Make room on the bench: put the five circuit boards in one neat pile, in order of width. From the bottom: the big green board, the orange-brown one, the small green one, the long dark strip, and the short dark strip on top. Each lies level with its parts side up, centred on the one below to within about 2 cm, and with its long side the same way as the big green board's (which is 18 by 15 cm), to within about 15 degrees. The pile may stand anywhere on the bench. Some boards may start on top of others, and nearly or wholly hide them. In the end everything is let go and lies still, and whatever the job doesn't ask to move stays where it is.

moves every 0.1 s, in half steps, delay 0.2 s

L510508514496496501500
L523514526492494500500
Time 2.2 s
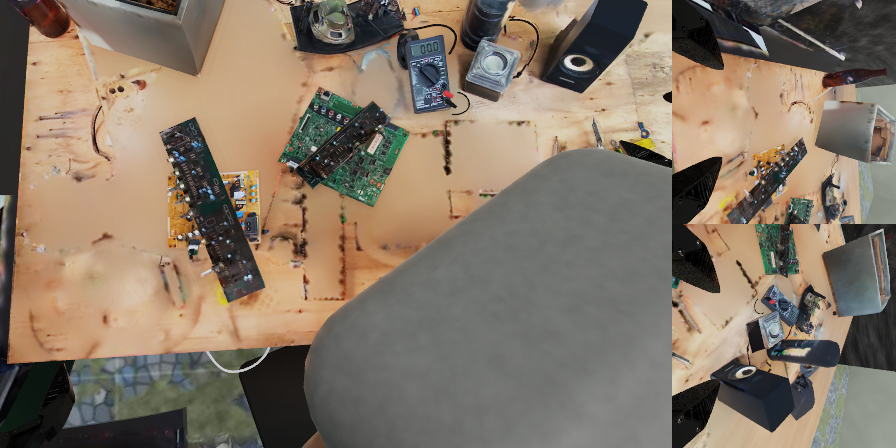C579 R605695326444557559572498570093e618639207 L400696246504558581600502494093e473643153

L541518544490494499500e498488485
L545522551487490500500e491486483
L557526553484492499500
L541514537492498500500
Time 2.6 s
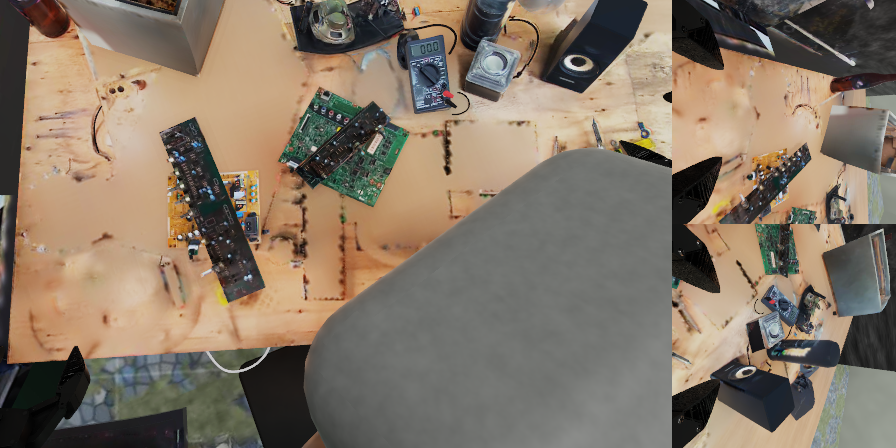C579 R605695326444557559572498570093e618639207 L405700253497564576600502502093e473642152

L537510543494496498500e479500500
L537524543486490498500e470504508
L555522554486494498500
L537510543492496500500
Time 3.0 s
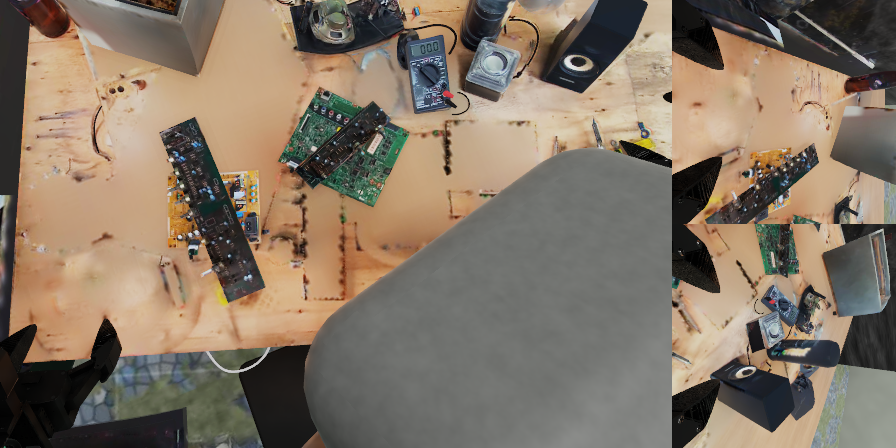C579 R605695326444557559572498570093e618639207 L413705261493572569600501509093e471643154

L539512545492496498500
L540522548488490498500e479526542
L552518562488490498500e479532556
L535510542492496500500
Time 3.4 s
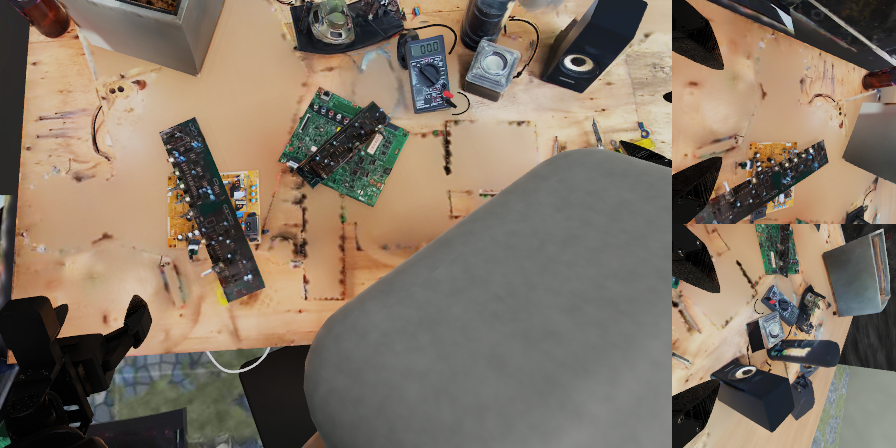C579 R605695326444557559572498570093e618639207 L420710269490578562599501515093e469648160

L536510546494496498500
L538522547489490497500
L553522560487490494500
L535512544492494498500
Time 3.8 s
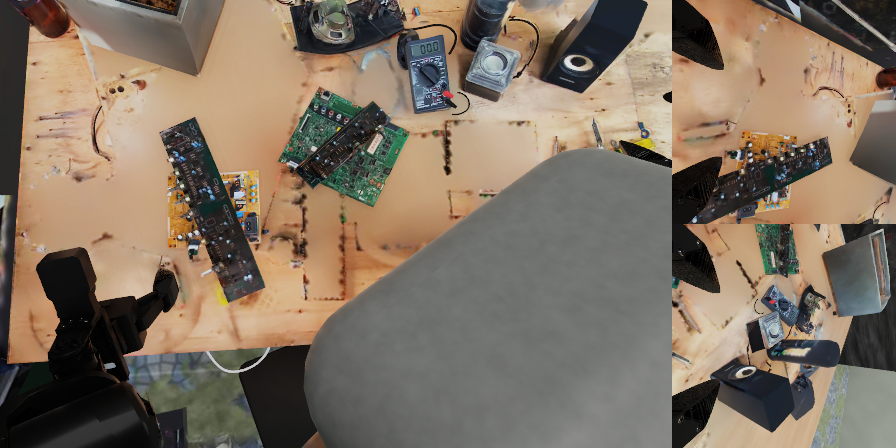C579 R605695326444557559572498570093e618639207 L428714277487583554598501521093e467653172

L537512545493494496500e505516560
L539524545487490496500e512518577
L548522561489490495500
L535514542493494496500
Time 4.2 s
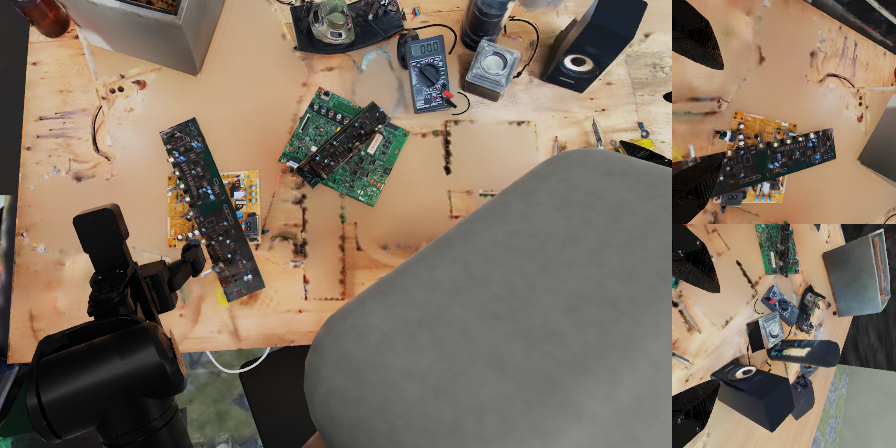C579 R605695326444557559572498570093e618639207 L435718285485588546596502528093e470658186

L533514537493494496500
L527518535490492497500
L538516539492494493500
L520512525490494497500
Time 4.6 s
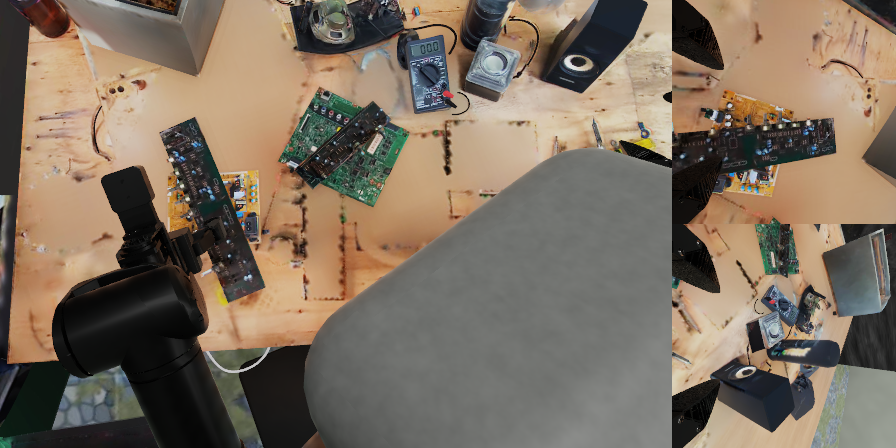C579 R605695326444557559572498570093e618639207 L443722294486590541595500533093e474659199

L511510520490494497500e465498533
L508506515492496498500e471498527
L493506510494496500500
L505506512
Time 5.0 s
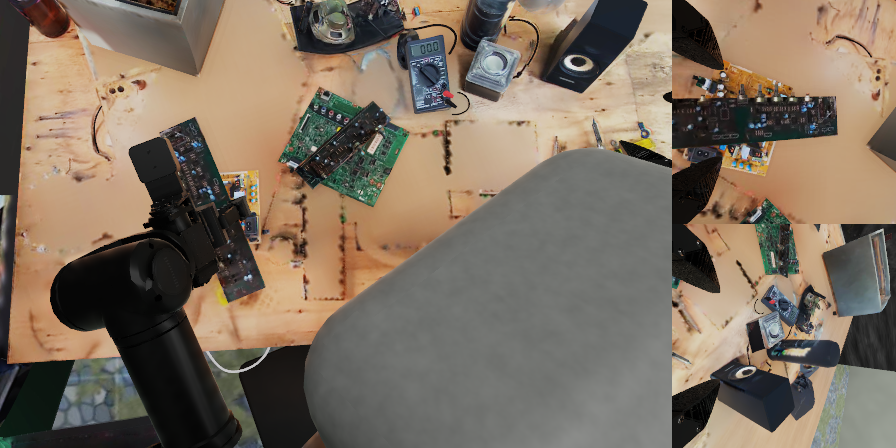C579 R605695326444557559572498570093e618639207 L447724298486593535593500536093e471659206

L507504511499498498500
L506504508
L506504508498498499500e487498509
L506504508498496499500e483498507
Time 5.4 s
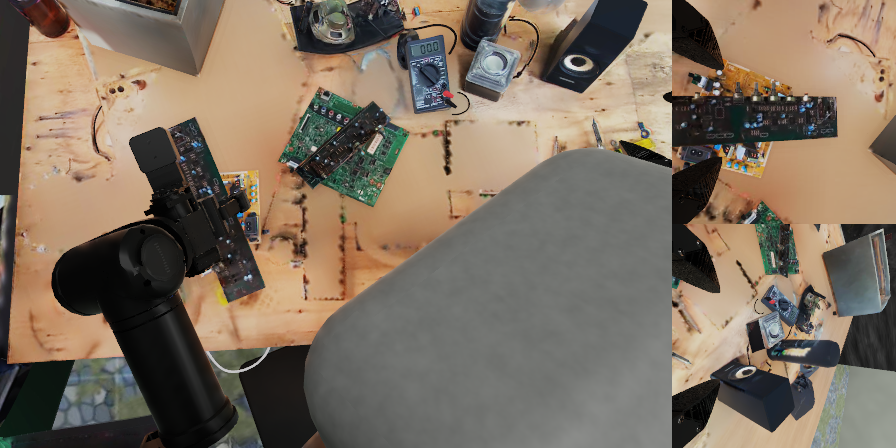C579 R605695326444557559572498570093e618639207 L448725300487593533593500537093e470659209

L500506506
L501504504498500501500
hold
hold
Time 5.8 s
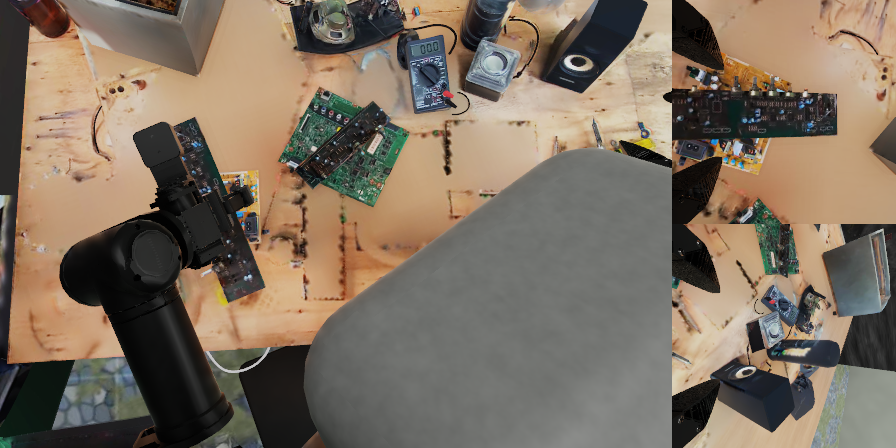C579 R605695326444557559572498570093e618639207 L449726301487594532592500539093e469659210

hold
hold
L501508504
L501516511
L497532516
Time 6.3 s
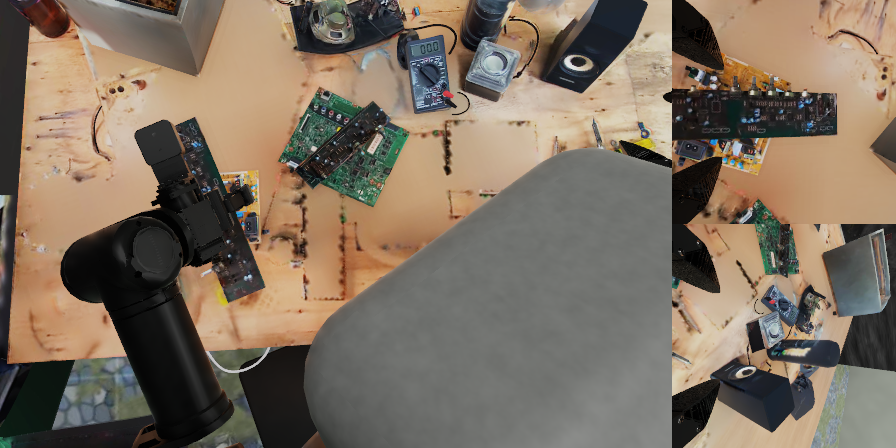C579 R605695326444557559572498570093e618639207 L449727302486594531592500539093e468658211

L494544521e452494506
L495530511e453494503
L490524499
L494526505
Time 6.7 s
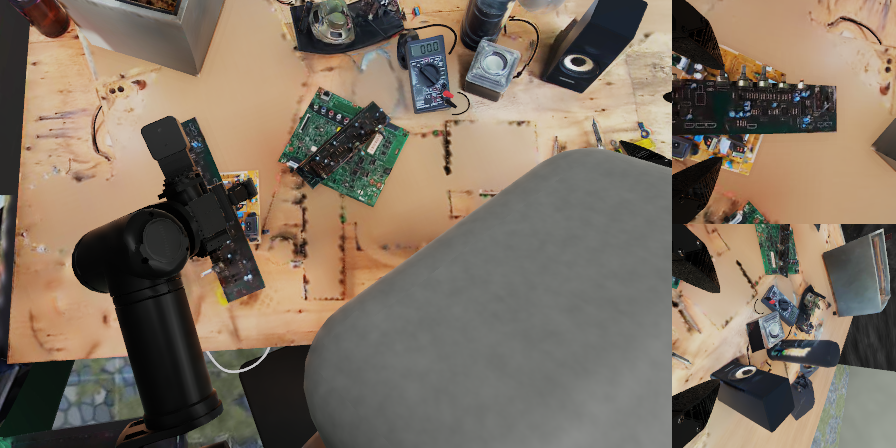C579 R605695326444557559572498570093e618639207 L449733305487594531592500539093e464658212

L497522503498500499460
L498514499498500499460e469494499
L499504502500500500460e470494495
L500500500500500500460
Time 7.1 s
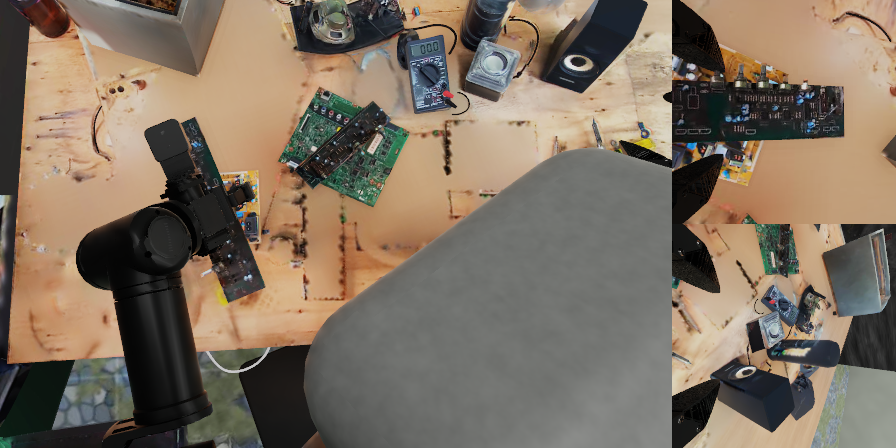C579 R605695326444557559572498570093e618639207 L448736306487594531592500539070e460657212

L500500500500500500460
L502504499498498499460
L502502499500500500460
hold
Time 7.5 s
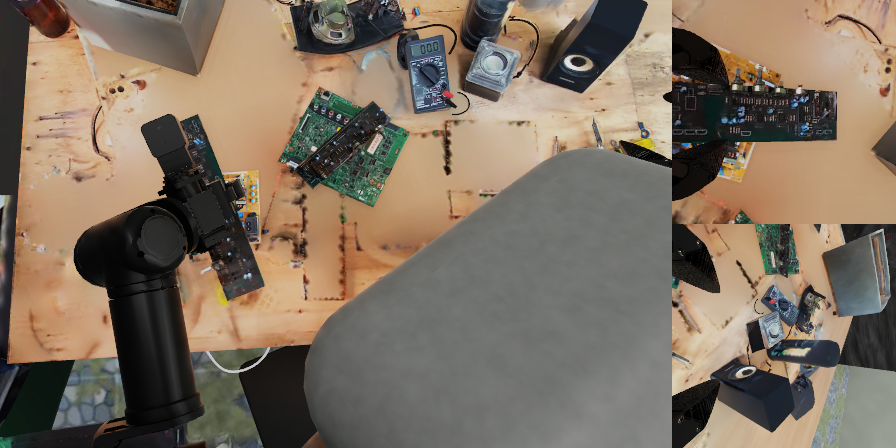C579 R605695326444557559572498570093e618639207 L448735307486594532592500540059e459657212

hold
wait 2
L500486500
L500470500
L499464504
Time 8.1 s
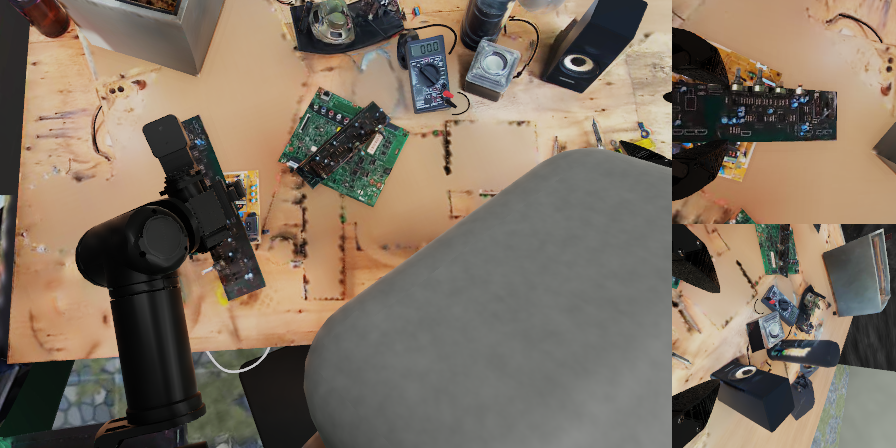C579 R605695326444557559572498570093e618639207 L449734307486594532592500539059e459657212

L499464504e481496501
L499478502e477496499
L491492502
L499498502
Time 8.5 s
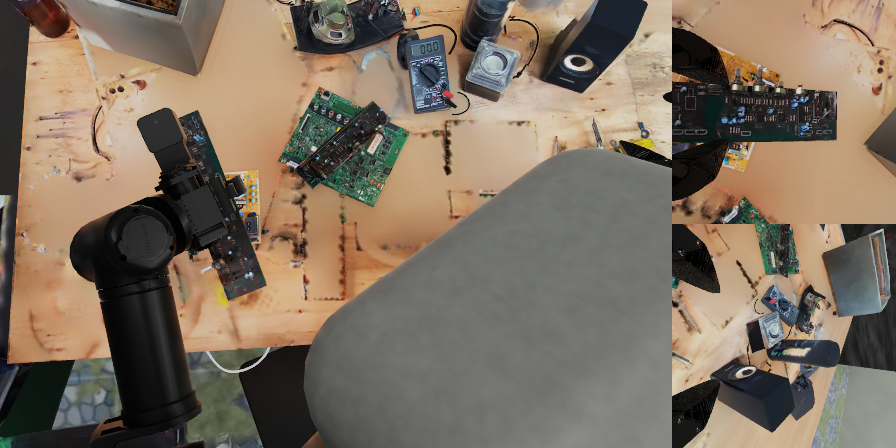C579 R605695326444557559572498570093e618639207 L449728307486594532592500540059e458657212

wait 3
L502498499500504500490
L506500495500508500490
L512500489500520500490
L517500480500530500490e431482479
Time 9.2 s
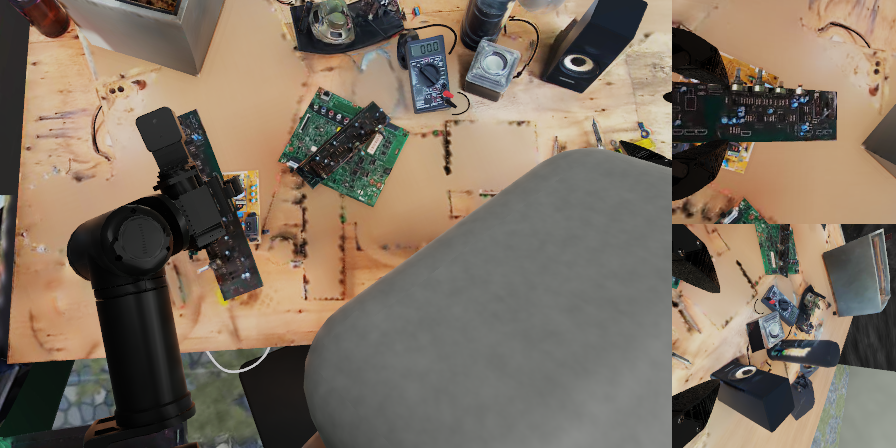C579 R605695326444557559572498570093e618639207 L449728307487594533593500537059e454656211

L516500474500536500490e417474477
L511504470499540504490
L519502470499540504490
L521500471499540502490
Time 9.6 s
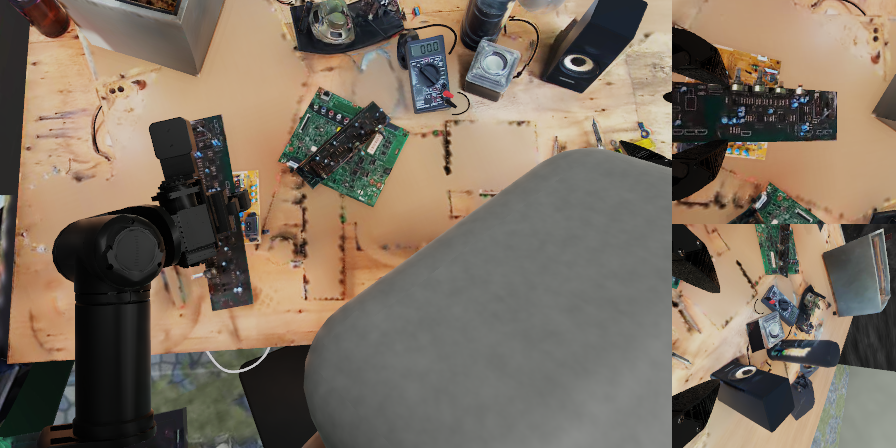C579 R605695326444557559572498570093e618639207 L453728303497594535599499513059e443652208

L519500470499542502490e433462494
L517500472499540502490e434458499
L518500470499540502490
L519500470499540502490
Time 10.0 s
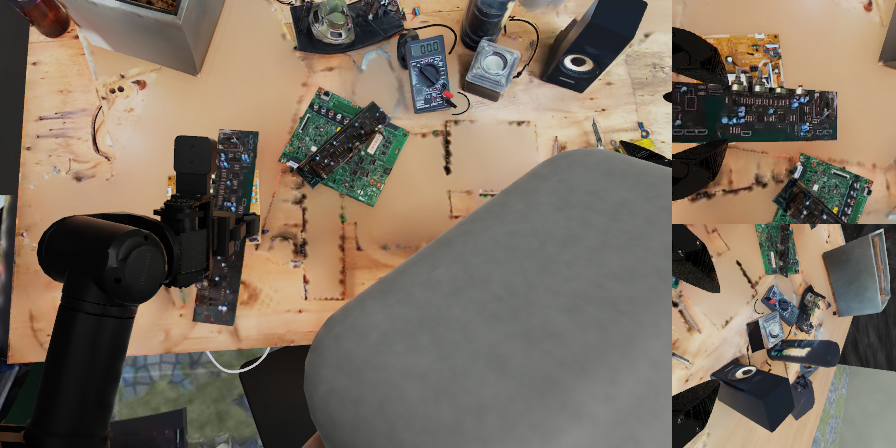C579 R605695326444557559572498570093e618639207 L458728297507594535599498484059e431646206

L519500470499540502490
L520500468501540502490
L520500468501540502490
L521502465499540502490
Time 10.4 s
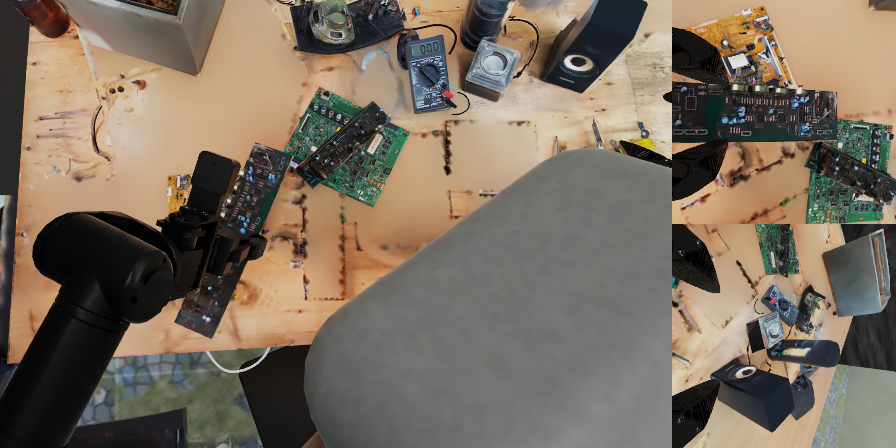C579 R605695326444557559572498570093e618639207 L463727291516593532590499457059e421638207

L521500467499540502490
L521502467498540501490
L520502468498540499490
L520500468500540500490
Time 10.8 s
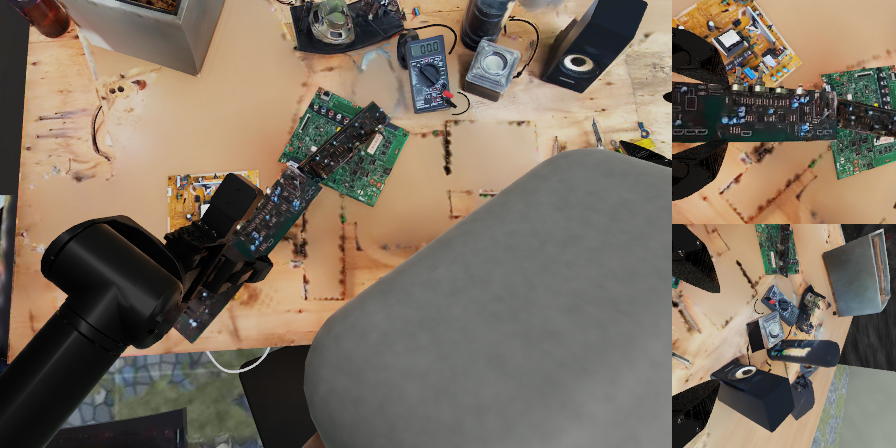C579 R605695326444557559572498570093e618639207 L468728285524594526574499432059e415631208

L519502464499540502490
L521502465499540502490
L519502464500538500490
L519500466500538500490
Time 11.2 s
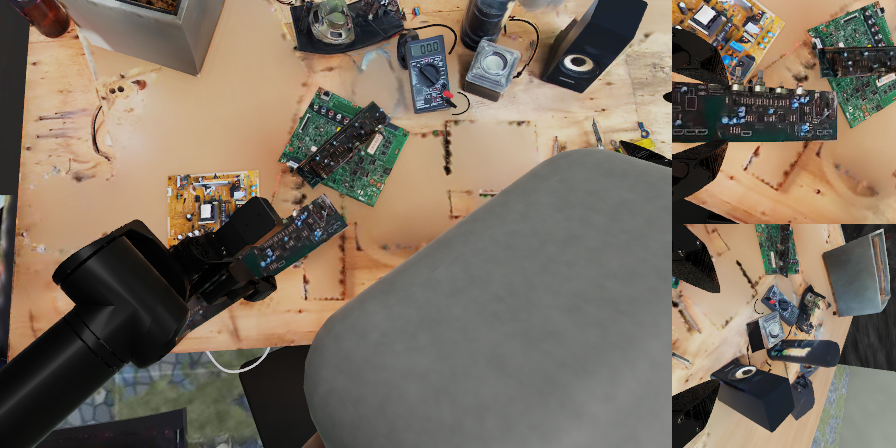C579 R605695326444557559572498570093e618639207 L472728279530594518551500414059e412626210

L517502463498538501490
L519500466498540499490
L516502467500538500490e498496499
L512504468499534502490e498498499
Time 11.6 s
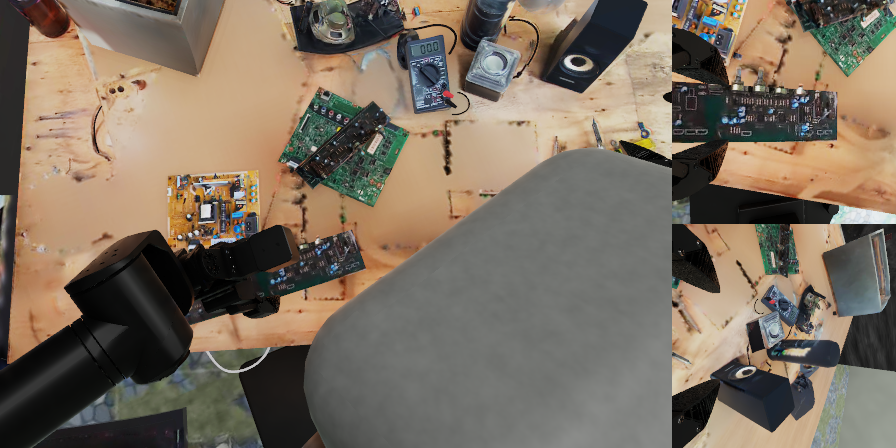C579 R605695326444557559572498570093e618639207 L477727272535593508524499403059e410623211

L513520472498526499490
L508532481500520500490
L501542490499510502490
L502546494
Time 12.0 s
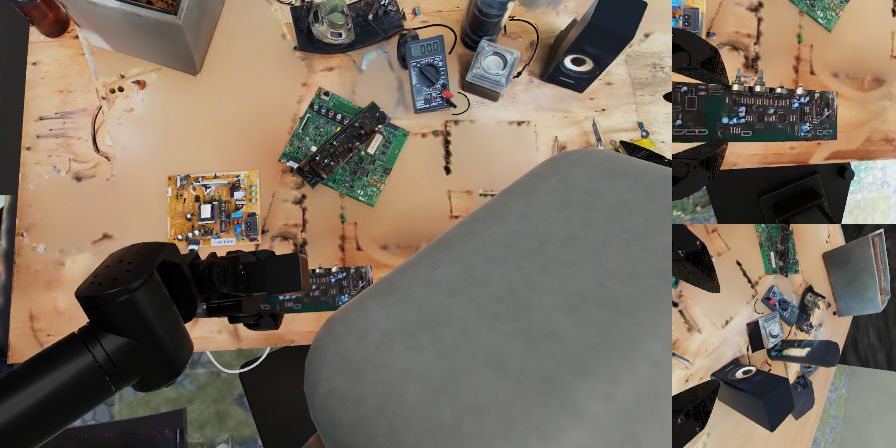C579 R605695326444557559572498570093e618639207 L479731267536593502504500400059e410623212

L501538498
L499528498
L500518500
L501512498
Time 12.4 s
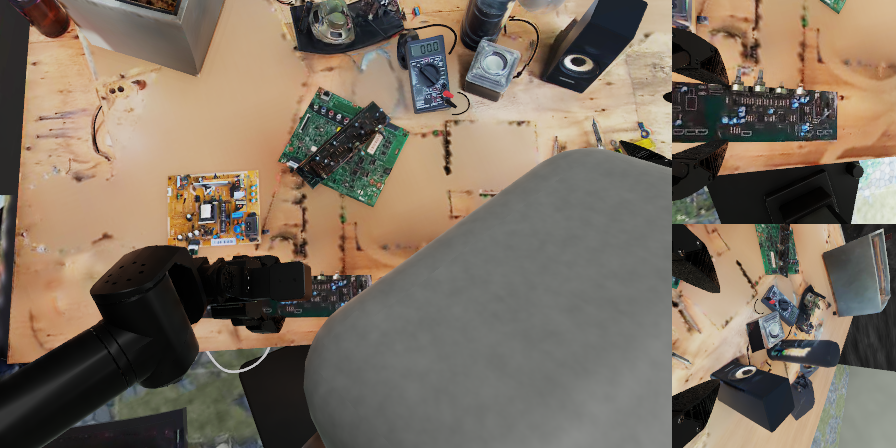C579 R605695326444557559572498570093e618639207 L479738267535594501502500400059e412626213

L501508498500500500533
L501506498500500500533
L501504498500500500529
L501502498500500500514
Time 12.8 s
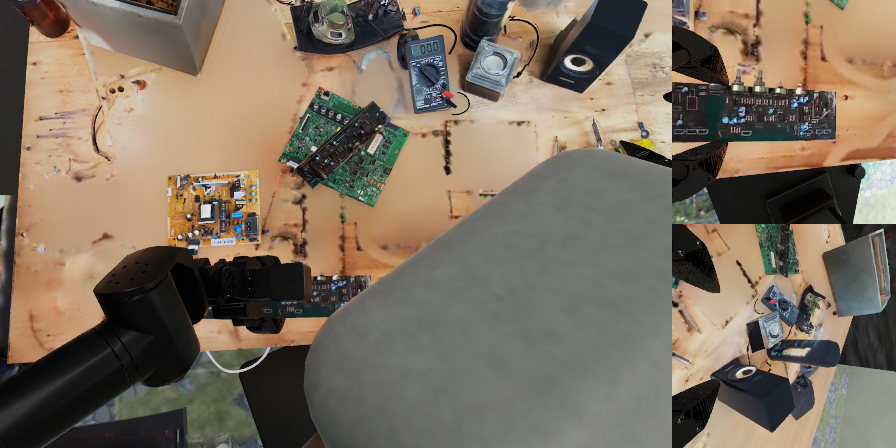C579 R605695326444557559572498570093e618639207 L479739267535594501503500400077e413626214

L492482498
L484462499
L476450503
L477448506
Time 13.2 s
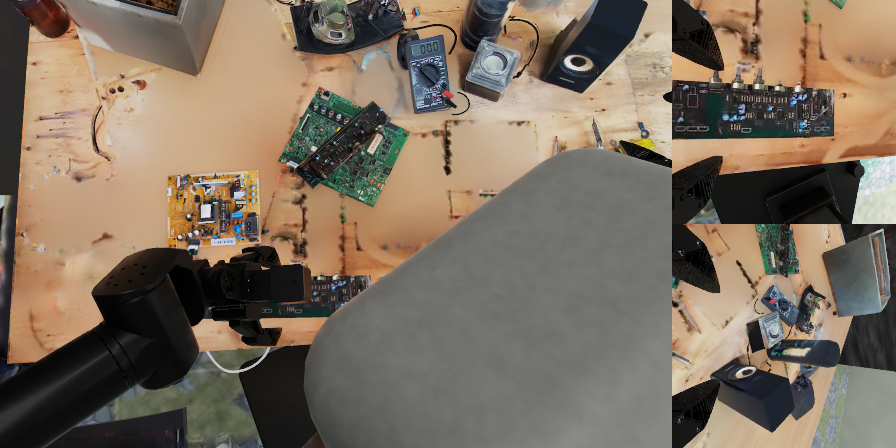C579 R605695326444557559572498570093e618639207 L478736266535594500502499400091e411625212

L486470504e491490483
L494490505e499502489
hold
hold
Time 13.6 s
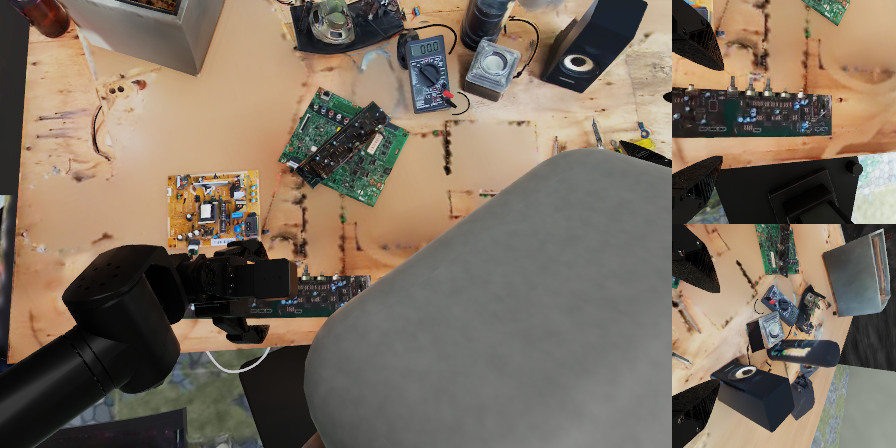C579 R605695326444557559572498570093e618639207 L475730266535594501502500400091e409622210

hold
L506498514498494499500
L514496531499488498500
L525494556501484496495
L528494567502480494495
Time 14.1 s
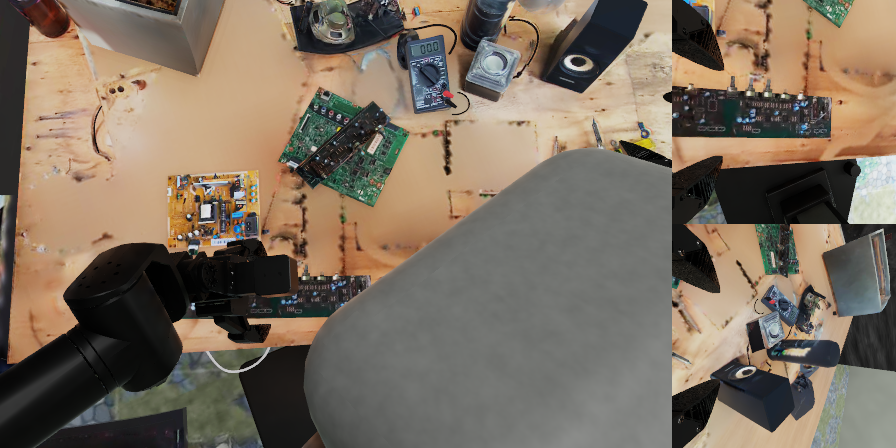C579 R605695326444557559572498570093e618639207 L477729269536593501507499400091e410623211

L531494570504478495495
L527496571504478495495
L531494570502480494500
L530494572502478494500
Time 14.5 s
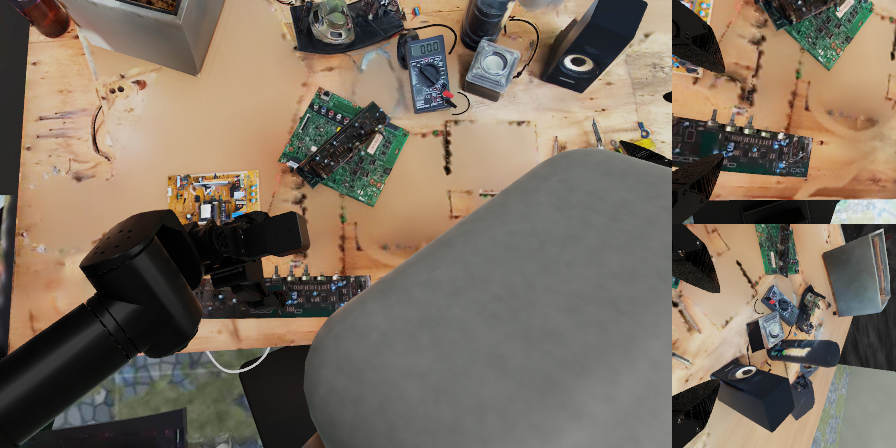C579 R605695326444557559572498570093e618639207 L482728282539592508522499402086e415628217

L522494546503486497500e525524514
L518496543501486496500
L526498554501480496500
L532494573504478495500
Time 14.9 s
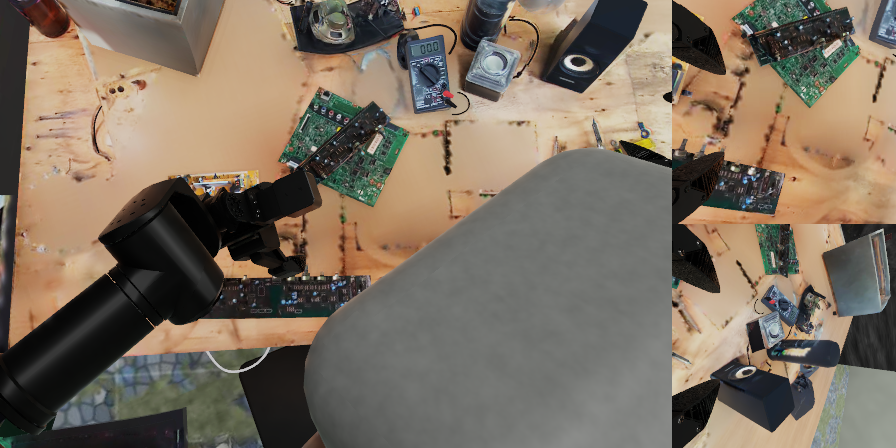C579 R605695326444557559572498570093e618639207 L486727293540591513534499406084e420632222

L523496542501488496500
L518496543501486496500
L522496559501480496500
L533492571504478495500
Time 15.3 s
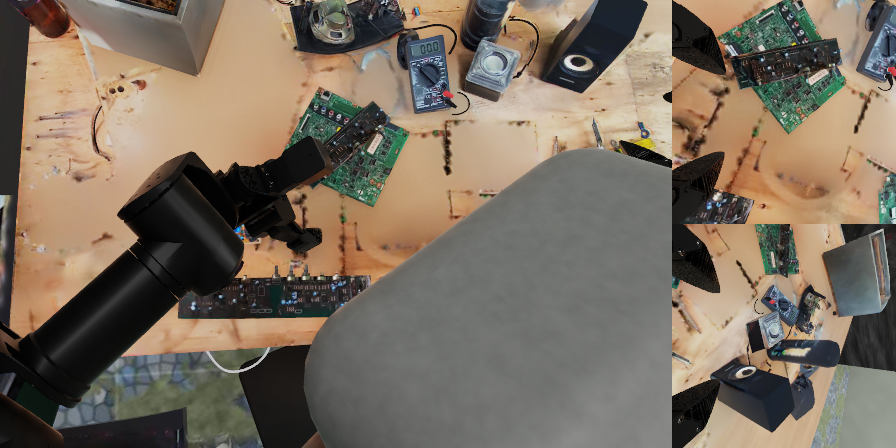C579 R605695326444557559572498570093e618639207 L491727304540590519545499411084e427636227

L522496544503486497500
L519498535501488496500
L515500540501484496500
L520496544503486497500e538518512
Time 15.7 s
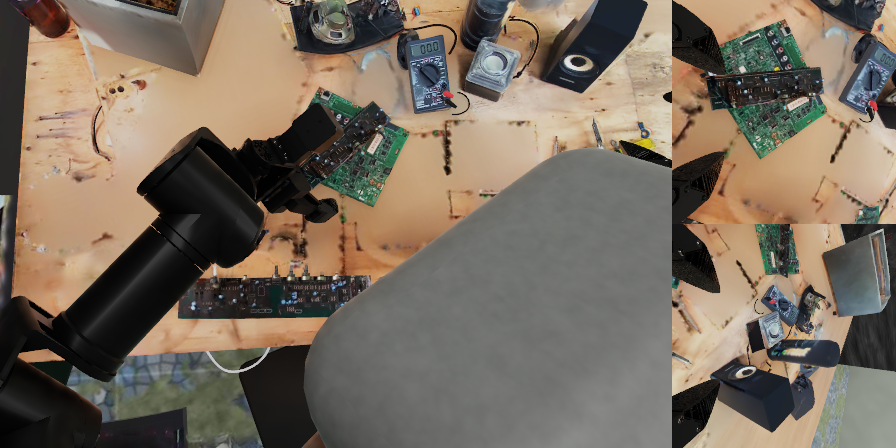C579 R605695326444557559572498570093e618639207 L495726314539589526555500417084e433640231

L517498532501488496500
L516498524501490496500
L508500521501492498500
L507500517
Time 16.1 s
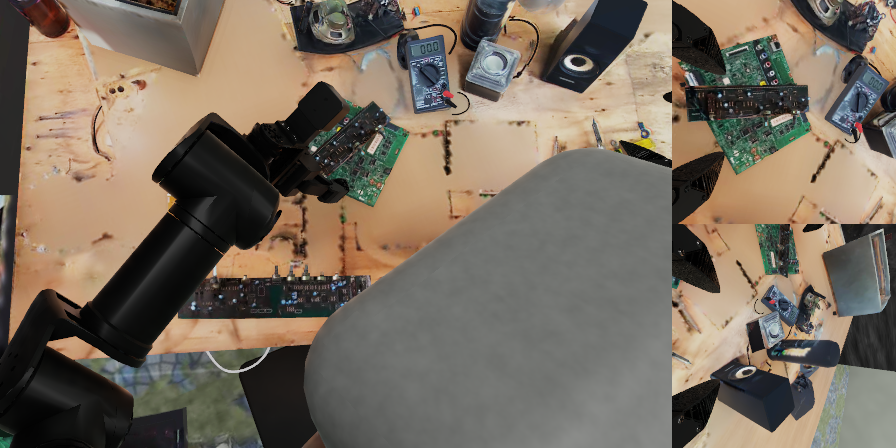C579 R605695326444557559572498570093e618639207 L498725322538587531562500422084e439642234

L506500514500496500500
L504498514500496500500
L505498512501496498500
L504498514502494499500
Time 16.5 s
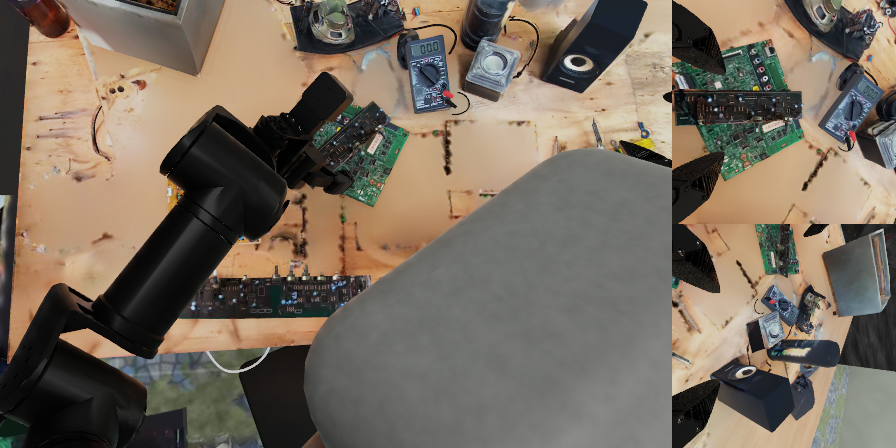C579 R605695326444557559572498570093e618639207 L500725324538587531564500423084e442643235

L505498512
L506500506
L503502505
hold
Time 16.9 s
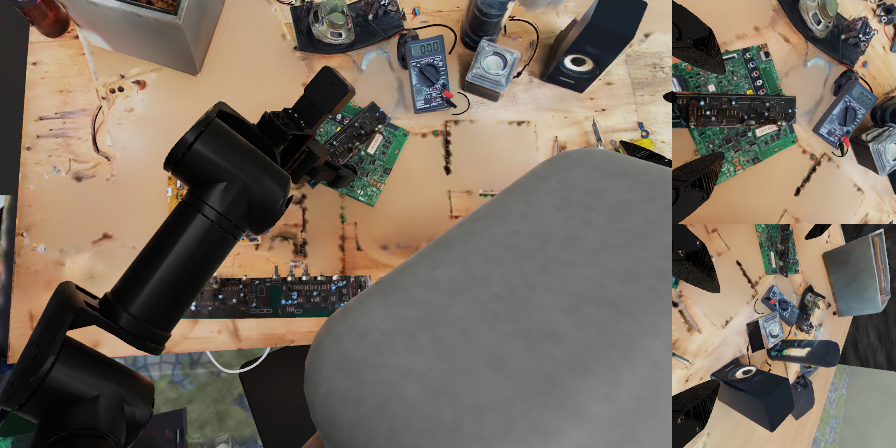C579 R605695326444557559572498570093e618639207 L501725326538587533566500425084e443643236

hold
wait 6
L503506505500498500491
L503512509500496500491
L513530519500494500489
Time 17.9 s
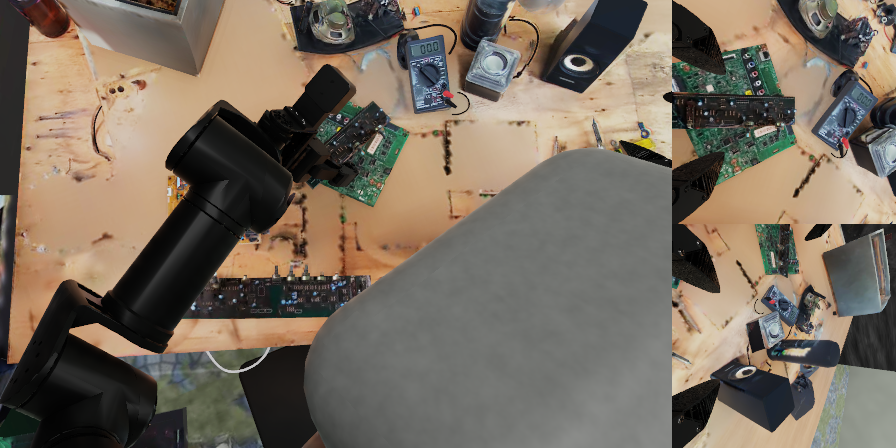C579 R605695326444557559572498570093e618639207 L501725327537587533566500425082e445643237

L520544523500496500493
L518532510
L510528503
L508528509
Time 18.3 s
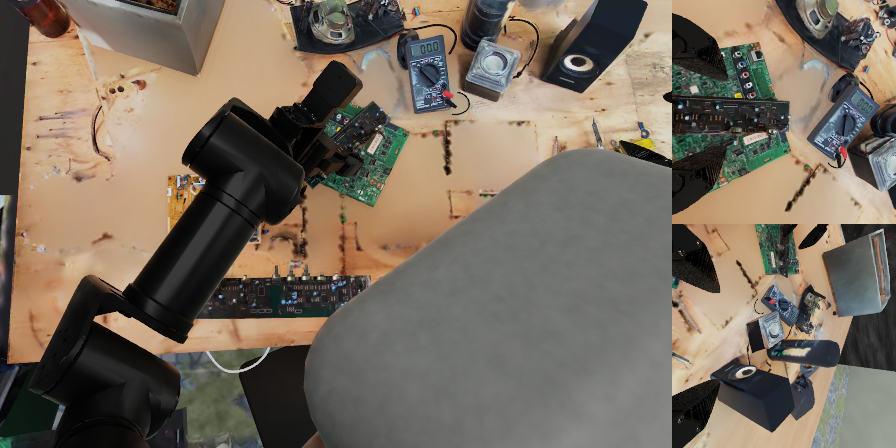C579 R605695326444557559572498570093e618639207 L504731331537586534568500427072e450644239

L505526504498498501460
L500518500499498502460
L500508500500500500460
L501504496500500500460e494496505
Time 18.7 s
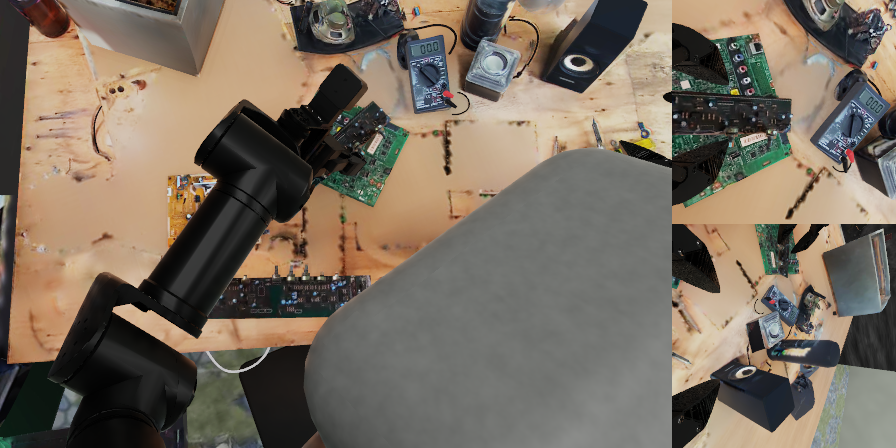C579 R605695326444557559572498570093e618639207 L505735332536587535569500428044e453644241

L499504496498500499461
L497506495499502502461
L497490495499500502461
L497476495
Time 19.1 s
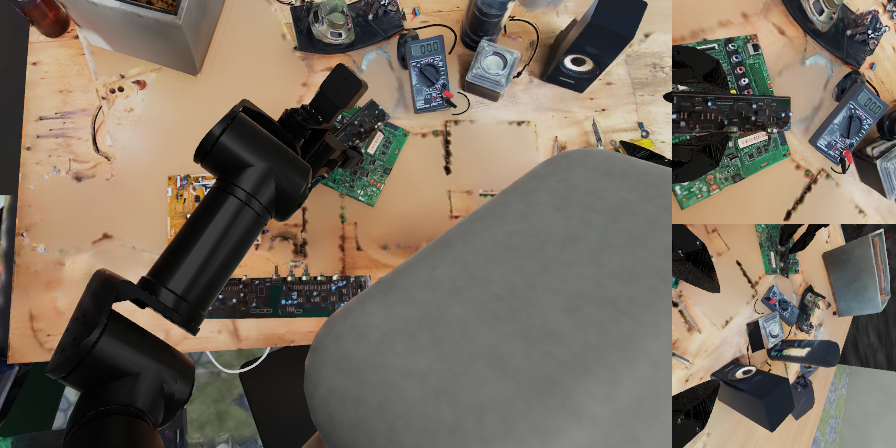C579 R605695326444557559572498570093e618639207 L505735333537586535569500427040e452644241

L500466500
L499462504
L498476506
L500490506
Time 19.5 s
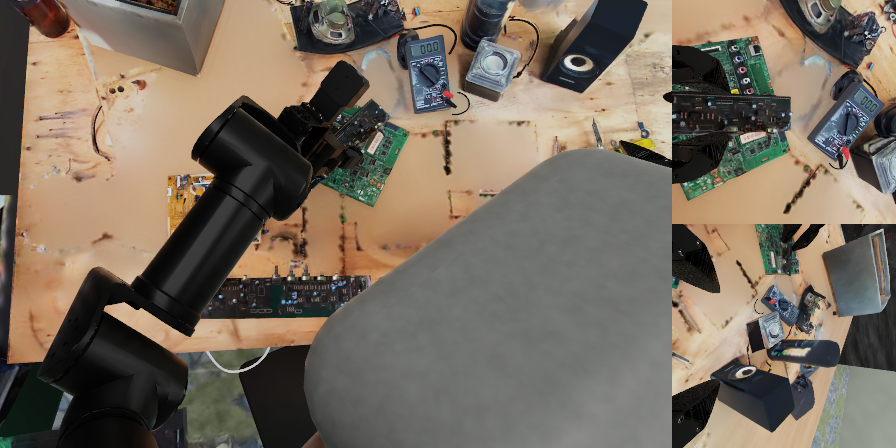C579 R605695326444557559572498570093e618639207 L505730331536587534569500427040e450643241

hold
hold
R484504499498496499491 L495498490500504500490
R465506498499492498491 L490498478500508500490
R442508497497486497484e529484507 L482500461500514500490
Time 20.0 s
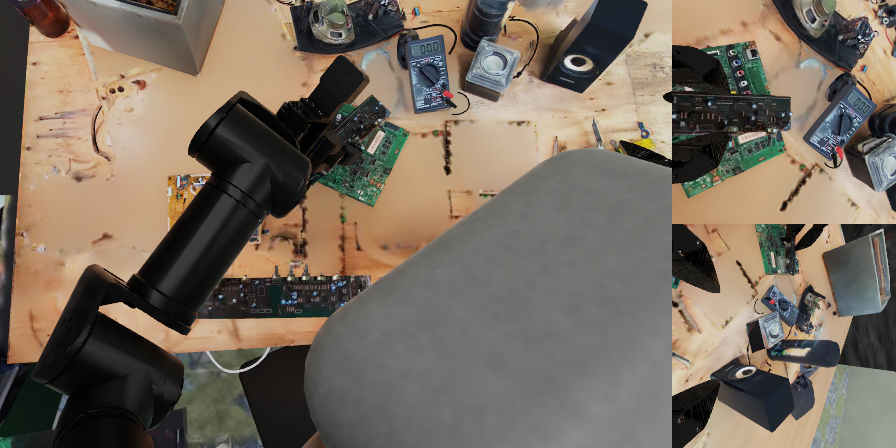C579 R604695326443558559571498570092e619638207 L505729331536587534568500427040e448643240

R430512496495482496488e538480512 L478500447500516500490
R428514489495480494492 L476504442500516500490
R428514491495482494488 L475504438500520500490
R427514493495482494490 L472502433500522500490
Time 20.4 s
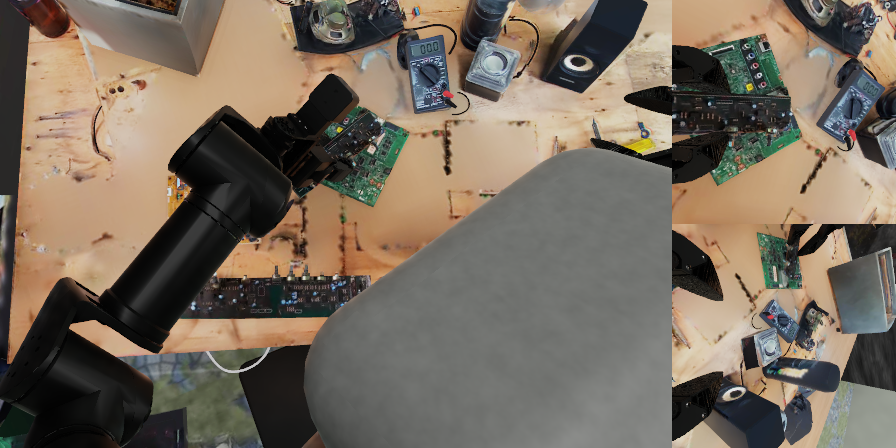C579 R592697326439561551563498578076e623637210 L501728323540586531560500420040e440642235

R424510496497480495492e522498530 L470502428499522502490
R452506498498488499500e519496520 L482504455498512501490
R453506496499488498490 L484504456498512499490
R439512496497484495491 L480500442501518498490
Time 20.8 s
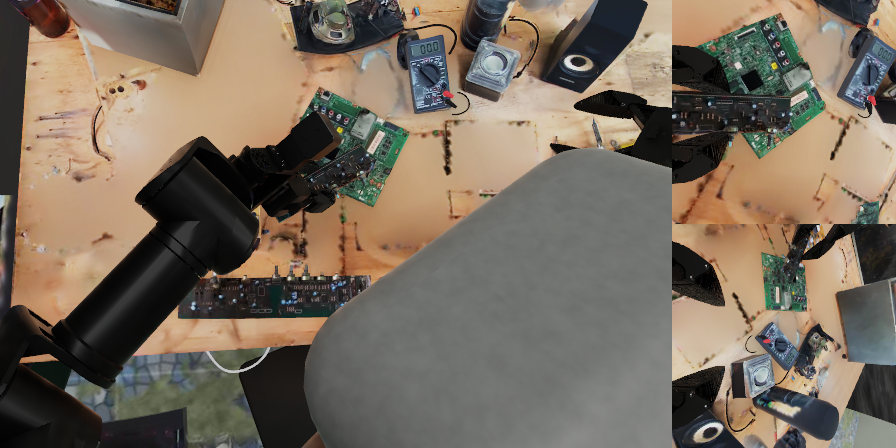C579 R579700324436564542554498584067e626637214 L495729311543587525550500413040e430639227

R422508495497480495493 L466504427499520502490
R452504498499488498500 L481504452498514501490
R452504498501488498500 L484502456498514499490
R440512497499486496500 L479498444500518500490
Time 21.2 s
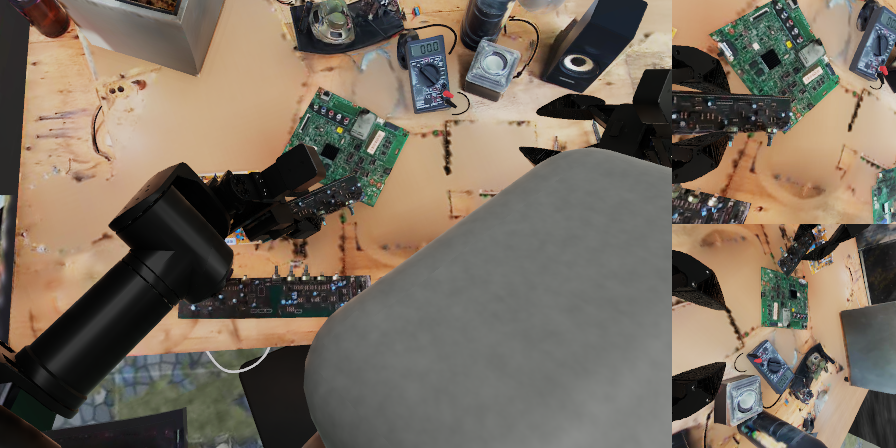C579 R568702323434567534545499589059e627638220 L491729300546587519539500408040e423636221

R424510496497482495500 L465504429499520502490
R451504498499488498500 L482502455500512500490
R450502499501488498500 L480502454498512499490e484490470
R440510497497484495500 L480500442500520500490
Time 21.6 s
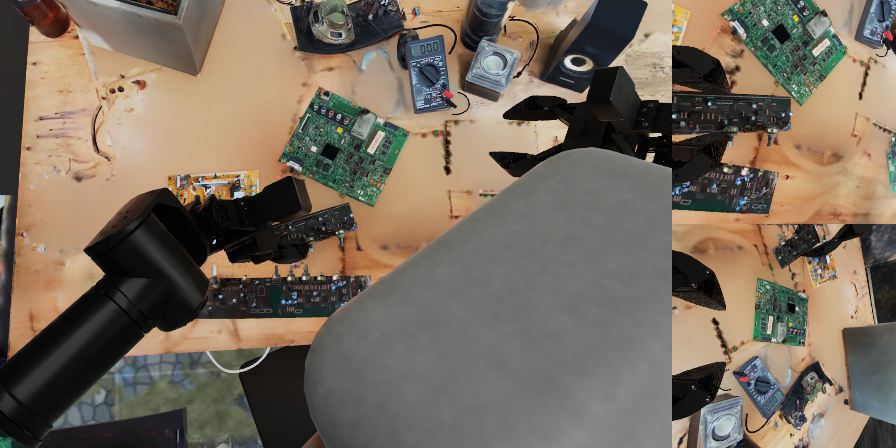C579 R557704323433569527536499593059e627640227 L486729290547587514528500404040e417632216

R426510496497480495500 L470504428498520499490
R454506499501488496500 L483502453498512499490
R452506498501488496500 L482504457498510501490
R440512497497484495500 L484502449500516500490
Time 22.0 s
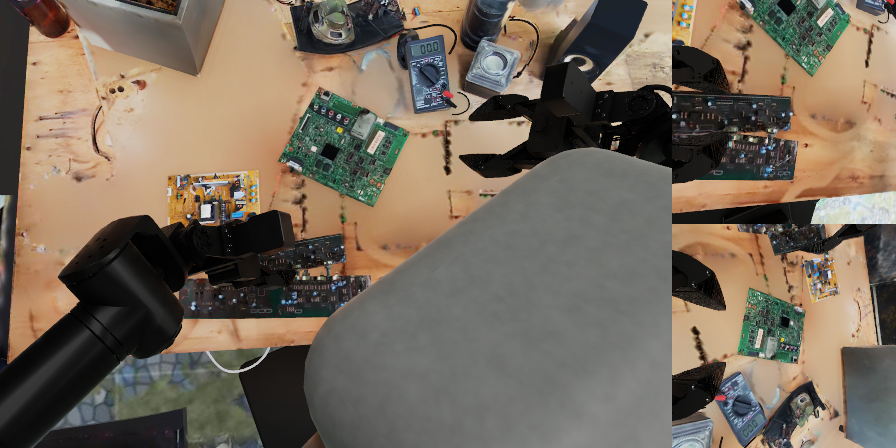C579 R546706322433571520527499596059e626643235 L482729280549587508516500401040e413628210

R424510496497482495500 L473506437498518499490
R454506499501490496500 L483504459498510499490
R452504498501488498500 L489512476498504501490
R442512497499484496500 L494518477500506500490
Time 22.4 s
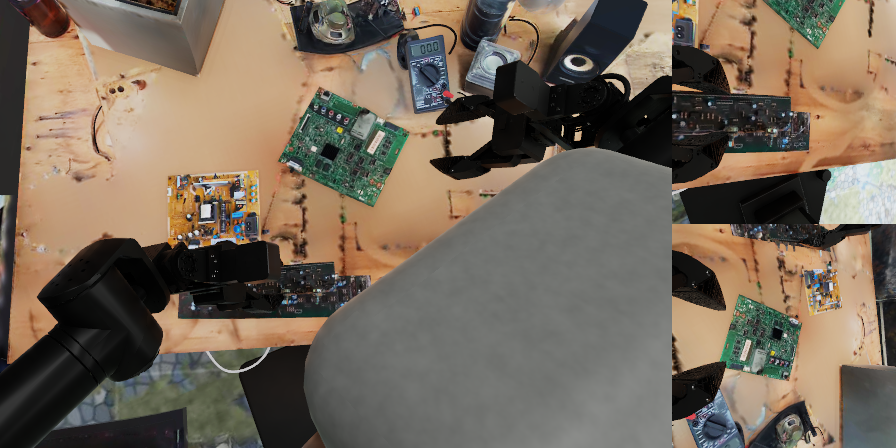C579 R534708321434574512517499598059e622646244 L478729271550587503506500400040e411625206

R428510497500482494500 L492526470498508499490
R454506499499488496500 L492518479
R451504498501488498500 L497512491
R440512497500486494500 L501510496
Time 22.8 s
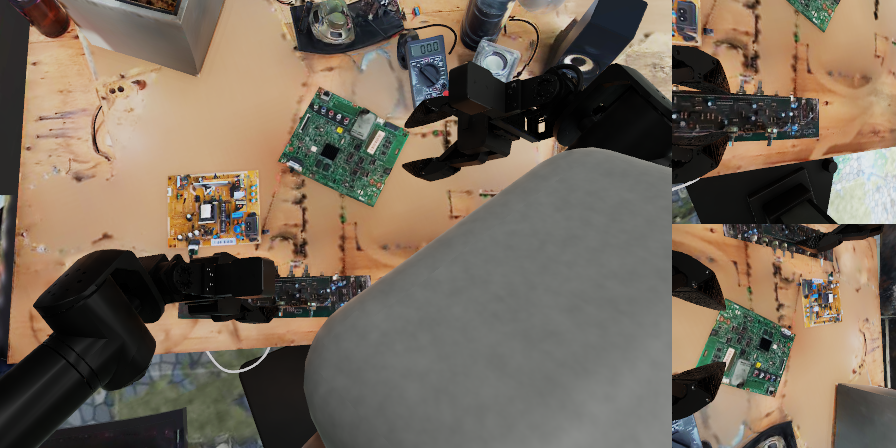C579 R523710320436576505507499600059e617648253 L477733267550587501502500400040e411625205

R425510494500482494500 L501512496
R452504500501488498500 L503508497
R454506499501488498500 L503506497
R440512497500484494500 L503506497
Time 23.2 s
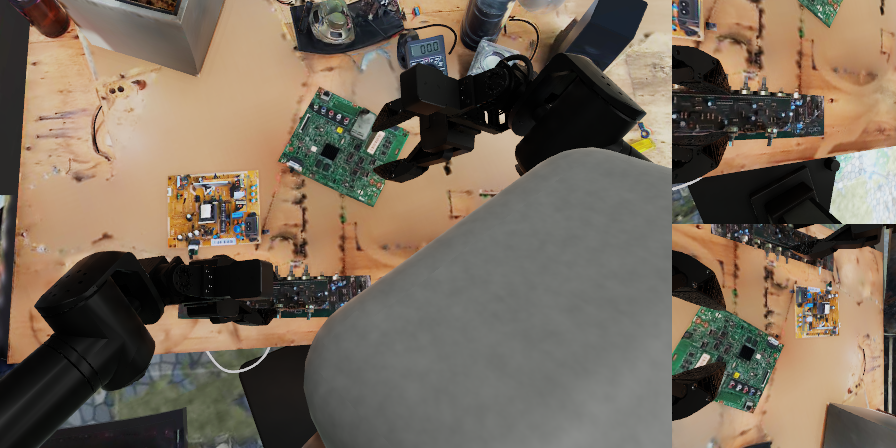C579 R512712319438578499497499600059e609650261 L476734267550587501502500400040e411626205

R423508493500482494500 L503506497
R454504499501490496500 L503504497
R454506499501488496500 L503502497500500500533
R442514499502484494500 L503504497500500500533
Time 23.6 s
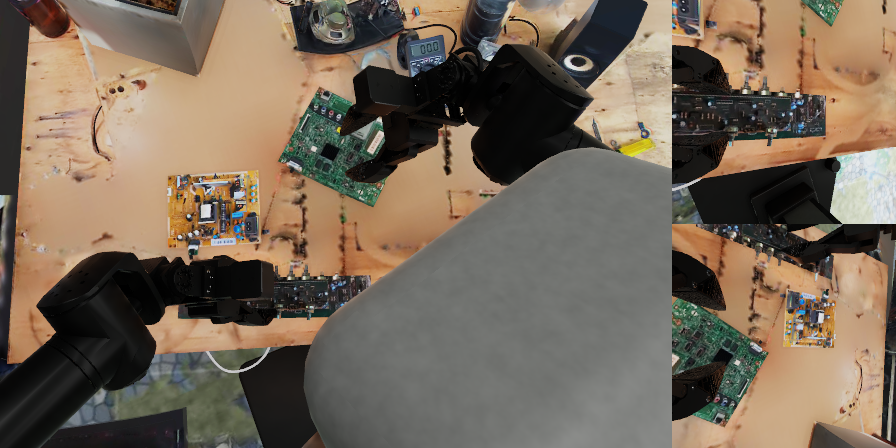C579 R501714318441581493487499599059e600651268 L477735267550587501502500400040e411626206

R422508495501482496500 L503504497501500498529
R454506499501490496500 L502502499501500498513
R456506499501488496500
R442512497502484494500
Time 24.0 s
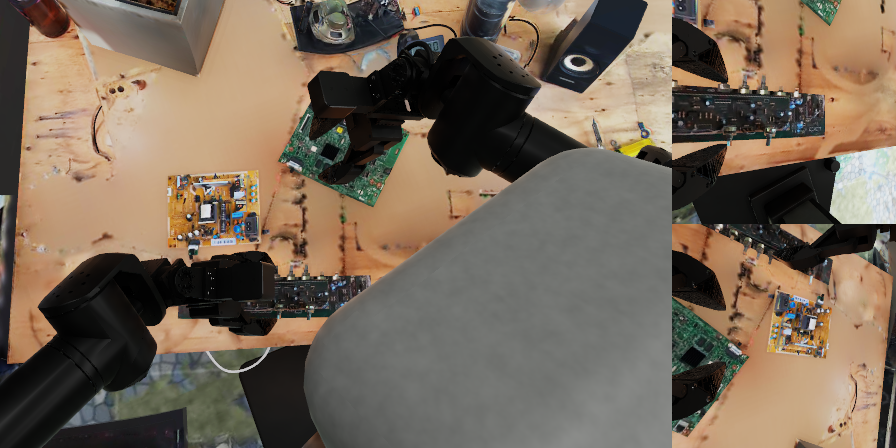C579 R490716318445583488478499598059e590650274 L477735267550586501502500400071e411626205

R424510496502482494500
R454506499501490496500
R466514502501492496500 L494488500500500500511
R463528499501490496500 L490478499500500500511
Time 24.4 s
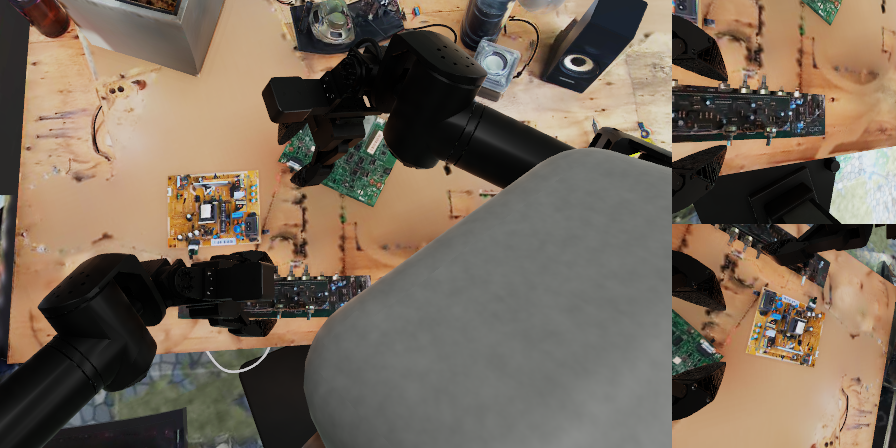C579 R479718317449584483468500595058e579648280 L477735267550586501502500400071e411626205

R455524497501488496500e454478528 L489476503500500500508e494492486
R466520500501492496500e464478529 L490480505e495496488
R475514505503494497500 L493484502
R487508500 L496492501
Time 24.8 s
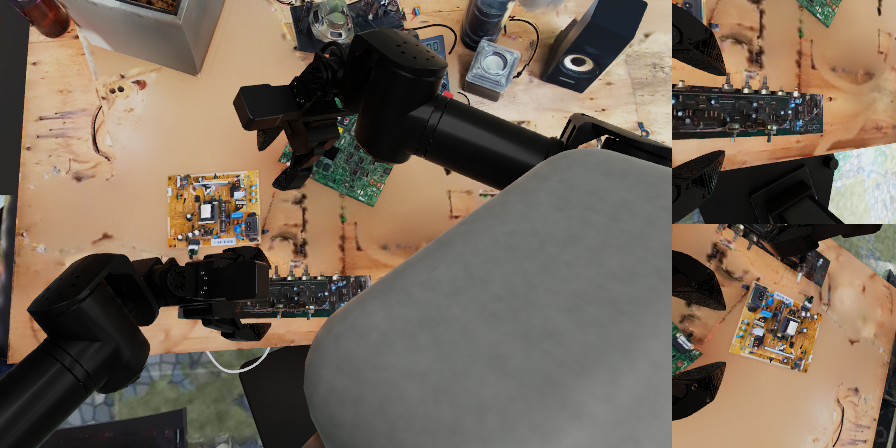C579 R472723317453586480462500593058e571646283 L476732267551586501502500400082e410625204

R492508500 L496488501499500502510
R494510500500498500500 L493484502499500502510
R492510498e492488514 L493482504502500501508
R494508500e495486517 L491484503
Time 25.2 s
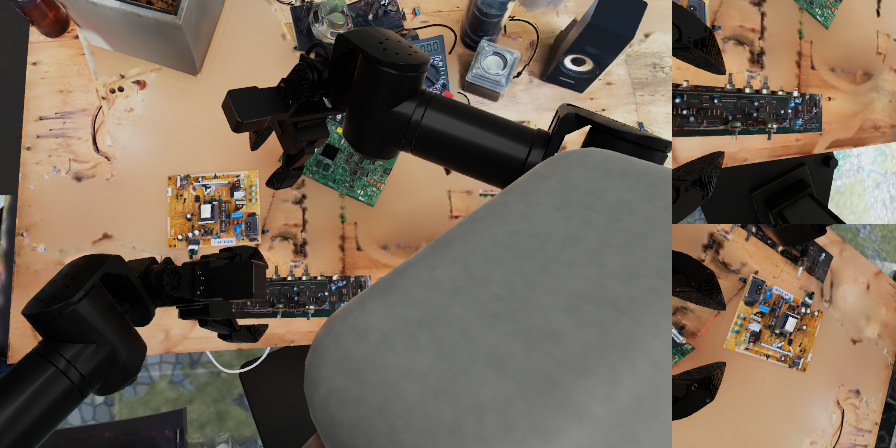C579 R470725316453586480460500592058e567644285 L475730266550587500502499400088e410624203

R499508504502496499500 L493486504
R499508504 L494488505
R498508501 L494488505
R494506500 L493486504
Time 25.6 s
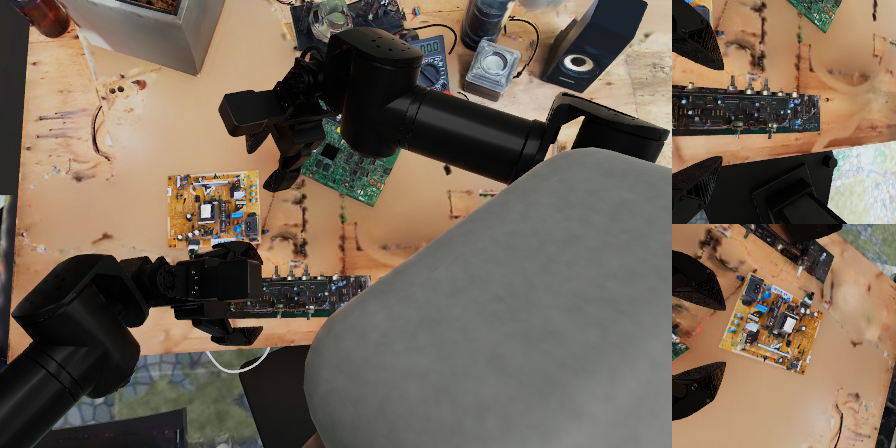C579 R469727316454586479459500591058e566642286 L474727266550587501502500400092e409622202

R496502499 L494490505
Re497492510 L497496503
Re499492510
R501500504
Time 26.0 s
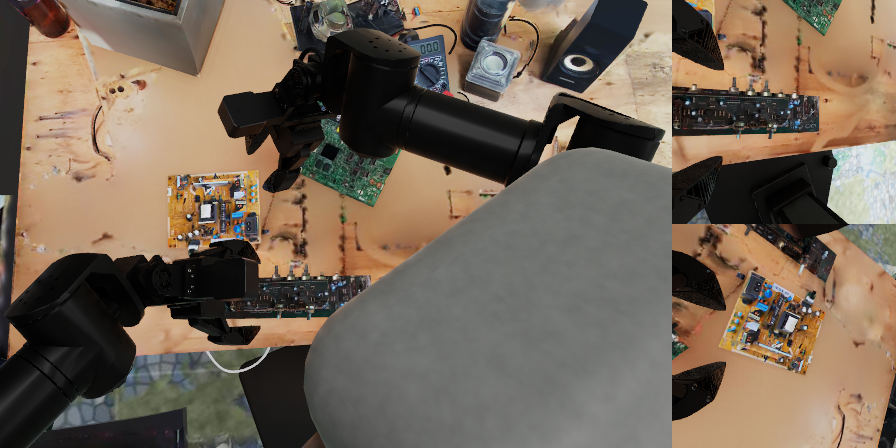C579 R468728316453586479459500591058e565642287 L473726266550587501502500400092e408621201

hold
hold
hold
hold
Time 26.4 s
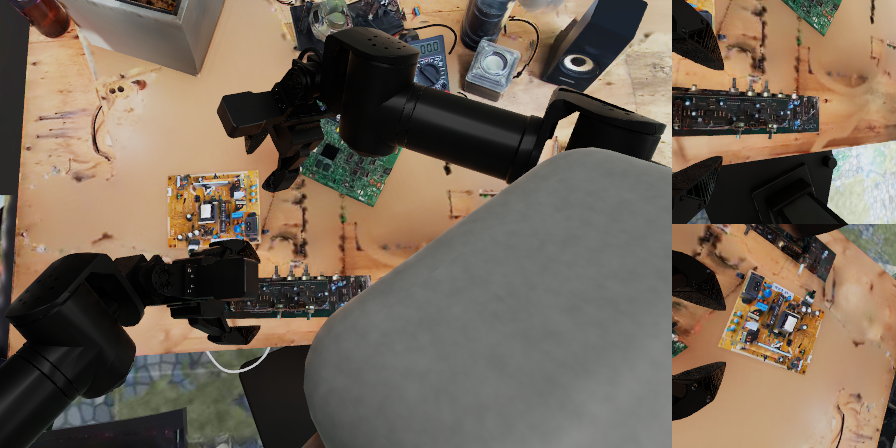C579 R468728316454586479459500591058e565641287 L473726266550587501502500400092e408621201

hold
hold
hold
L490500505500494500492
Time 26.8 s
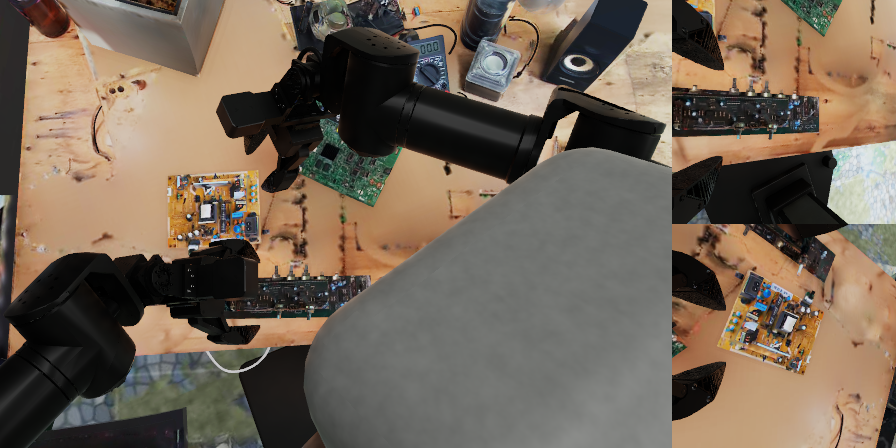C579 R468728316454586479459500591058e565641288 L473726267550587501502500400092e408621201

L482500511500488500492
L463504520500478500485
L450506527500468500488
L439506530499464502484
Re502490513 L441506530500464500489
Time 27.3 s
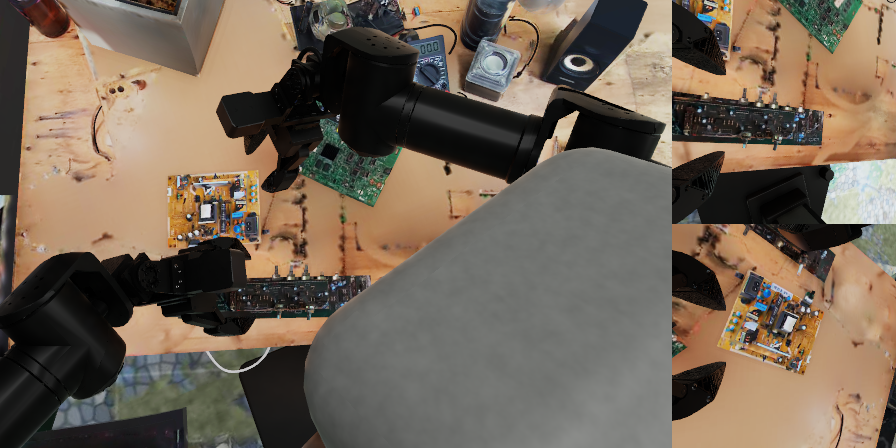C579 R468728316454586479459500591058e566641288 L466726271549587509518500402078e407620200

Re502488515 L438506531500464500484
R505500504 L437506529499464502489
L441506530500464500489
L441506530500464500494
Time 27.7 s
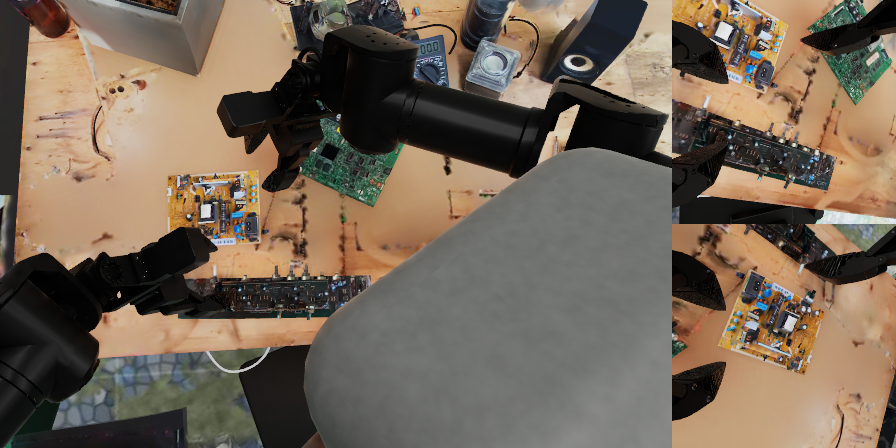C579 R468728317454586480459499591058e566640289 L454726278545587522543500410061e406618197

L439506530499464502500
L448504526500470500500
Re498488514 L463504518500480500500e506510494
Re498488514 L469506514498482501500e506512494
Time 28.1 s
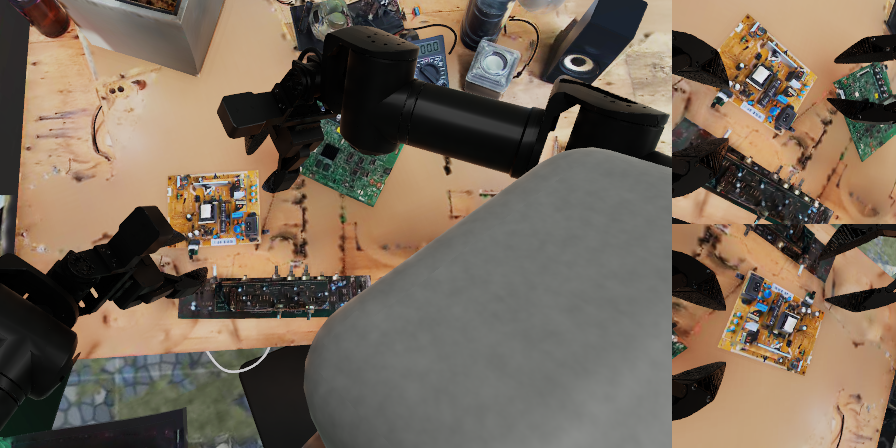C579 R468728316454586479459500591058e566640290 L443727284539586532563500423056e406618196

R501500504 L479506514498482499500
L479504514501484498500
L483504509500488500500
L486506506500492500500
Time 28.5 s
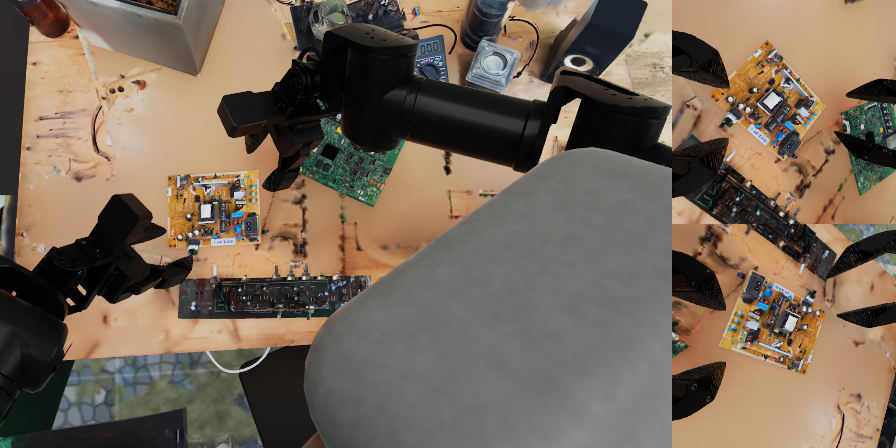C579 R468728317454586480459500591058e566639291 L437727287535587536572500431056e407619196

L492504506500494500500
L491504503500492500500
Re499490510 L494502505500492500500
Re500488513 L493504504500494500500
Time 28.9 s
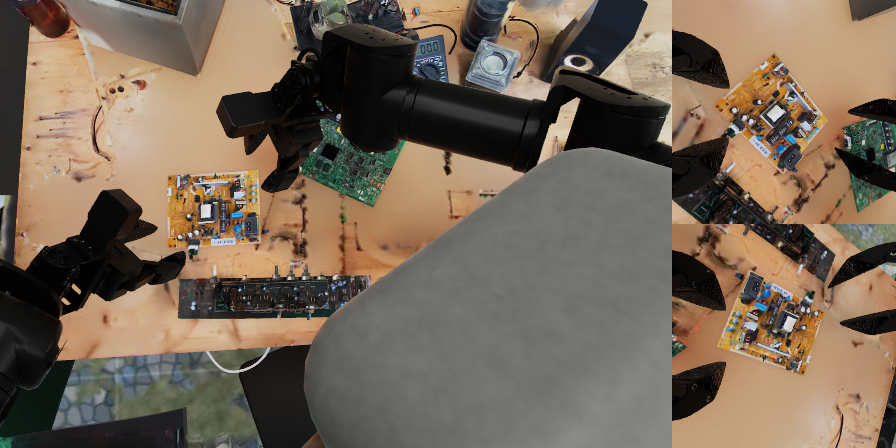C579 R468728316454586479459500591058e566638291 L435727289532587538576500435056e407620196

R503500503 L493504504501494498500
L495504503
hold
hold
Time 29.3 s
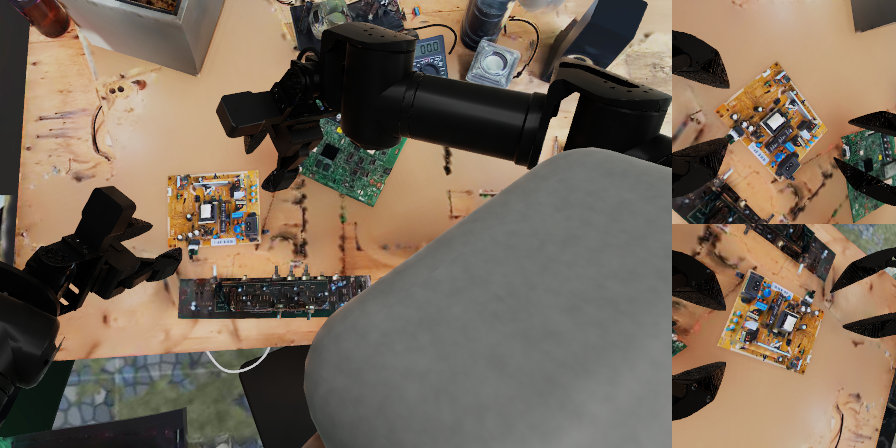C579 R468728316454586479459500591058e566637292 L433728290531587539578500438056e407620196

hold
hold
hold
hold
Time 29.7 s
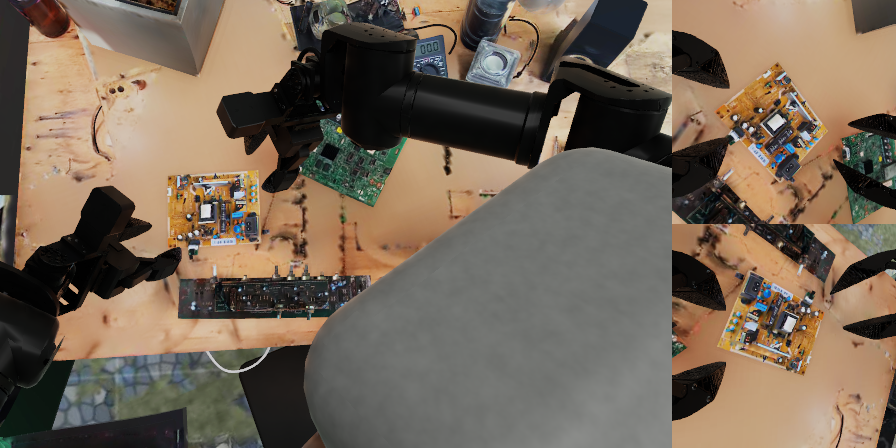C579 R468728316454586479459500591058e566637292 L433728290531587539579500438056e407620196

hold
R499508498 L502508501
R495518494 L503518503
R494536492501500498500 L506536502
R495550488 L506550500499502502500
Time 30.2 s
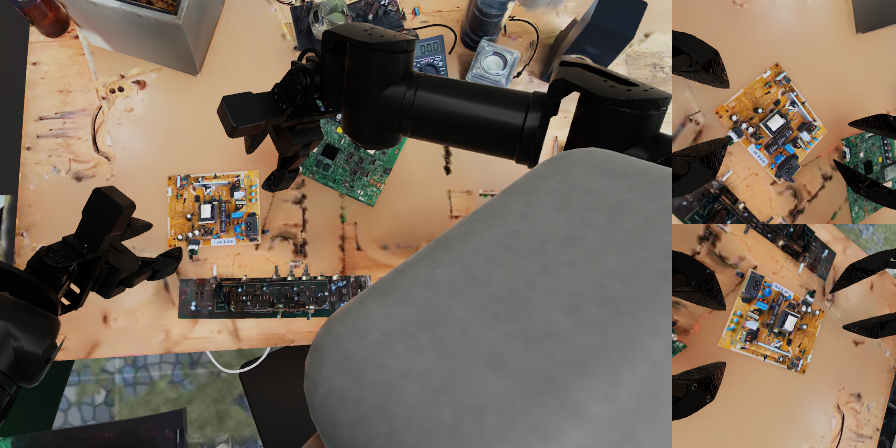C579 R467729317454586480459499591058e565637292 L433729290531586540579500438056e408622197

R499546489 L507548498
R502538492 L508538500
R498524493 L514522508
R497516491 L521512515
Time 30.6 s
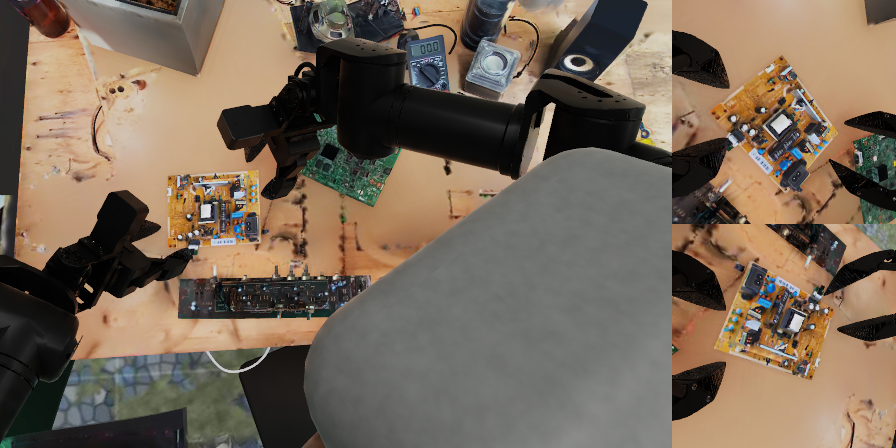C579 R467737316454587480459499591058e560638290 L434738291530587540578501438056e411626199

R490506486498498501500 L521500519
R487500481 L518496516502502499500
R484498478498498501500 L517492513
R478494475497496503500e491494503 L521490513504502495500
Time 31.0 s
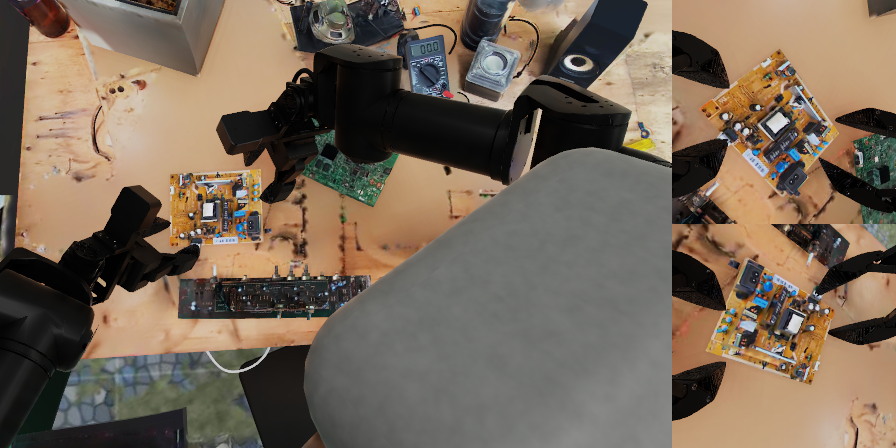C579 R466739314455587480459500591058e558638289 L437739293530587539578501438056e413629201

R478488477496496505500e498492508 L522486511504502495500
R482480484499496504500 L524480511504502495500
R486460485 L527460514504504495500
R490442486 L529444515504506495500
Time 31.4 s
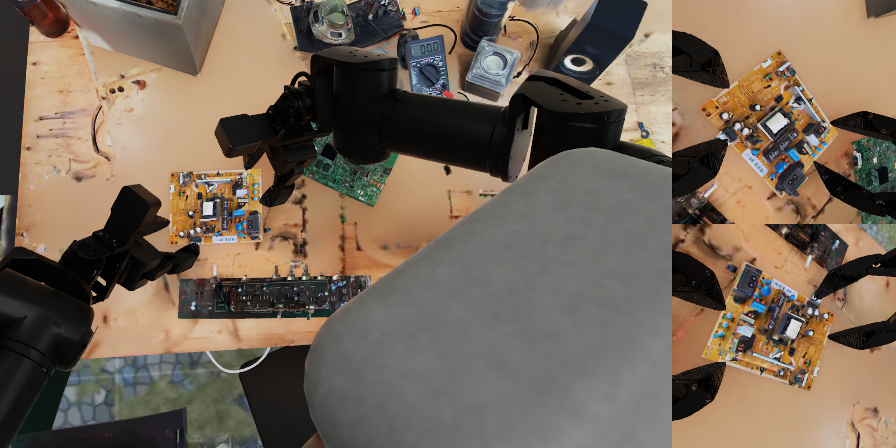C579 R466739313455587479459501591059e559637290 L437739294530587540579501438056e412628201

R506448495498504506500 L544448528503510497500
R521462500498508506500 L558462536503514497500e509512519
R541480504498512506500 L576478544504520495500e522528532
R549486504498514506500 L584488546502520494500
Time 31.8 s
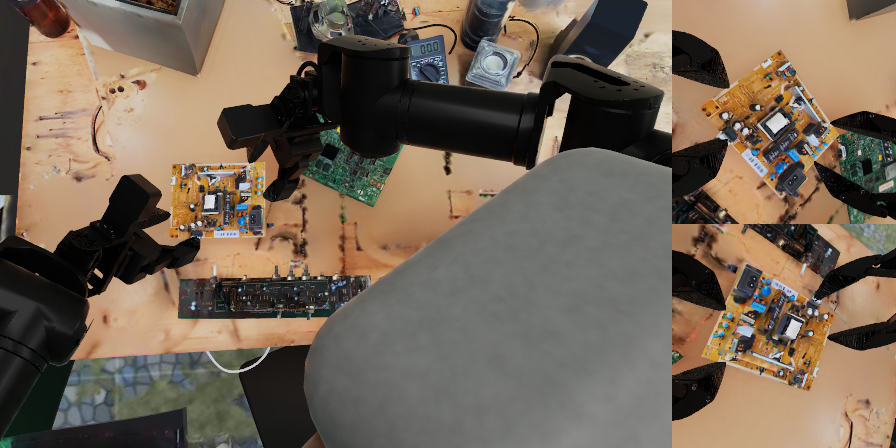C579 R471731315454587481463501593059e569637293 L441731297532587538575501434056e412627203

R534488500498510506500 L572492537502516494500
R531488501498510506500 L571492536502516494500
R539488503498514506500 L578492540501520496500
R534490504496512505500 L574490537502518494500
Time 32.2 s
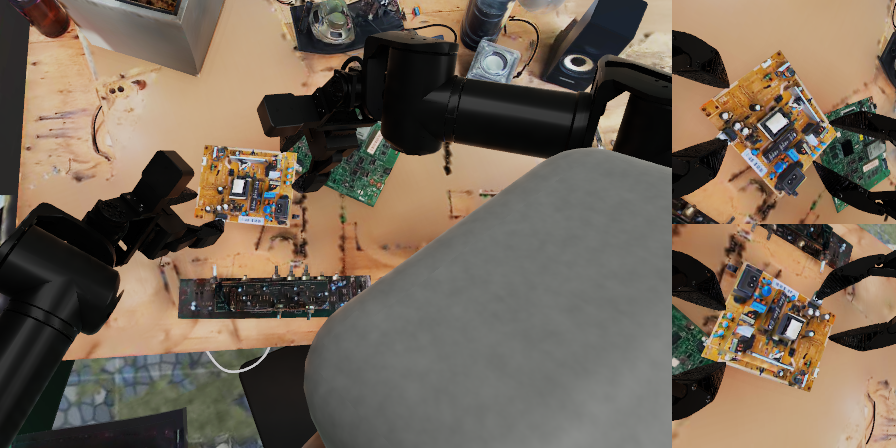C579 R482731318452587486473500596059e582638293 L451731303536587535568501427056e416631209

R532488505498510506500 L573490535502518494500
R536486507498512506500 L578494538501520496500
R534490506499512504500 L577492536502518494500
R531490507498512506500 L576492533502518494500
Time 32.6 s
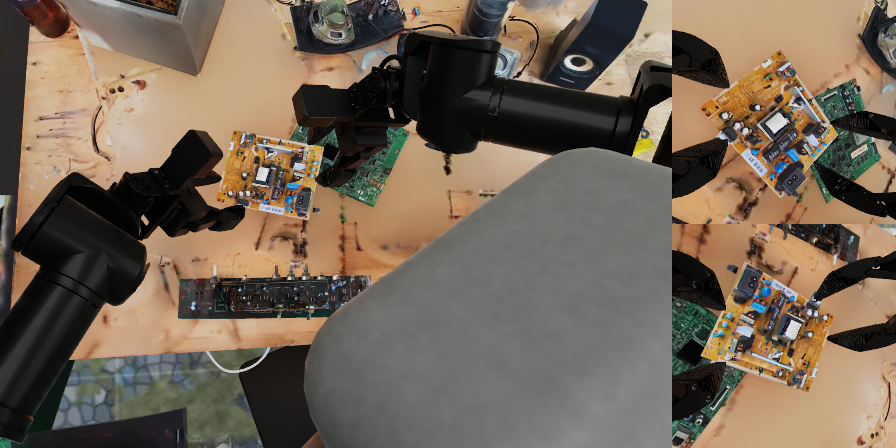C579 R494731322451587491483501599059e593639291 L461731311540587530559501419056e420633218

R535486509500514506500 L581492537499520496500
R533488510501512504500 L577490534501518496500e539516543
R528488511498510506500 L576490533502518494500e540516539
R528486511498512506500e534504477 L576494531500516494500
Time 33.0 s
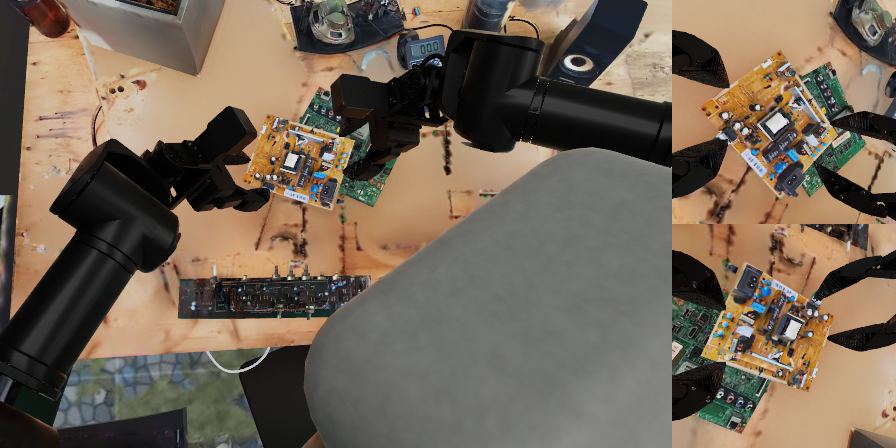C579 R506731325451587497494500600059e602638288 L472731318542587526550502414056e426635227

R528486513500512506500e533506474 L576492531499516496500
R506488502500506506500 L556492517499512496500
R499492502500504506500 L548494513502512494500
R498492501500504506500 L548498513501512496500
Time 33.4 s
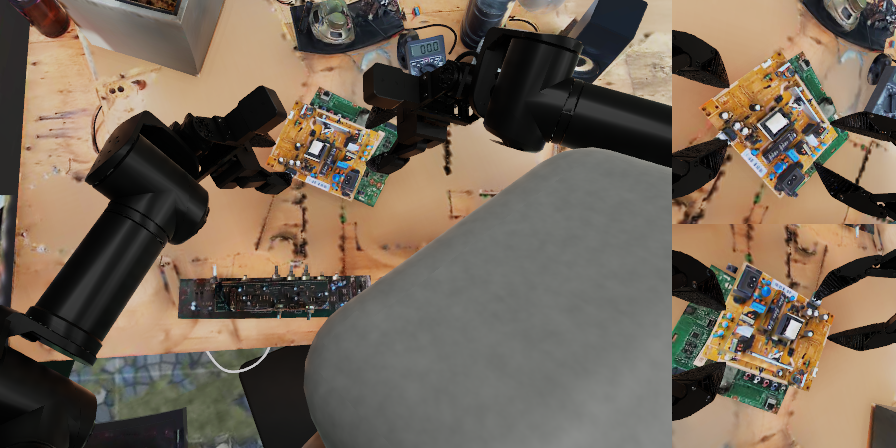C579 R515731328451587500502501600059e608638285 L480731323544587522544501410056e432637234

R501492502500504506500 L551498511499510496500
R496490501500502506500 L547496510499510496500
R491490502500502506500 L541496508501508496500
R487490500502500507500 L540494506501508496500
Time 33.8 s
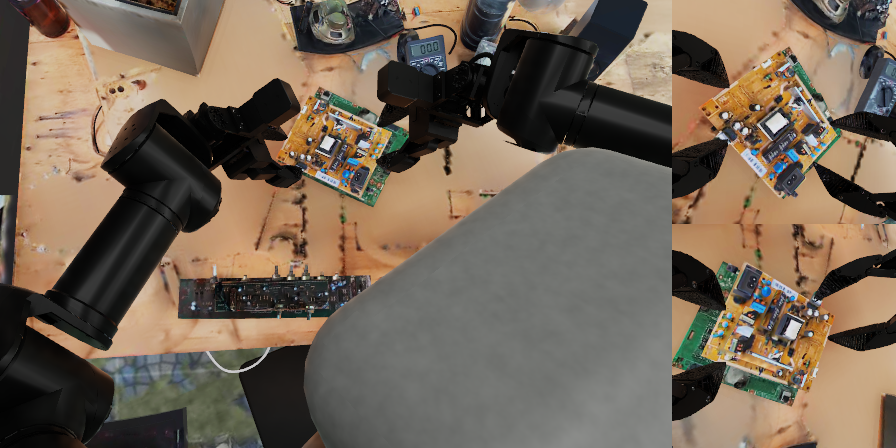C579 R519732329451587502506501600059e611638284 L484732326545587520540501408056e436637238

R484488499502500507500 L535494502500506494500
R484488499500500506500 L535494502500506494500
R484488499500500506500 L535494502499506496500
R485490500500500506500 L537492503501508496500
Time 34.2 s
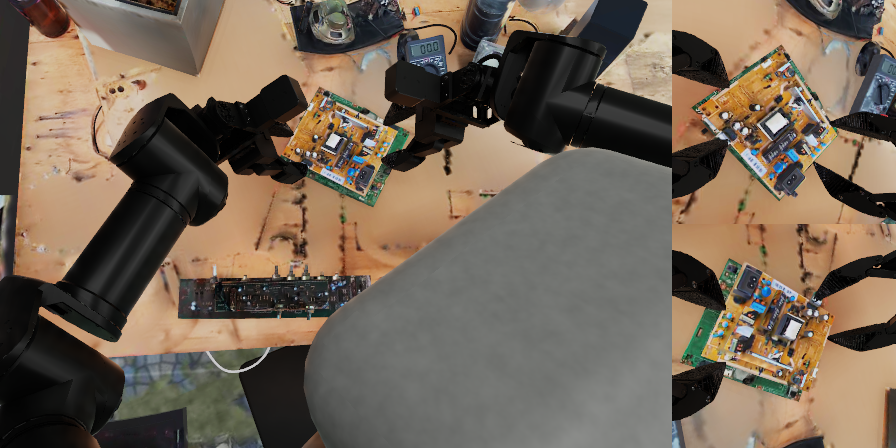C579 R520733330450587503508501600059e612637283 L486733327546587520539501408056e438637240

R487490500500500506500 L539494503501508496500
R484488499500500506500 L535494502500506494500
R480488498 L532492499500506494500
R478488497500498506500 L528490498499506496500
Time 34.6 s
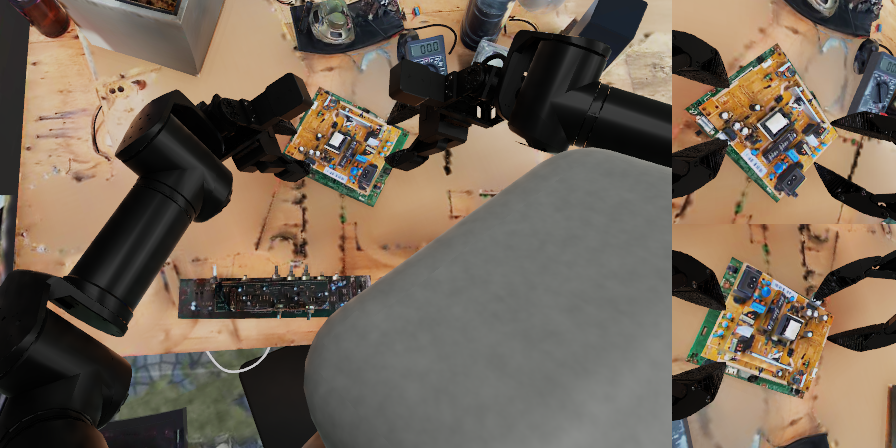C579 R522733330451587504509501600059e613637282 L487733328546587519537501407056e439637241

R477488499500498506500 L528490498499504496500
R477488499500498506500 L528490498501504496500
R477486499500498506500 L528492498501504496500
R475486499502498507500 L528492498501504496500
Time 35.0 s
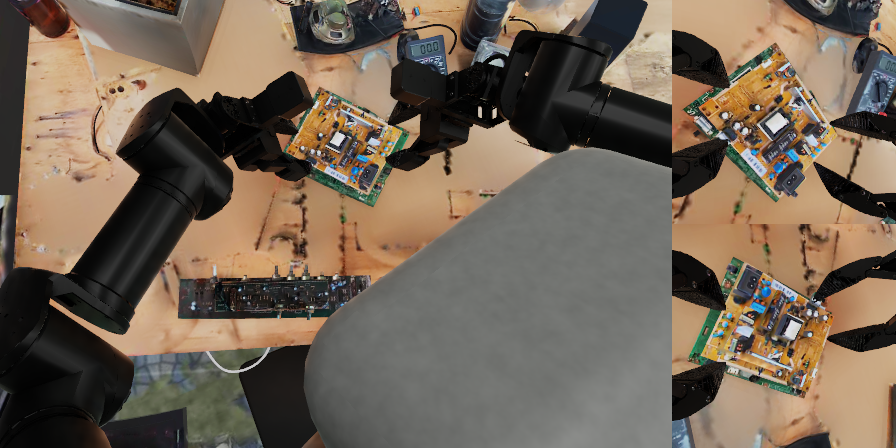C579 R522733330450587504510501600059e613637282 L487733328546587519537501407056e440637242

R475486499502498507500 L526492497499504496500
R476486497500498506500 L526492495500504494500
R476486497 L528492496500504494500
R476486497 L528492496499504496500
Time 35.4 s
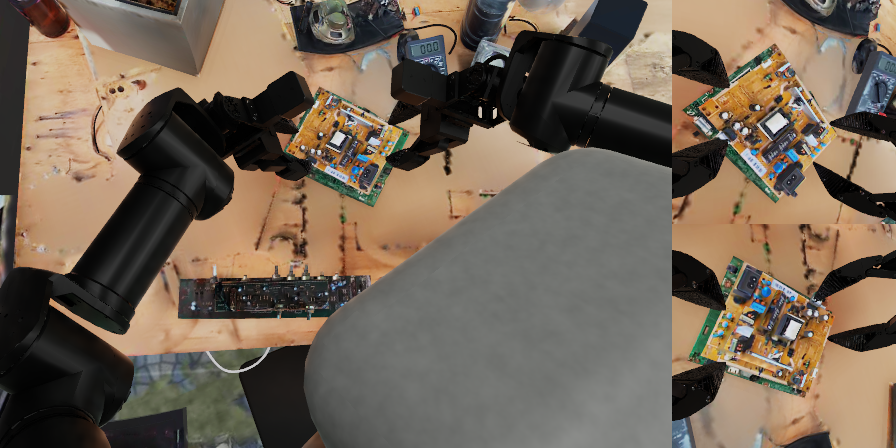C579 R522733330450587504510501600059e613637282 L487733328546587519537501407056e440637242

R476486497 L528492496499504496500
R476486497 L528492496500504494500
R475486499 L528492498502504494500
R475486499501498504500 L528492498501504496500
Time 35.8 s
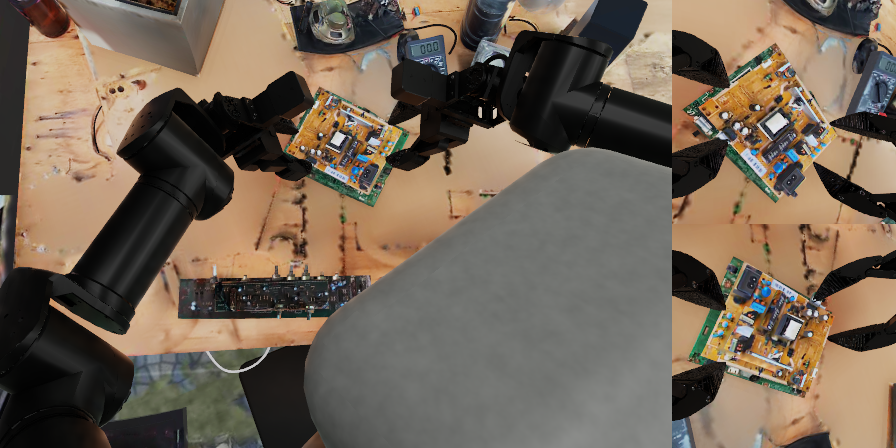C579 R522733330450587504510501600059e613637282 L487733328546587519537501407056e440637242

R476486497500498506500 L526492497499504496500
R474486496502498507500 L526492495499504496500
R476486497502498507500 L526492497499504496500
R476486497500498506500 L528492498502506494500
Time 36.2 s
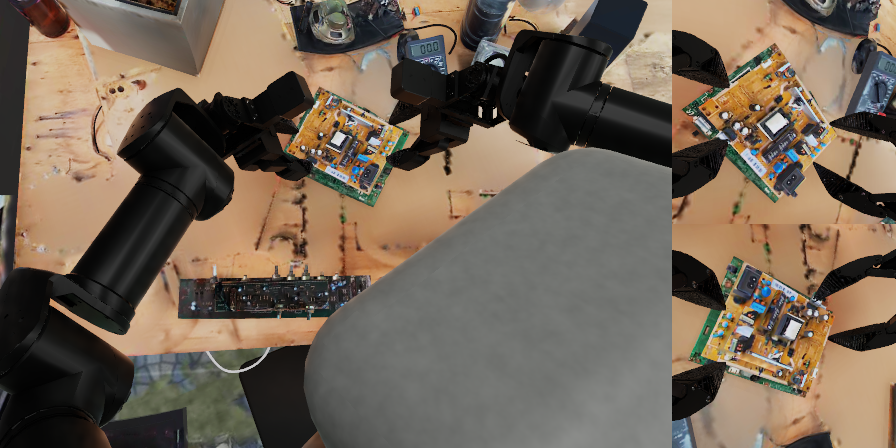C579 R522733330451587504510501600059e613637282 L487733328546587519537501407056e440637242

R476486497500498506500 L528492498502506494500
R476486497500498506500 L526492495499504496500
R476486497500498506500 L526492495
R476486497500498506500 L528492496499504496500
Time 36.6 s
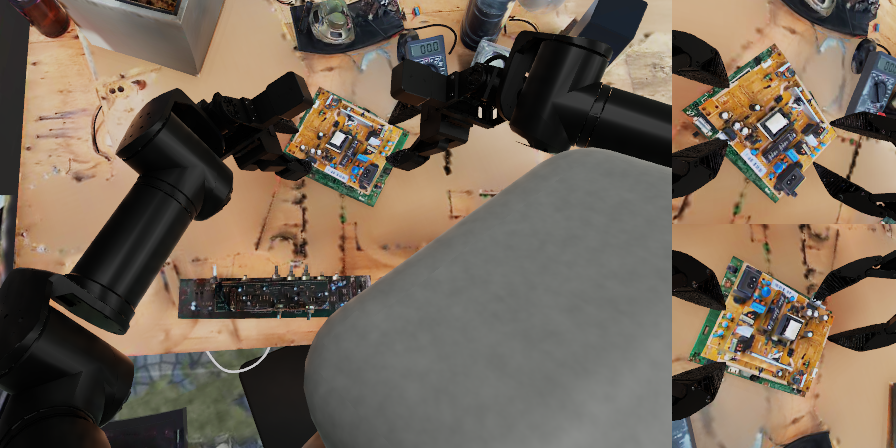C579 R522733330450587504510501599059e613637282 L487733328546587519537501407056e440637242

R475486499500498506500 L528492496499504496500
R475486499500498506500 L528492496499504496500
R475488499500498506500 L528490498502504494500
R475488499500498506500 L528490498502504494500
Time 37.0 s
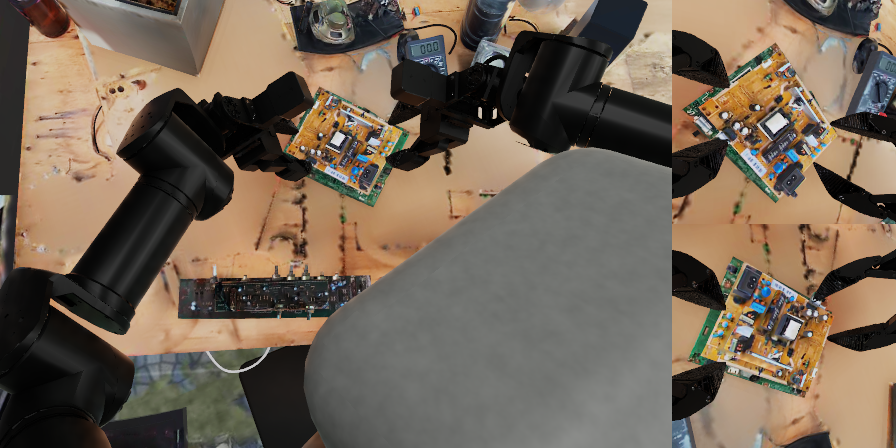C579 R522733330450587504510501599059e613637282 L487733328546587519537501407056e440637242

R475486499500498506500 L526492497499504496500
R475486499502498507500 L526492497499504496500
R475486499502498507500 L526492497499504496500
R475486499500498506500 L526492497499504496500
R475484499500496506500 L526492497501504496500
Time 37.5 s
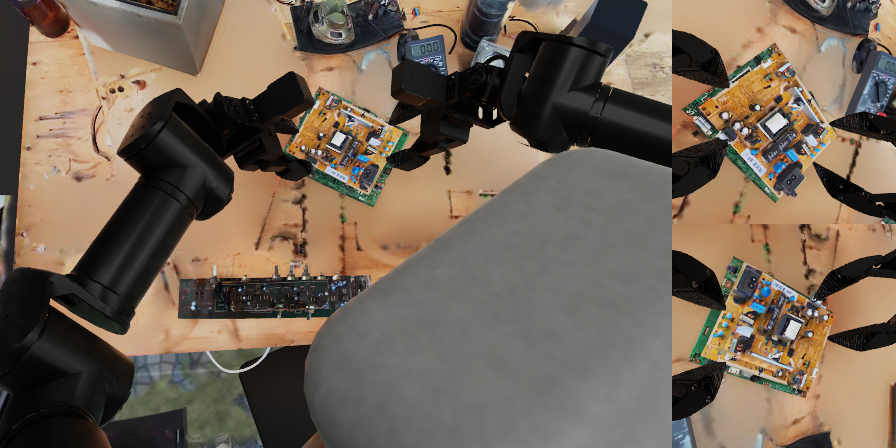C579 R522733330450587504510501599059e613637282 L488733328546587519537501407056e440637242

R475486499500496506500 L526492497501504496500
R475486499501498504500 L526492497500504494500
R476490497503498505500 L526496495500504494500
R474492496502498507500 L526498495499504496500
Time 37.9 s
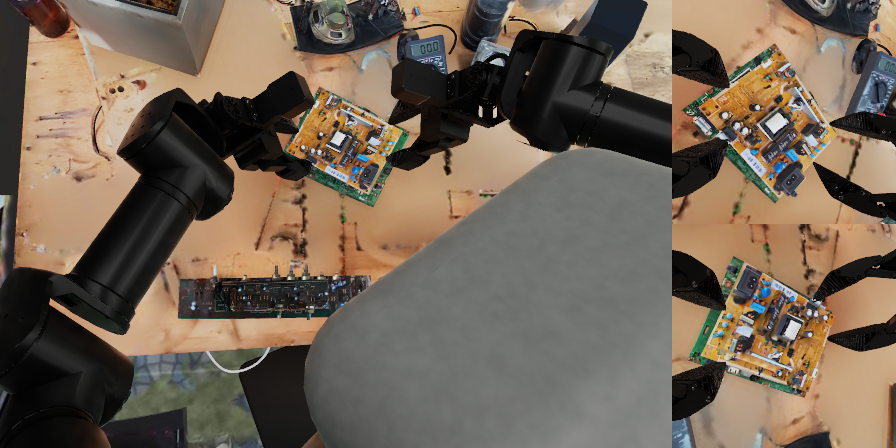C579 R522733330451587504510501600059e613637282 L488733328546587519537501407056e440637242

R476498497500498506500 L526504495499504496500
R478504497500498506500 L528508496501504496500
R476502497500498506500 L526508495501504496500
R476498495 L527504494499506496500
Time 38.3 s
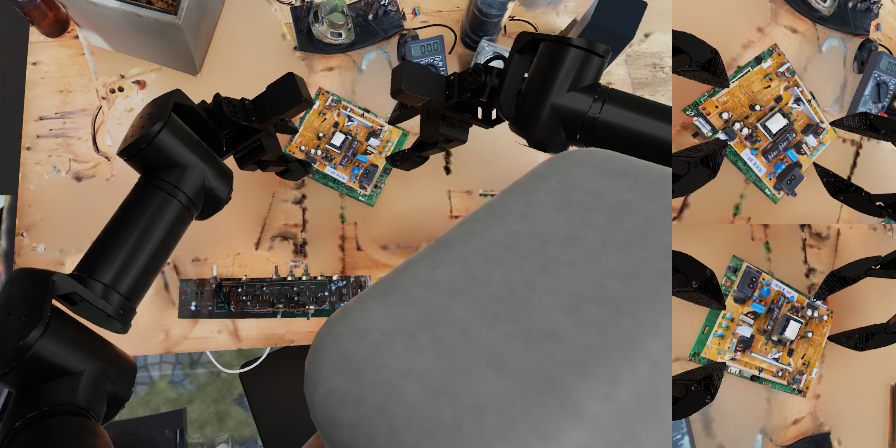C579 R522735330450587504510501600059e613638282 L487735328546587520537501407056e440637242

R484496497501498502500 L518502495499504498500
R492500498499498502500 L509502497498500499500
R504498501 L499498498
R513496504500500500500 L487496496
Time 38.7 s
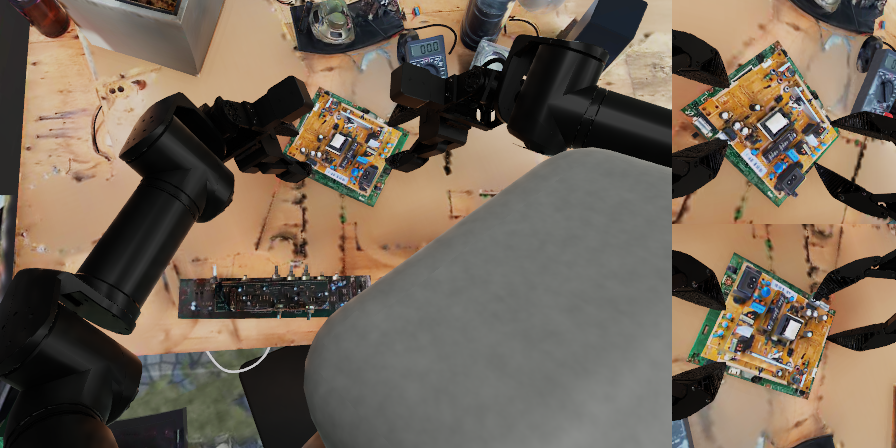C579 R522736330450587504510501600059e613638282 L487736328546587519537501407056e441637242

R518472503 L483470495
R515448500 L482446499
R503444503 L493440504
R498452501 L497448503
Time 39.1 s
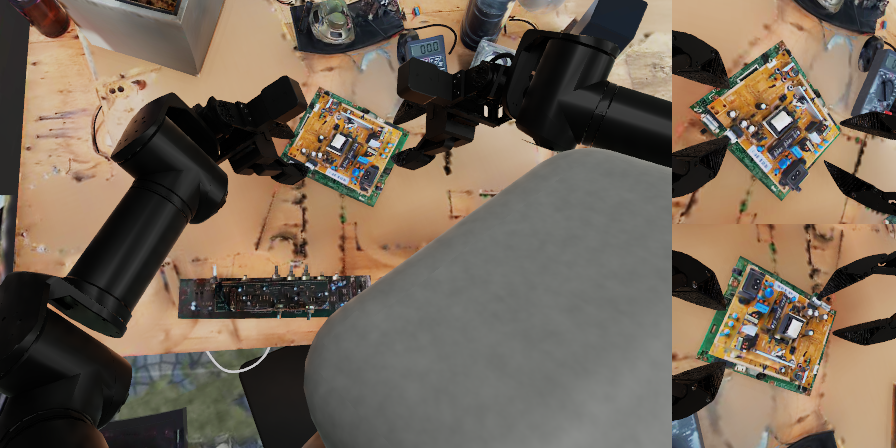C579 R525730331451587504510501600059e615636282 L485731327547587518537500407056e438636241

R498472501 L498472501
R499490504 L497488503
hold
hold
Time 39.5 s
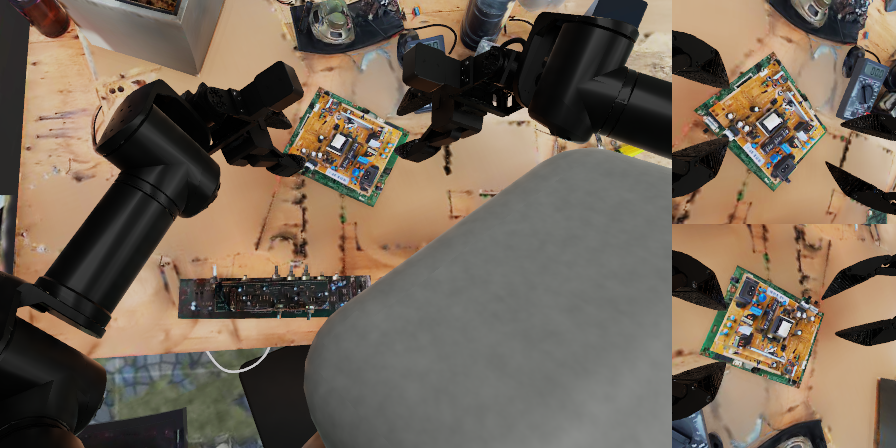C579 R525724331450587504509501600059e619633283 L485725327547586519537500407056e433634239

hold
R511500491500506500505 L485496487499500502508
R524502482499510498505 L475494478499500502508
R543506469497516495513 L459496463500500500515
R553504464499520496511 L452494452500500500511
R554504460499520498507 L448494451499498502507
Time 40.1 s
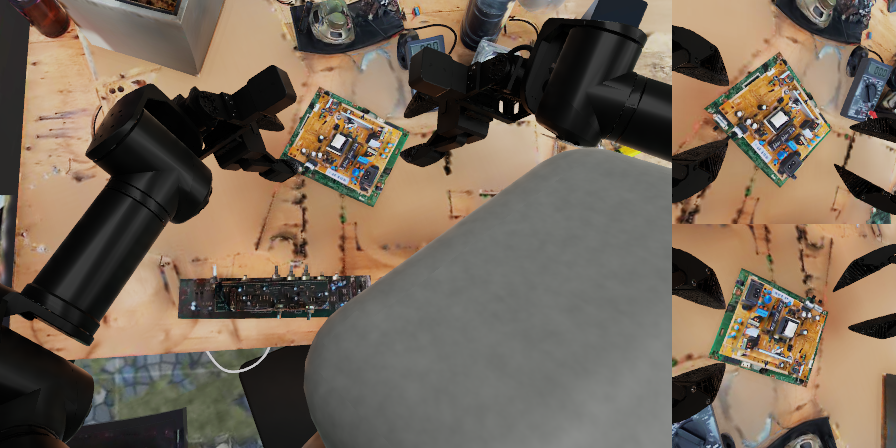C579 R530725328452587507517501599064e622633280 L481724324547586519536501407064e429633235

R555506458499520498511 L452492452500500500512
R556506459499522496509 L449492449500500500510
R559506457497522495507 L445494448500500500507
R559504457497522497512 L449492449500500500512
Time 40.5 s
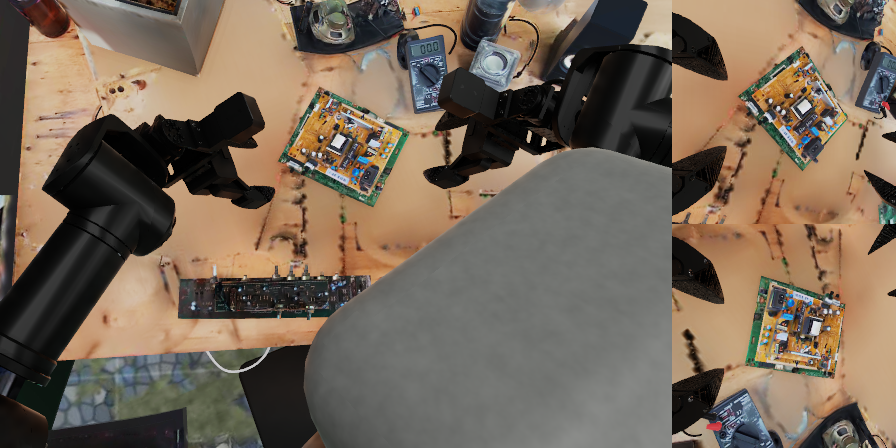C579 R541725321456589515533500595077e631631271 L470722314546587519537501407078e421631226

R561506458497522495510e534490443 L447492448500500500509e471488443
R560506455497522495507e530490442 L447492448500500500507e474488442
R556506454497524497508 L447492446500498500506
R559506457497522497505 L447490448
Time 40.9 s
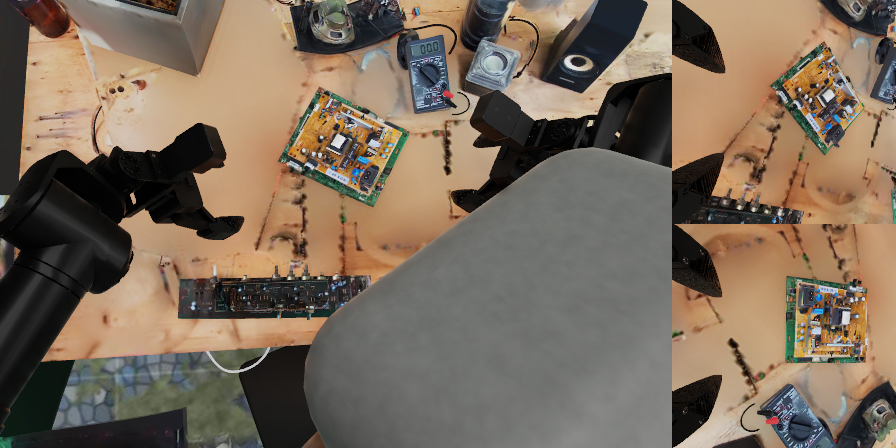C579 R553726313462590521548500588088e638627261 L460720303546587519537501407089e414627215

R559506457497522497500 L446492450
R561506458497522495500 L446492450
R561506456495522496500 L447492448
R559506457497522497500 L447492448
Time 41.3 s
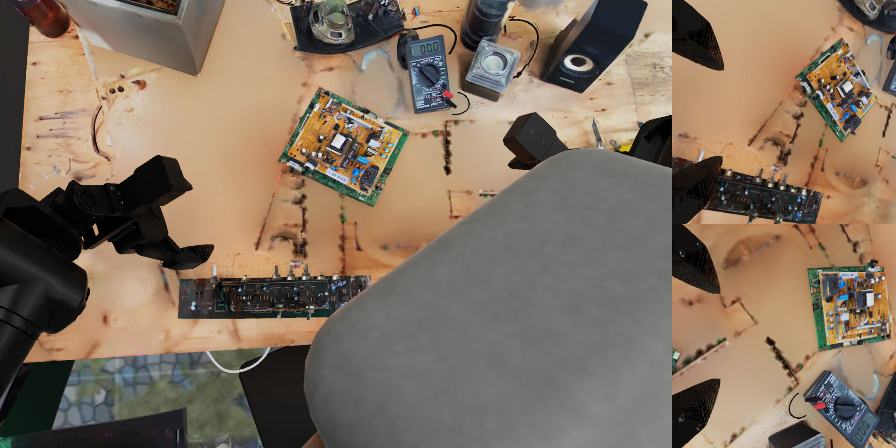C579 R564727305468591525562500579092e643623251 L449718293547586519537501407092e409622205

R561506458497524495500e516478440 L447494448
R560506453495524496500e511480435 L445494448
R559504457495524496500 L445494448
R553506462497520497500 L447494453
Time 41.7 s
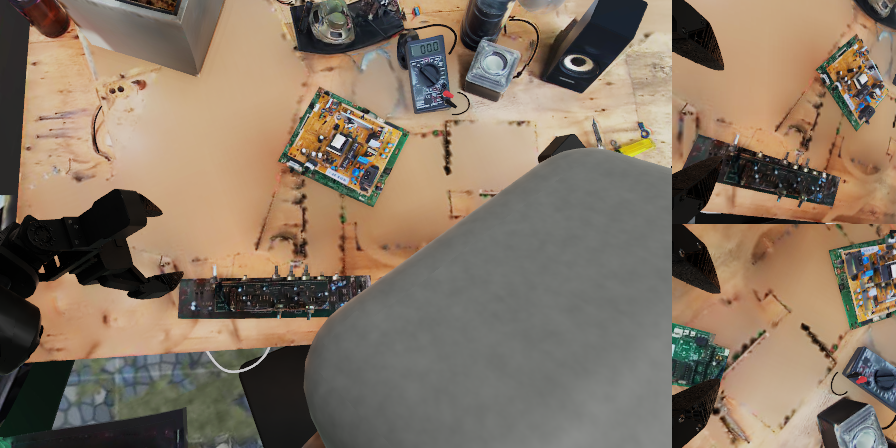C579 R576728297474592528574500567092e647618241 L439716283547586519537501407092e405615197

R543506467498516499500 L456496459
R538506472497514497500 L466496469e499486477
R532504478497512497500 L472498475e499492481
R522502484498510499500 L477498478
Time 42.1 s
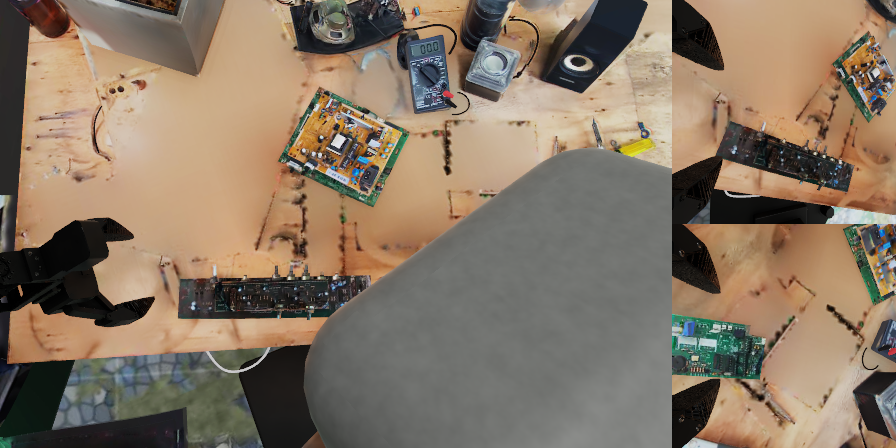C579 R586729291480593529582500558092e648614232 L430715275546586519537501407092e403609191

R517502486500508500500 L482498482
R514502490 L485500487
R513502491498504499500 L488500490
R512502493 L488500490
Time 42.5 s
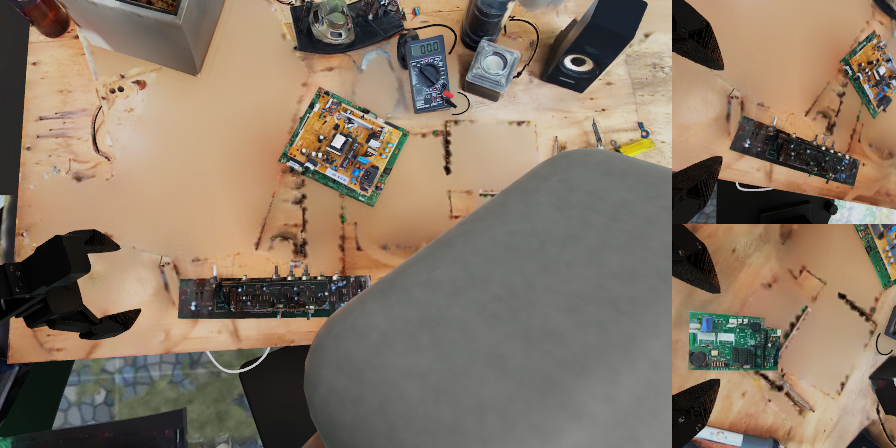C579 R589729288481594530585500553092e648613228 L427714272546586519537501407092e403607189

R512502493501504498500 L490500491
R511502493501504498500 L490500491
R509500492498504499500 L490500491
R507500496 L490500493
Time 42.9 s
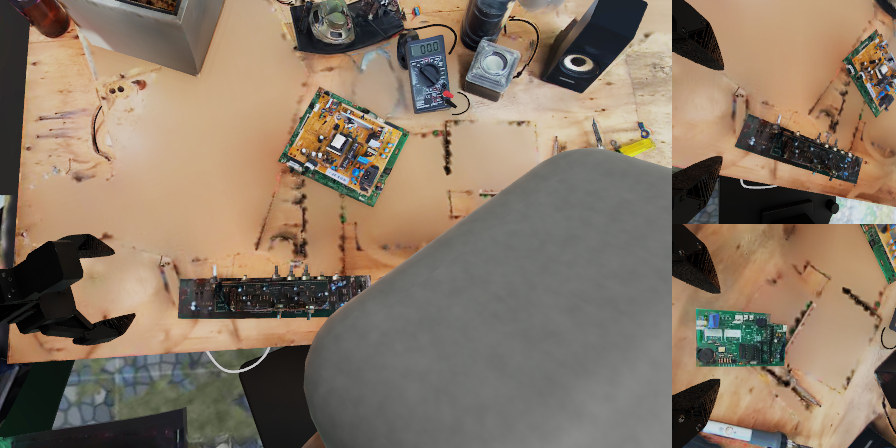C579 R591730287483594529586500551092e649612227 L425714270546586519537501407092e403606188

R505500497 L493500496
R503500497
hold
hold
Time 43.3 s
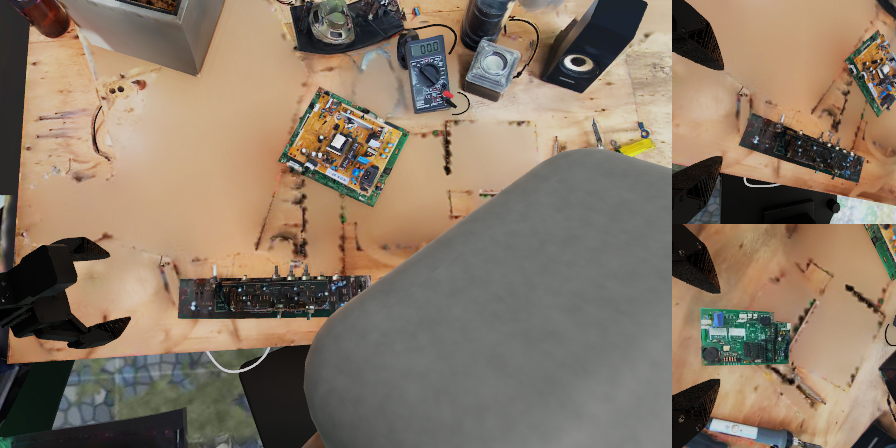C579 R592729287483594529586500551092e649611226 L424714269546587519537501407092e402606188

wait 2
R498508508502502501500
R493516515
R485534529
R480542538500502500500
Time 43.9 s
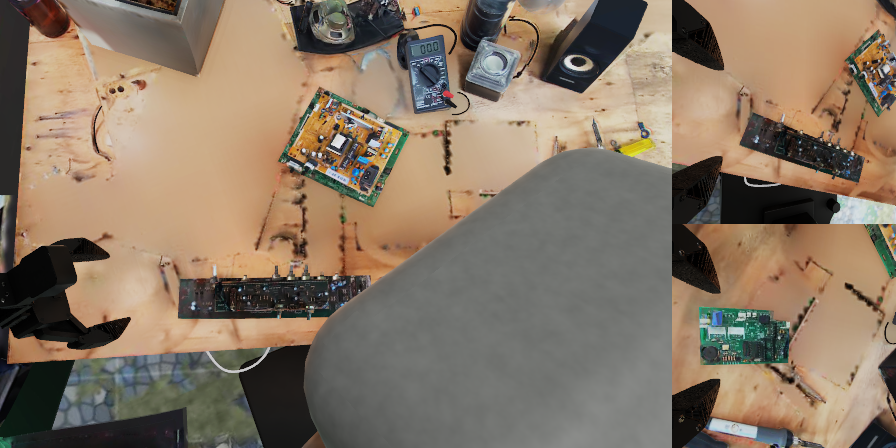C579 R591731288483594530587500550092e648614227 L424714269546587519537501407092e402606188

R485528529
R488522517
R492528514
R495524509500500500460
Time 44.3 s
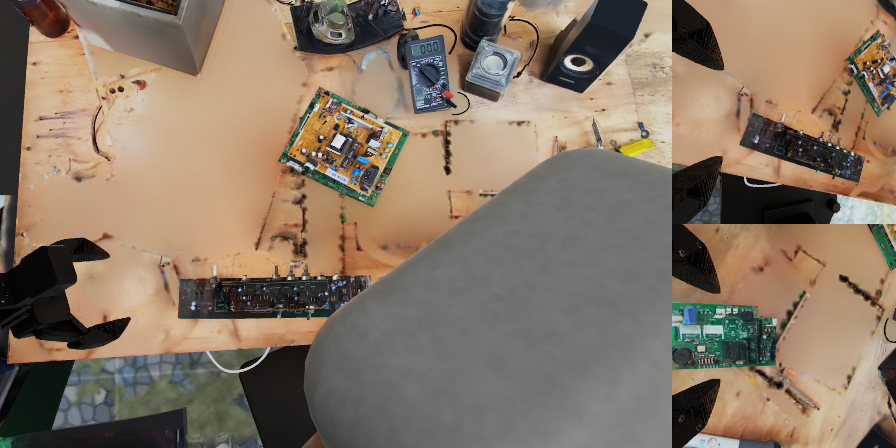C579 R589737293483594530587500549092e645620230 L424714269546587519537501407092e402606188

R499516504500500500460
R500508500500500500460
R500504500500500500460
R500504500500500500460
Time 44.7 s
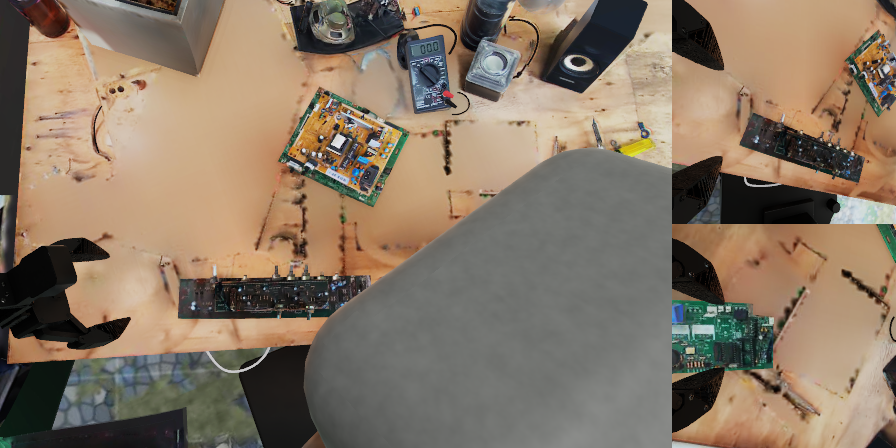C579 R588740294483594530587500549070e643623231 L424714269546587519537501407092e402606188

R500502500500500500460
R500488500498500499460
R500474500
R499466504
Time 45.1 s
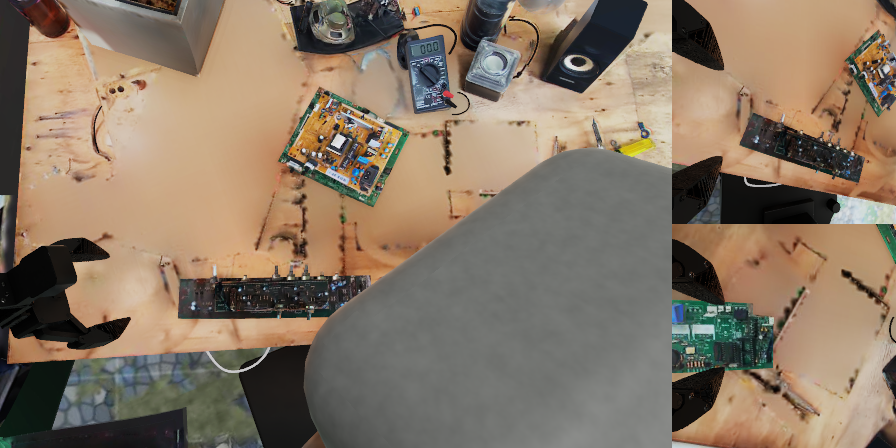C579 R588740294483594529587500549070e644622231 L424714269546587519537501407092e402606188

R502466501
R502480499
R502494501e498500491
hold
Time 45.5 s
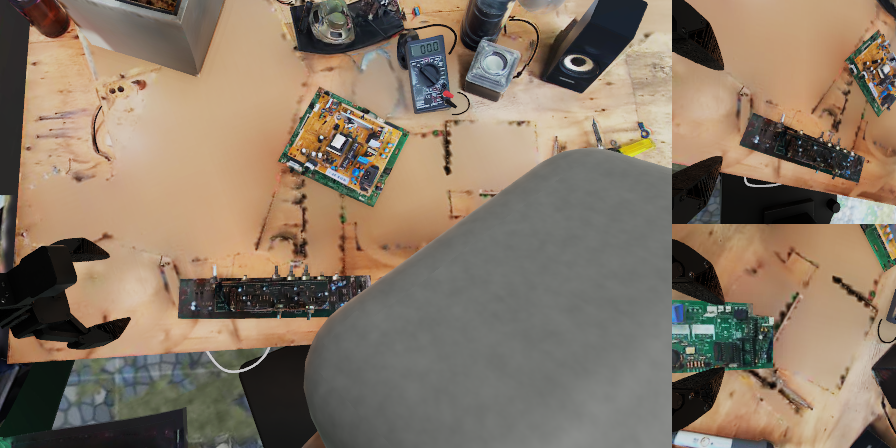C579 R588734295483594530587500549070e645620231 L424714269546587519537501407092e402606188

hold
hold
hold
hold
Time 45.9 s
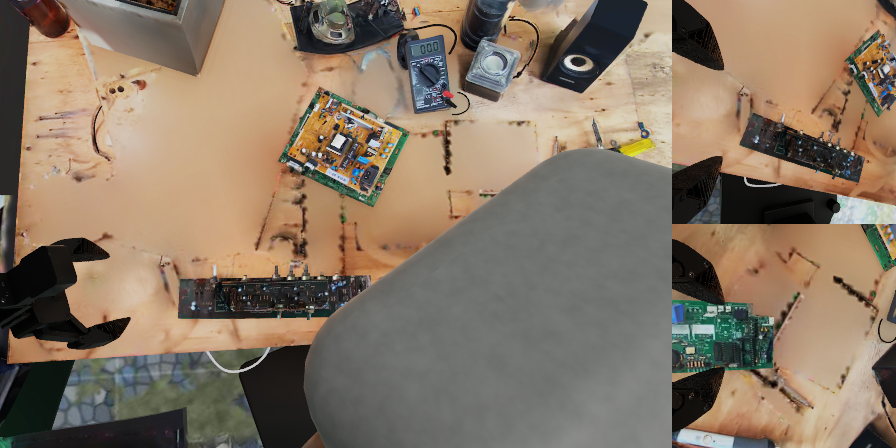C579 R588734294483594529587500549070e645620230 L424714269546587519537501407092e402606188

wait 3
R488488505
R476476510500496500490
R453472523502490501490
R443476531502488501490
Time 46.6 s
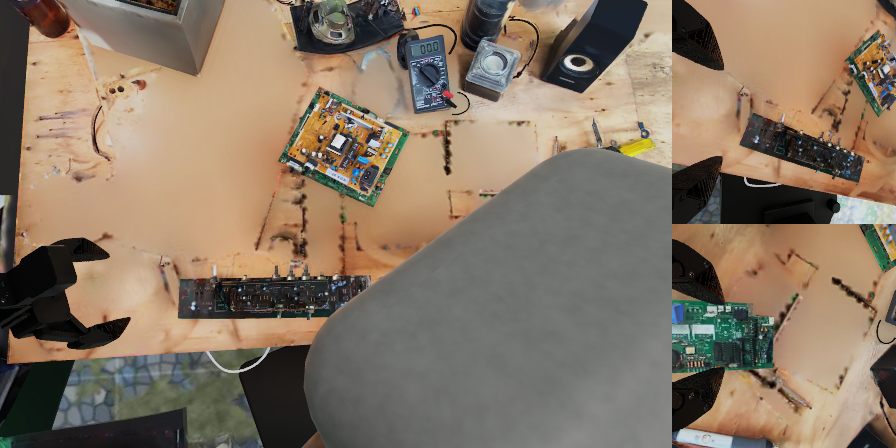C579 R586732295483594529587500550070e644622232 L424714269546587519537501407092e402606188

R439478528501490502490
R439488528501488502490
R432496530502488501490
R430500531500488500490
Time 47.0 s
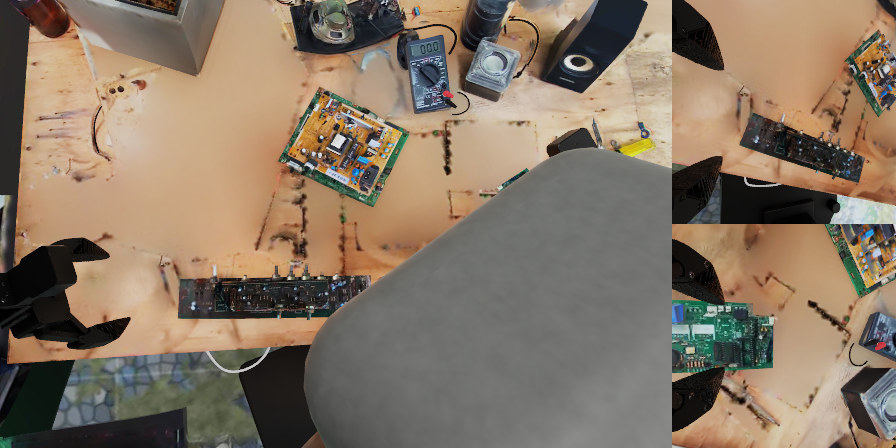C579 R575728300481594528582500557070e641627238 L424714269546587519537501407092e402606188

R450500520499492502490
R453498523501492502490
R443502522500488500490
R430500531500488500490
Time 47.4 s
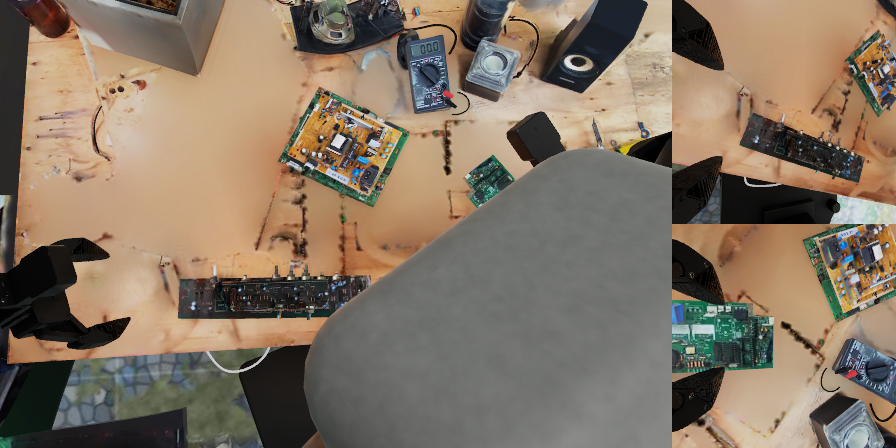C579 R564728305479594527578500563070e635634246 L424714269546587519537501407092e402606188

R453498523500492500490
R453498523501492502490
R443504522500488500490
R429502529500488500490
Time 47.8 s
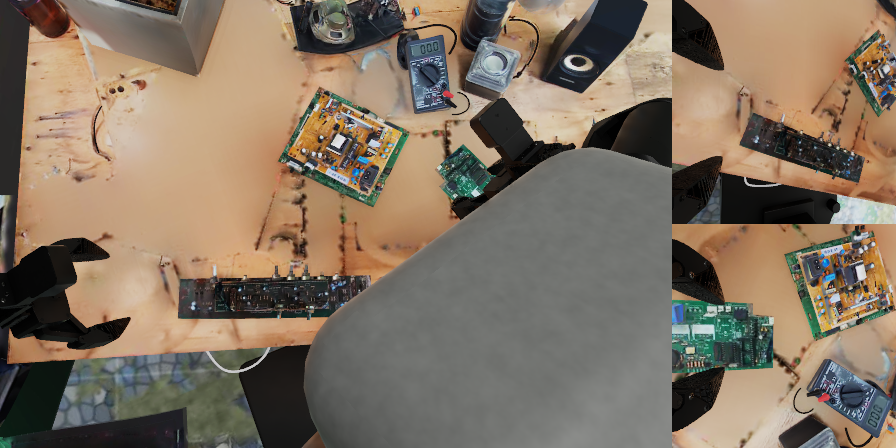C579 R553728310477594525573500568070e628640254 L424714269546587519537501407092e402606188

R452498521499492502490
R454498520499492502490
R447504524501488498490
R429500529500486500490
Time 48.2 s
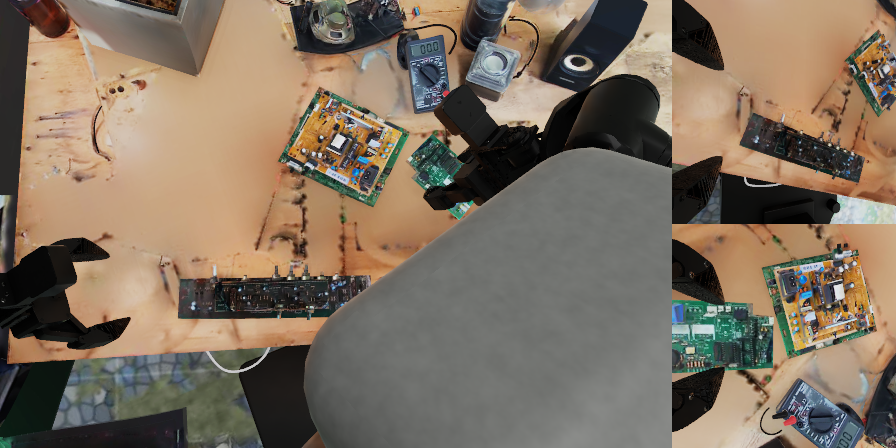C579 R543728314475594523568500573070e619644261 L424714269546587519537501407092e402606188

R454498520500492500490
R454498522500492500490e472496544
R445504523500490500490e462492555
R432500532502488501490
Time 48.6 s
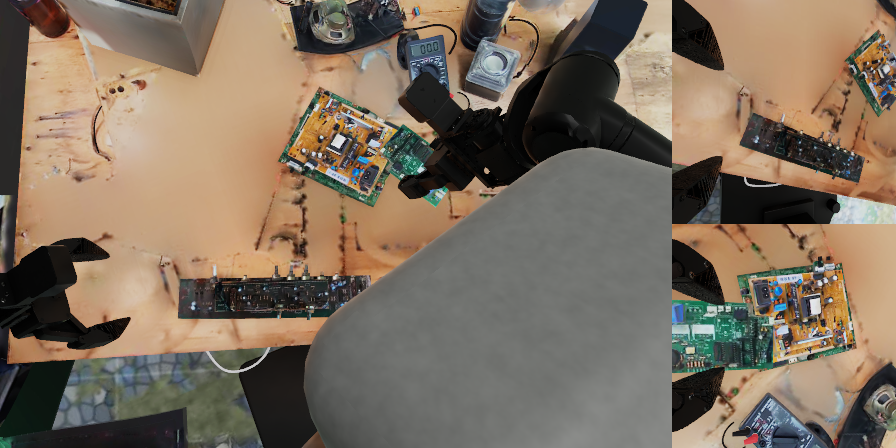C579 R531728319474594521562500578070e611646270 L424714269546587519537501407092e402606188

R457500518500490500490
R455500518500490500490
R446504526501490498490
R431500527500488500490
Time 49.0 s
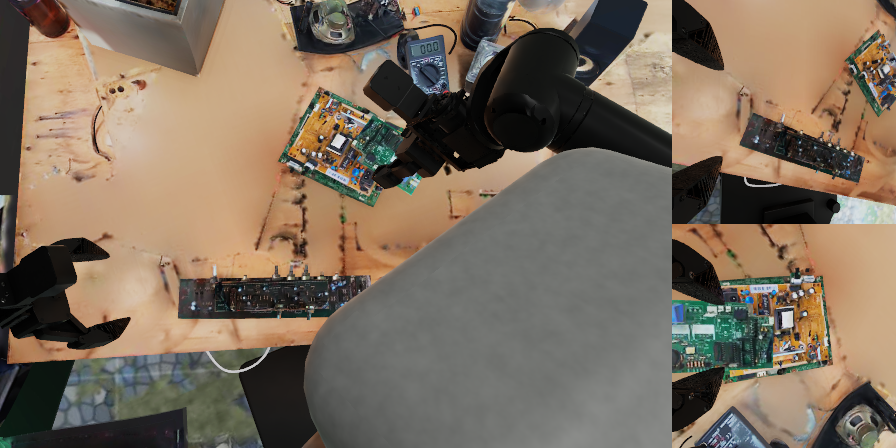C579 R521728324472594520556500583070e603645279 L424714269546587519537501407092e402606188

R457500518500492500490e466484538
R458506521500492500490e466482538
R451516525499488498490
R459510519501492498490
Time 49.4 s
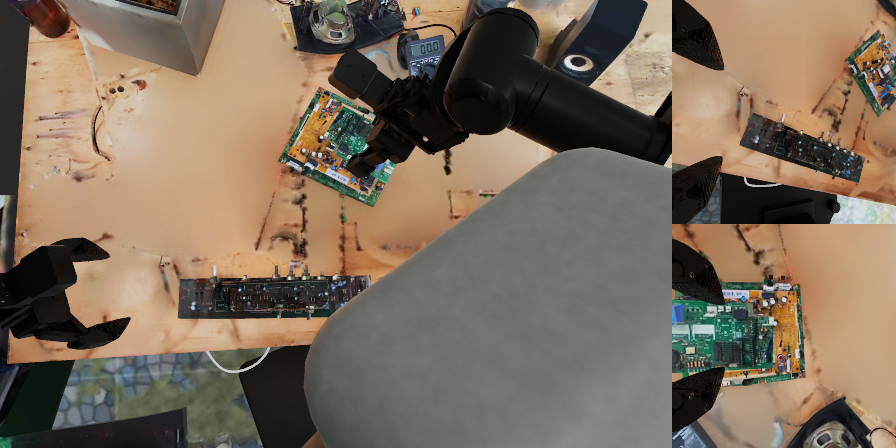C579 R510728328470594517550500586070e594643286 L424714269546587519537501407092e402606188

R480510511
R492520506500498500490
R493518502
R498512499
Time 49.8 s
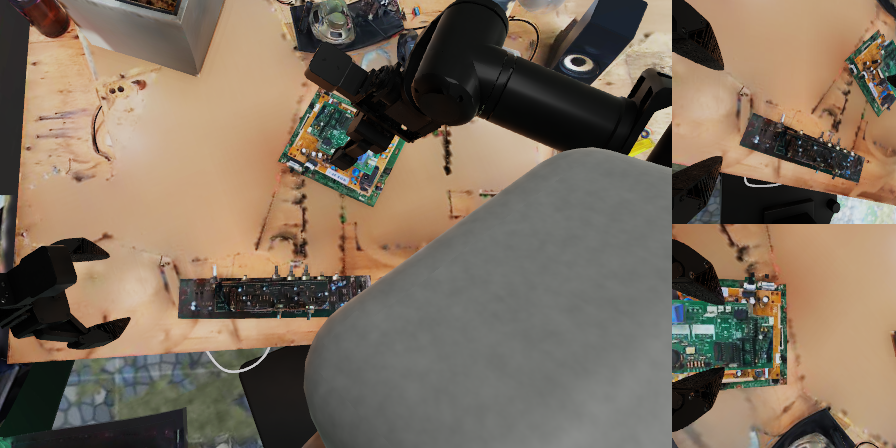C579 R504731331469594516547500588070e588641289 L424714269546587519537501407092e402606188

R501508498500500500524
R499506498500500500524
R501506498500500500521
R501504496500500500511
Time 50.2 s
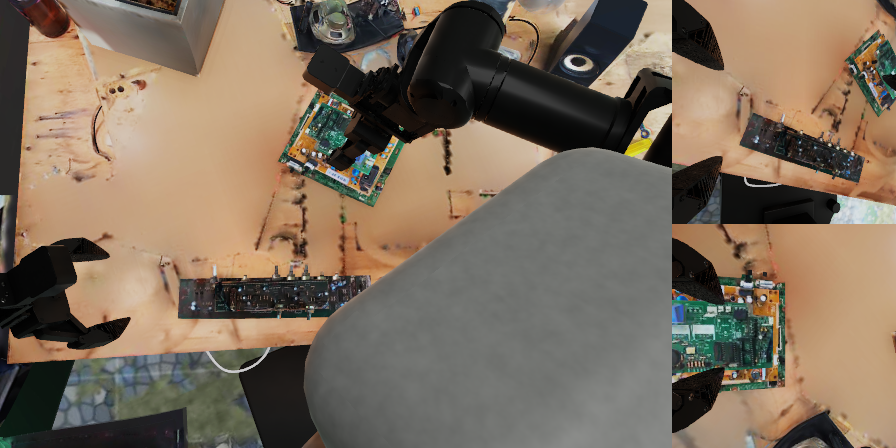C579 R503732332469594516547500588082e588641290 L424714269546587519537501407092e402606188

R509484492
R516464488
R519454491
R519454491
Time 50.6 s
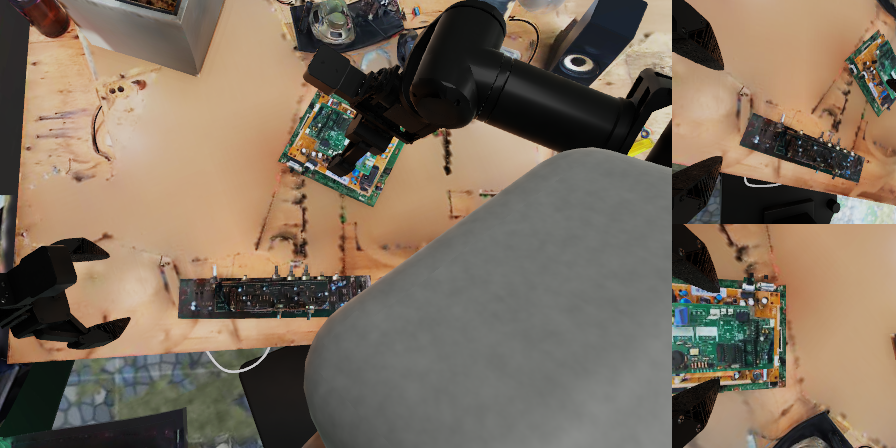C579 R504728331470594516546500589093e589641289 L424714269546587519537501407092e402606188

R512476493
R503494497e506494506
R504504495e502494507
R504504501
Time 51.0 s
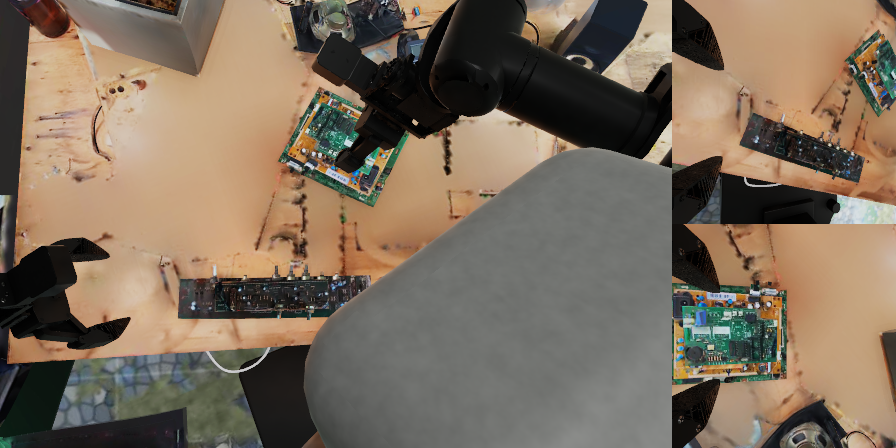C579 R506722329469594516547500588093e593640289 L424714269546587519537501407092e402606188

R504504501
R502504499
hold
hold
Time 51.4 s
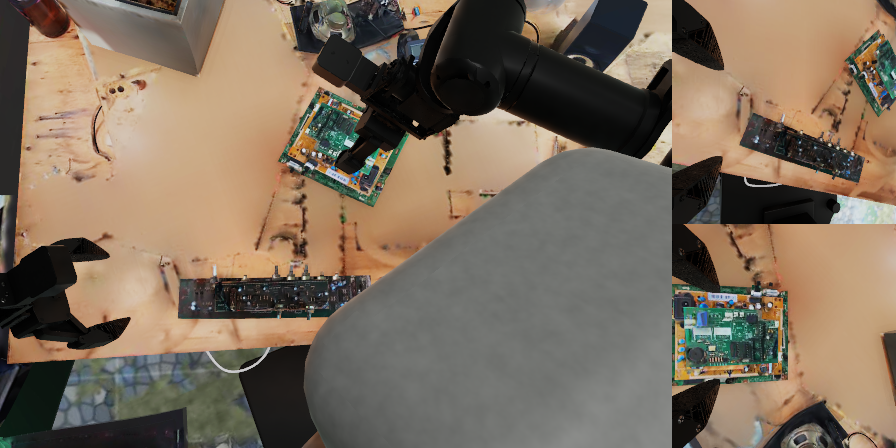C579 R507723329469594516547500588093e593640290 L424714269546587519537501407092e402606188

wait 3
R493502483499496502500
R485502466501492504500
R477502445504486507500
R472502433504484507500
R470504426503484509500
R480502454502490507500
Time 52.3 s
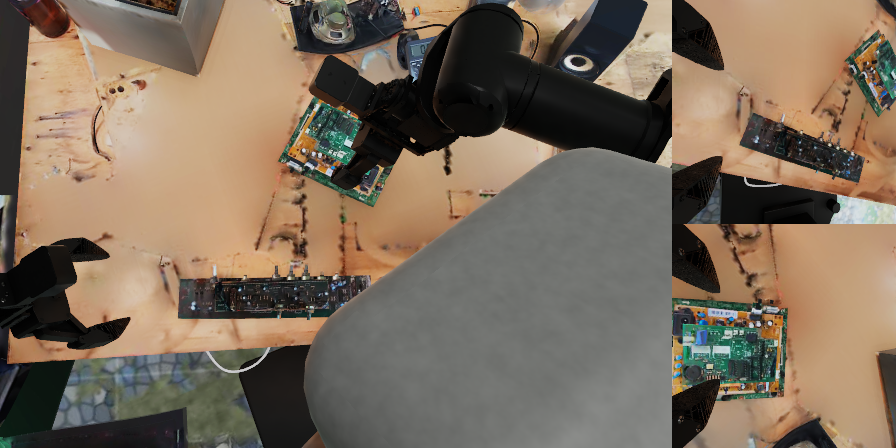C579 R503723320464592515539500592093e596641287 L424714269546587519537501407092e402606188

R485504452501490504500
R475500444504488507500
R470502428503484511500
R482504451502488507500
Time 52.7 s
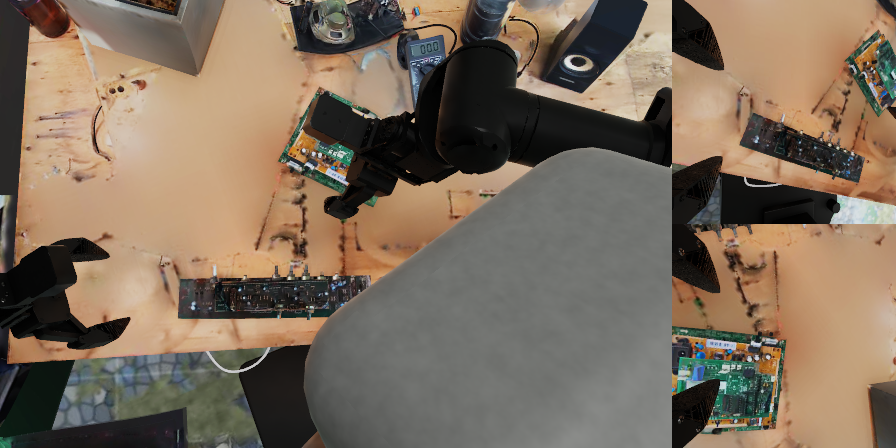C579 R498723310458589515532500595093e598643284 L424714269546587519537501407092e402606188

R483504451501488504500
R474500442502486509500
R470502426501484511500
R484504449500490506500
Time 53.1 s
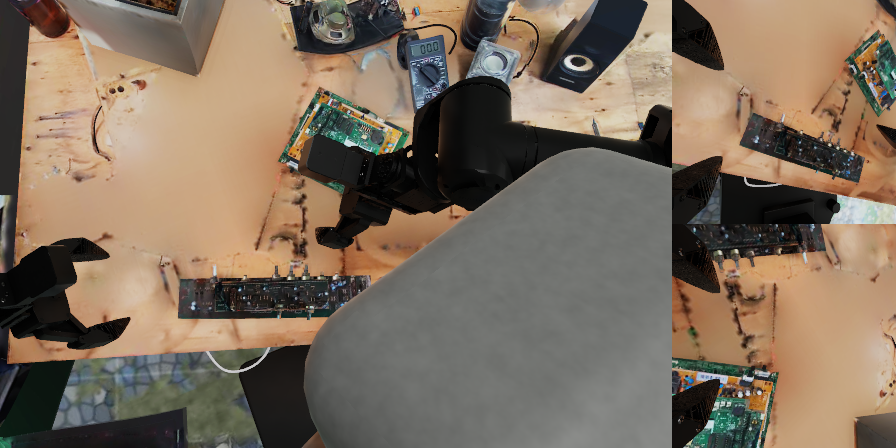C579 R493724299451586512523500597093e600644282 L424714269546587519537501407092e402606188

R482502451500490506500
R473500444503486509500
R471502424501484511500
R481502446500490506500
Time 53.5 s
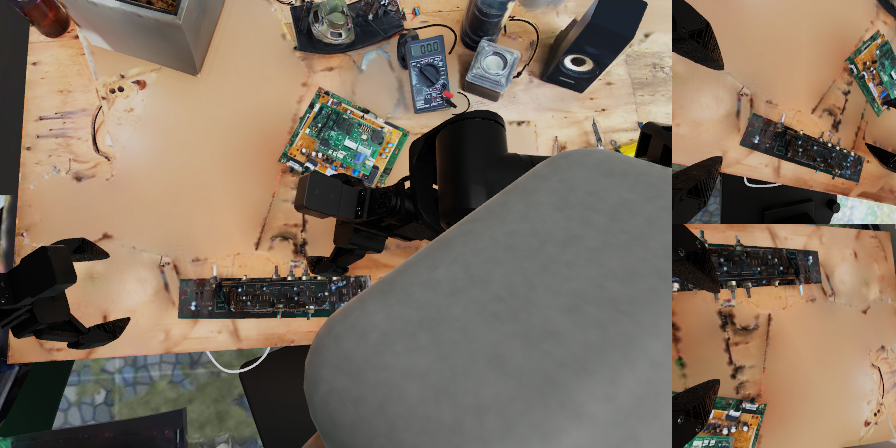C579 R488724288445583509515499599093e600645280 L424714269546587519537501407092e402606188

R481506452498490506500
R474506455500488508500
R481512452500490506500
R485510460501492504500
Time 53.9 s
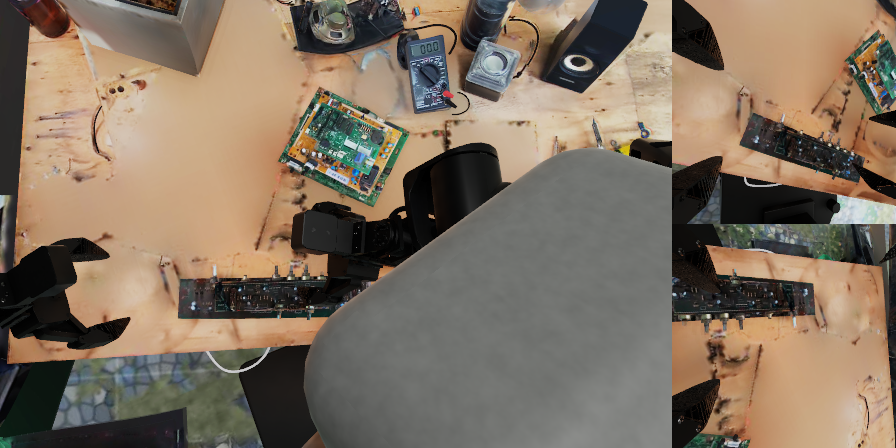C579 R484725278440580504507500600093e600646278 L424714269546587519537501407092e402606188

R487508467499492504500
R488504478499494504500
R492502485e498508487
R490502484501496502500e498508487
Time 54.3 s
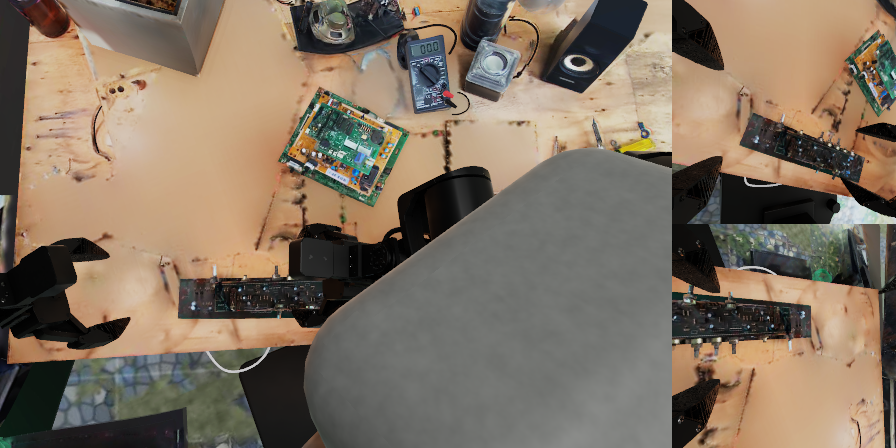C579 R481727271438578501502500600093e599647276 L424714269546587519537501407092e402606188

R491500483
R493502488499498502500
R493502488
R493502488499498502500
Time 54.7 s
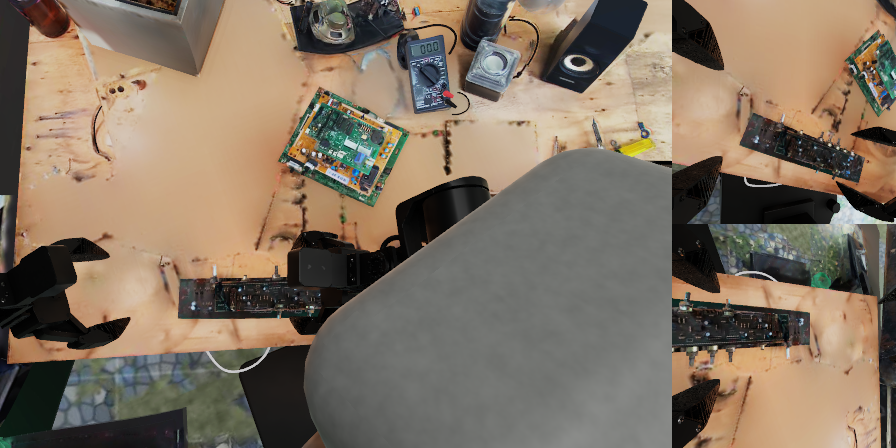C579 R480728269437577500500500600093e599648275 L424714269546587519537501407092e402606188

R491500487501496504500
R496502493
R501502496
hold
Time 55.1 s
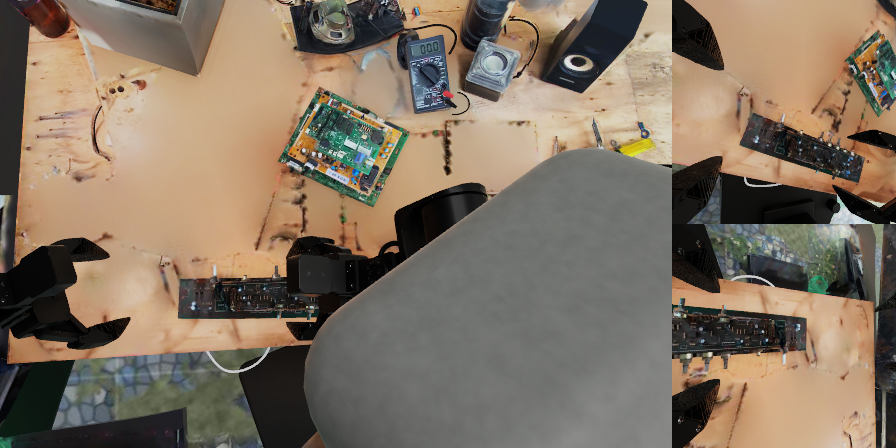C579 R479728267435576499499500600093e599649274 L424714269546587519537501407092e402606188

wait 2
R494508498
R489516497500502500500
R479532494
R473544492
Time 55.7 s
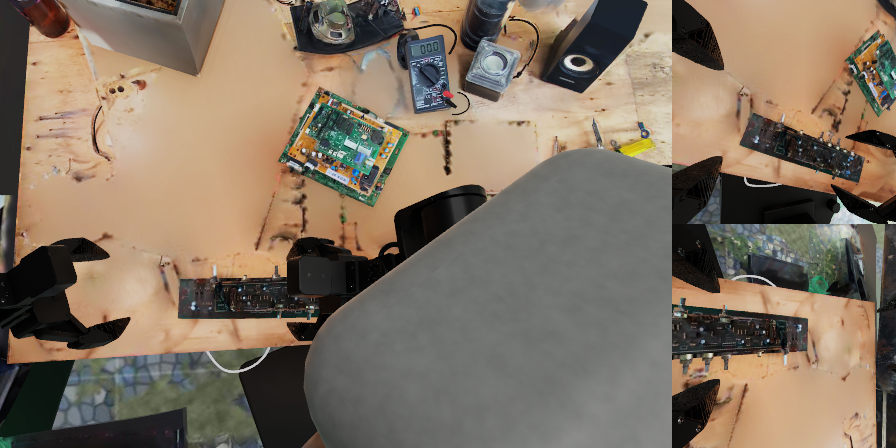C579 R478730267435576500499500600093e597649274 L424714269546587519537501407092e402606188

R485530495
R491522495
R490524499
R492520498498500499460
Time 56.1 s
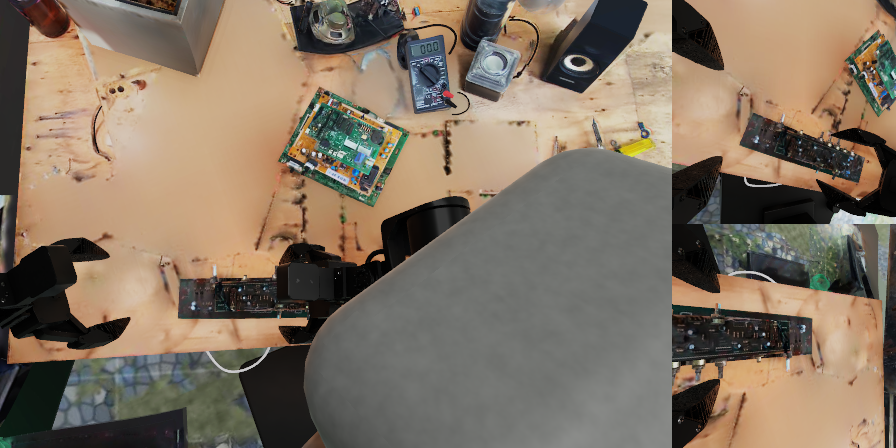C579 R475736266435576500500500600093e593651272 L424714269546587519537501407092e402606188

R499514498499500498460
R496504499500500500460
R496500499500500500460
R498500499500500500460
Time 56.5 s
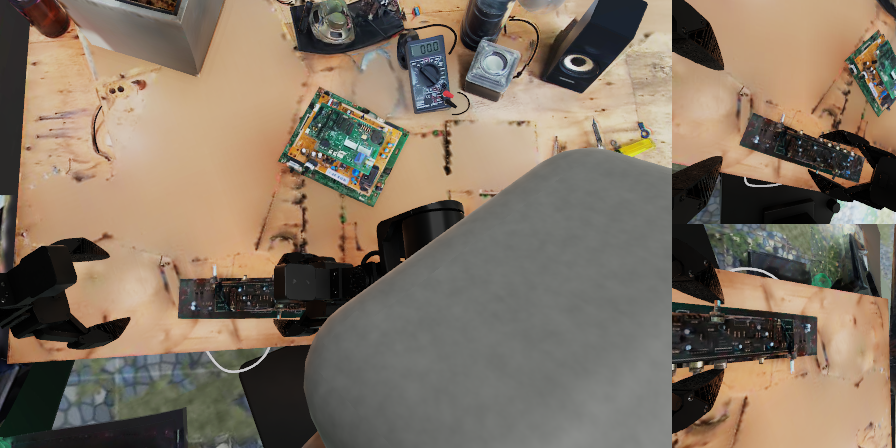C579 R474739266436577500500500600059e592652271 L424714269546587519537501407092e402606188

R498500499500500500460
R498486499500500500460
R498470499
R495460503
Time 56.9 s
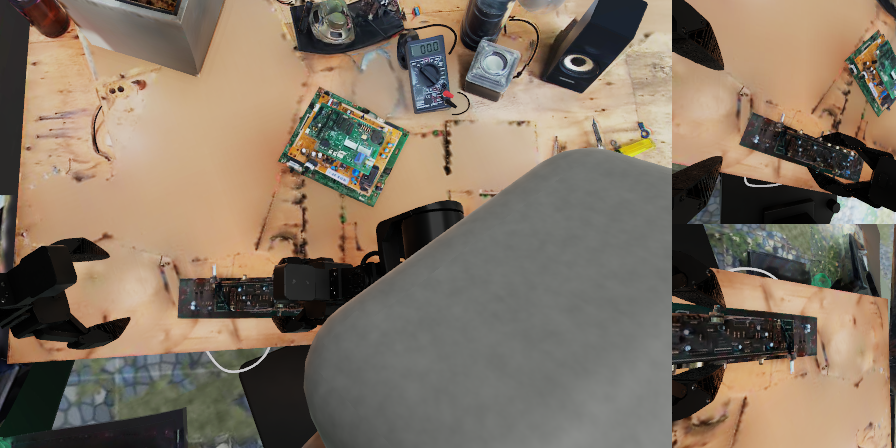C579 R475739266436577499500500600059e592651271 L424714269546587519537501407092e402606188

R491458508
R494472506
R494486505e504502495
R496494505e502504492
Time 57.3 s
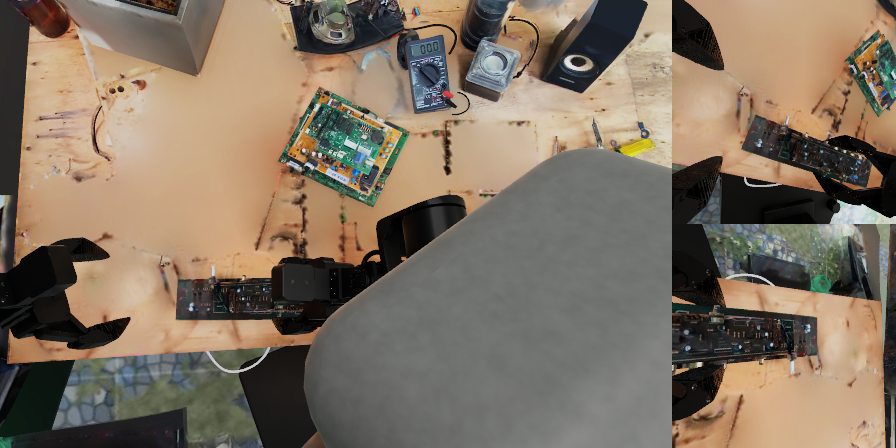C579 R474733265436577499499501600059e593651272 L424714269546587519537501407092e402606188

R496494501
R492492500
R494494500
R496496501
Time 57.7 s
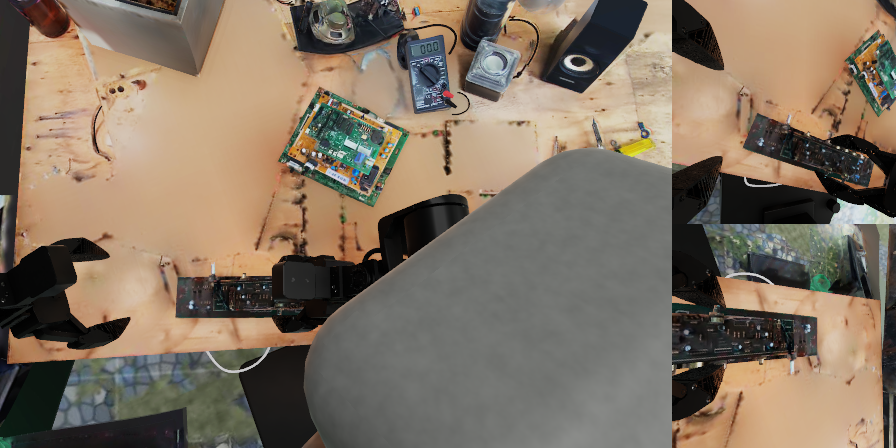C579 R475733266436577500500500600059e593651271 L424714269546587519537501407092e402606188

R498496501
R498496501
hold
hold
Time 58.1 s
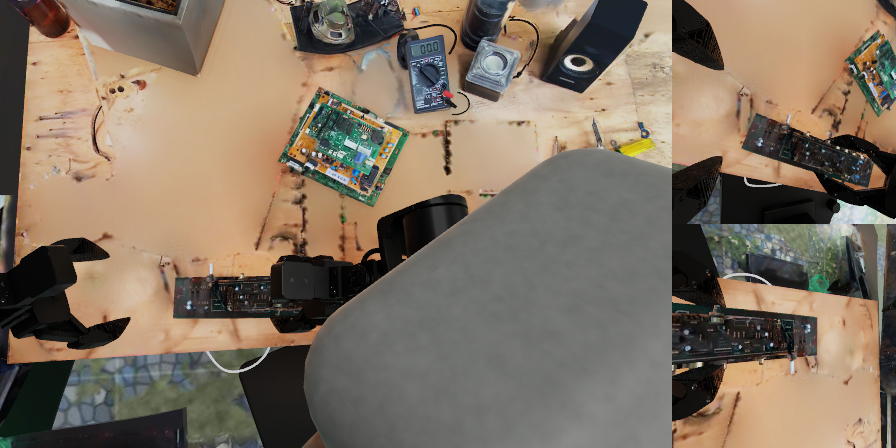C579 R474732266436577500500500600059e594651272 L424714269546587519537501407092e402606188

hold
R505488512500502500490
R511478526500506500490
R521470548502510501490
R526468558500512500490
R528468561500512500490
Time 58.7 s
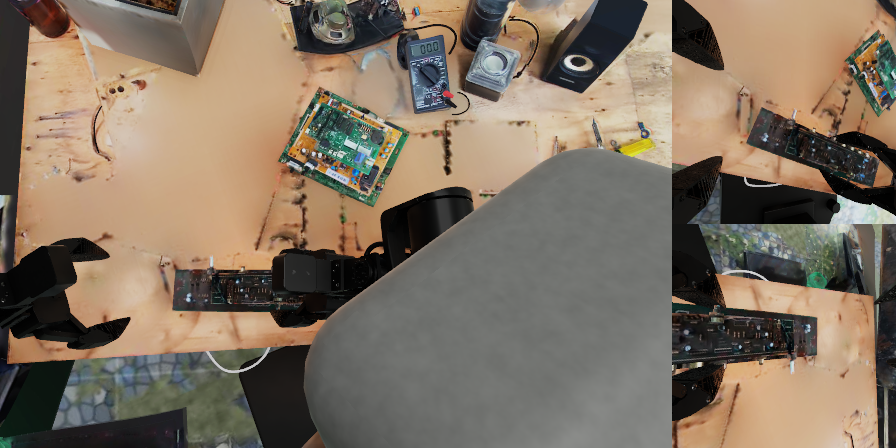C579 R476728271436576502503500600059e596650273 L424714269546587519537501407092e402606188

R528478565500514500490
R532490566500514500490
R535498569501514498490
R524500545501510498490
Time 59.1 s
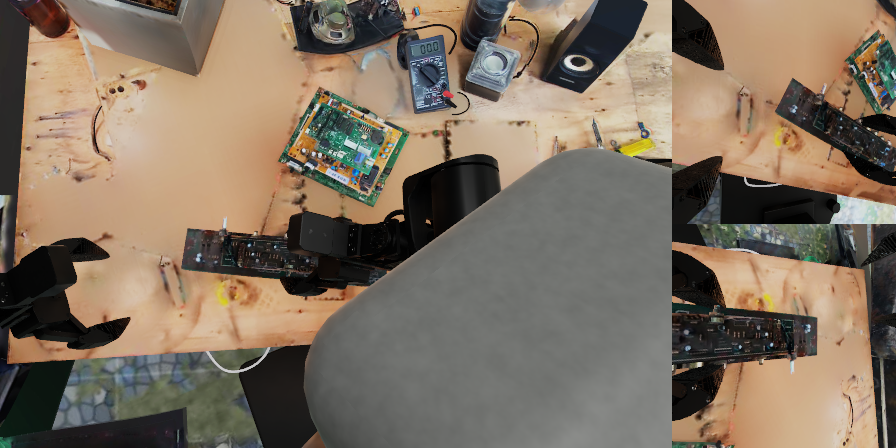C579 R481724284436576508513500599059e601648274 L424714269546587519537501407092e402606188

R522500546500510500490e515500492
R529504555498512499490e517498491
R537504572501516498490
R525504547501512498490
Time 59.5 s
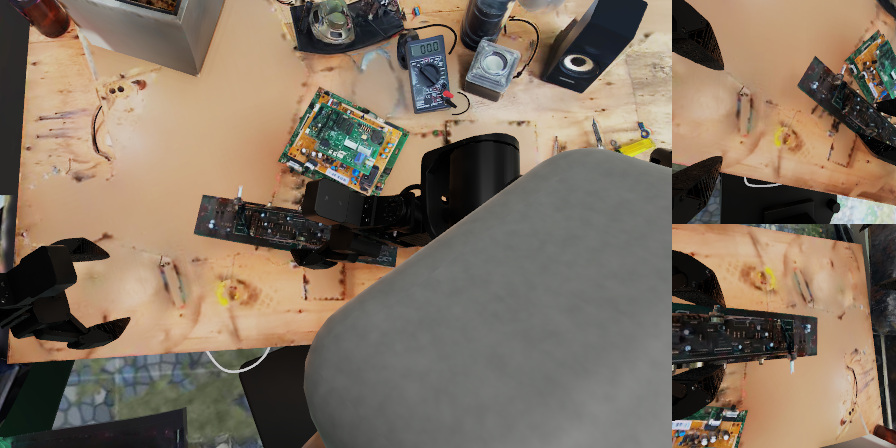C579 R486723294437576513520500598059e604647274 L424714269546587519537501407092e402606188

R524502545500510500490
R529504555500512500490
R538506574501516498490
R523504547500512500490
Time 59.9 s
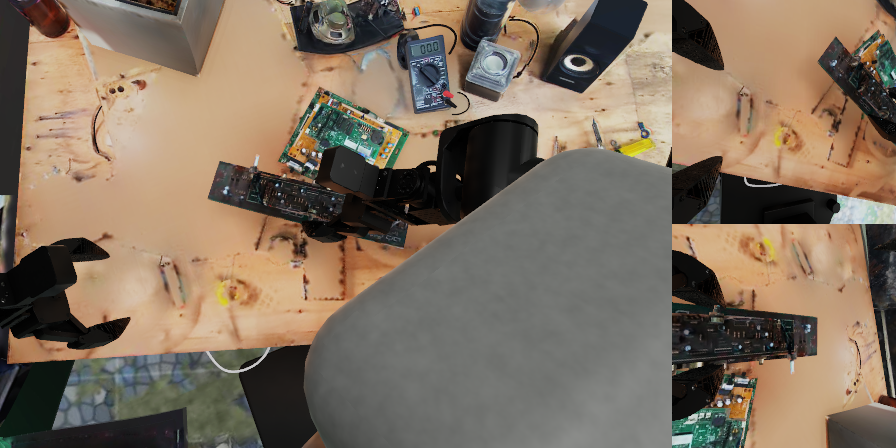C579 R491723305438576518528500596059e607645275 L424714269546587519537501407092e402606188

R523502547500510500490
R529504555498512499490
R538504574501516498490
R524500551501510498490
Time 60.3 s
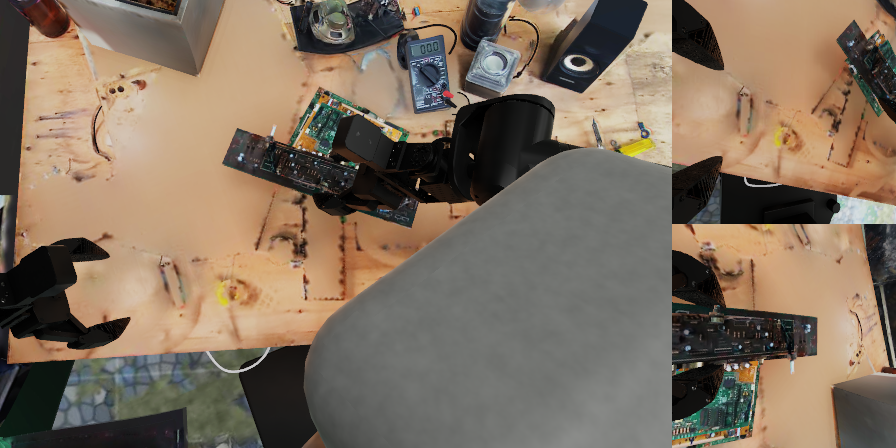C579 R496724316440577523536501593059e609644275 L424714269546587519537501407092e402606188

R523504549500510500490
R528510559500512500490
R528512552501510498490
R516514530501506498490e494506494
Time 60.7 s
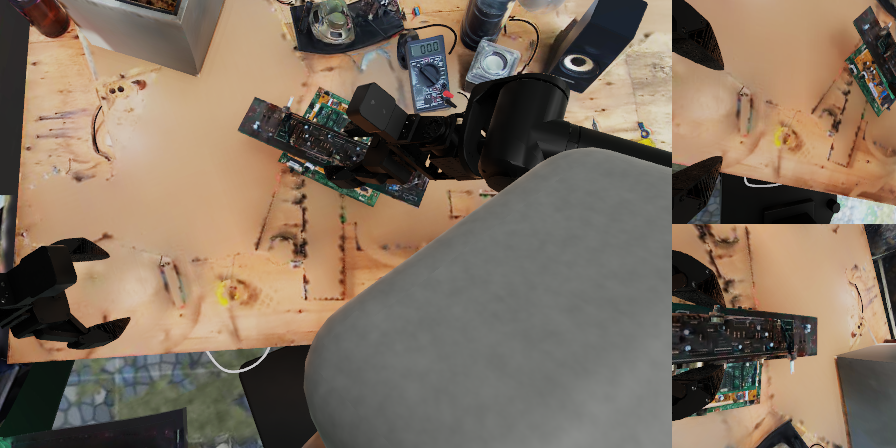C579 R501724327442576528544501590059e609644276 L424714269546587519537501407092e402606188

R509518519500504500490e492510491
R506518508
R506514502
R500508500500502500533
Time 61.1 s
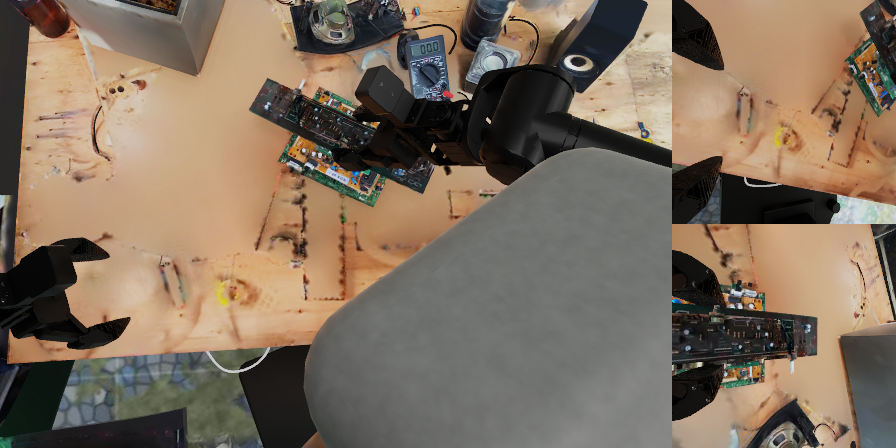C579 R503727331443577529546500589059e608644276 L424714269546587519537501407092e402606188

R501508498500500500533
R502506499500500500530
R507506498499500498516
R514486494499500498505
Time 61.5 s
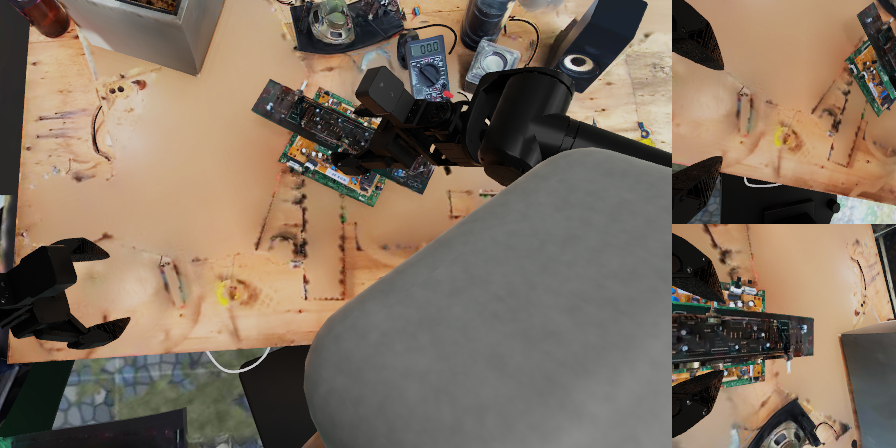C579 R502727332442576530547500589087e608644276 L424714269546587519537501407092e402606188

R519464491
R526438491
R532426485
R529432488
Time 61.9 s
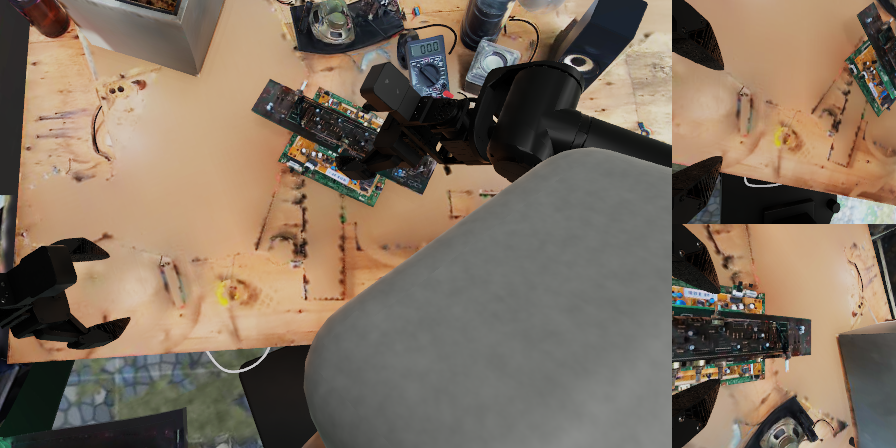C579 R505720330443577529547501588092e612642276 L424714269546587519537501407092e402606188

R524448490
R514478494
R507496498e503502490
R507506498
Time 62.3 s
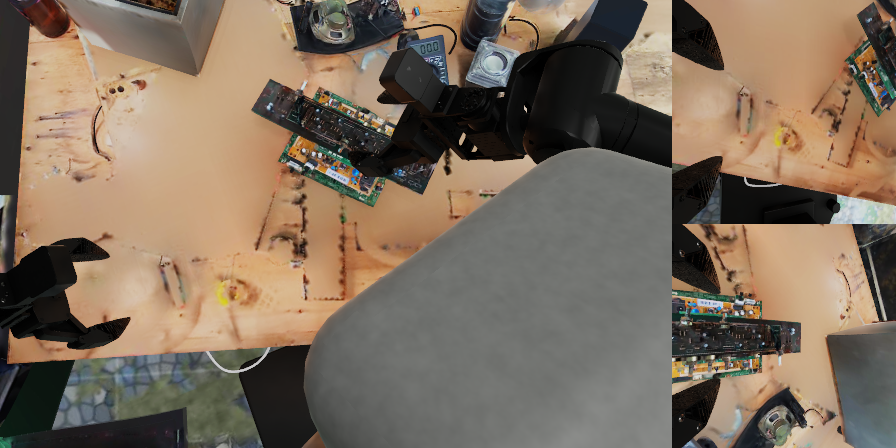C579 R509709328443576530546500589092e618639275 L424714269546587519537501407092e402606188

R503504497
R503504497
R503504497
R503504497
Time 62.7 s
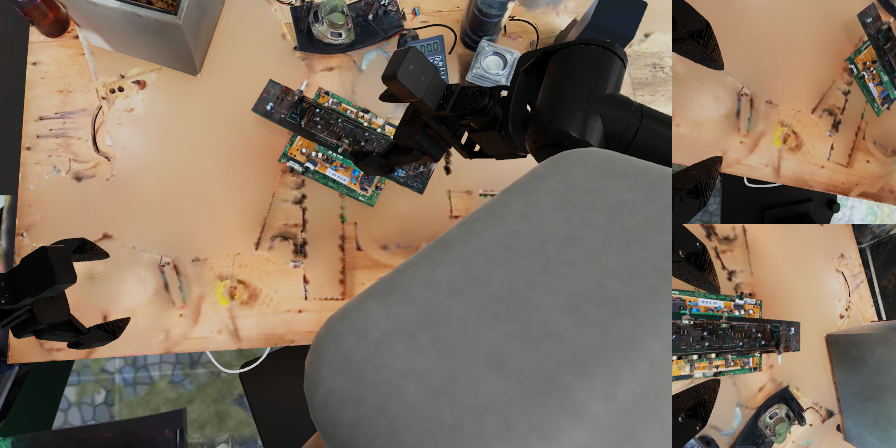C579 R509709328443576530547500588092e618639275 L424714269546587519537501407092e402606188

R502502499
hold
hold
hold
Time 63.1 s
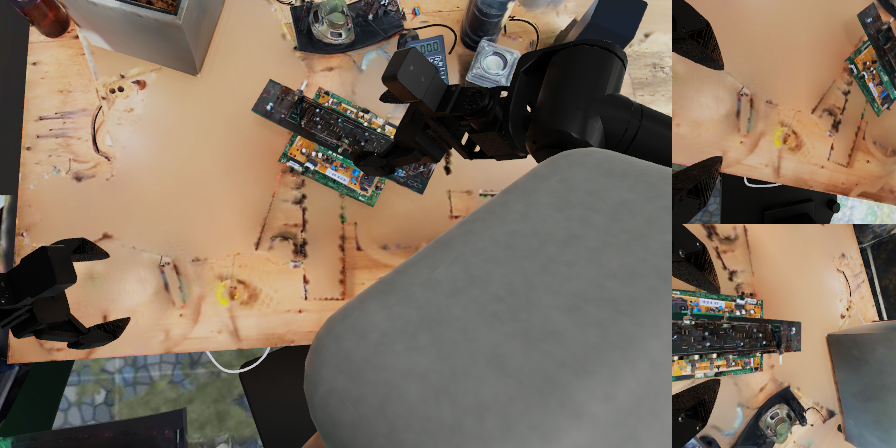C579 R510709328443577530547500588092e618639275 L424714269546587519537501407092e402606188

hold
hold
hold
hold
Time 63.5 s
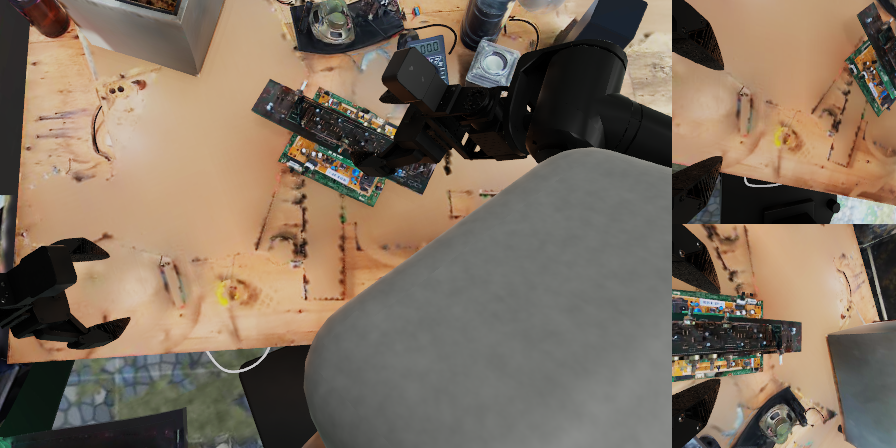C579 R510709328443577530547500589092e618639275 L424714269546587519537501407092e402606188

hold
hold
hold
hold
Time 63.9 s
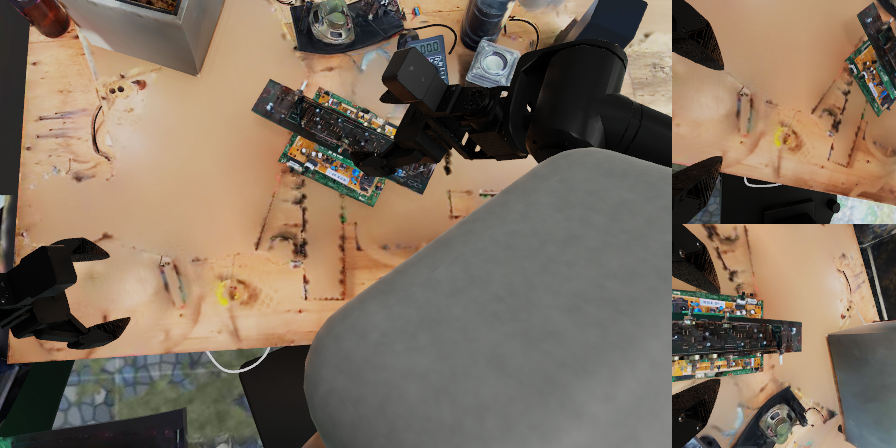C579 R510709328443577530547500589092e618639275 L424714269546587519537501407092e402606188

done
